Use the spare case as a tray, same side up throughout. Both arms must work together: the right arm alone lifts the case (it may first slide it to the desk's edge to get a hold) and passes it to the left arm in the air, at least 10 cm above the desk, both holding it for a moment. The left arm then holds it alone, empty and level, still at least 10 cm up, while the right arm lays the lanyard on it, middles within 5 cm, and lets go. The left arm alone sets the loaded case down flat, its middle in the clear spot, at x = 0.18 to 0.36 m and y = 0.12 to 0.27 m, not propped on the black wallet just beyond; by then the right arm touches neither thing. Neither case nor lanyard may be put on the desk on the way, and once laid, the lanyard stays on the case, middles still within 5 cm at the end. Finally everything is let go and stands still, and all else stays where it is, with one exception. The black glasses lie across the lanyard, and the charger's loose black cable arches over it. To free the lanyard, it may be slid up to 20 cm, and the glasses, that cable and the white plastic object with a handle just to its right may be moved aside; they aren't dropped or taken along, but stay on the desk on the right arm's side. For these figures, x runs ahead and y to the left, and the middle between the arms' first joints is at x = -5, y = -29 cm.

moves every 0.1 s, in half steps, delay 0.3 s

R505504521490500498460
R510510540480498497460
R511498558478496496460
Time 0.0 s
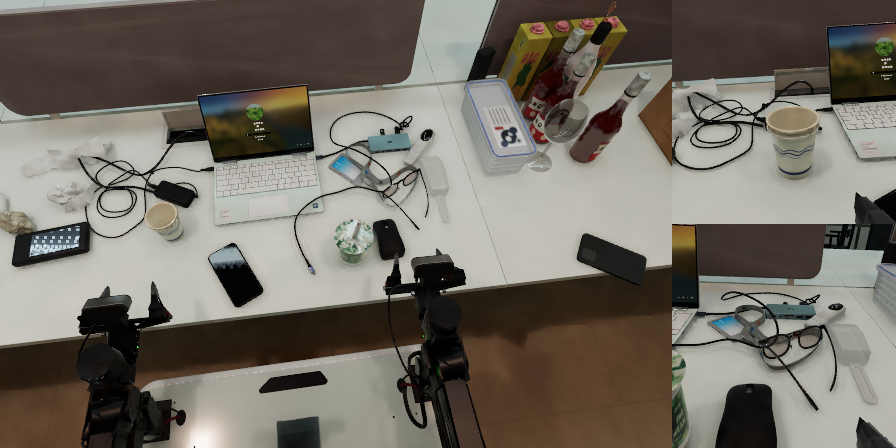C560 R546707350489510599599501511088 L394704330486506599599505514088

R509486570481492495469
R510490575477492494481
R512494575475494494492
R512500575473494494500
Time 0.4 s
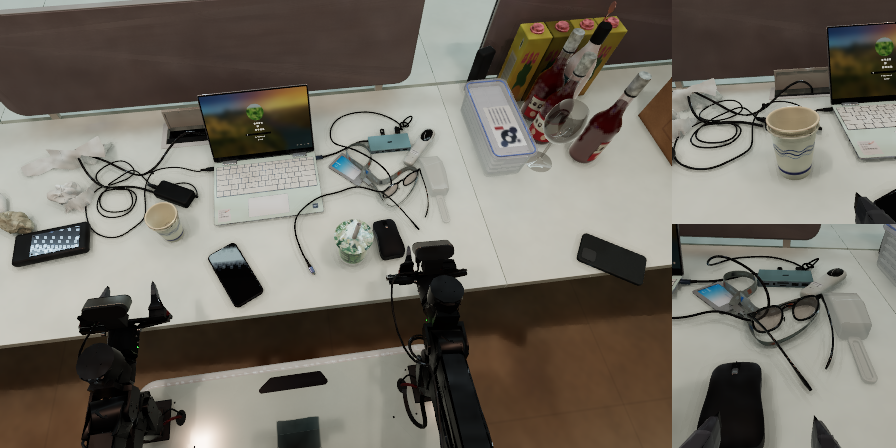C560 R549712358491528596600501510037 L394704330486506599599505514088

R515508573468494495500
R515510571466494495500
R513512569466494495500
R514514567464494494500
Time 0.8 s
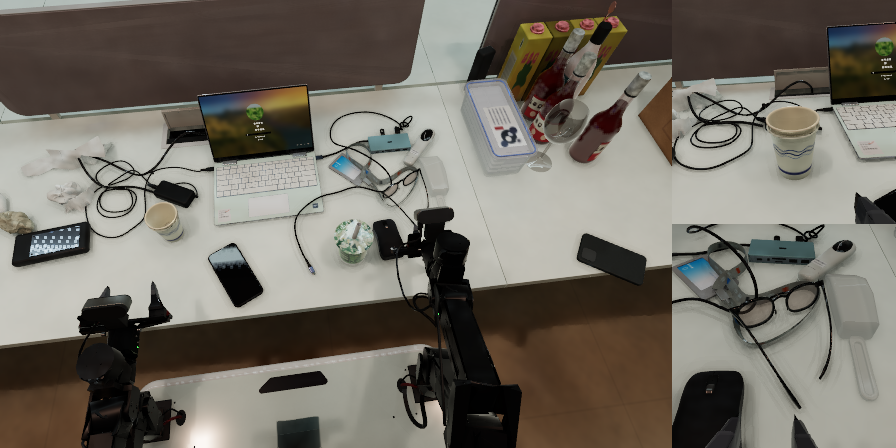C560 R552713372489546588599500512024 L394704330486506599599505514088

R514516567464494494500
R514516567464494494500
R516516565464496494500
R518516564462496494500
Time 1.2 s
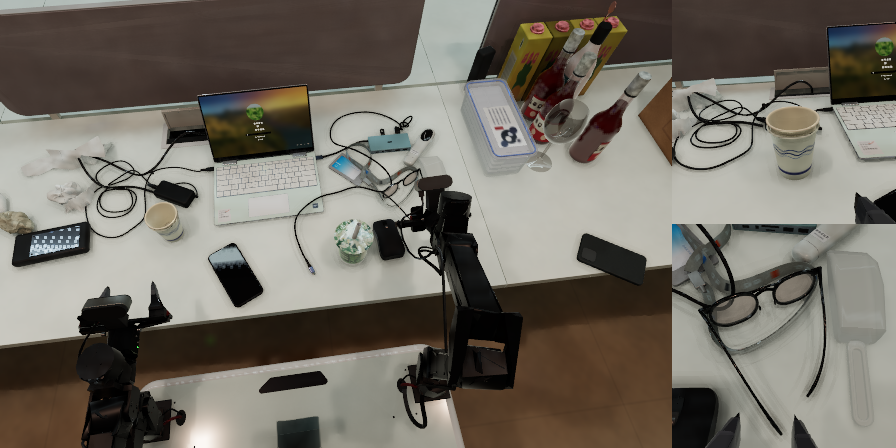C560 R555716386489565575599499515024 L394704330486506599599505514088

R517514559464496494500
R511510532476496496500
R508508526478498496500
R509504532480498497500
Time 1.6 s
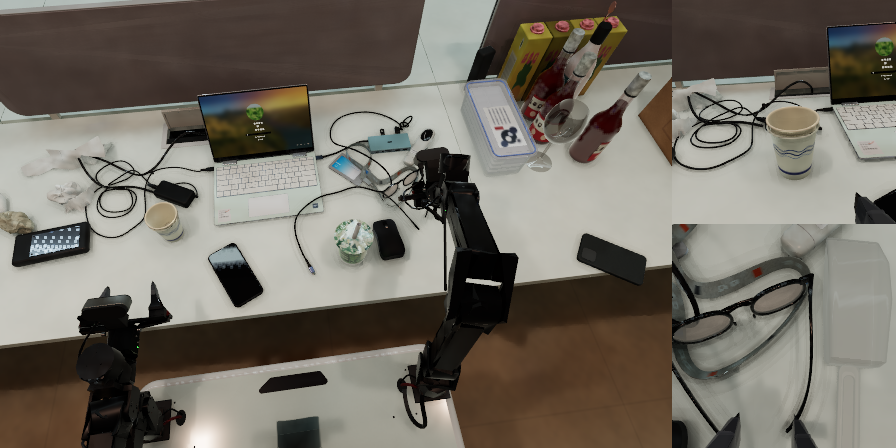C560 R558719400490581558599500517024 L394704330486506599599505514088

R509504534480498497500
R505504521482496497500
R504502515486498498500
R502500512490498498500
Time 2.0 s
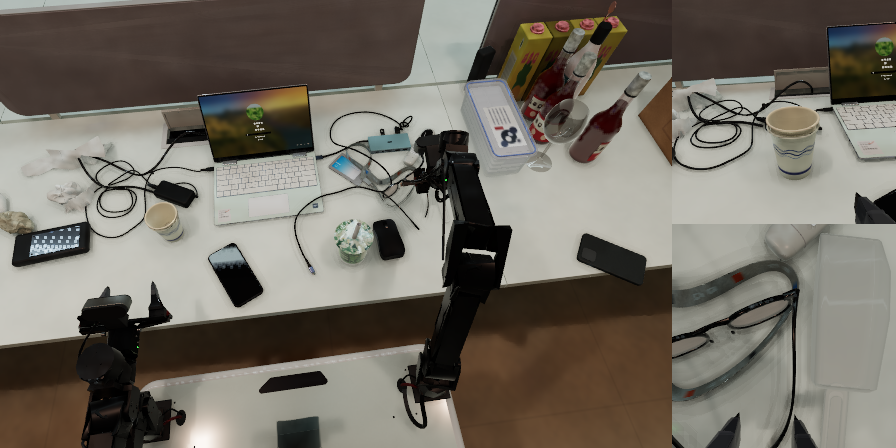C560 R560721407492588547598500518024 L394704330486506599599505514088

R502498512492498499500
R502496512492498499500
R502498511492498499500
R500498510492498499500
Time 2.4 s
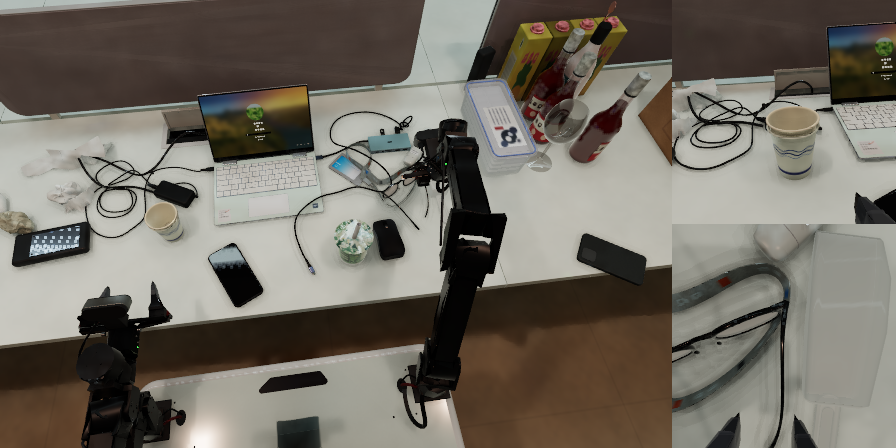C560 R562723411492592539598500519024 L394704330486506599599505514088

R501498508492498499500
R500496502
R498494498
R498492498
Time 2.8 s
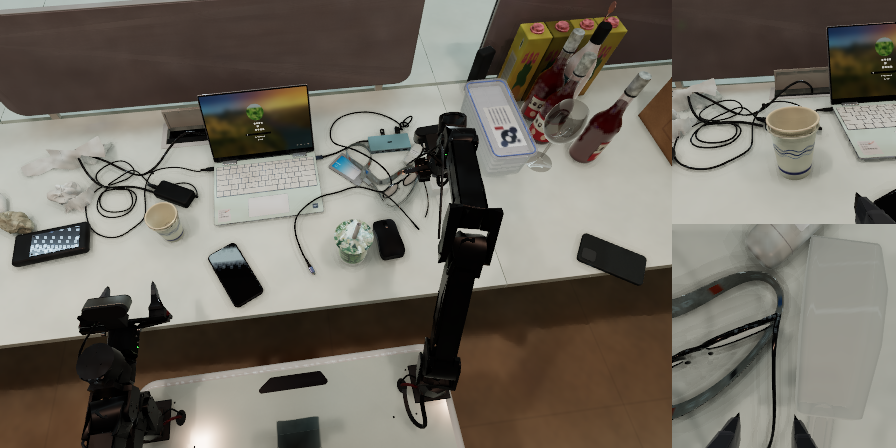C560 R562723414493593535598500519024 L394704330486506599599505514088

R498492500
R496492499
R496492499
R498494500
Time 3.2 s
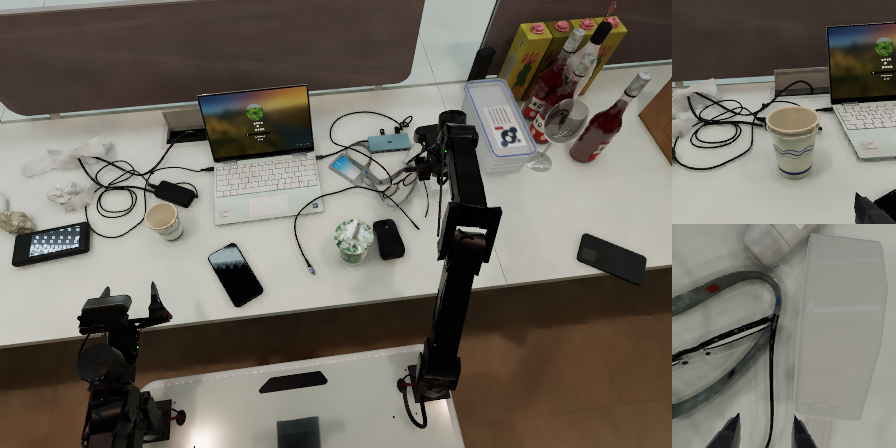C560 R563724414493594533598500519024 L394704330486506599599505514088

R500496500
hold
hold
R499514506
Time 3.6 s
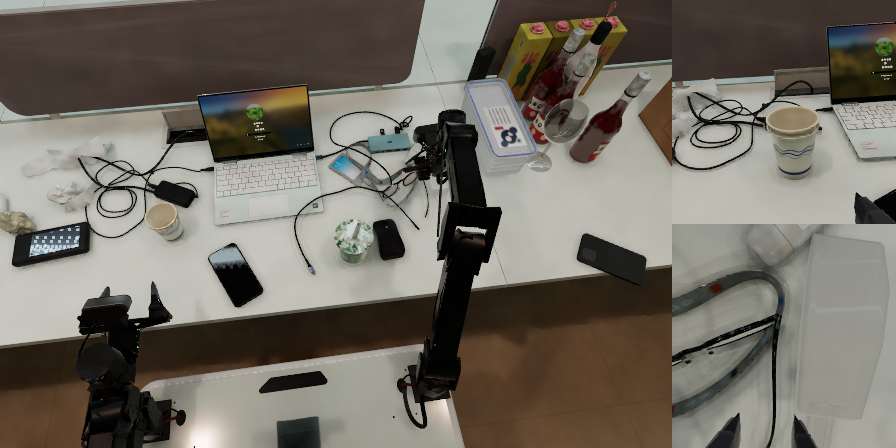C560 R562723414493594533598500520024 L394704330486506599599505514088

R498530512
R497542518
R497544516
R500534514
R500524510
R501522508
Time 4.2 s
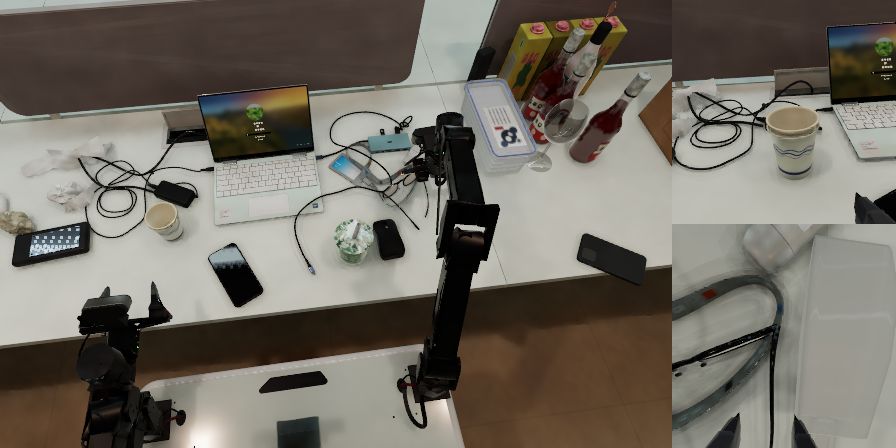C560 R562728416493594533598500520024 L394704330486506599599505514088

R501522506
R501522506
R501522506
R499520508
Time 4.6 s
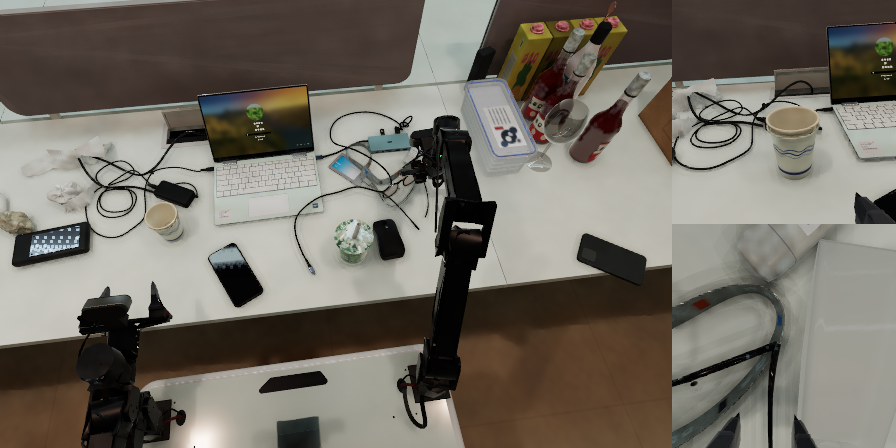C560 R562732418493594533598500521024 L394704330486506599599505514088

R499518506
R499512504
R502506502
R502506500
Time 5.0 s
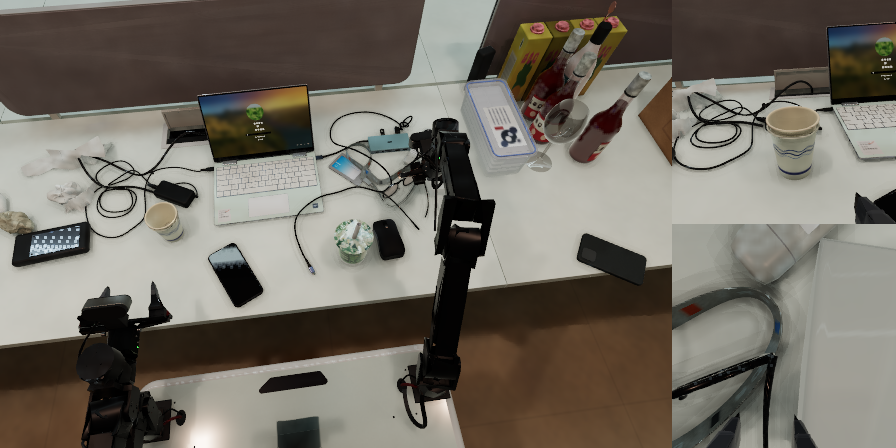C560 R562735419493594533598500521024 L394704330486506599599505514088

R502506500
R502506500
R502506502
R500504500
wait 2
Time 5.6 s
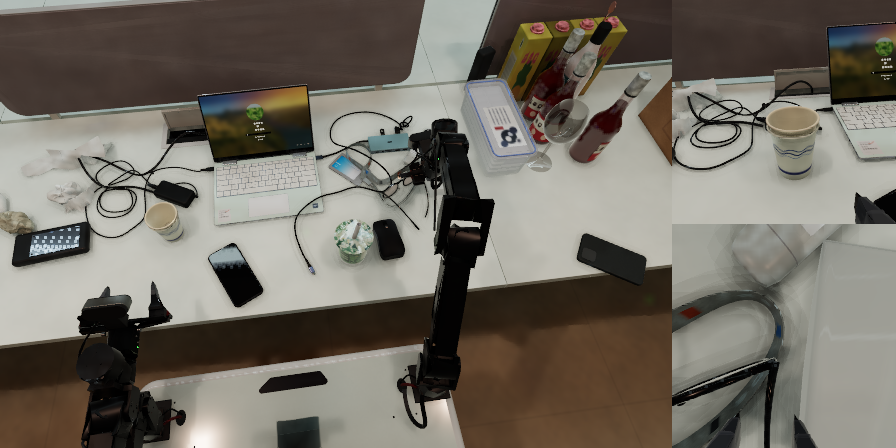C560 R562735419493594533598500521024 L394704330486506599599505514088

hold
hold
R500500500502500500476
R500500500502500500476
R500496502500500500488
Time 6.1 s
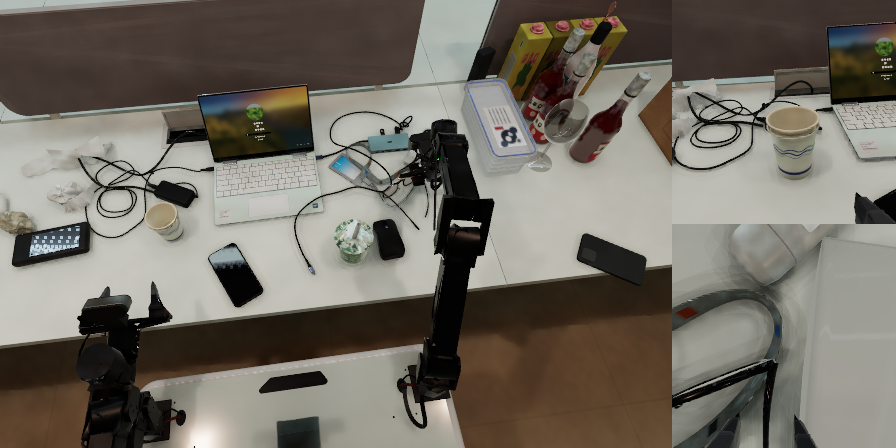C560 R562736419493594533598500520024 L394704330486506599599505514088

R500494502
R500496500
hold
R503486494
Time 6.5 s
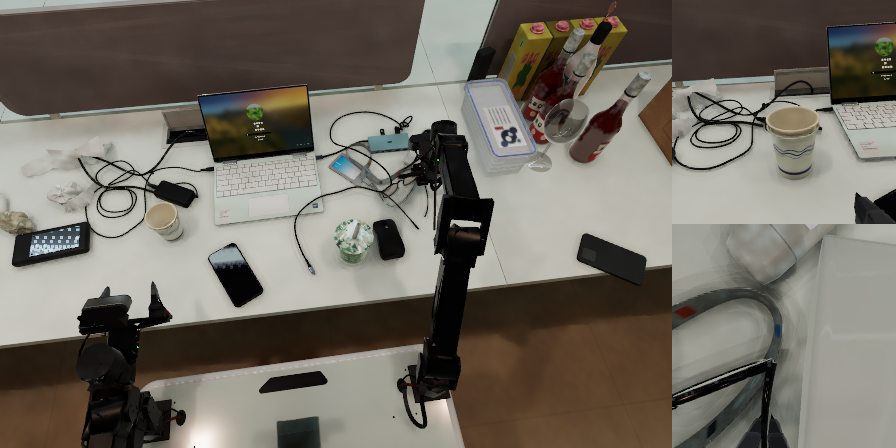C560 R562736419493594533598500520002 L394704330486506599599505514088

R505470493
R508446491
R510432489
R510438489
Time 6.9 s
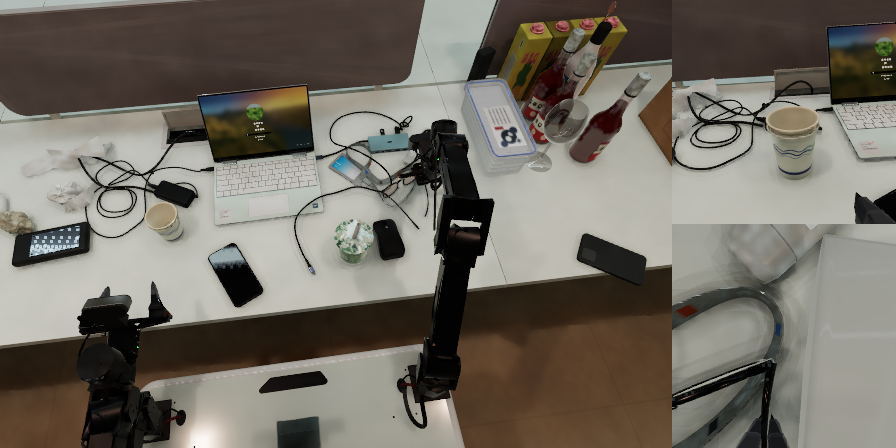C560 R562735418493594532598500520002 L394704330486506599599505514088

R508450489
R503474492
R501488496
R498494498
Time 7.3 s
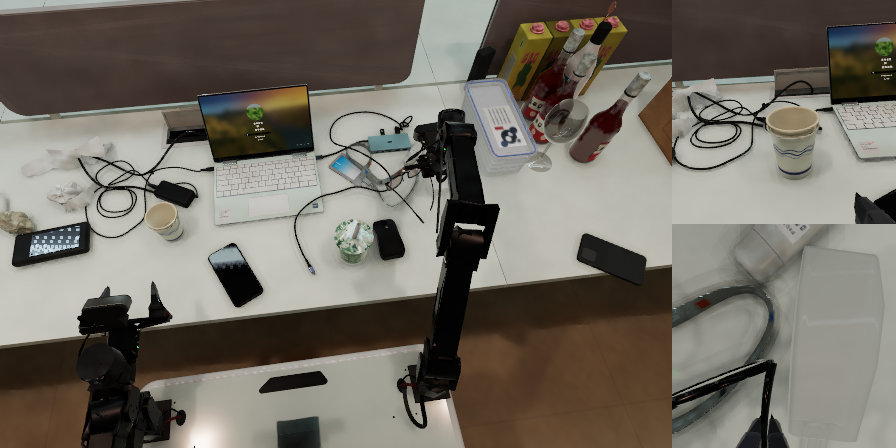C560 R563725417494594533598500519002 L394704330486506599599505514088

R498494500
R500494500
R500494500
R500494500
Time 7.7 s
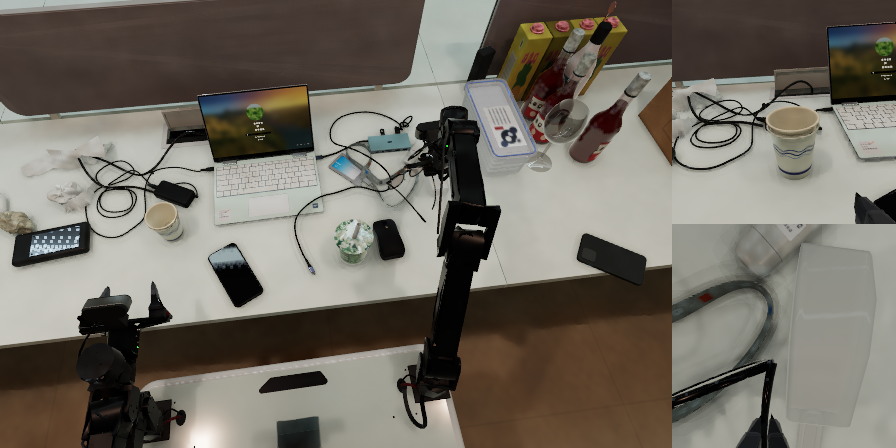C560 R564723416494594532598500519002 L394704330486506599599505514088

R500496502
hold
hold
hold
hold
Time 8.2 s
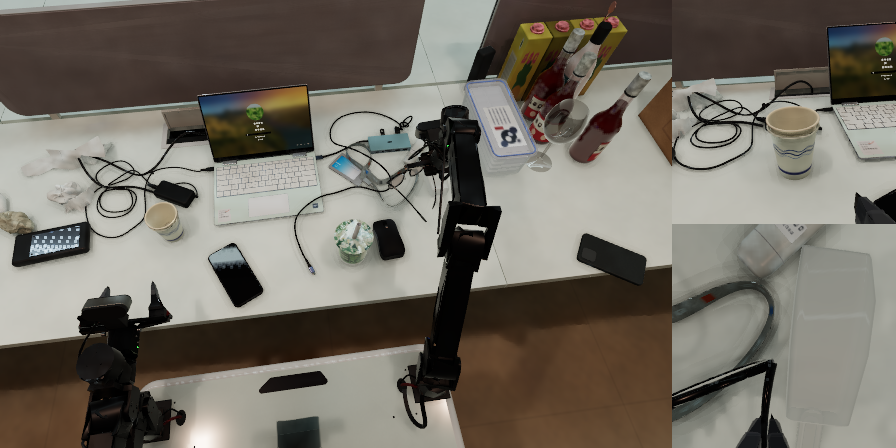C560 R564722417493594533598500520002 L394704330486506599599505514088

R518504489500506500498
R536504479500512500498
R557502471502518500498
R566500470504520501498
R568502468502520500498
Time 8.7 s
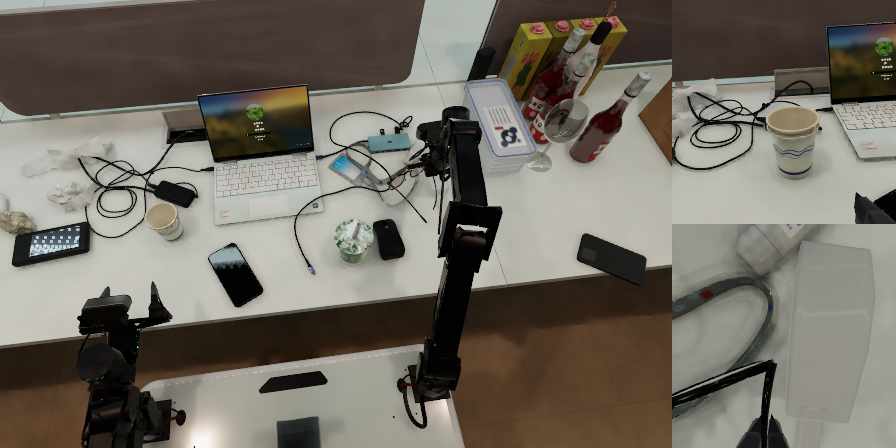C560 R565723415493594532598501519002 L394704330486506599599505514088

R566504468502520500498
R564504468502520500498
R564504468502520500498
R566504468502520500498
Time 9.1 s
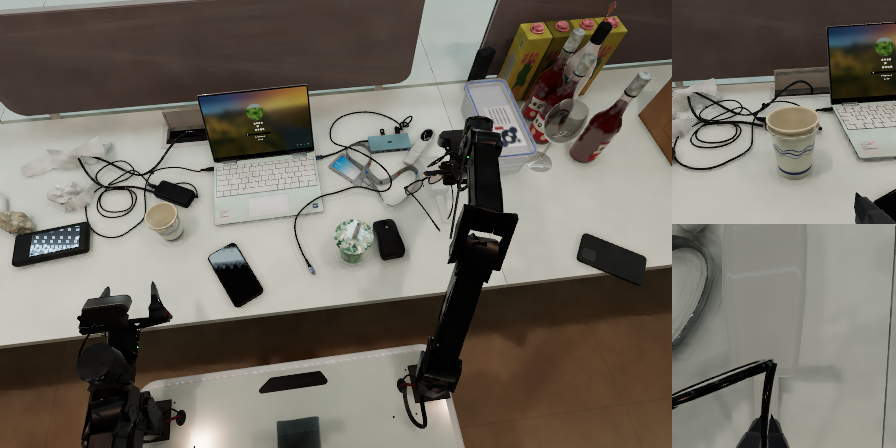C560 R577723408497594533600501507002 L394704330486506599599505514088

R566504466502520500498
R566504466502520500498
R564504466502520500498
R564504466500520500498
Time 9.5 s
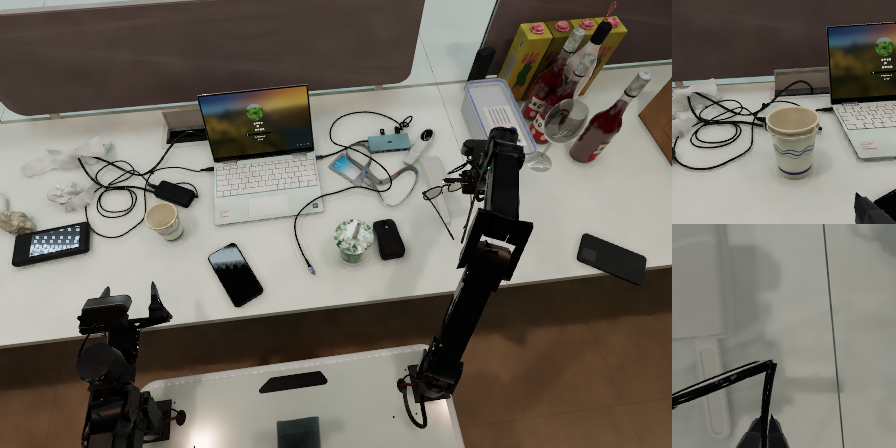C560 R590724401501594534600501495002 L394704330486506599599505514088

R564504466500520500498
R566506466500520500498
R567506464502522498498
R565510464502520498498
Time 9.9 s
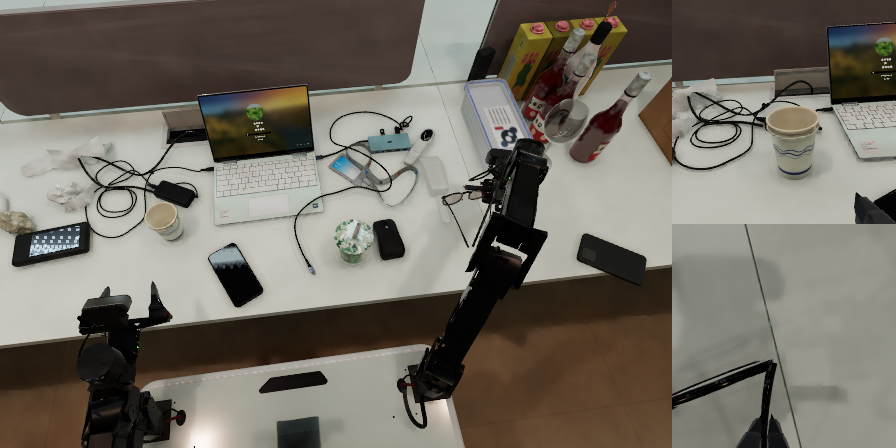C560 R602724395505594533598501483002 L394704330486506599599505514088

R560512467500518500498
R542510480500512500498
R529522486500508500498
R524530490
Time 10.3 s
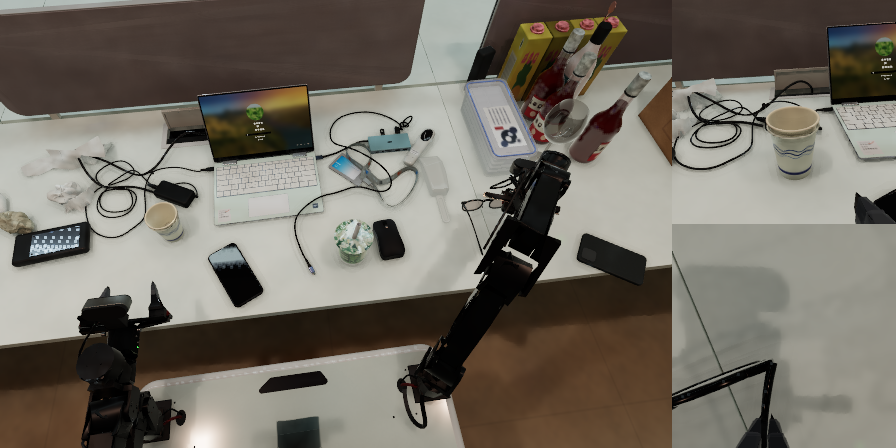C560 R614725387509594533595501470002 L394704330486506599599505514088

R524536490500506500498
R522532489
R513522496
R509520497
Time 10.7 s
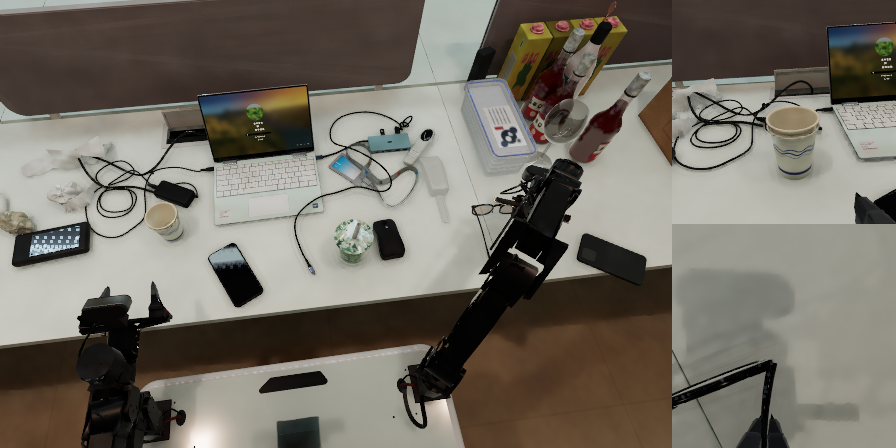C560 R620728384511594533594501465002 L394704330486506599599505514088

R507522497
R507524497
R507524497
R506524499
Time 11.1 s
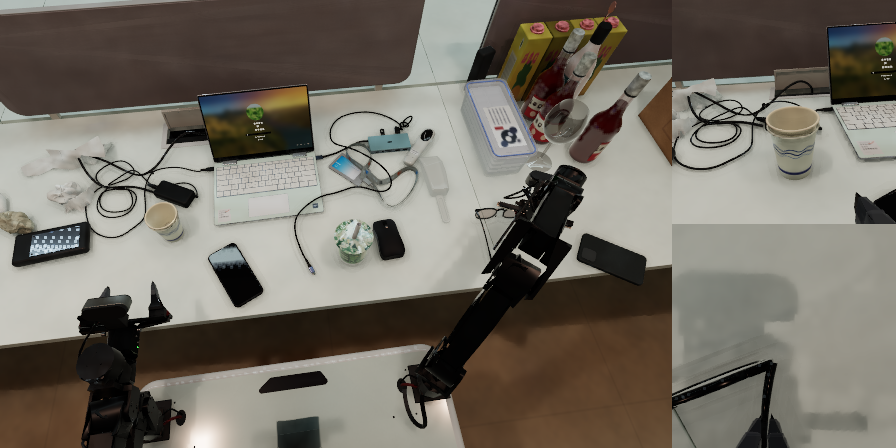C560 R623731383512594533593501464002 L394704330486506599599505514088

R505524497
R504518499
R502512500
R500510500
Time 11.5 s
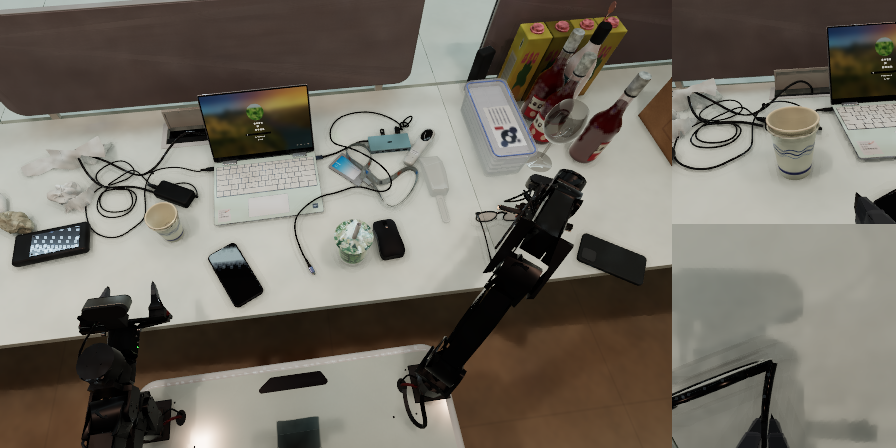C560 R624734383512594533593501464002 L394704330486506599599505514088

R500508500
R500508500
R500508500
R500508500
R500506500
hold
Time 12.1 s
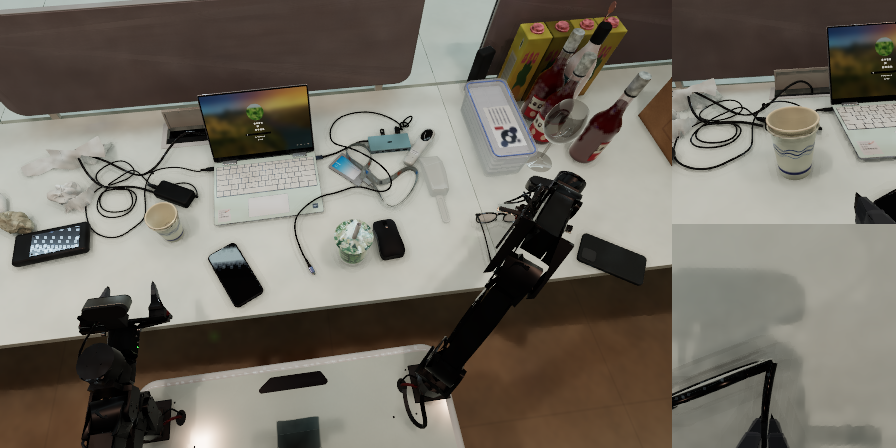C560 R624735382512594533593501464002 L394704330486506599599505514088

hold
R500498500500500500540
R500496500500500500540
R500494500500500500540
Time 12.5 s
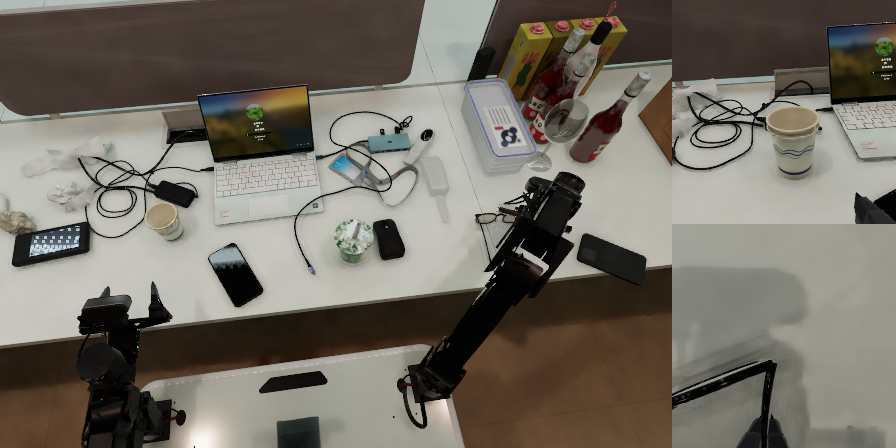C560 R624736382512594533593501464002 L394704330486506599599505514088

R500492500500500500540
R501476496498500500540
R499462492498500500529
R509444481500500498512
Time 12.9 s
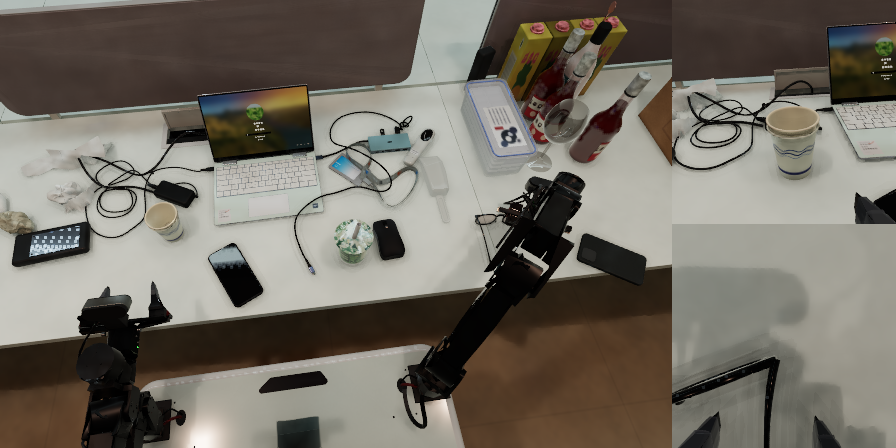C560 R624735382512594533593501464051 L394704330486506599599505514088

R519432473501498494500
R536442463502492488500
R545460457500488486500
R554478454501486484500
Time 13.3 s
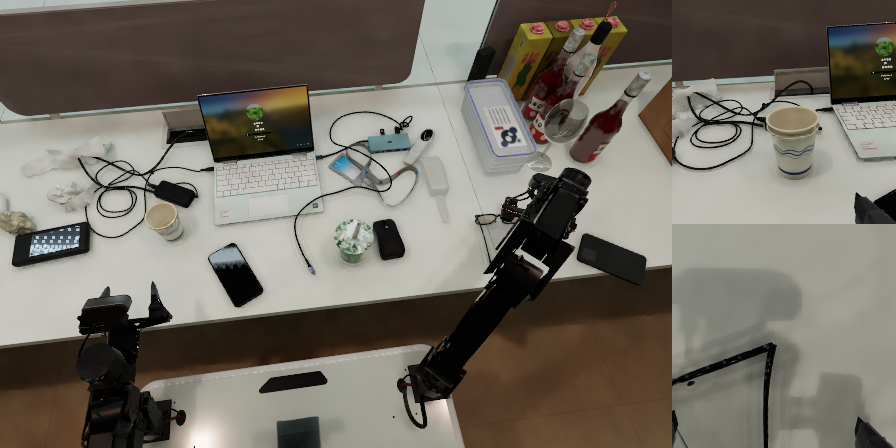C560 R625729381512594532593501464086 L394704330486506599599505514088

R556484452501486482500
R558484457501484480500
R559484459503484480500
R559484459503484480500
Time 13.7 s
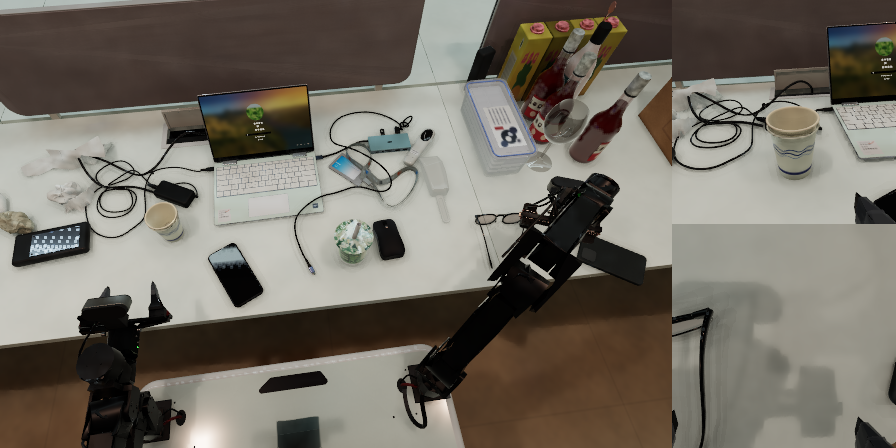C560 R634723373517592534595493470086 L394704330486506599599505514088

R560484457503484480500
R559484459503484480500
R557484461503484480500
R536488475502488486500
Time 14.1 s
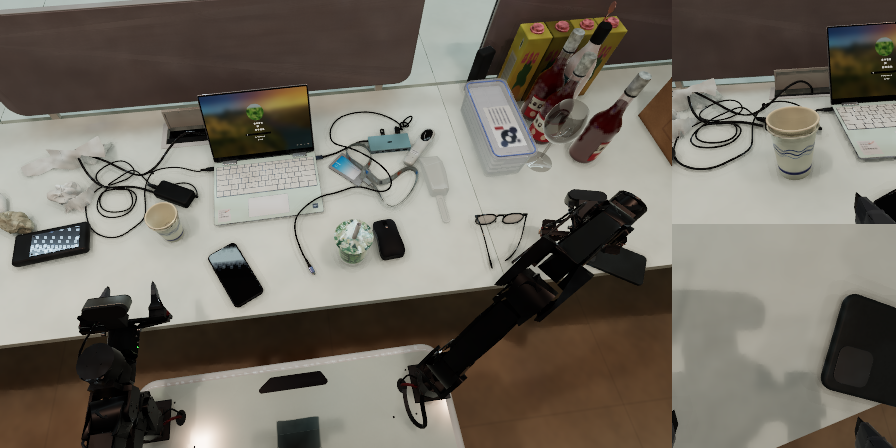C560 R645722364524590537596483478086 L394704330486506599599505514088

R531490481500490488500
R529492482502490490500
R531494481502492490500
R529494482502494490500
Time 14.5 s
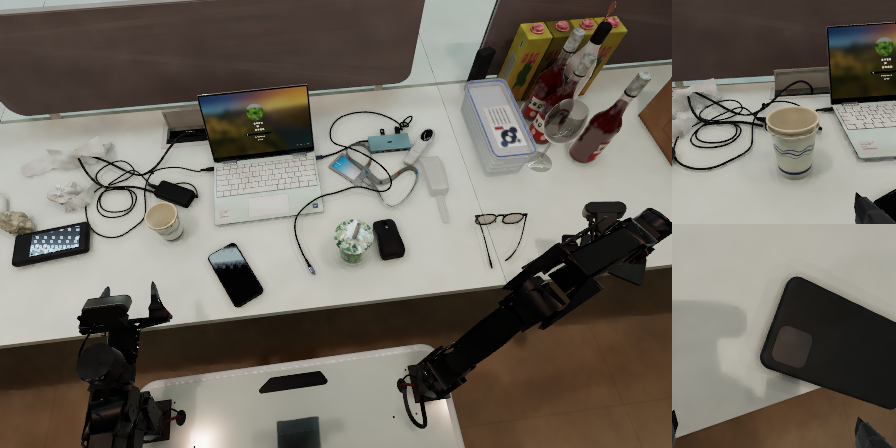C560 R654720357530587540595474485086 L394704330486506599599505514088

R522492489501492492500
R520492491501494494500
R517494493501496494500
R513494492501496494500
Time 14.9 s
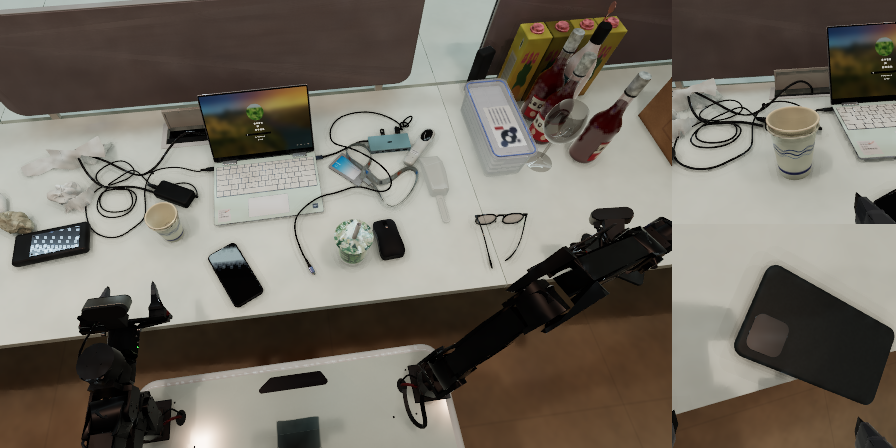C560 R659720354532585541595469489086 L394704330486506599599505514088

R513494494503496494500
R515496492
R511498494
R507498497
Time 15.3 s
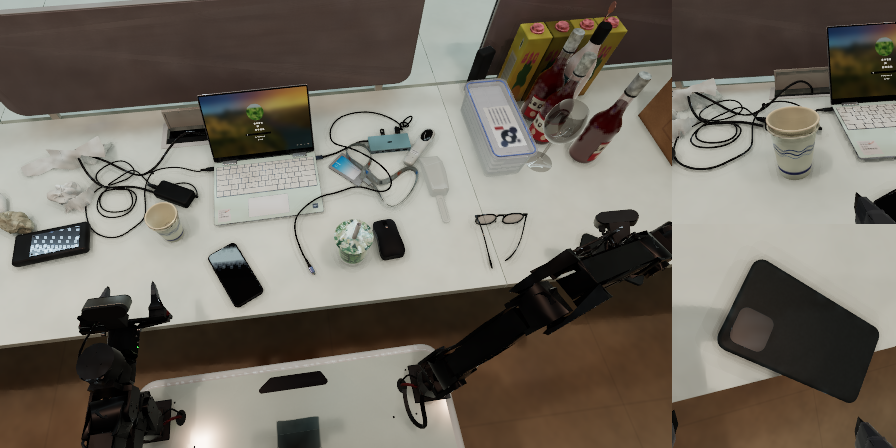C560 R662719352534584543594466491086 L394704330486506599599505514088

R502494500
R502494502
R502496502
hold
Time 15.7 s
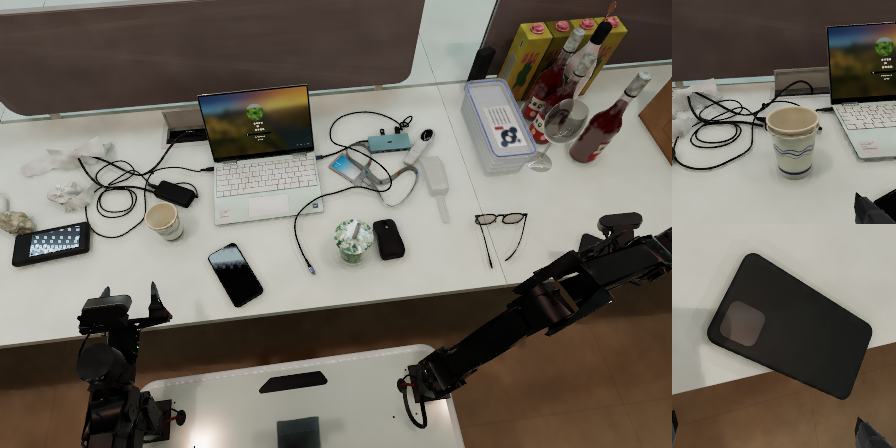C560 R664719351534583543594466492086 L394704330486506599599505514088

hold
hold
R504502499503494492500 L512494502502504490460
R509506495506488485500 L524486504503508480460
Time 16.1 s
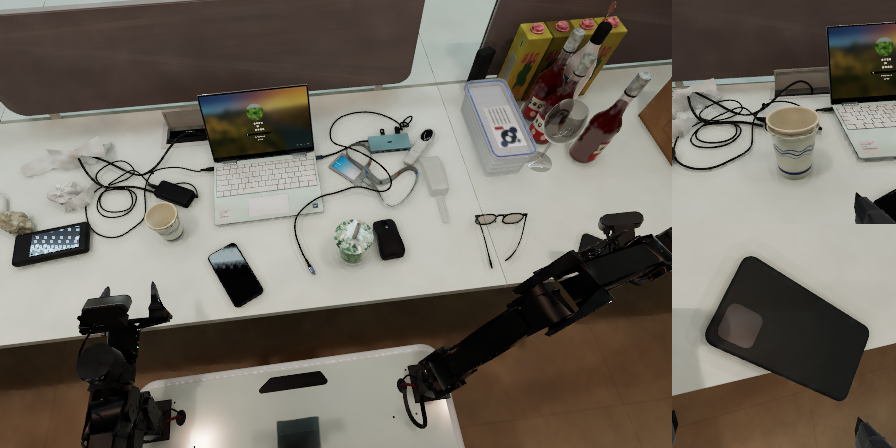C560 R664719351535583544593465492086 L394704330486506599599505514088

R518506491510482475500 L536476506503512468470
R526498492514478466500 L542468505504512462489
R529498495516474462500 L544468505505514458500
R529498497516474462500 L544470503503514458500
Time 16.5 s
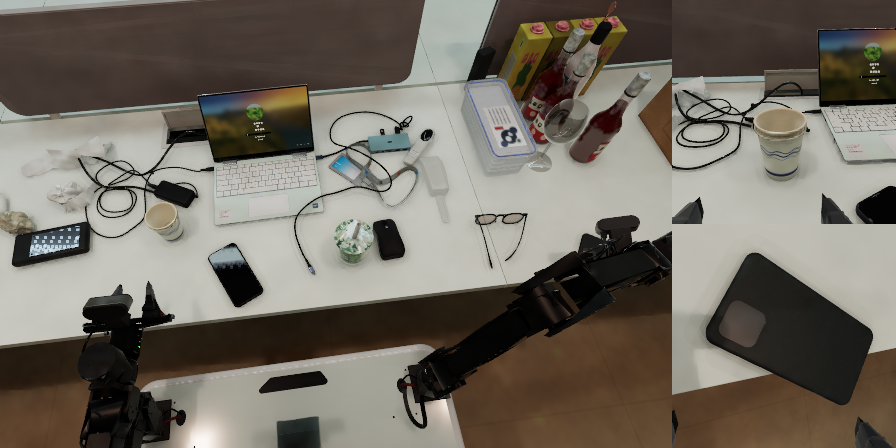C560 R664721350536581547592462495086 L398703330491506599600497510052

R527498496516474462500 L544470503503514456500
R525500496514474464500 L546466501501514456500
R525506496514474464500 L546466501499514455500
R523506494514474464500 L547464499499514457500
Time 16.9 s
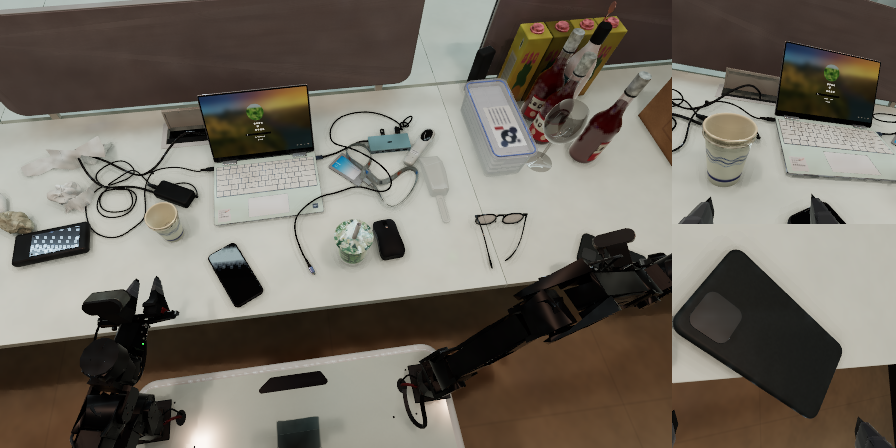C560 R669723348543568560583445504086 L406698331502505600596473500046

R523506494516474464500 L545468497499514457500
R523504494516474464500 L545466495499514457500
R521504493514474464500 L547466495497514457500
R519504493514474464500 L548466494495514457500
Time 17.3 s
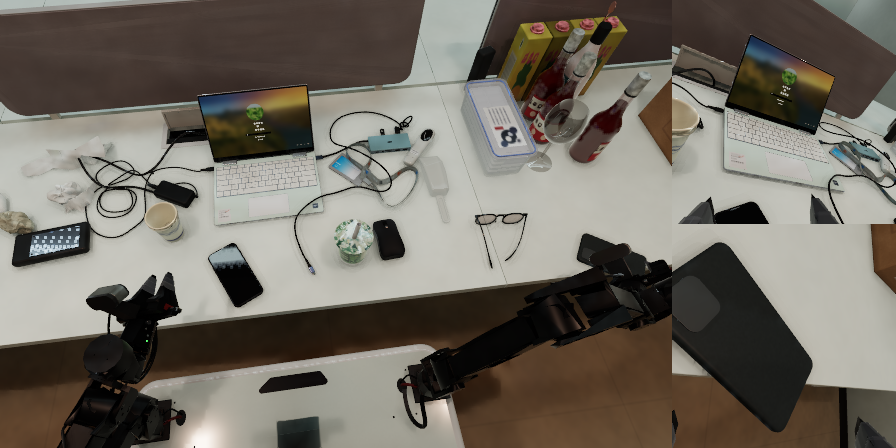C560 R673725346545553572569428510086 L416693331514505599585449491046

R519506493514474464500 L546466491493514456500
R521504493516474464500 L546466491491514456500
R519502493516474464500 L546468489491514458500
R519502493514474464500 L547468487491514458500
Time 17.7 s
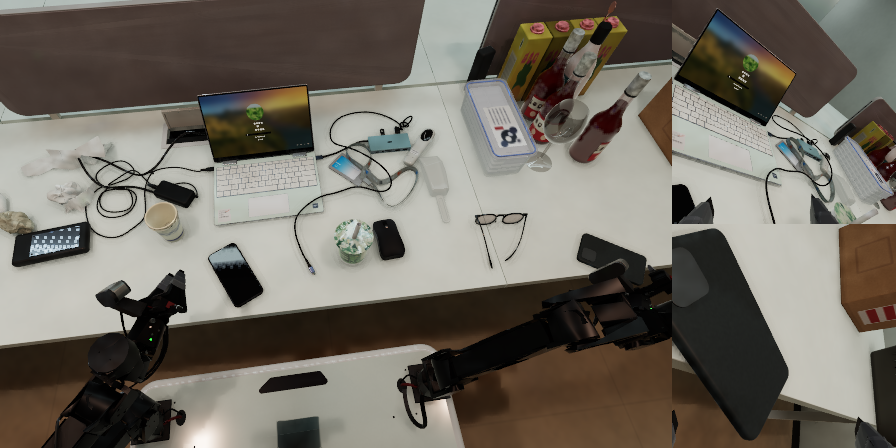C560 R677728345542537583552415512086 L425687329525503597568428485046

R517502493514474464500 L547468485489514458500
R518504491514476464500 L547466483486514459500
R516504490514476466500 L548468481486514459500
R516504490513476468500 L544470481486514461500
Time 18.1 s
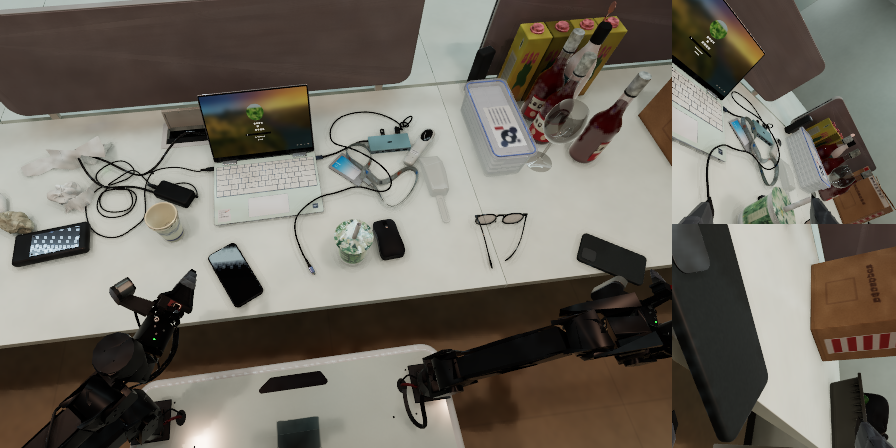C560 R681730343533520592531406510086 L435682327535502594546413485046

R509500493509484479500 L528480488490508474500
R505500495506490487500 L522480489492508476500
R507496497506492489500 L522482487491508478500
R507500497506494491500 L525480486491508478500
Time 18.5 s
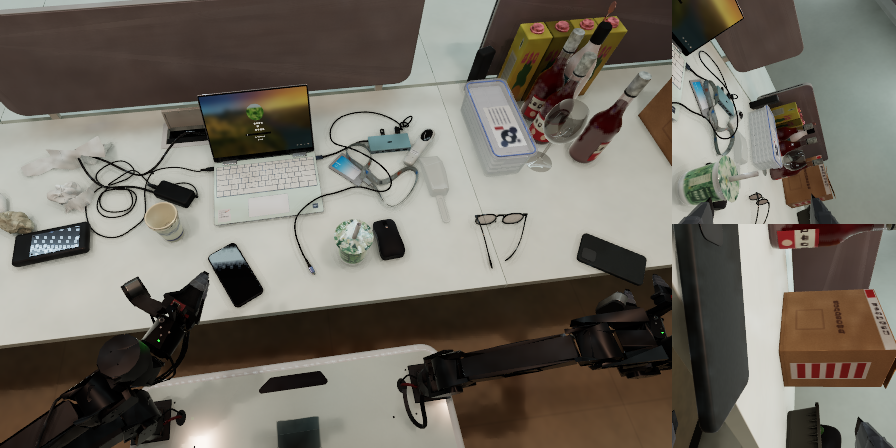C560 R685732341522507597510401504086 L443677323545501589524403490046

R505502495505496493500 L520484489493506483500
R505500497 L511488496496502489500
R502498498 L509490497495502491500
R502498498 L509488495496504489500
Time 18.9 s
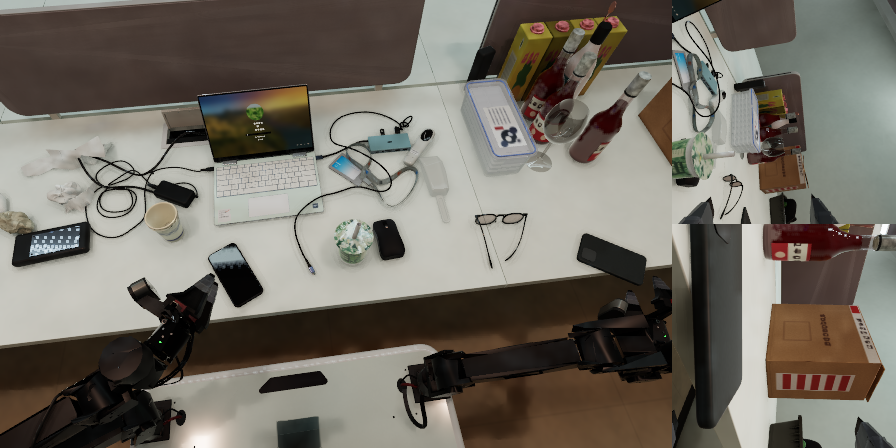C560 R686732341516502599503400501086 L448675321549501587512401494046

R504498499 L513488492496504489500
R504498499 L513488492496506489500
L513488494496504489500
R504498499 L509488495497502491500
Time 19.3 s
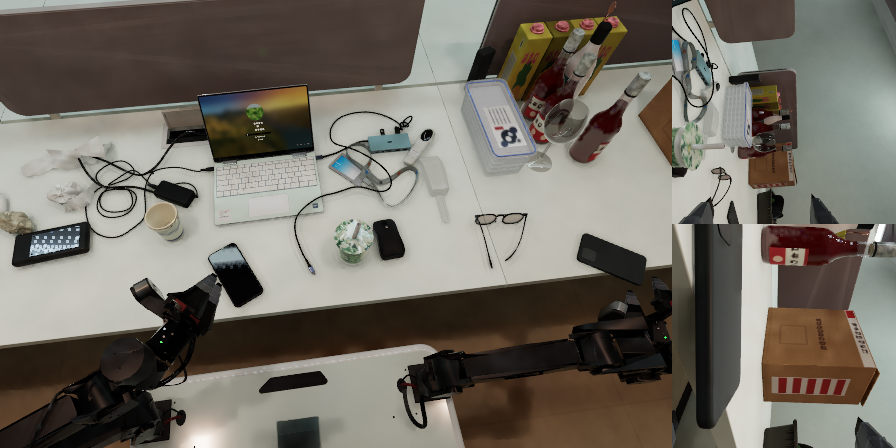C560 R686732341514501599501400500086 L449674320551501586506400497046

L505492497
L500492500
L500494500
L500494500
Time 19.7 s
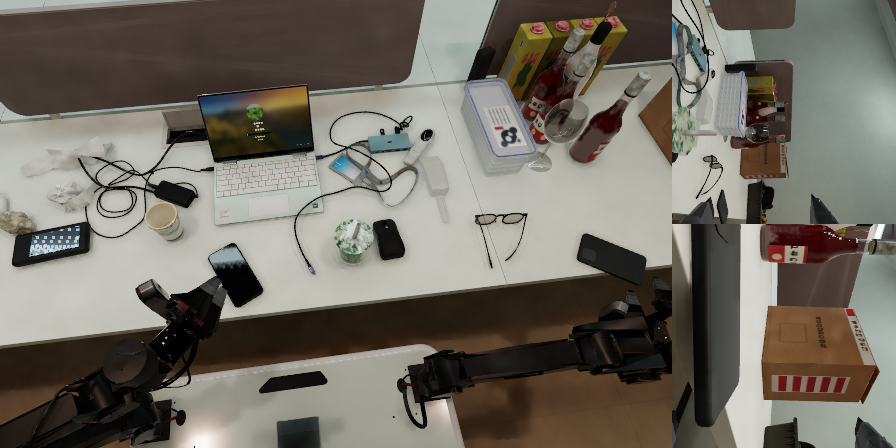C560 R686732341515500599502400500086 L452673319553501585501400500046

L500494500
L500494500
hold
hold
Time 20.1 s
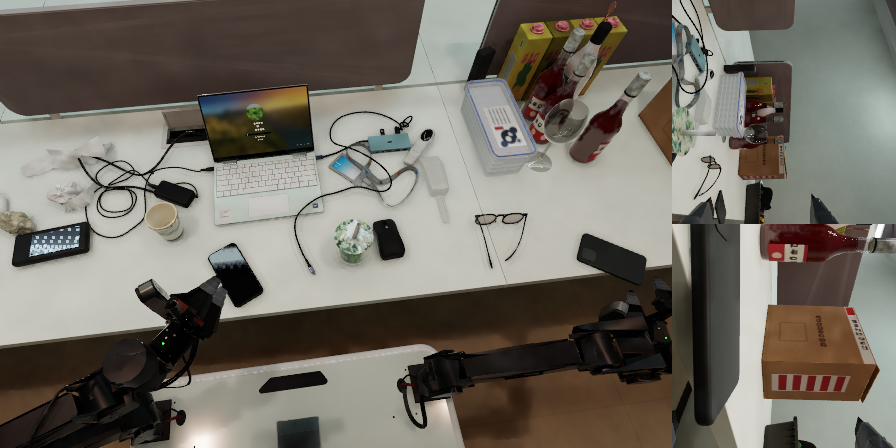C560 R686732341516500599502400500086 L452673319553500585501400500046

hold
hold
R501514506500500500460
R502526511500500500460
R504542523500500502470
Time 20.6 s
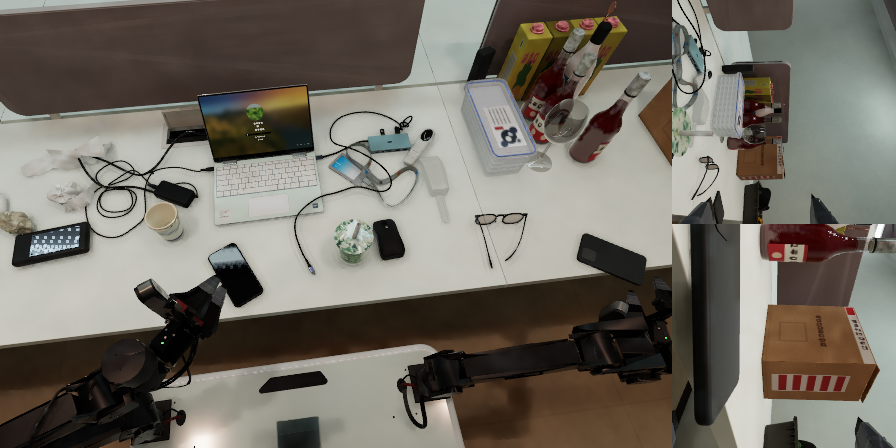C560 R686732341516500599502400500086 L451672319553500585500400500046

R505544529500500502490
R504532525
R504522525
R506514525
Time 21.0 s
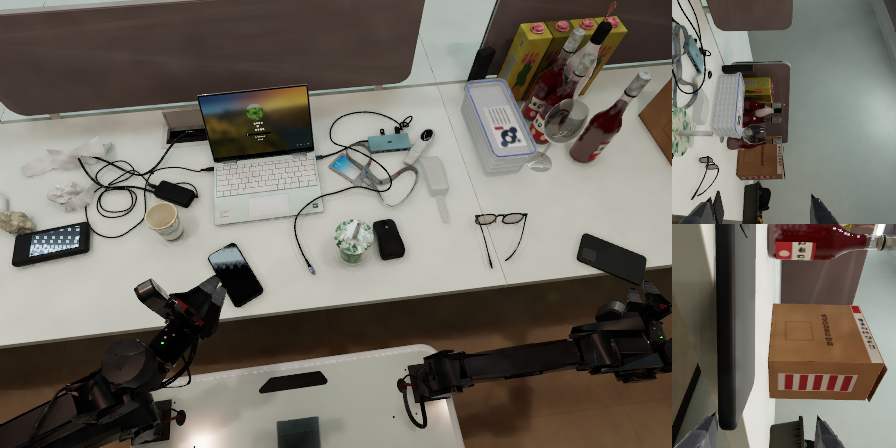C560 R687737343516500599502400500046 L451672319553500585500400500046

R504512527
R502512525
R501510518
R502508512
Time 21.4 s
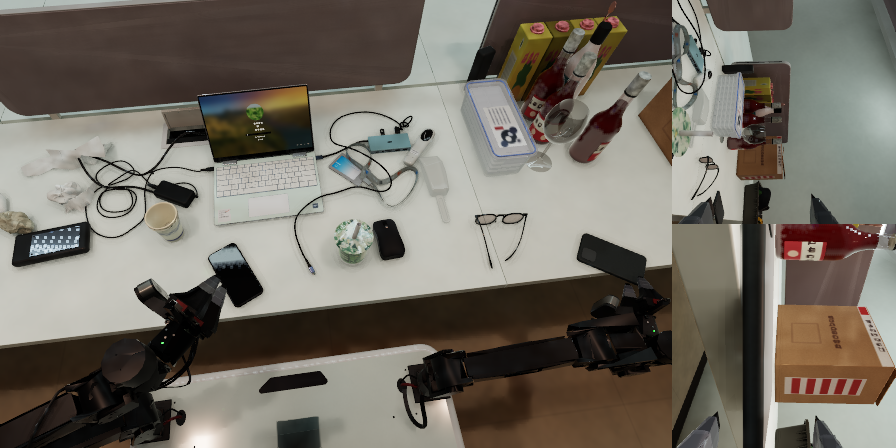C560 R688740347516500599502400500045 L451672319553500585500400500046

R502506514
R501506518
R501506518
R502506512
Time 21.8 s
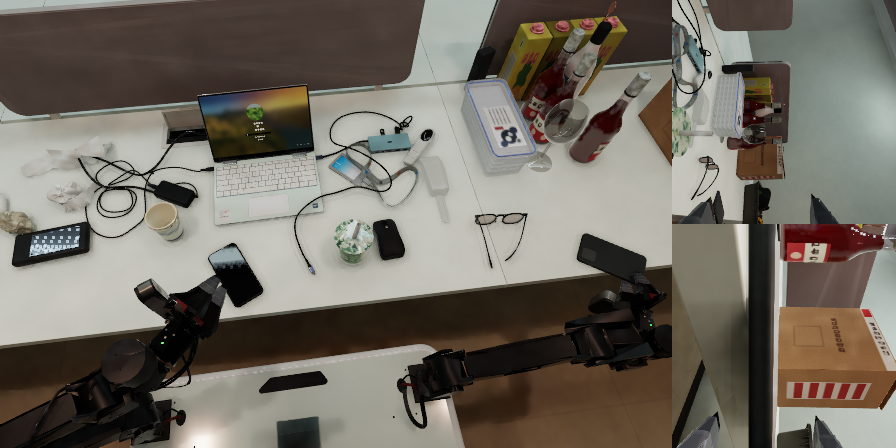C560 R688741350516500599503400500045 L451672319553500585500400500046

R501506506
R499506504
R497504504
R497504504
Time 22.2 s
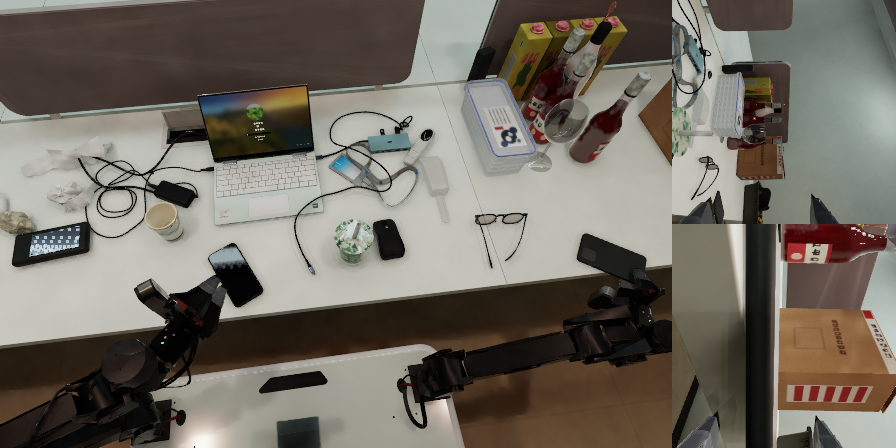C560 R689742353516500599503400500045 L451672319553500585500400500046

R498504502
hold
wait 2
R500502502500498500460
R500502502500498500460
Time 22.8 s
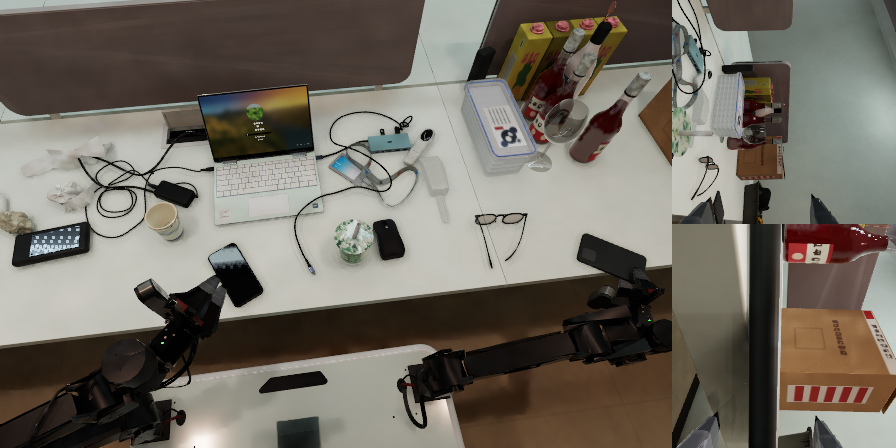C560 R689742353516501599502400500045 L451672319553500585500400500046

R500500500500500500469
R500500500500500500489
R498504500499500504491
R498504500499500504491
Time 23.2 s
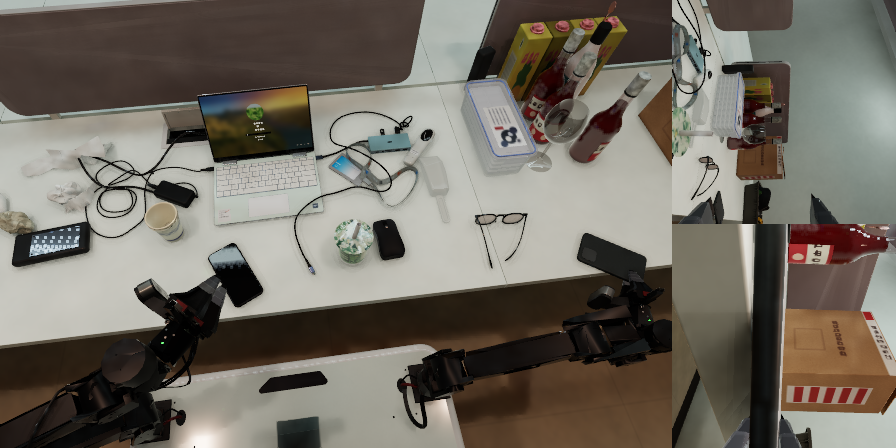C560 R689742353516500599501400500010 L451672319553500585500400500046

R498504500499500504491
R498482500
R494460499
R490436498
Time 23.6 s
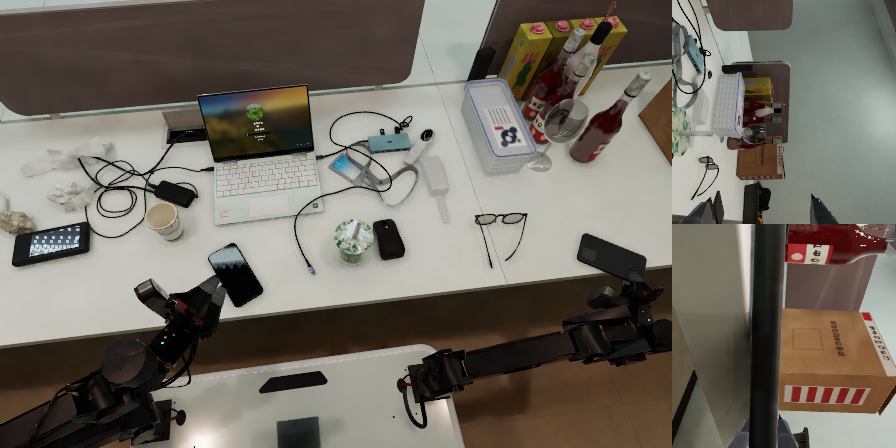C560 R689742353516500599500400500009 L451672319553500585500400500046

R488414498501498492491
R486404496502500490491
R485408495501500492491
R483410495501500492491
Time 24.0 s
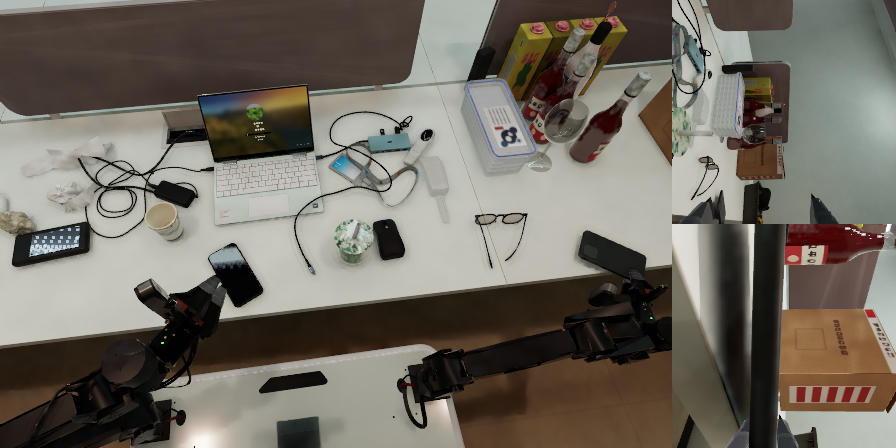C560 R687737353516502599506400501009 L451672319553500585500400500046

R483410495501500492491
R485416495502500490491
R487426494501500492491
R493452495501500492491
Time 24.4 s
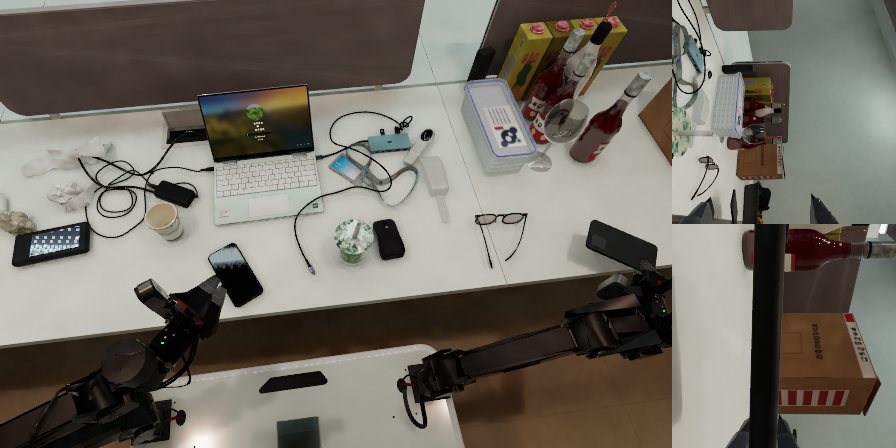C560 R684722353516502599506400501009 L451672319553500585500400500046

R498472498501500492491
R502484498501500494491
R502484498501500492491
R502482498501500492491
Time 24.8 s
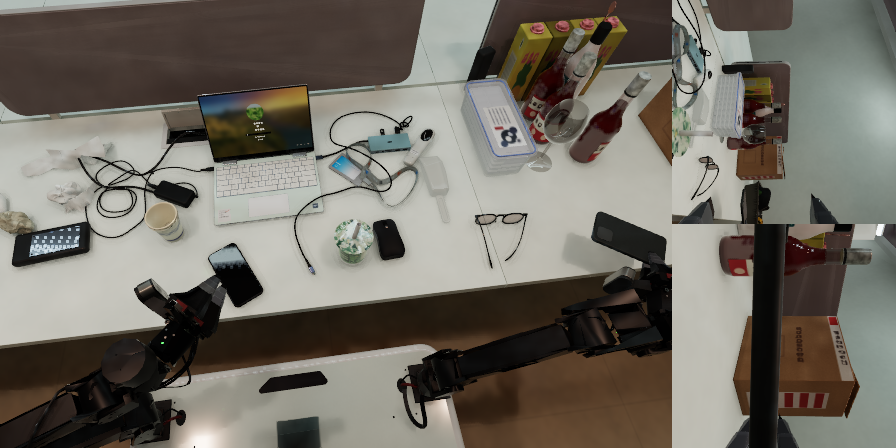C560 R681713352516502599505400501009 L451672319553500585500400500046

R502482498502500490491
R502484498501500492491
R500488500
R500492500
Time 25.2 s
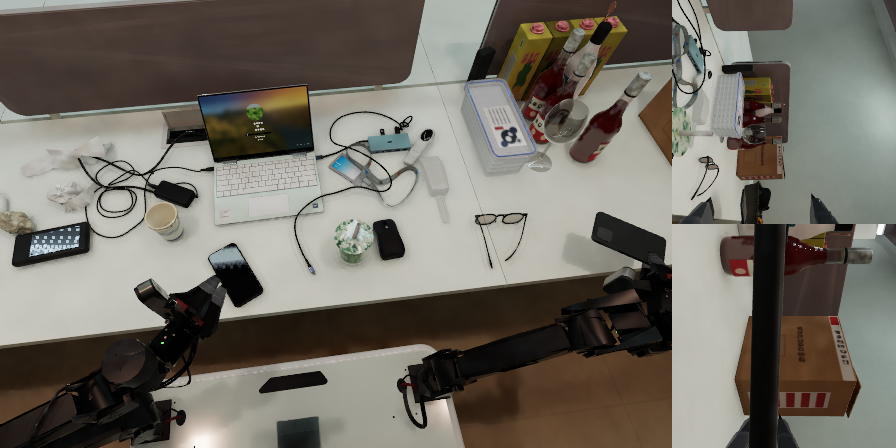C560 R681713352516502599505400501009 L451672319553500585500400500046

R500494500
hold
hold
hold
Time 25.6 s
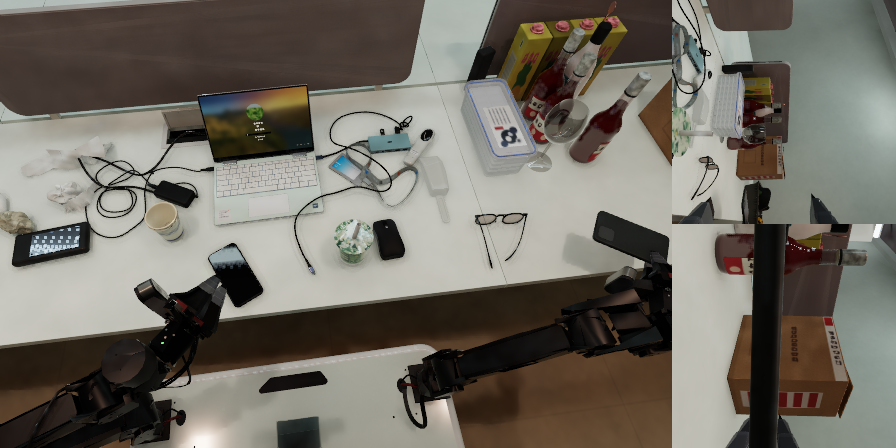C560 R682711352516501599502400501009 L451672319553500585500400500046

hold
R497498506
R488492522500498500491
R474484546500494500491
R456478574500490502491
R438472597500488502491
R421464613500488502491
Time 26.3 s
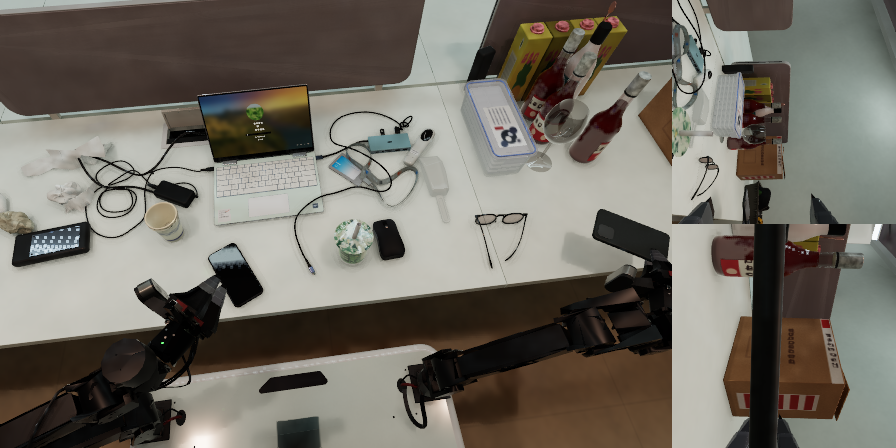C560 R680710354515501599501400500009 L451672319553500585500400500046

R403458624500486502491
R382454629500484502491
R358452629500482502491
R336450627498480502491
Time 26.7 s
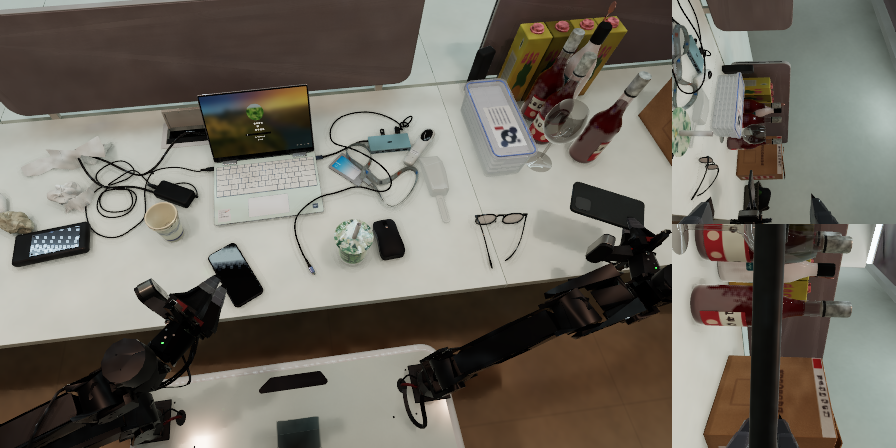C560 R667702373505500600501400500009 L451672319553500585500400500046

R315448620498478500491
R295450605498476502491
R280454584500476502491
R267456562498476502491
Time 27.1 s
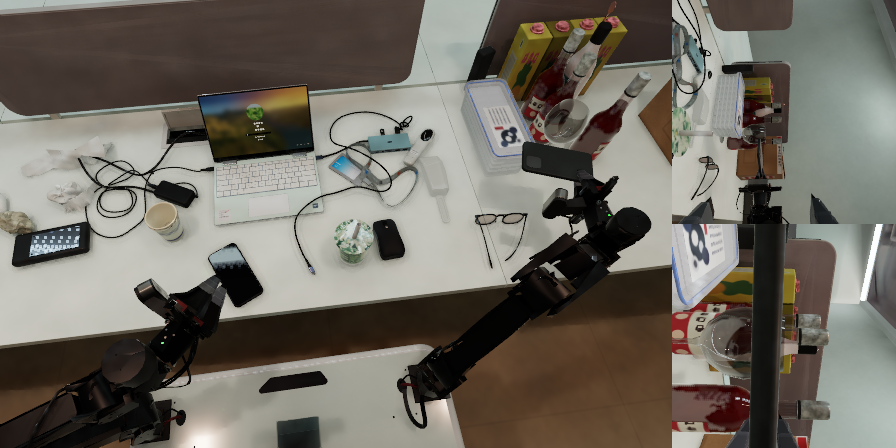C560 R637691398490500600501400500009 L451672319553500585500400500046

R259458538498474502491
R257462511498474500491
R262470484498474500491
R270476459498474500491
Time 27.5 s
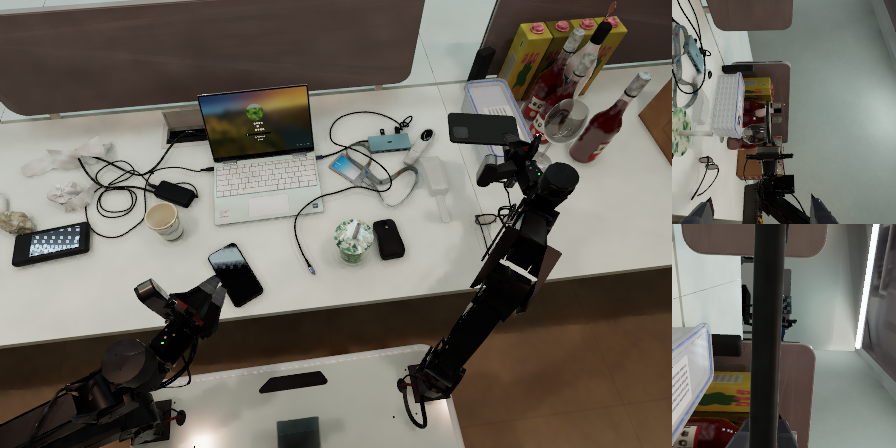C560 R593680413472500596501400500009 L451672319553500585500400500046

R284482435496474499491
R299488415496474499491
R320494398496474499491
R340500387496474499491
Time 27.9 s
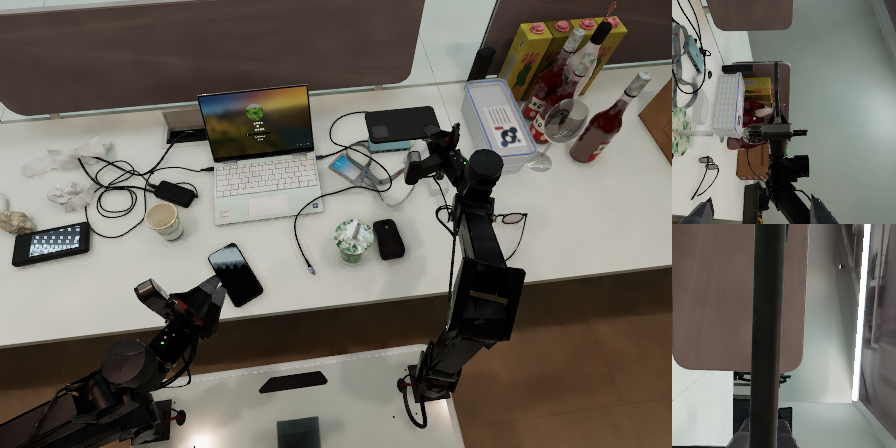C560 R545672408453500588501400500009 L451672319553500585500400500046

R361506380496476497491
R384512378498478498491
R404516379498478498491
R421518384498480498491
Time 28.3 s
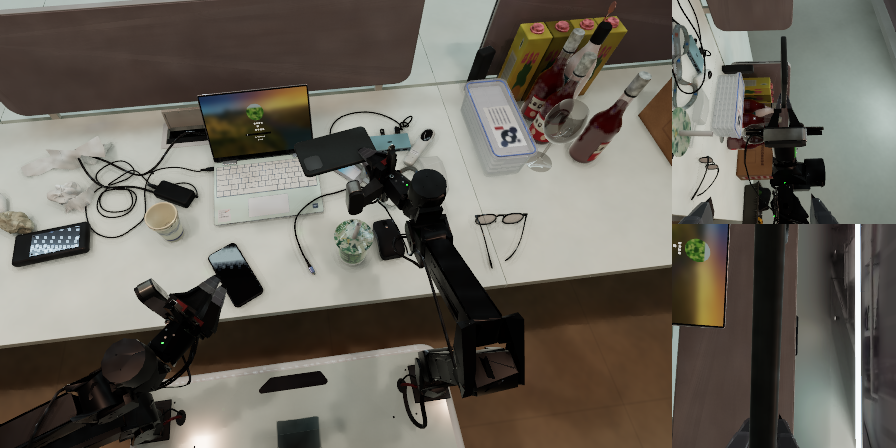C560 R510668387436500577501400501009 L451672319553500585500400500046

R439520391496482497491
R453522399497484495491
R464524411499484496491
R472526425499486496491
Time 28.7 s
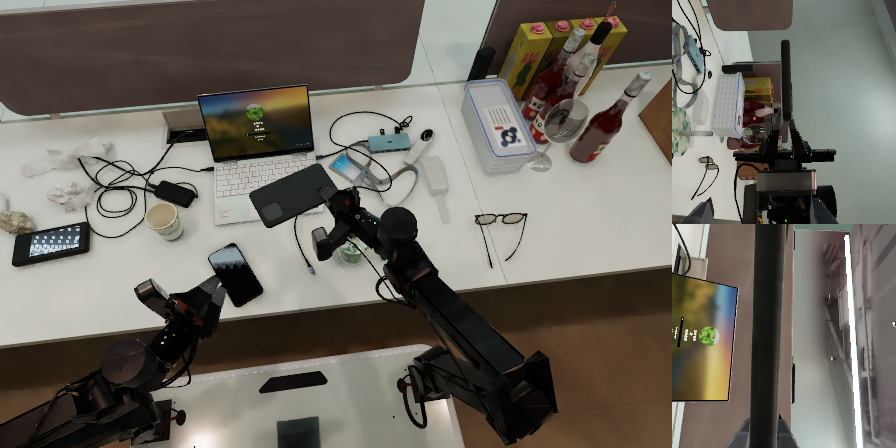C560 R492669362424499565501400500009 L451672319553500585500400500046

R480524438499488496491
R487520453499492496491
R491518466498494498491
R493516483
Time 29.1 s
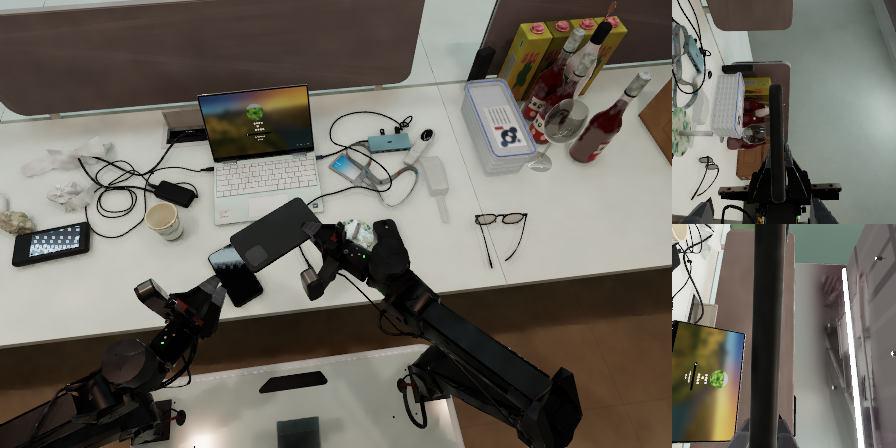C560 R485671345417500556500400501009 L451672319553500585500400500046

R495512495
R498510502
R498510502
R498510502
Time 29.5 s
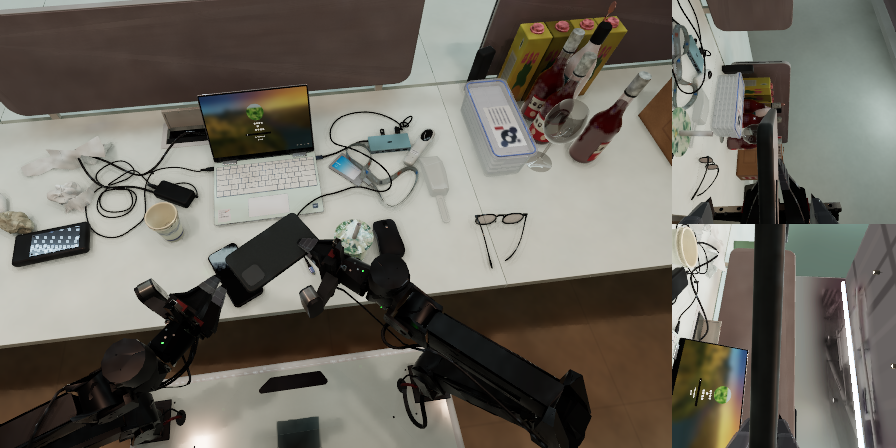C560 R484673338415500553500400501009 L451672319553500585500400500046

R498506502
hold
hold
hold
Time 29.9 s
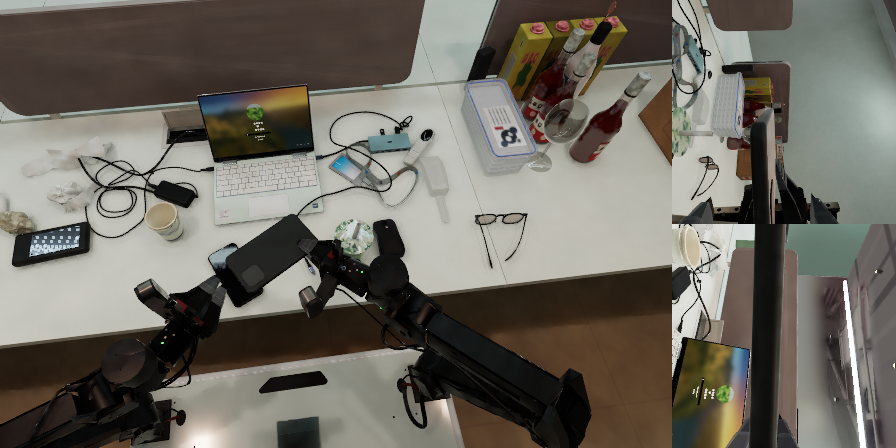C560 R484673339415501553499400501009 L451672319553500585500400500046

hold
L511502510500506500500
L523504520500512500500
L531502523500516498500
L529496519503516496500
L526494516503514494500
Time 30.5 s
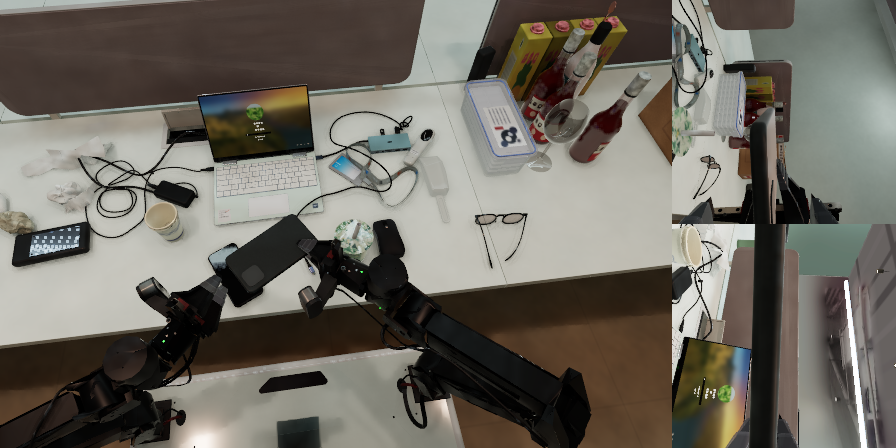C560 R484674339415502553499400501009 L452673320554501584501400500046

L520492511503512496500
L515492508503510496500
L513492508503508496500
L513492508503506496500
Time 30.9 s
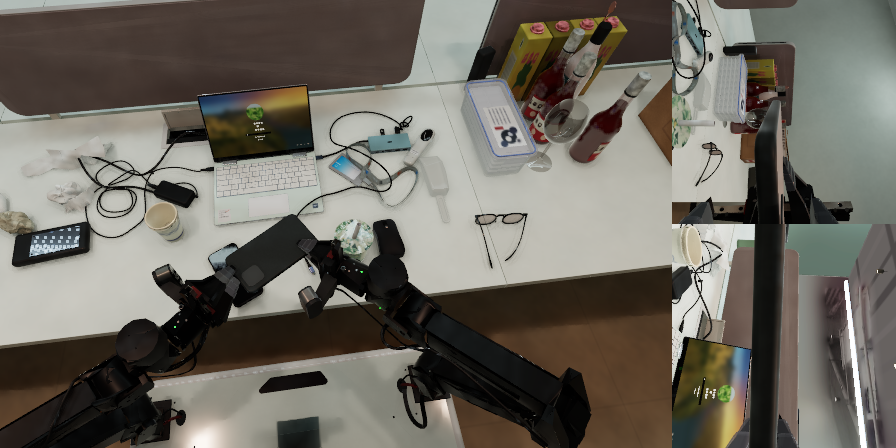C560 R484674339415502553499400501009 L457674324561501580502400501046

L513492508503508496500
L513492508503508496500
L510492504503506496500
L504492501
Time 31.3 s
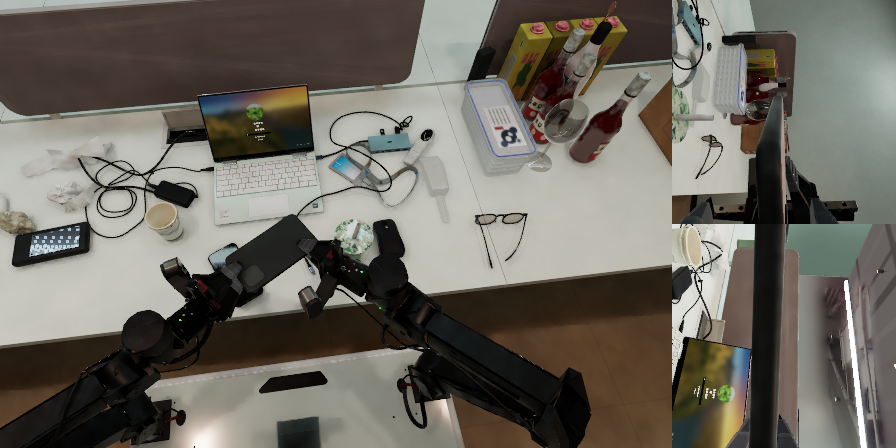C560 R484674339415502553499400501009 L460675326564502577501400501046

L500492500
L500492500
L502494498
L502494498
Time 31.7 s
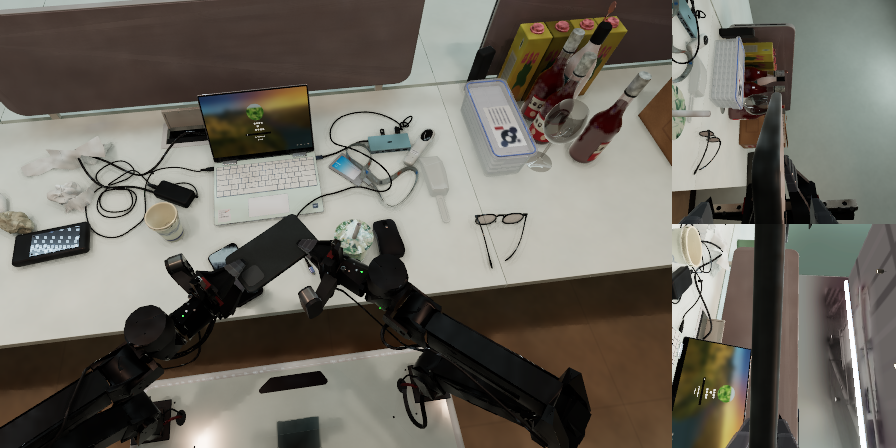C560 R484674339415502553499400501009 L461675327566501575501400500046

L500496500
hold
hold
L500500500500500500460
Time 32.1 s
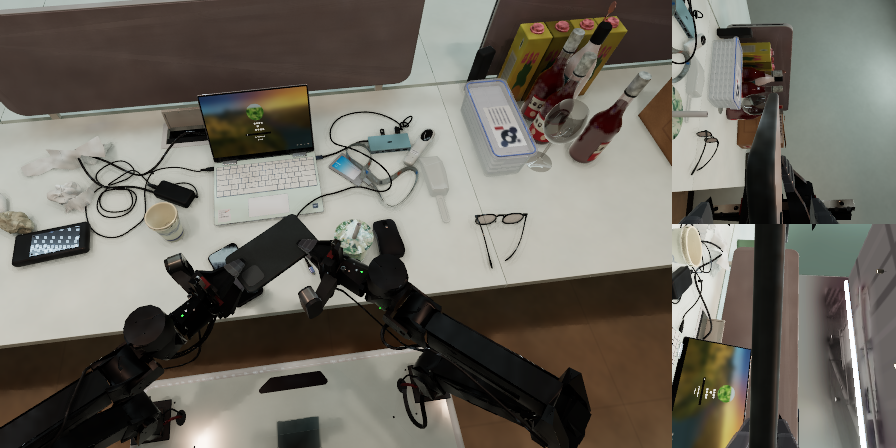C560 R484674339415502553499400501009 L461674327566500575500400500046

L500500500500500500460
L500500500500500500468
L500500500500500500488
L500502500500500502491
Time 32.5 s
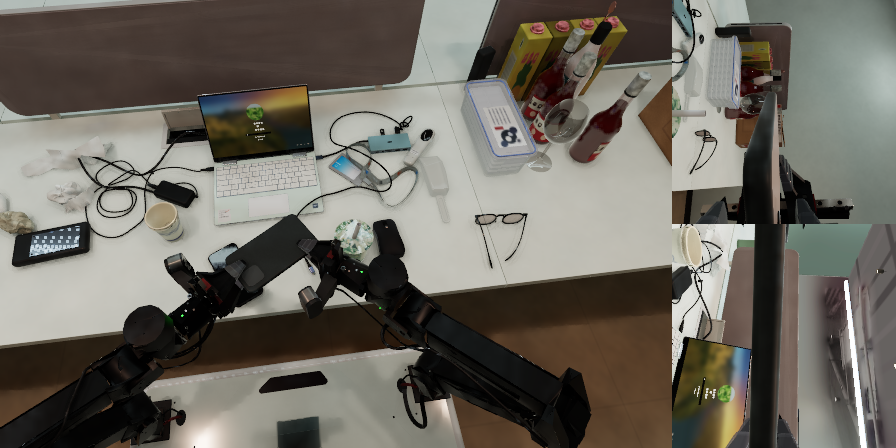C560 R484674339415502553499400501009 L461674327566500575500400500022

L500502500500500502491
L500502500500500502491
hold
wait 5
R502500500500500500517
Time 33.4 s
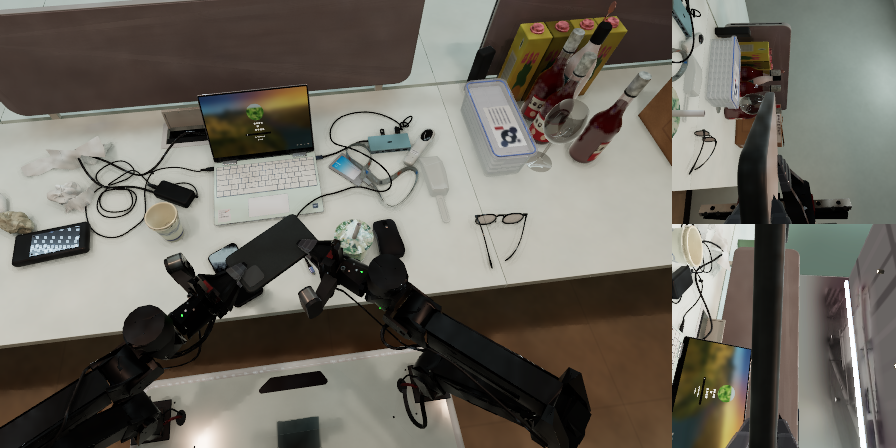C560 R484674339415502553499400501009 L461674327566500575500400500010

R502500498500500500517
R504500499500500500514
R504502499 L500496500
R521504509500506498500 L500494500
R537506520500514498500
R553508533498520498500
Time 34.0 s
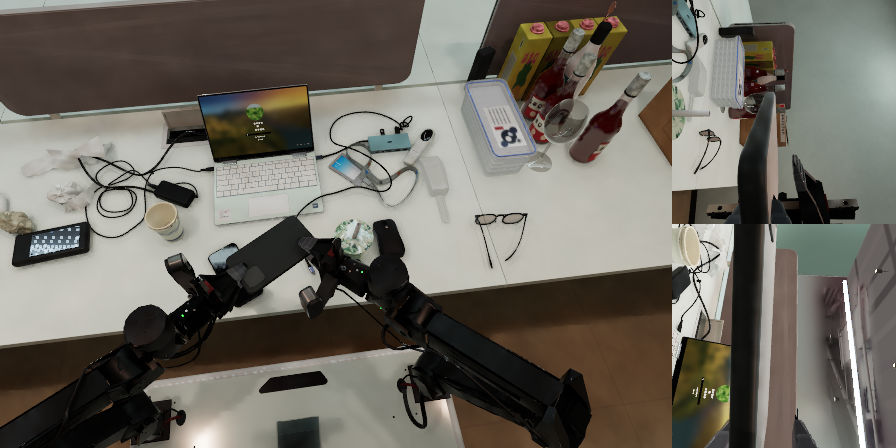C560 R484673338415501553500400501025 L461674327566501575501400500010

R563510538498524498500
R555512545486524500500
R543514549473522504500
R527514549464518508500
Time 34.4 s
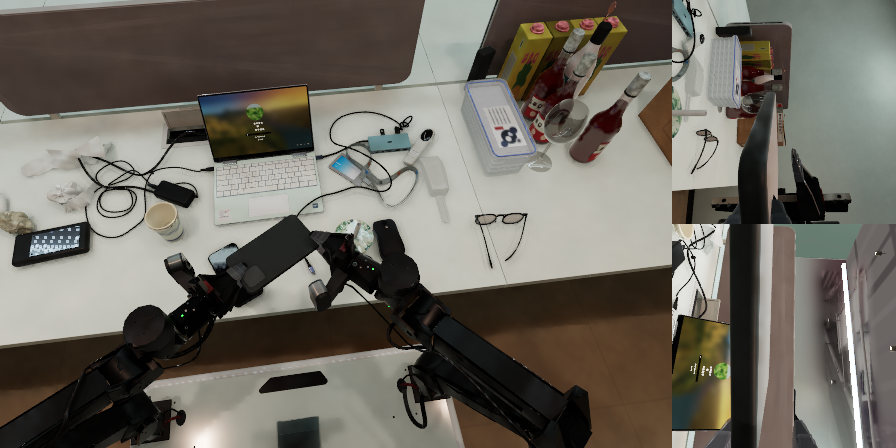C560 R491672343421500561500400500025 L461674327566500575501400499010

R515512543462516512500
R510514540459514514500 L497504508
R511516542457516515500 L495508515500498500491
R513518543459516516500 L492512523500496498491
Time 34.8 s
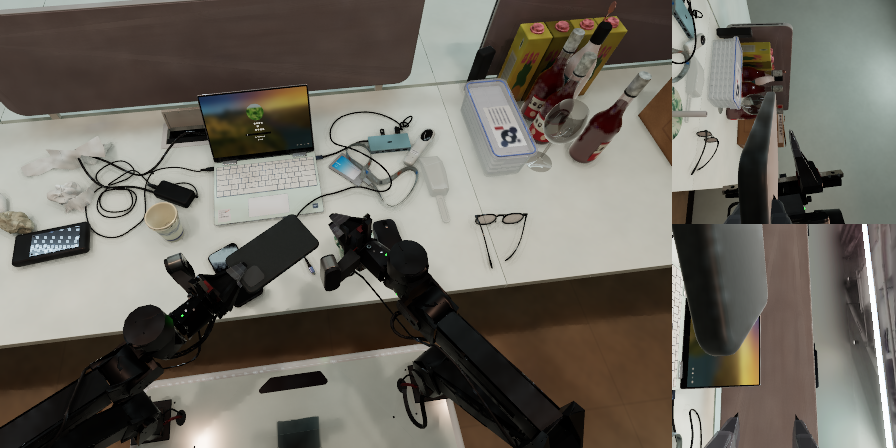C560 R499673352430506571506401514025 L461674327566500575501400500010

R514518541459516516500 L492516527
R516518539461518516500 L489518533500496498491
R516518539461518516500 L491516533
R518522539461520516500 L487516530502498498491
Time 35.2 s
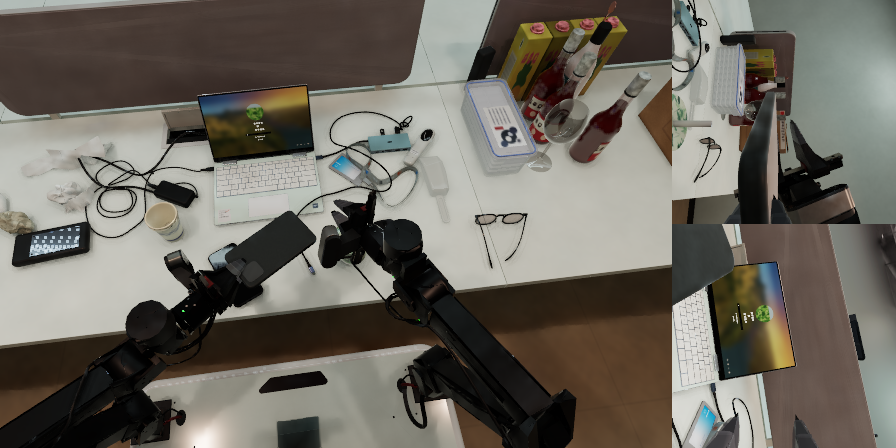C560 R501674360436517575518408536025 L460676331564501577501400501010

R520522538461520518500 L487518530502498498491
R521524536463522518500 L485518528502496498491
R521526536465522519500 L483518528
R523528536465522519500 L479516527504498499490
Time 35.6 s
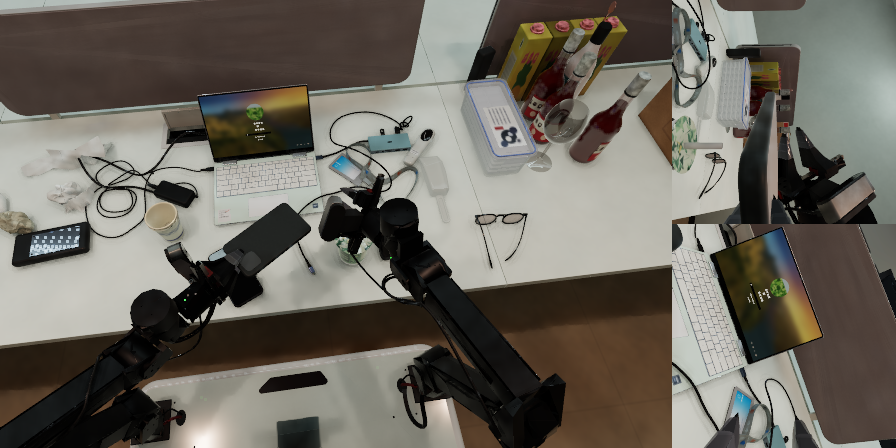C560 R504675368443528578533421552025 L457680338561502579501400501010

R525528534465524519500 L479516527504498499490
R525528532465524519500 L480516525502498498490
R525530532465524519500 L478518523502498498490
R527534531467526519500 L476518521502498498490
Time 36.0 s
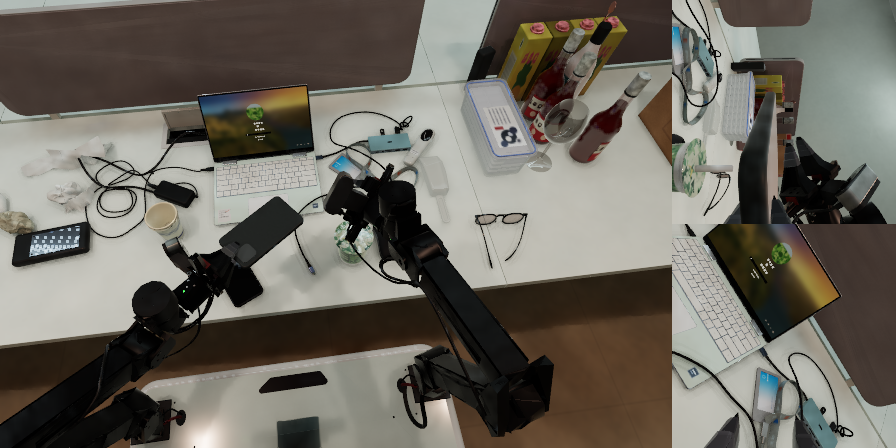C560 R508679376451537579550438561025 L453684344558502581501400501010

R528534529467526519500 L474518520502498498490
R530534529469526517500 L474516520504498499490
R530534529469528517500 L473518518504496501490
R530538525469528519500 L473518516
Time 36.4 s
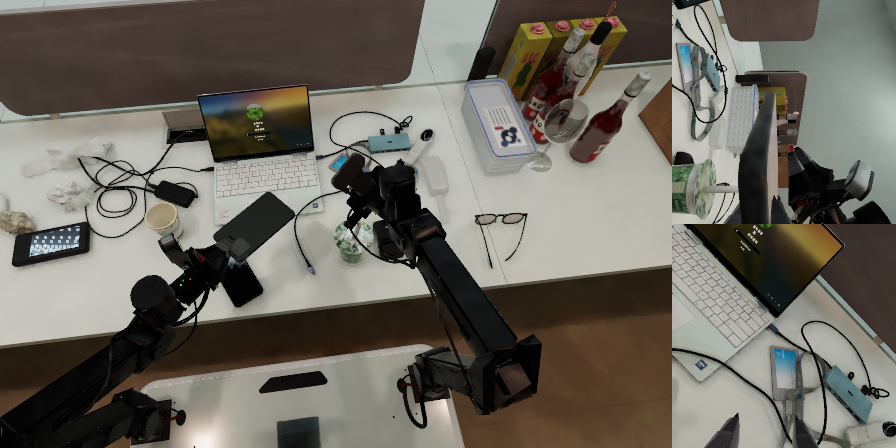C560 R512683382458547578566458562025 L448689349556502583500400502010

R532540525471528520500 L471518516502498500490
R533540524471528520500 L471518514502498500490
R531540521471530520500 L470518511504498501490
R533540520471530520500 L468518511504498499490
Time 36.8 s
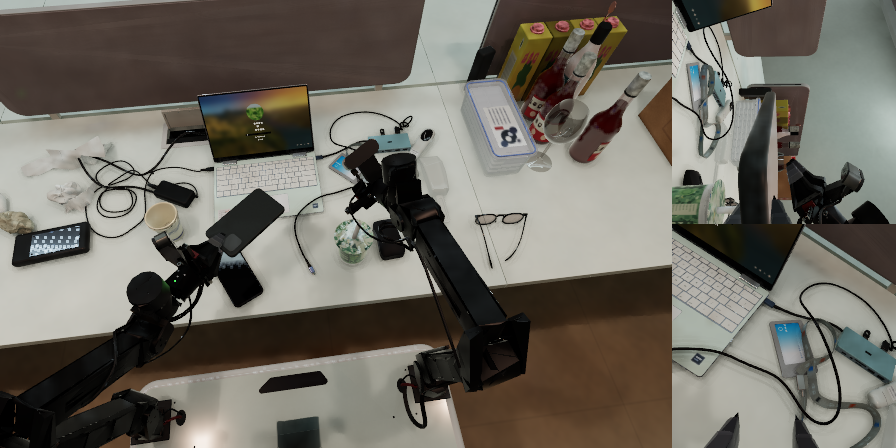C560 R517688389466556575581477554025 L442693353553501585500400502010

R535544520473530518500 L468518509504498501490
R536546518473532518500 L470516507504498501490
R536544518473532518500 L470518507502498500490
R538544516473532518500 L475514506
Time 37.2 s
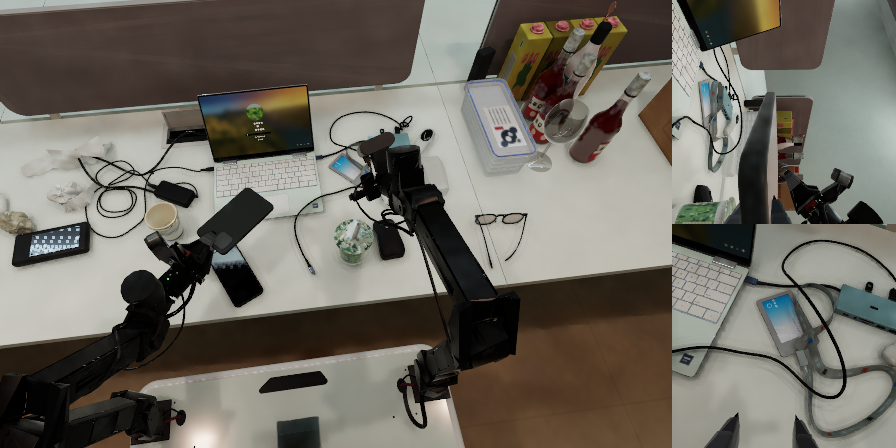C560 R523695394472564572592495540025 L436697356550502587500400502010

R538546514475532516500 L481510503504498501490
R537550512475534516500 L492504499
R537550510475534516500
R539550510475534516500 L501498496
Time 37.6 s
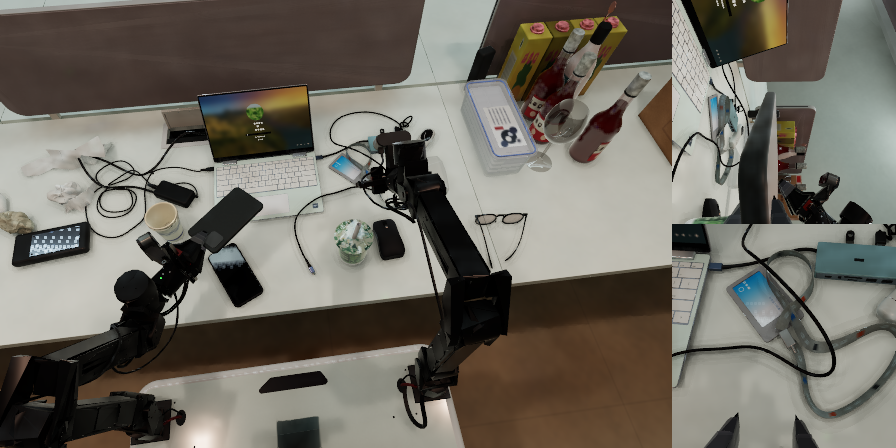C560 R530702399479572567597511520025 L430701359547501588500400502010

R541550509477534517500
R539552506477536517500
R540552504477536517500
R540552502477536515500
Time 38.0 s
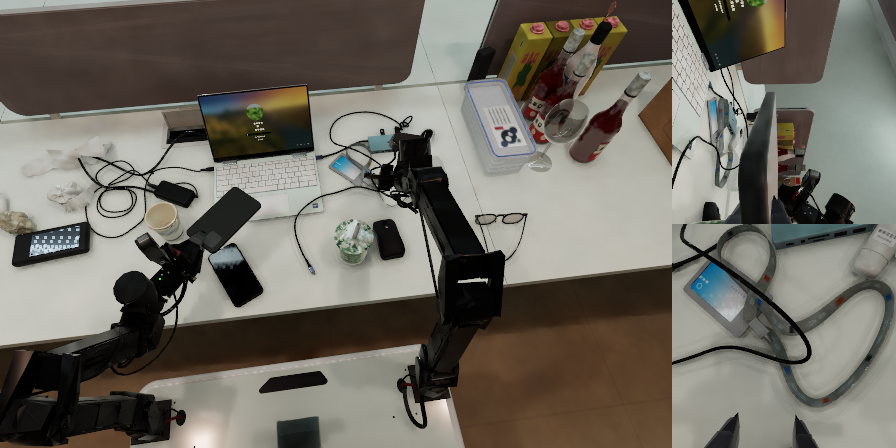C560 R537711402484578560597522496025 L429701359547500588500400501010

R540550500477534515500
R527534498484524510500
R521530495487520508500
R521528495487518506500
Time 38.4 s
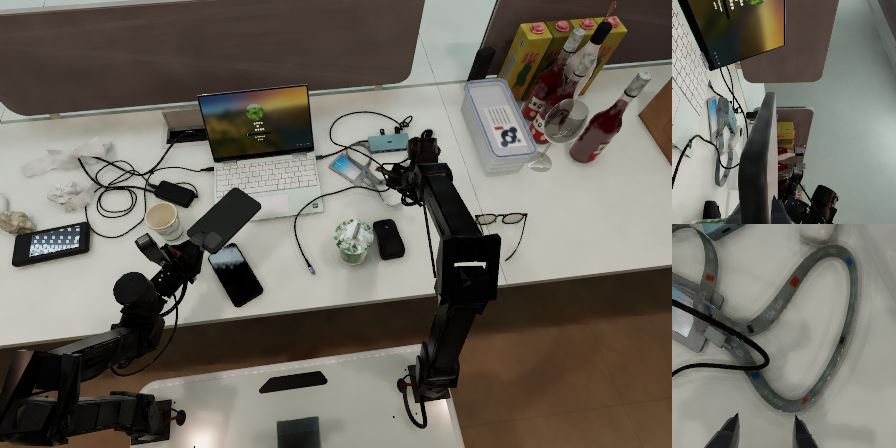C560 R544720405489584554591530471025 L429701358547500588500400500010

R523530496485518506500
R521526493487516506500
R515522492489512504500
R511520492491510505500
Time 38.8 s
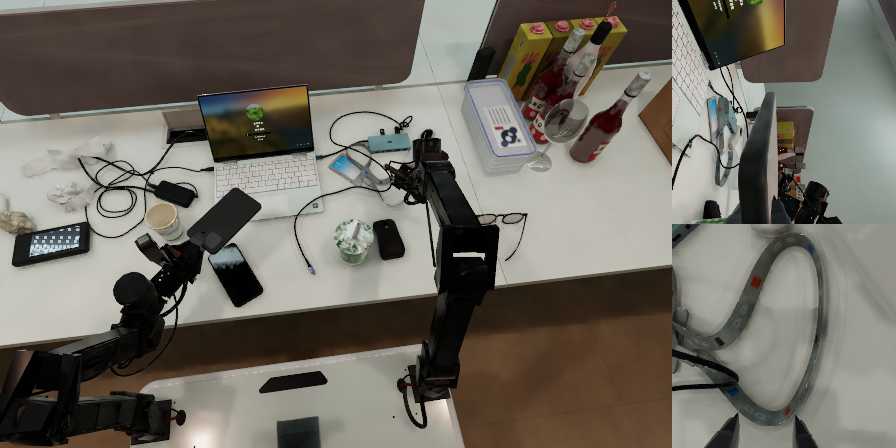C560 R548725406491587549584533457025 L429701358547500588500400500010

R511518492491510503500
R511516492491510503500
R513516494491508503500
R511516492491506503500
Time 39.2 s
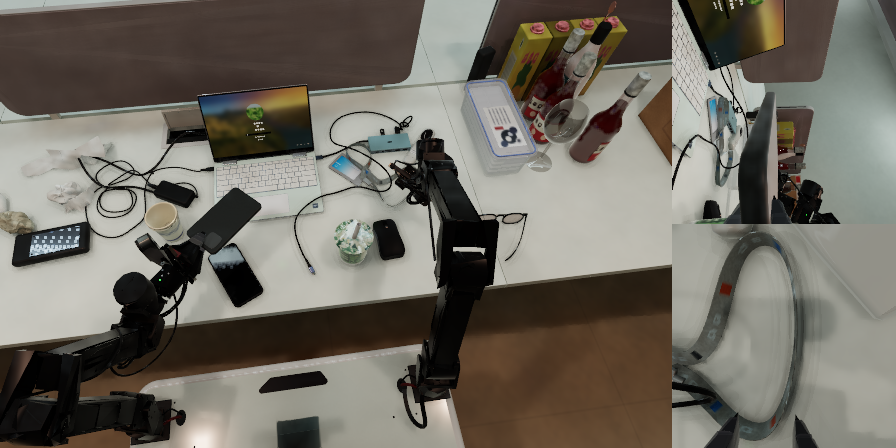C560 R551728406493588546579533449025 L429701358547500588500400500010

R508512491492504501500
R502506490494500501500
R500504490
R500506488
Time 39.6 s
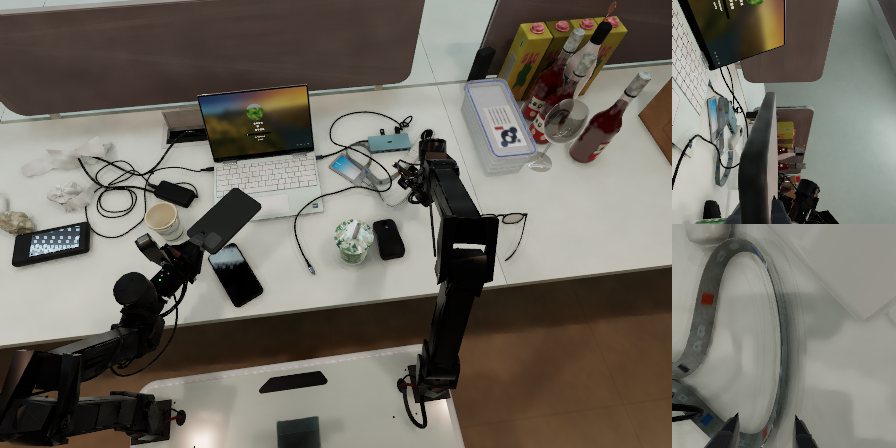C560 R552730407494589545576534444025 L429701358547500588500400500010

R500506488
R500504490
R501502494
hold
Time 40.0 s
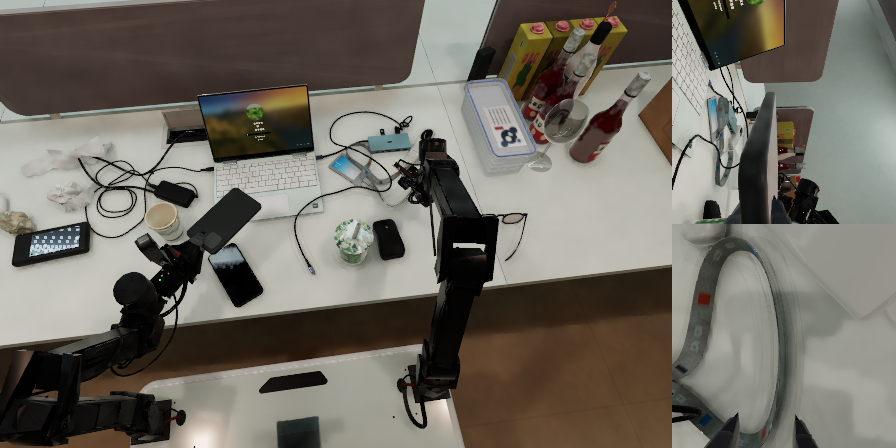C560 R553730406494590544575533443025 L429701358547500588500400500010

hold
hold
hold
R497514506
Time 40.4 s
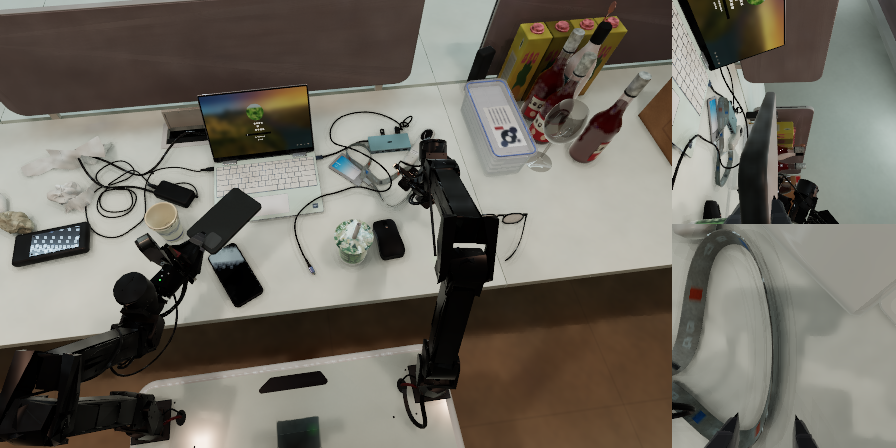C560 R553731405494590542575532443025 L429701358547500588500400500010

R498528514
R497536520
R497534520
R495526519
R497518518
R497514516
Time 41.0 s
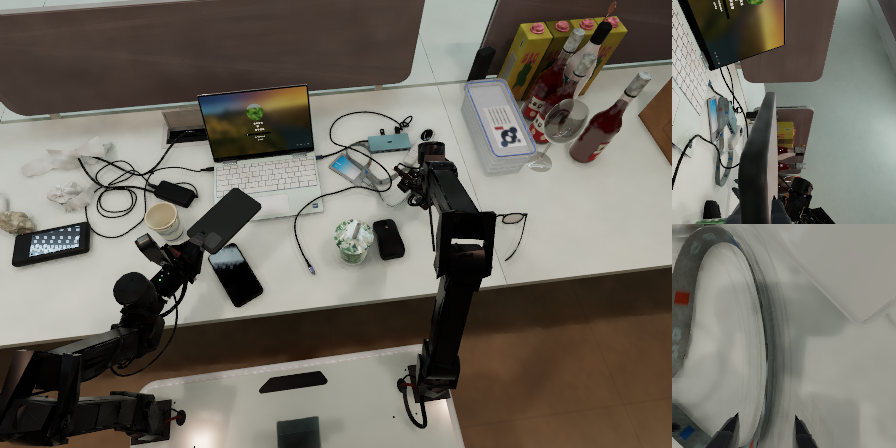C560 R553735407494591542576532443025 L429701358547500588500400500010

R498512514
R498514514
R498514514
R498514514
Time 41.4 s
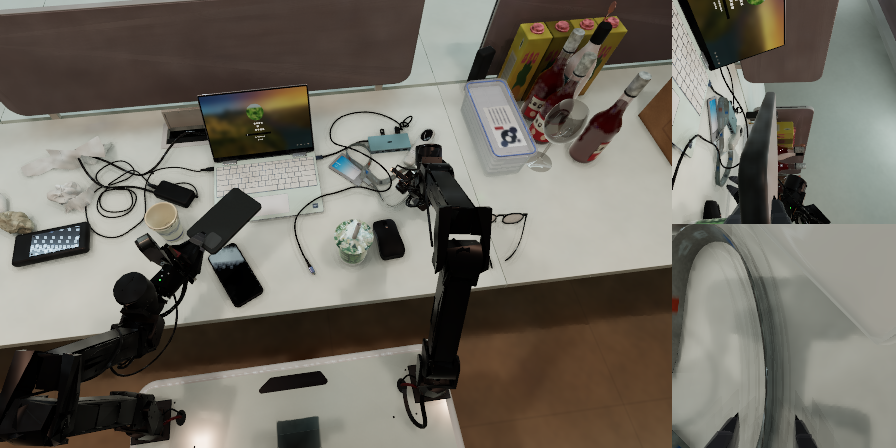C560 R552739409493591542576532443025 L429701358547500588500400500010

R498508512
R498504510
R499500508
R499500506
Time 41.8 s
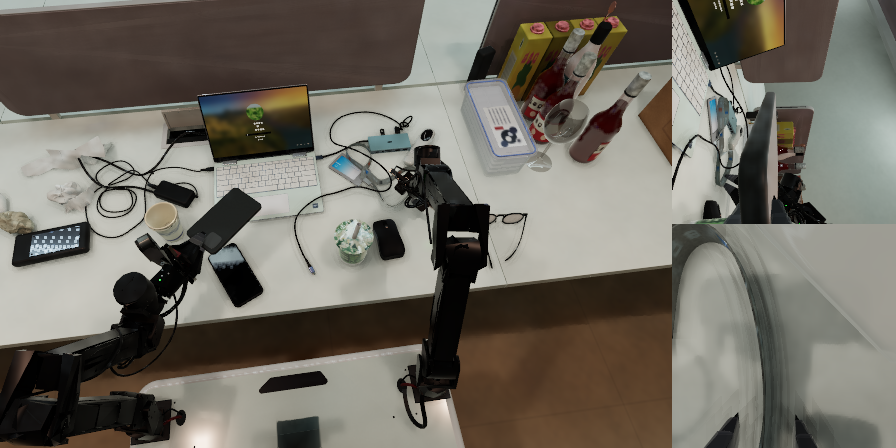C560 R552742410493591542576532443025 L429701358547500588500400500010

R497502506
R499502506
R499500504
hold
R500502500500502500474
R500500500500502500474
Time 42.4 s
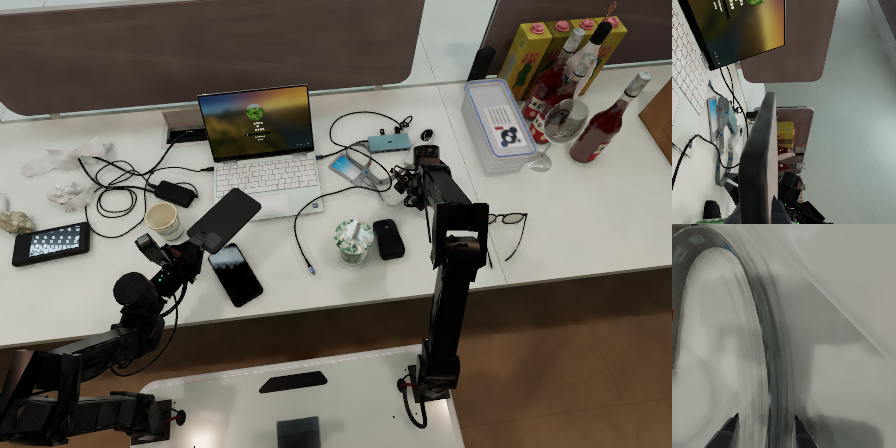C560 R552742411493590542576532443025 L429701358547500588500400500010

R500500500500502500487
hold
hold
hold
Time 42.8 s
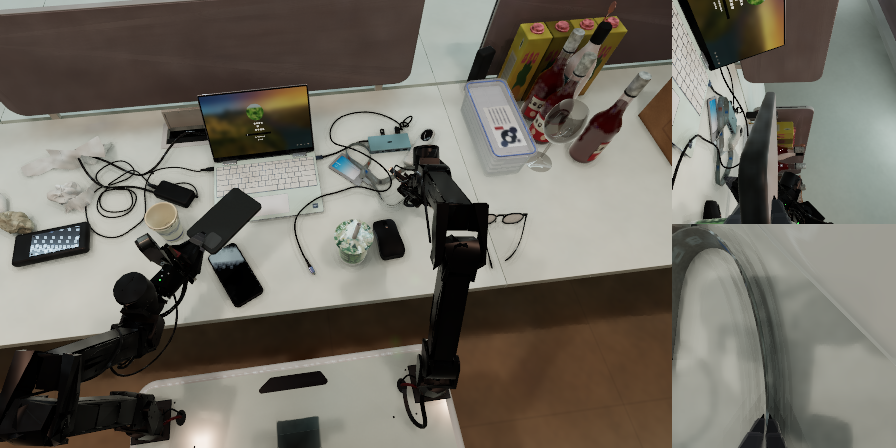C560 R552742411493590543575533443001 L429701358547500588500400500010

R506496501505496493500
R512490500510494485500
R518484499516492476500
R525480498519492473500
R529478497519492473500
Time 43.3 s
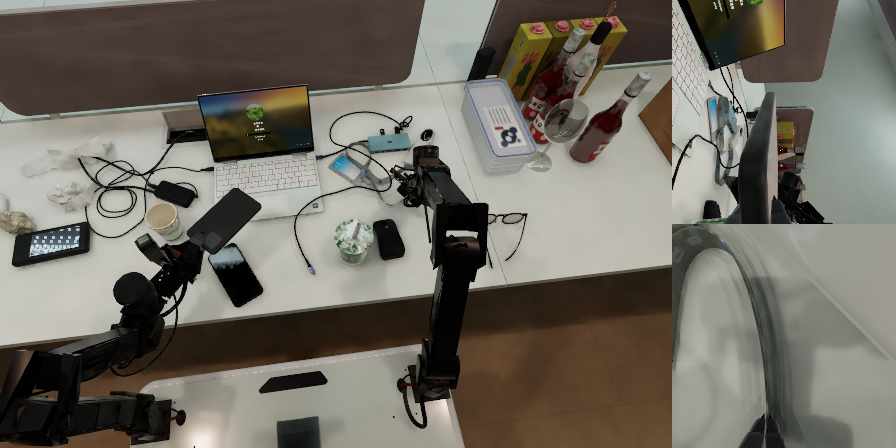C560 R552742411494590544576533444000 L429701358547500588500400500010

R533478495518492475500
R535480494515496480500
R538482492513498484500
R540482488510500487500
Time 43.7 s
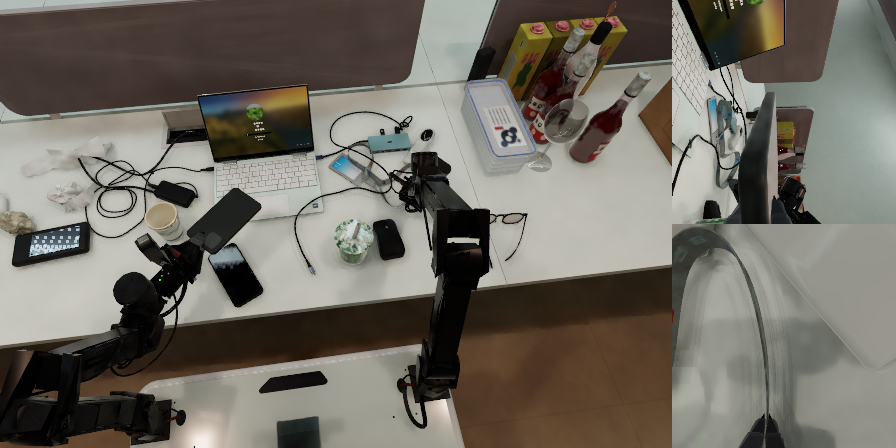C560 R555739410504585553583527451000 L429701358547500588500400500010

R541482486510500489500
R543480487509502491500
R543476487507502495500
R543472485502502500500
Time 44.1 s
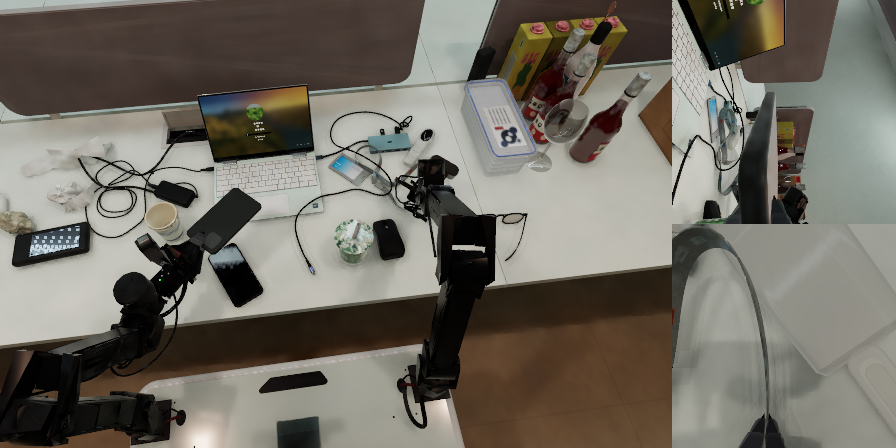C560 R561737408511580558585523453000 L429701358547500588500400500010

R544470481499502504500
R542470476497502508500
R542468478494502509500
R542460478492500513500
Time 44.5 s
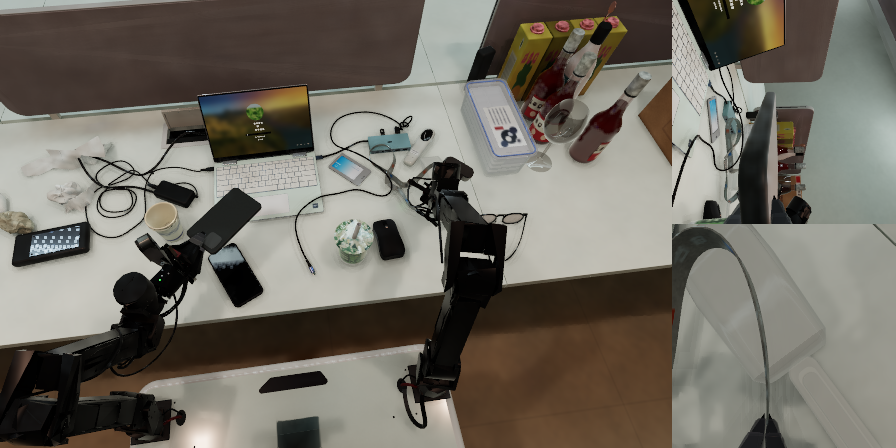C560 R570734405514579560584522451000 L429701358547500588500400500010

R540456476490500515500
R537446474487500518500
R535442473484500522500
R522436477487498518500
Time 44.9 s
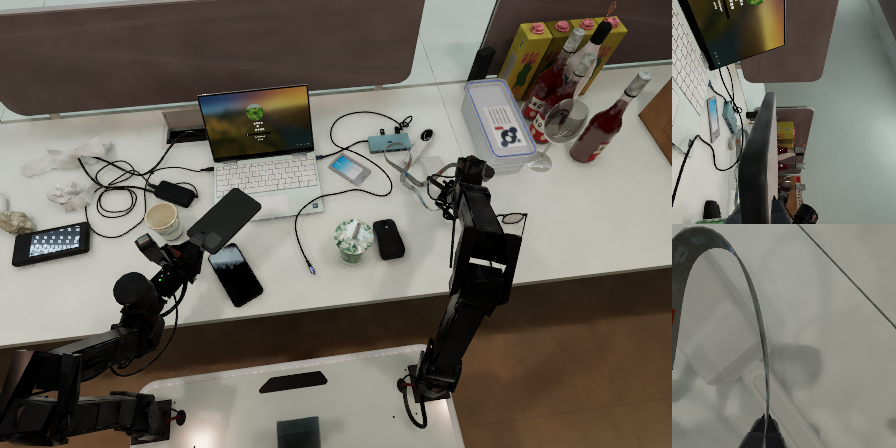C560 R579728401512582556581524447000 L429701358547500588500400500010

R509436479490498515500
R494436485492496509500
R487430490495496505500
R489436492
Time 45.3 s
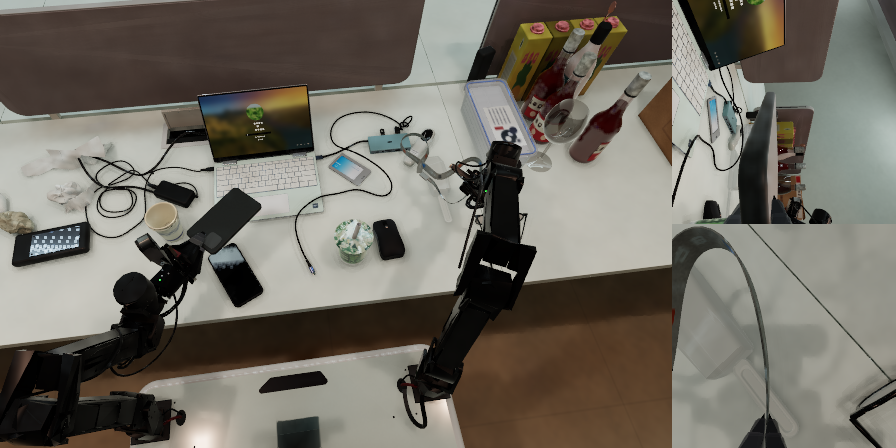C560 R587716398505586550577529443000 L429701358547500588500400500010

R489442494
R491468494
R493490495
R495502495
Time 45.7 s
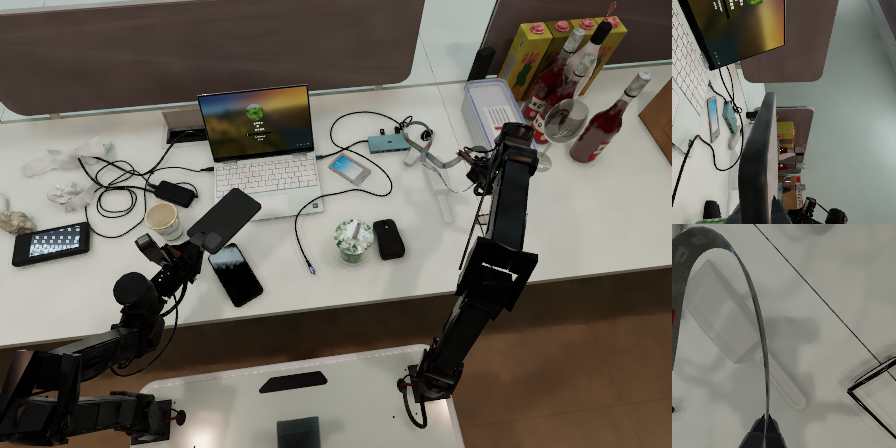C560 R586703397503587549577529443000 L429701358547500588500400500010

R496502499
hold
hold
hold
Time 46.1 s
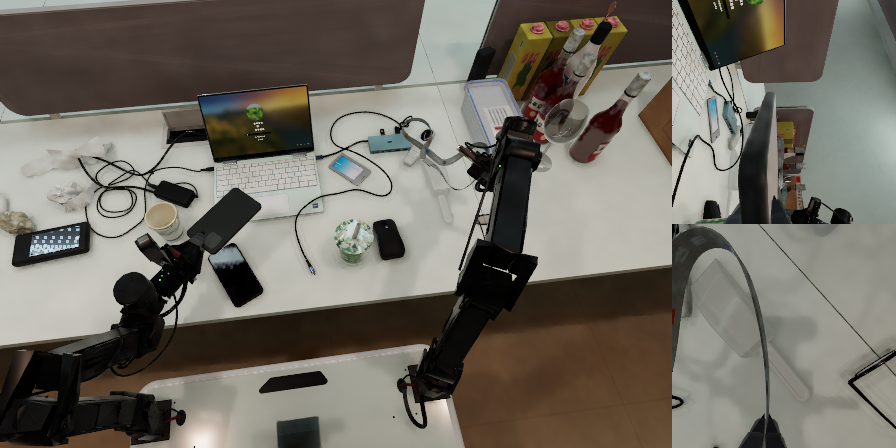C560 R586700396503588548577529443000 L429701358547500588500400500010

hold
hold
hold
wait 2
R491498503
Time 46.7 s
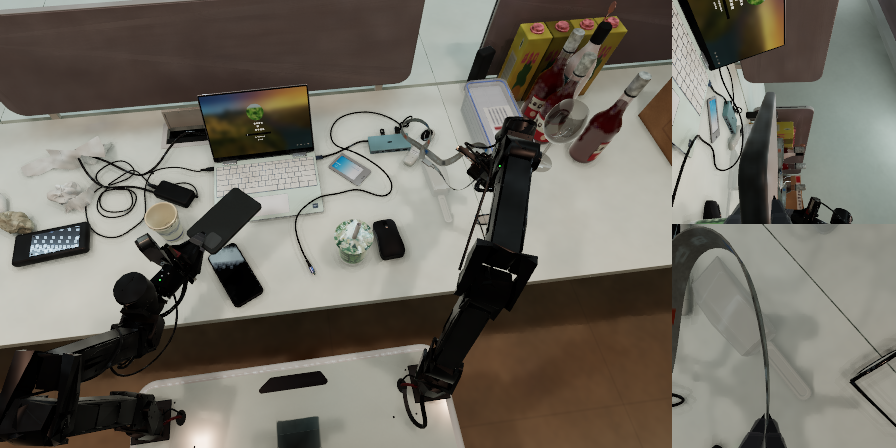C560 R585700396502588548577529444000 L429701358547500588500400500010

R468496511500494502500
R434494522500488502500
R398492528498480502500
R366488527497476504500
R341488521495472503500
R320486511495468503500
R304486497495466503500
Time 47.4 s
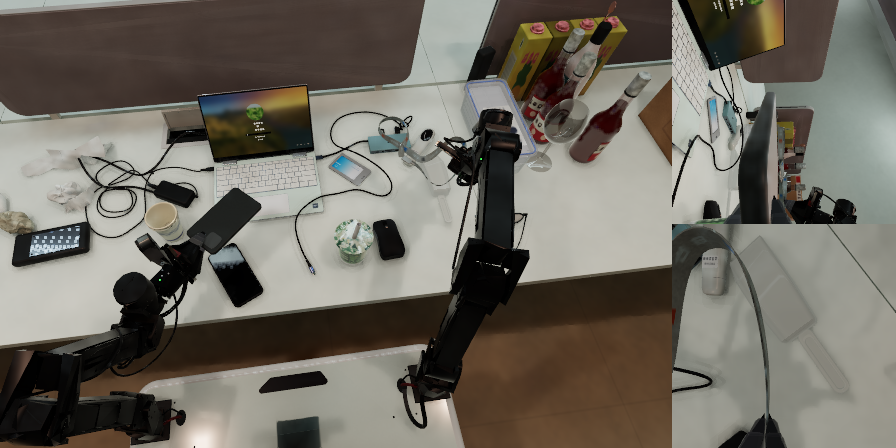C560 R570699401495588547583530453000 L429701358547500588500400500010

R297484477496464501500
R296484457494464501500
R301484438494464501500
R314486423494466501500
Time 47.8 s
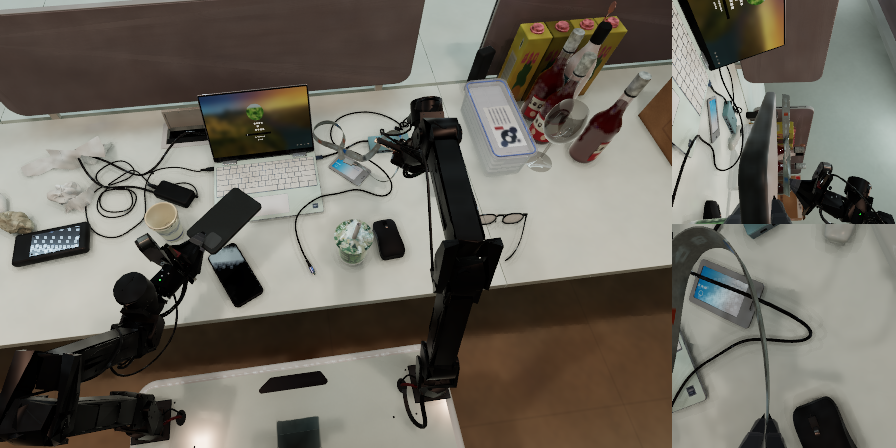C560 R534696402482589542591531474000 L429701358547500588500400500010

R332486412496468499500
R355486410496472499500
R379488412496476499500
R405490422496482499500
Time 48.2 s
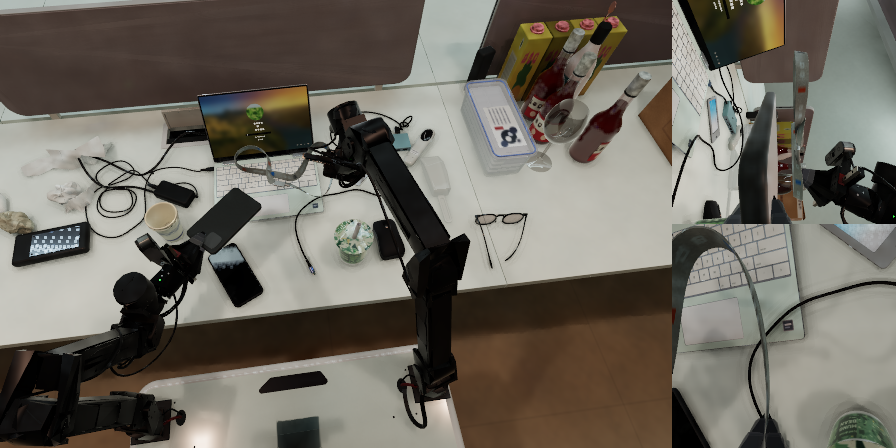C560 R495693390470589533595532498000 L429701358547500588500400500010

R435494439498488498500
R463496464500494498500
R490498488
hold
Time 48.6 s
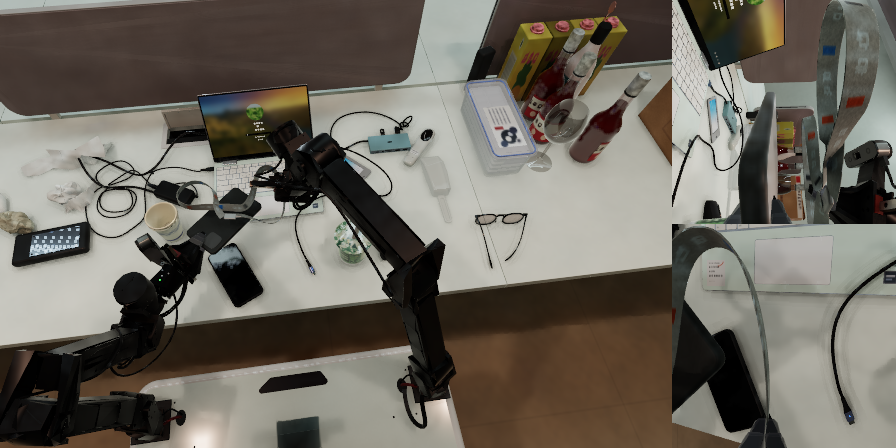C560 R471691373464590525593533515000 L429701358547500588500400500010

R505500505
R503500505
R503500505
R504500503
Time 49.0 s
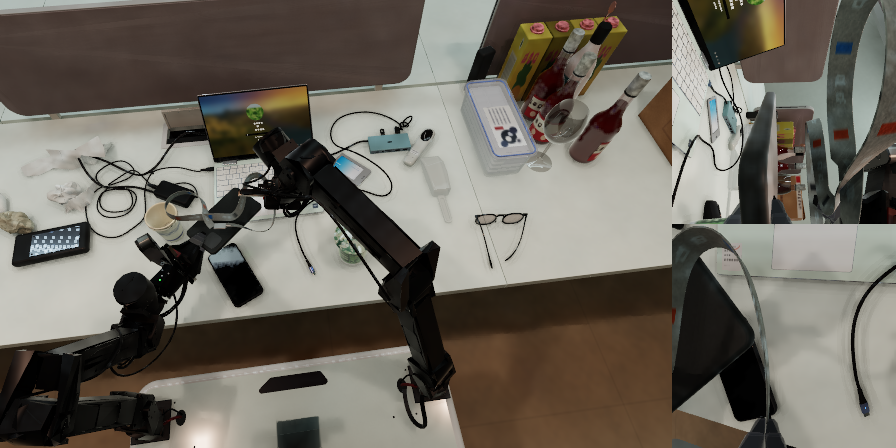C560 R468690370464590524593533518000 L429701358547500588500400500010

hold
hold
hold
hold
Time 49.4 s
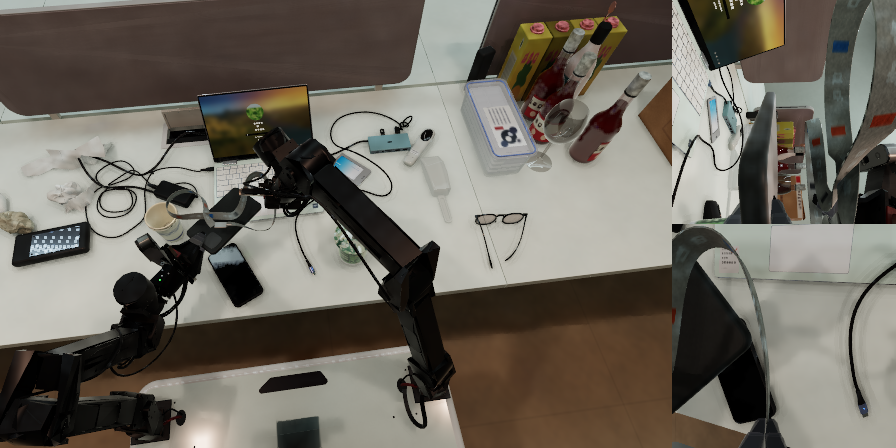C560 R468690370465590525593532517000 L429701358547500588500400500010

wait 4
R500508502
R502518502
R502524502
R499518504
R499512504
R497508504
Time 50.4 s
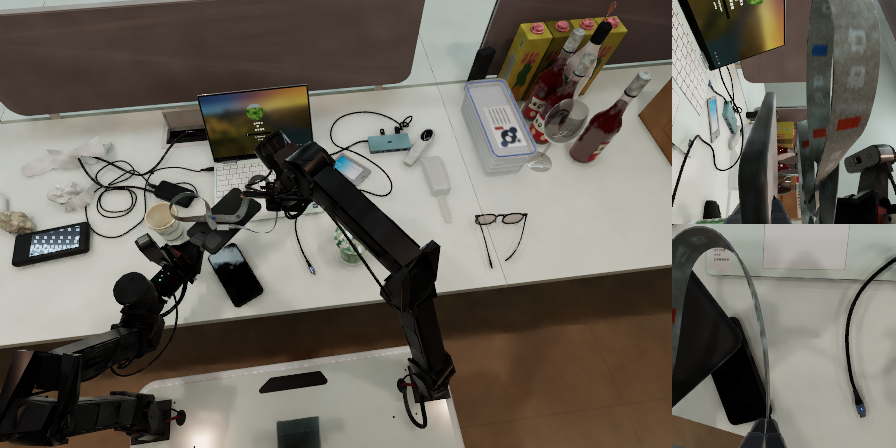C560 R469694370466591524594531516000 L429701358547500588500400500010

R498508502500498500500
R498510502
R500514502
R500514502
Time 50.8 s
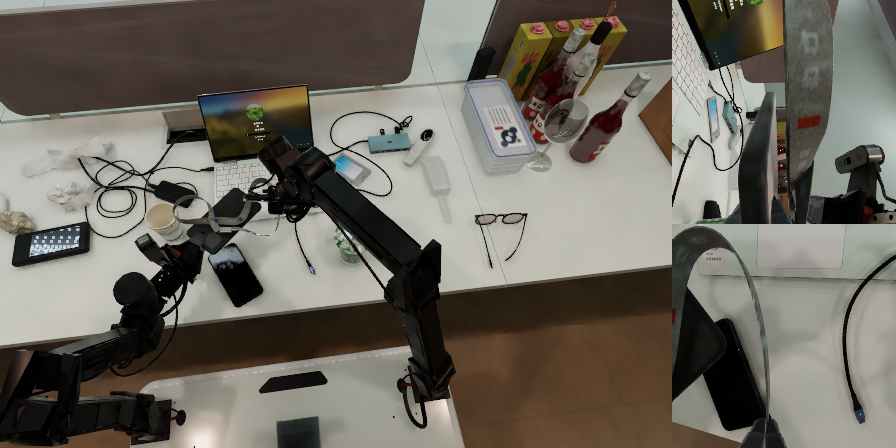C560 R469696370465591524594532515000 L429701358547500588500400500010

R498504502
hold
hold
hold
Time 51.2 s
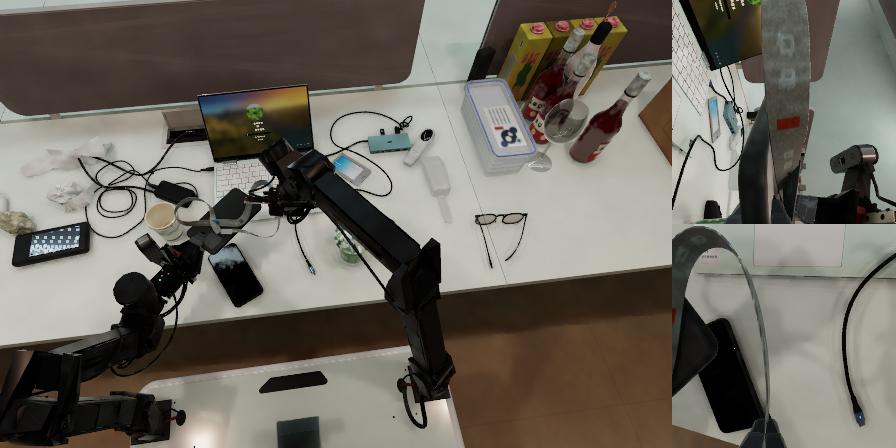C560 R469699370466591524594532515000 L429701358547500588500400500010

R500498500502498500526
R500498500502498500526
R502496500502498500519
R502496500
R509480495
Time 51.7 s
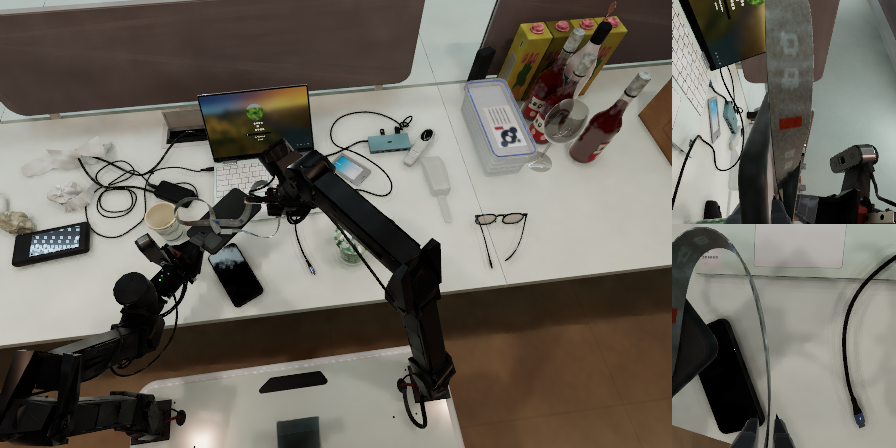C560 R469699370465591524594532516015 L429701358547500588500400500010

R514466490
R532458493498504500500
R547460497498506500500
R563480510498512500500
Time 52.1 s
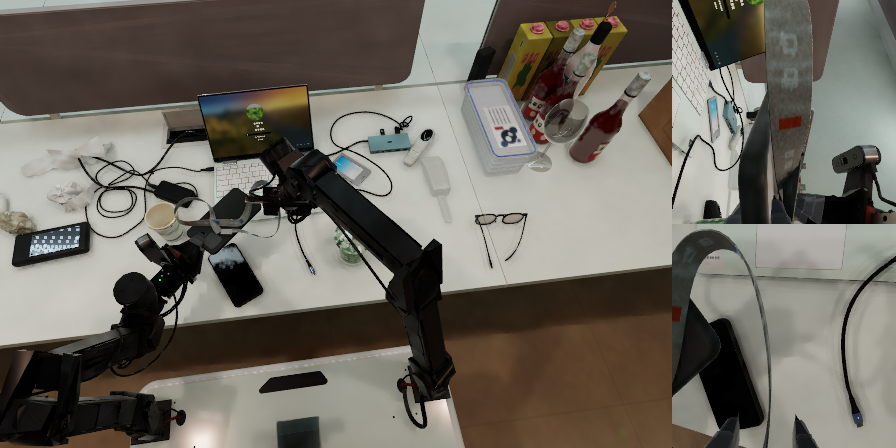C560 R470697370465590524593532517025 L429701358547500588500400500010

R566492519498514500500
R557500521498512500500 L479500505498498500490
R548502518498510500500 L458500507498494500490
R525500508 L438500510498490500490
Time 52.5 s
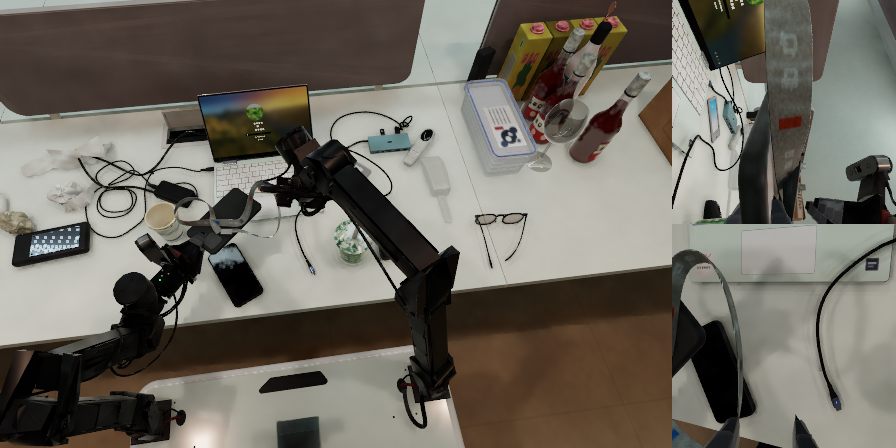C560 R479690372467590527594531511025 L429701358547500588500400500010

R506500501 L432502509498490500490
R497502495 L428502509498490502490
R497502495 L426502504498490502490
R496500497 L427504500498490502490
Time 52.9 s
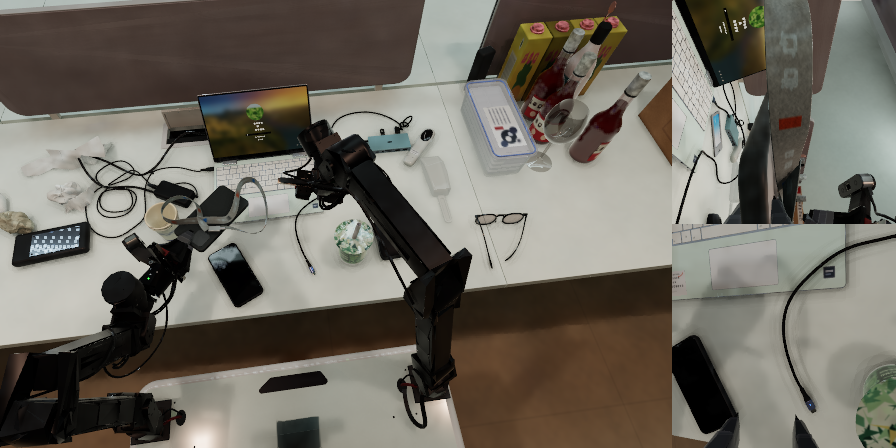C560 R487690375469591529595531505025 L421701360543500590500400500010

R496500497 L425504498496490499490
R496500497 L426504494496492499490
L426504492496490499490
L429506487496490501490
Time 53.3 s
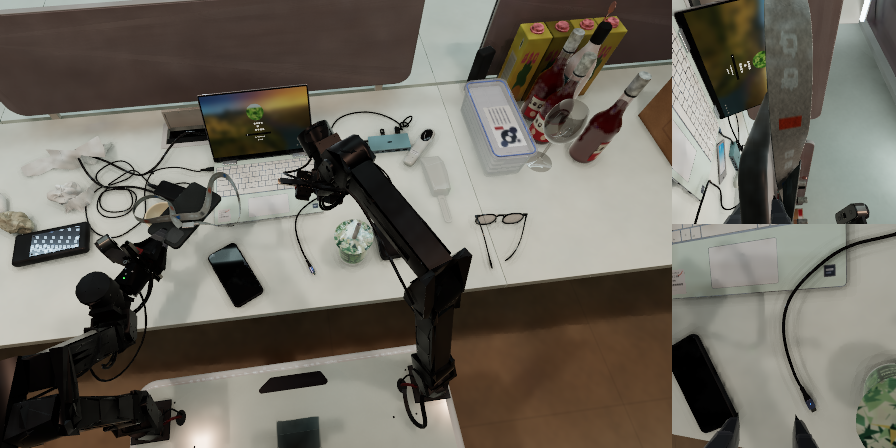C560 R487691375469591529595531505025 L406701361536501593501400500010

L430506485496490501490
L428506480496490499490
L431504477498492500490
L431504473498492500490
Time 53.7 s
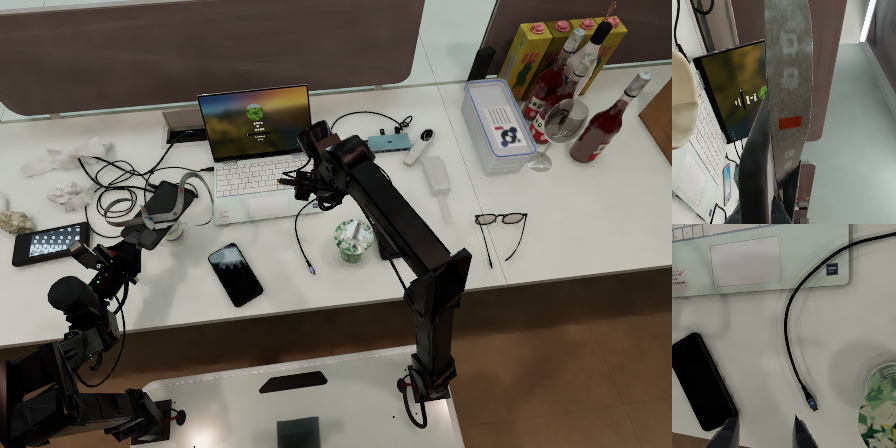C560 R487691375469591528595531505025 L391701359529502596501400501010

L434504471498490500490
L434506467496490499490
L435508463496490499490
L438510460496490499490
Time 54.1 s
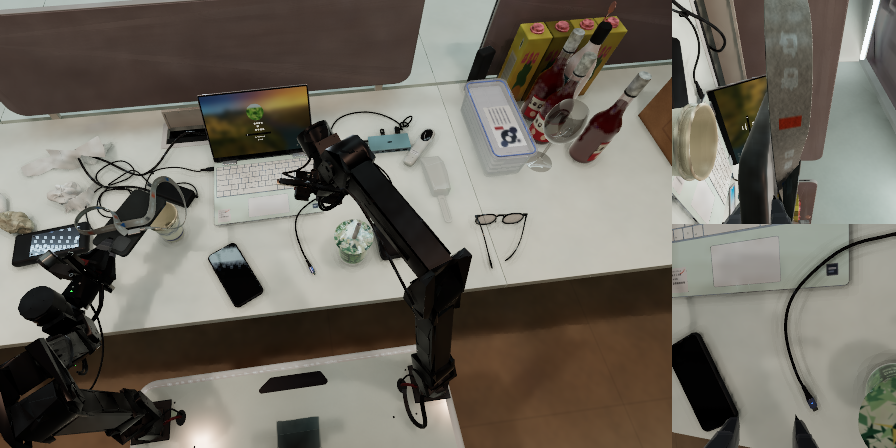C560 R487691375469591528595531505025 L377701354522502598502400502010

L440514458496490497490
L442516456496492497490
L445518453496492497490
L449522449498492500490
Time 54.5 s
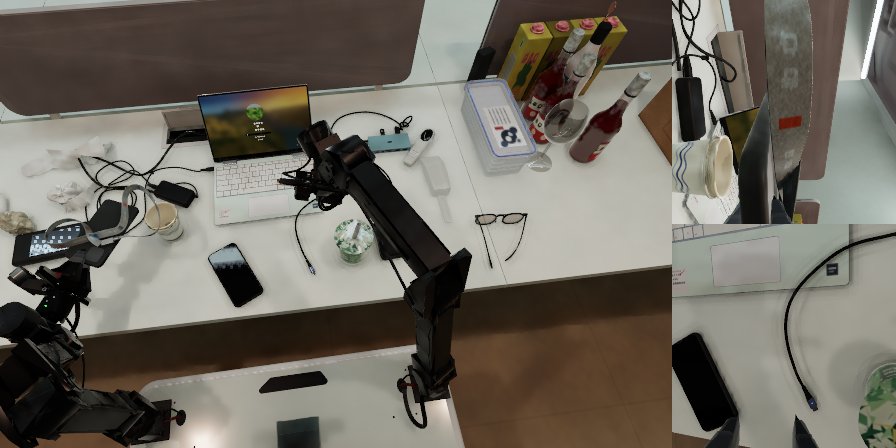C560 R487691375469591528595531505025 L364701347514503599502400503010

L453526450498490498490
L456528448498490500490
L460532447498492500490
L464538446498492498490
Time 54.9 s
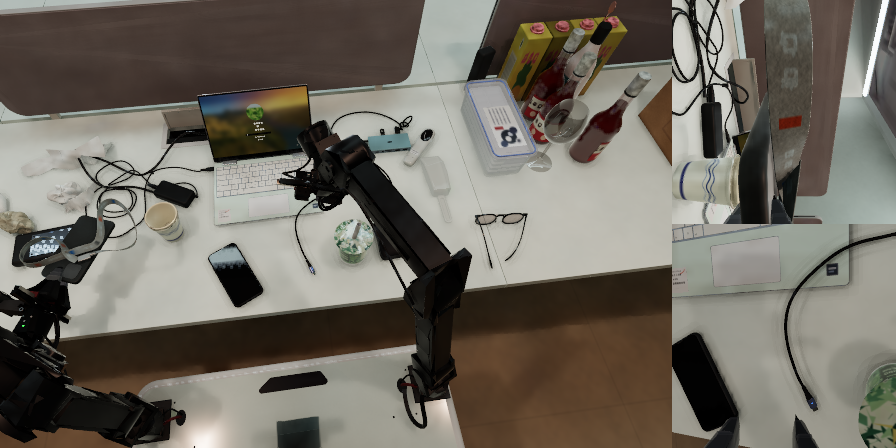C560 R487691375469591528595531505025 L353705338507505600501400505010

L468540446498492500490
L472542445498492500490
L476548446498494500490
L480554448498494498490
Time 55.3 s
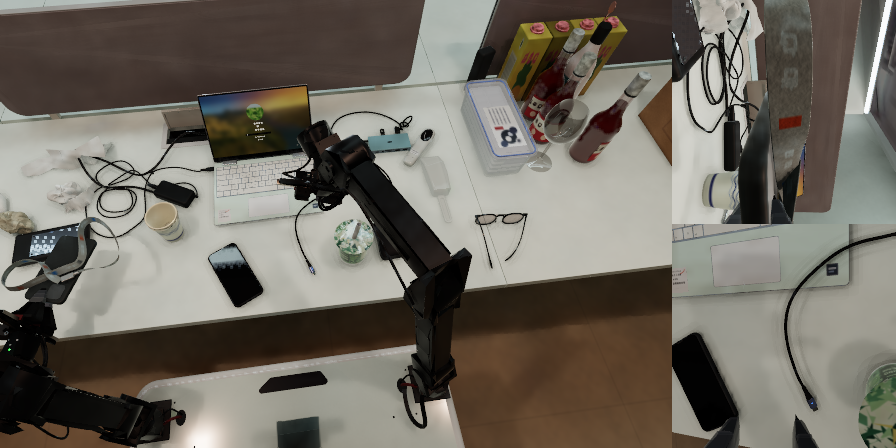C560 R487691375469591528595531505025 L345711328500506600500400506010

L484556451500494498490
L485558453500494498490
L489552458
L496536473500500498490
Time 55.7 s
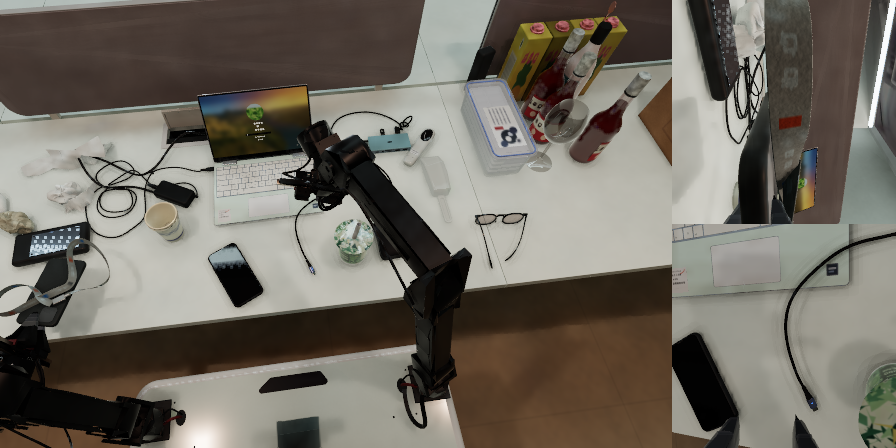C560 R487691375469591528595531505025 L339720318493507600500400507010

L503534480501500496490
L505534483
L503534482
L506526487503500496490
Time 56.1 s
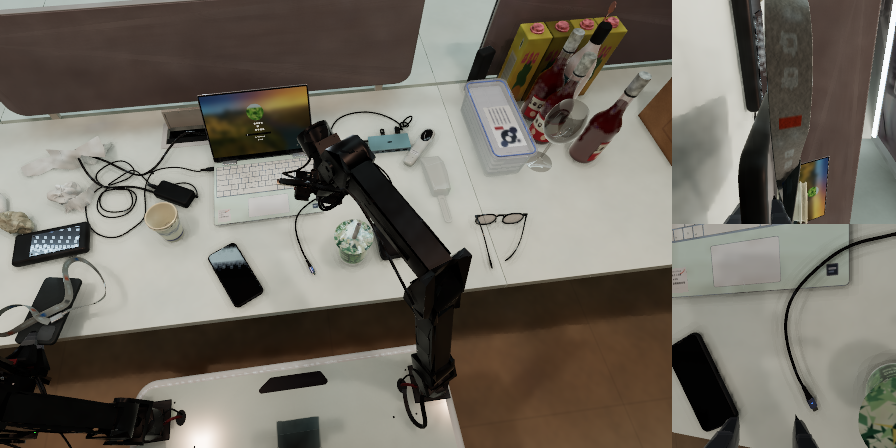C560 R487691375469591528595531505025 L335728311489507599500400507010

L509516491
L509514495503502496490
L509514497505504495490
L510514500505504495490
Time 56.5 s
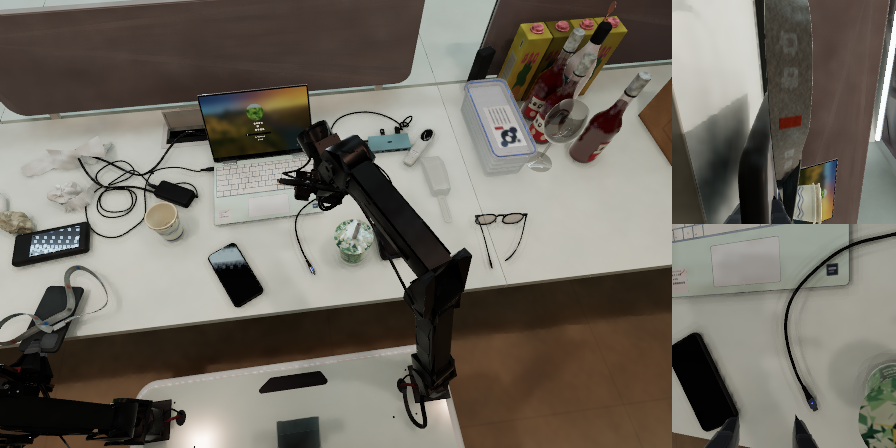C560 R487691375469591528595531505025 L334734308487508599500400508010

L512512500505502495490
L510512500505502495490
L508510499505502495490
L508504499505502495490
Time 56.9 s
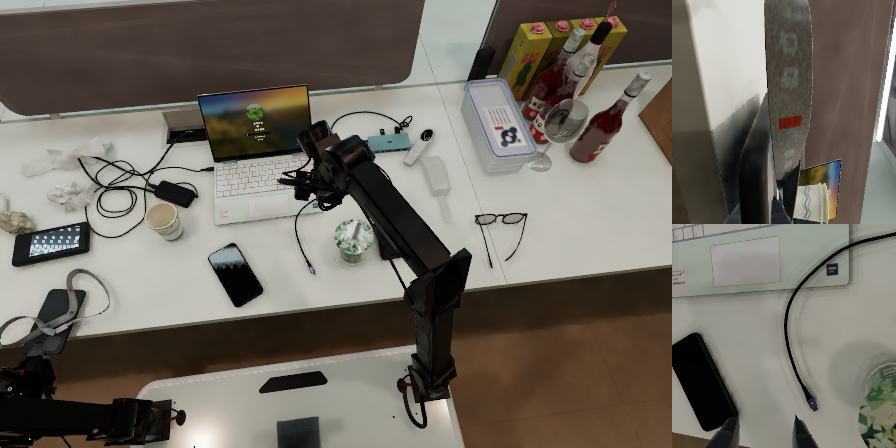C560 R487691375469591528595531505025 L334737307487508599501400509010

L508500499503502494490
L510498500503502494490
L510500500503502494490
L510498502
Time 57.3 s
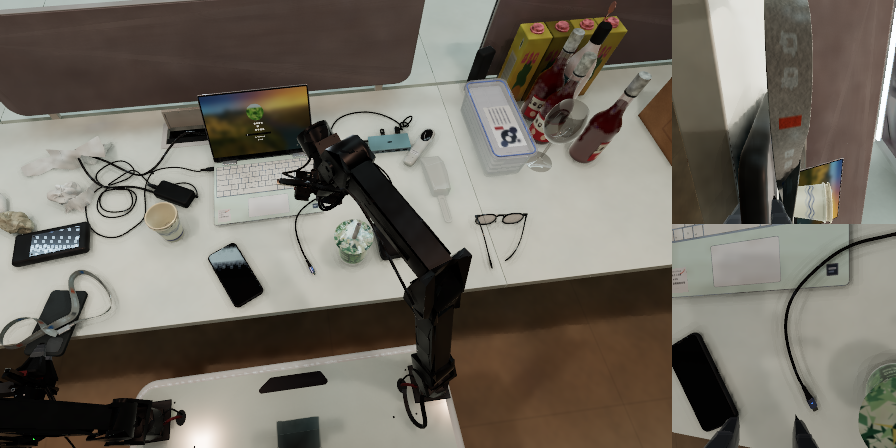C560 R487691375469591528595531505025 L334739307487508599501400508010

L508498501
L506498501
L506498501
L504498501
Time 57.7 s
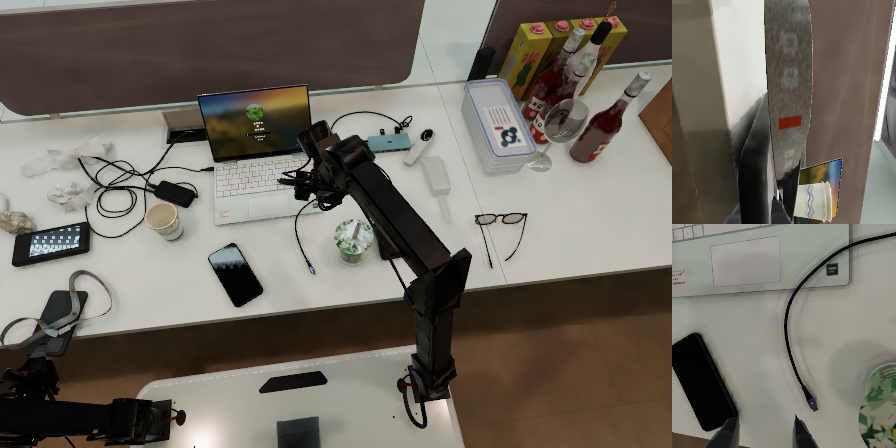C560 R487691375469591528595531505025 L335739307488508599500400508010

hold
hold
hold
hold
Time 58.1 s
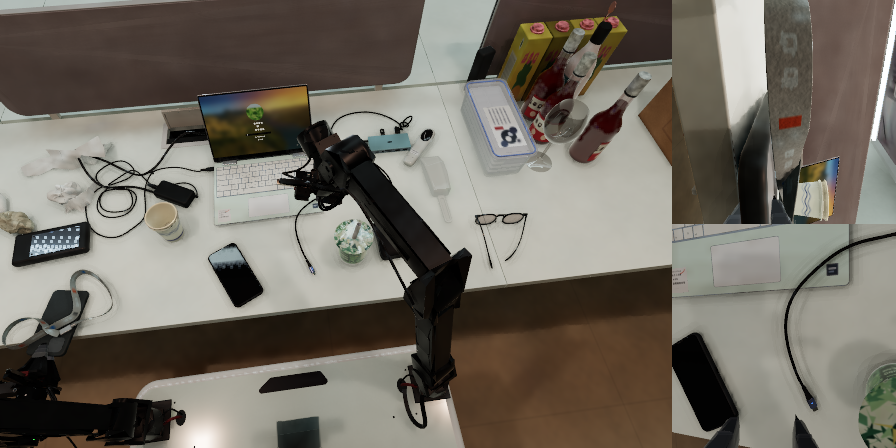C560 R487691375469591528595531505025 L335739307488507599499400507010

L500500500500500500536
L500500500500500500536
L500502500500500500528
L500504500498500500508
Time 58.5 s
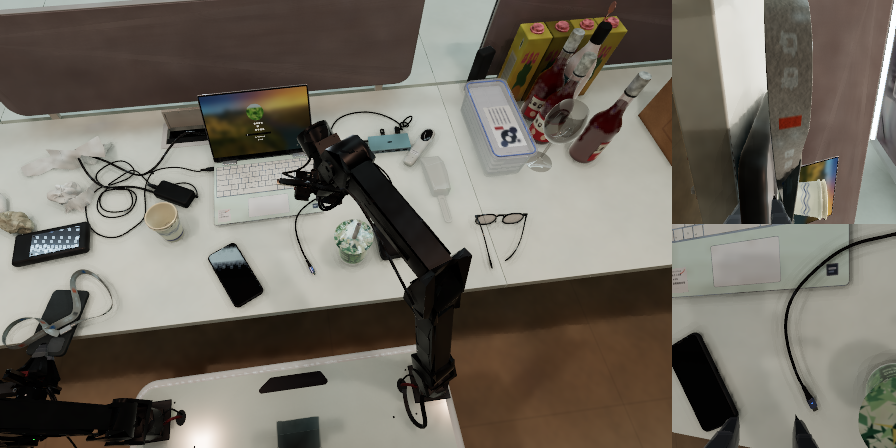C560 R487691375469591528595531505025 L335739307489507599499400507013

L498504500
L500506500
L491504482498492502500
L483504467500486502500
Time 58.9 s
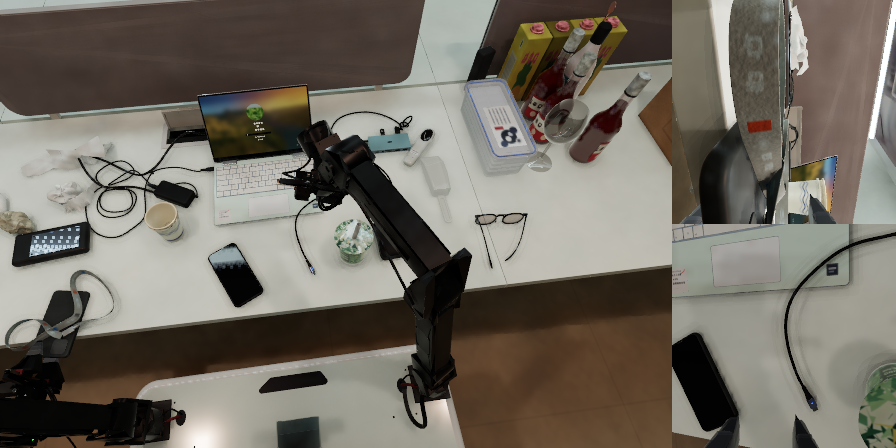C560 R487691375469591528595531505025 L335739307489506599498400506044

L479504456500482500500
L480504460500484500500
L485504467500486498500
L488502474500488498500
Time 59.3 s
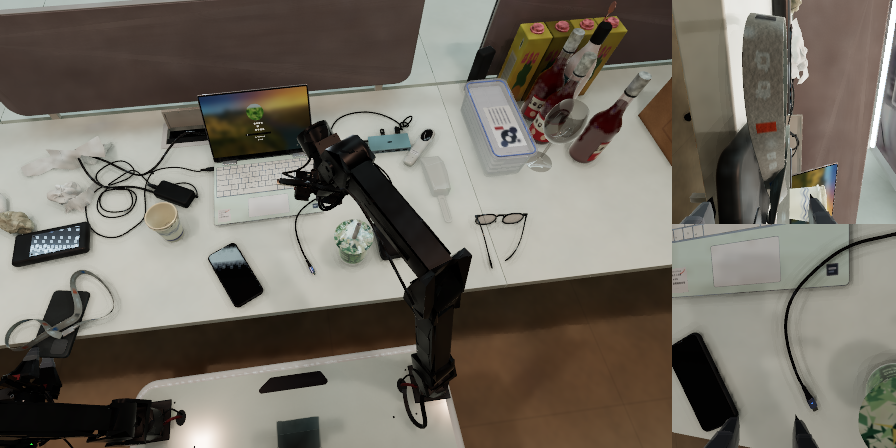C560 R487691375469591528595531505025 L333739303483506598499400506044

L492502485500494498500
L492502487498494500500
L494504487
L492504485498494498500
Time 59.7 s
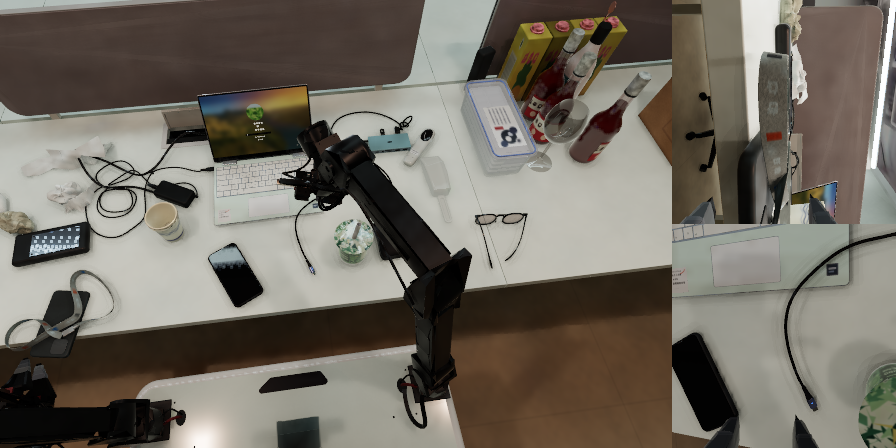C560 R487691375469591528595531505025 L331739297475506597498400506044

L492504485500494500500
L492502485500492500500
L492502485500494500500
L493502491
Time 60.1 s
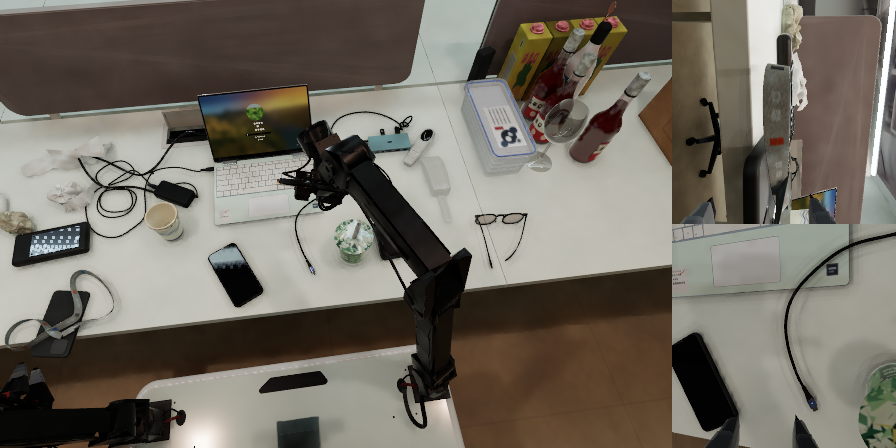C560 R487691375469591528595531505025 L329739295472507596498400506044

L497504495
L500504500
L500504500
hold
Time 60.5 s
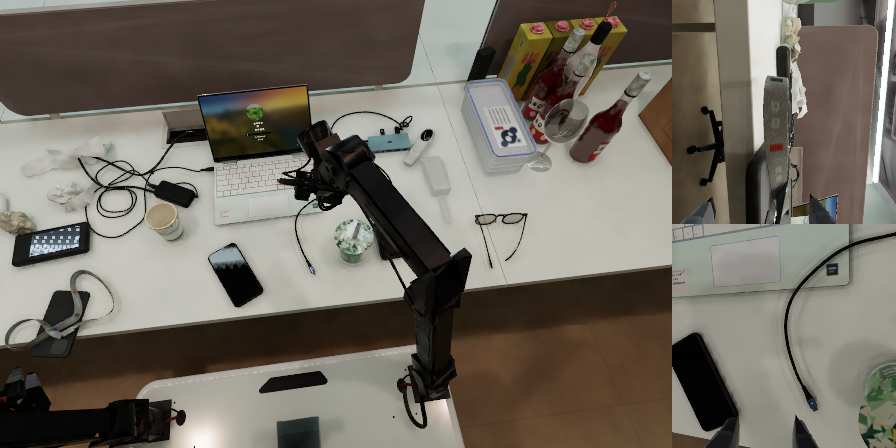C560 R487691375469591528595531505025 L328739293470506595498400506044

hold
hold
hold
hold
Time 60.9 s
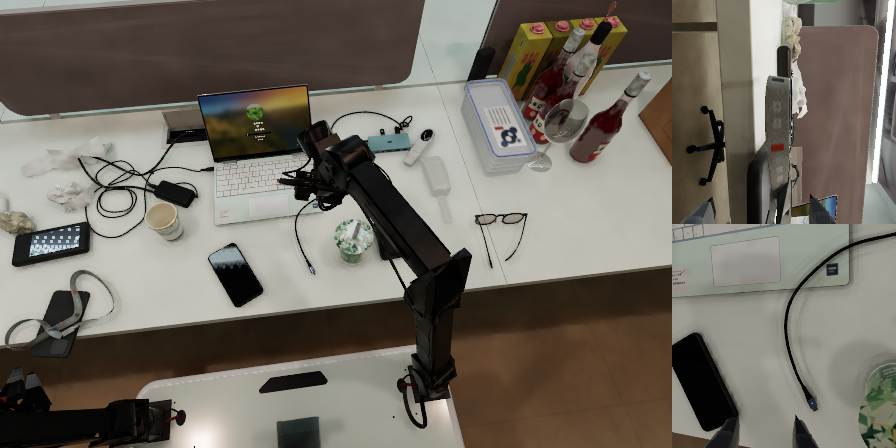C560 R487691375469591528595531505025 L328739293470506595498400506044

hold
hold
hold
hold
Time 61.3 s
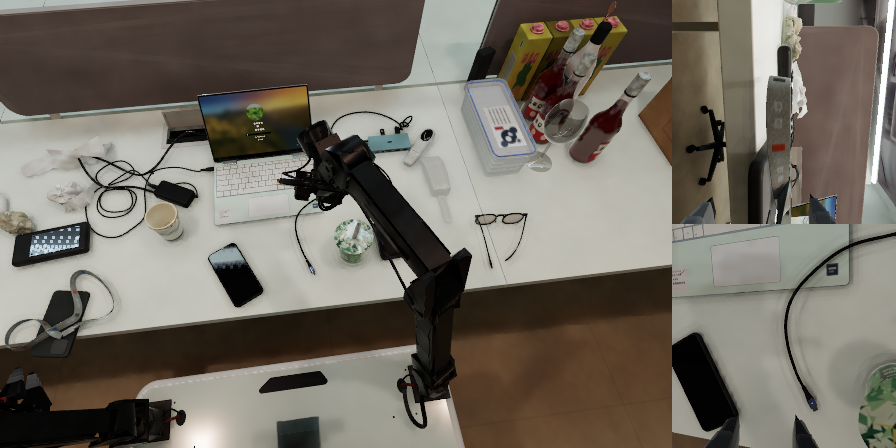C560 R487691375469591528595531505025 L328739293470506595497400506044

hold
hold
hold
hold
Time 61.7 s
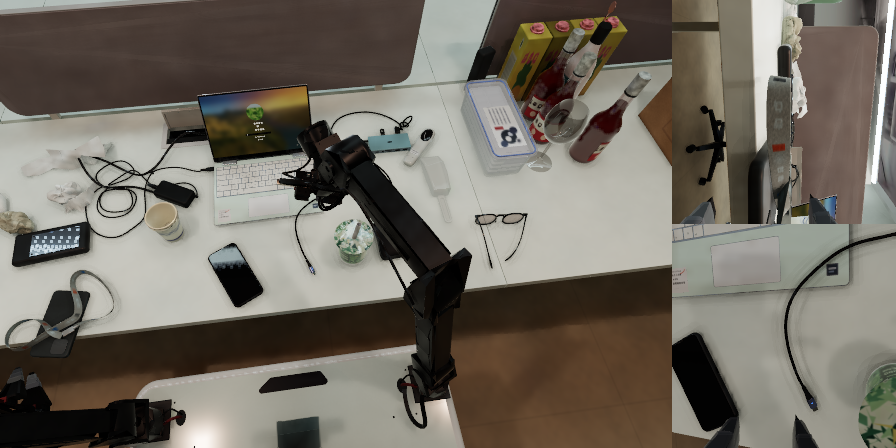C560 R487691375469591528595531505025 L328739293470506595497400506044

hold
hold
hold
hold
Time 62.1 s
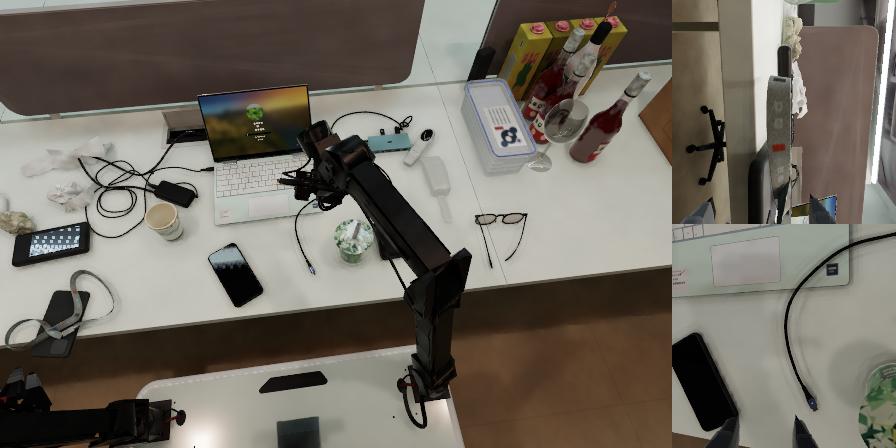C560 R487691375469591528595531505025 L328739293470506595497400506044

done
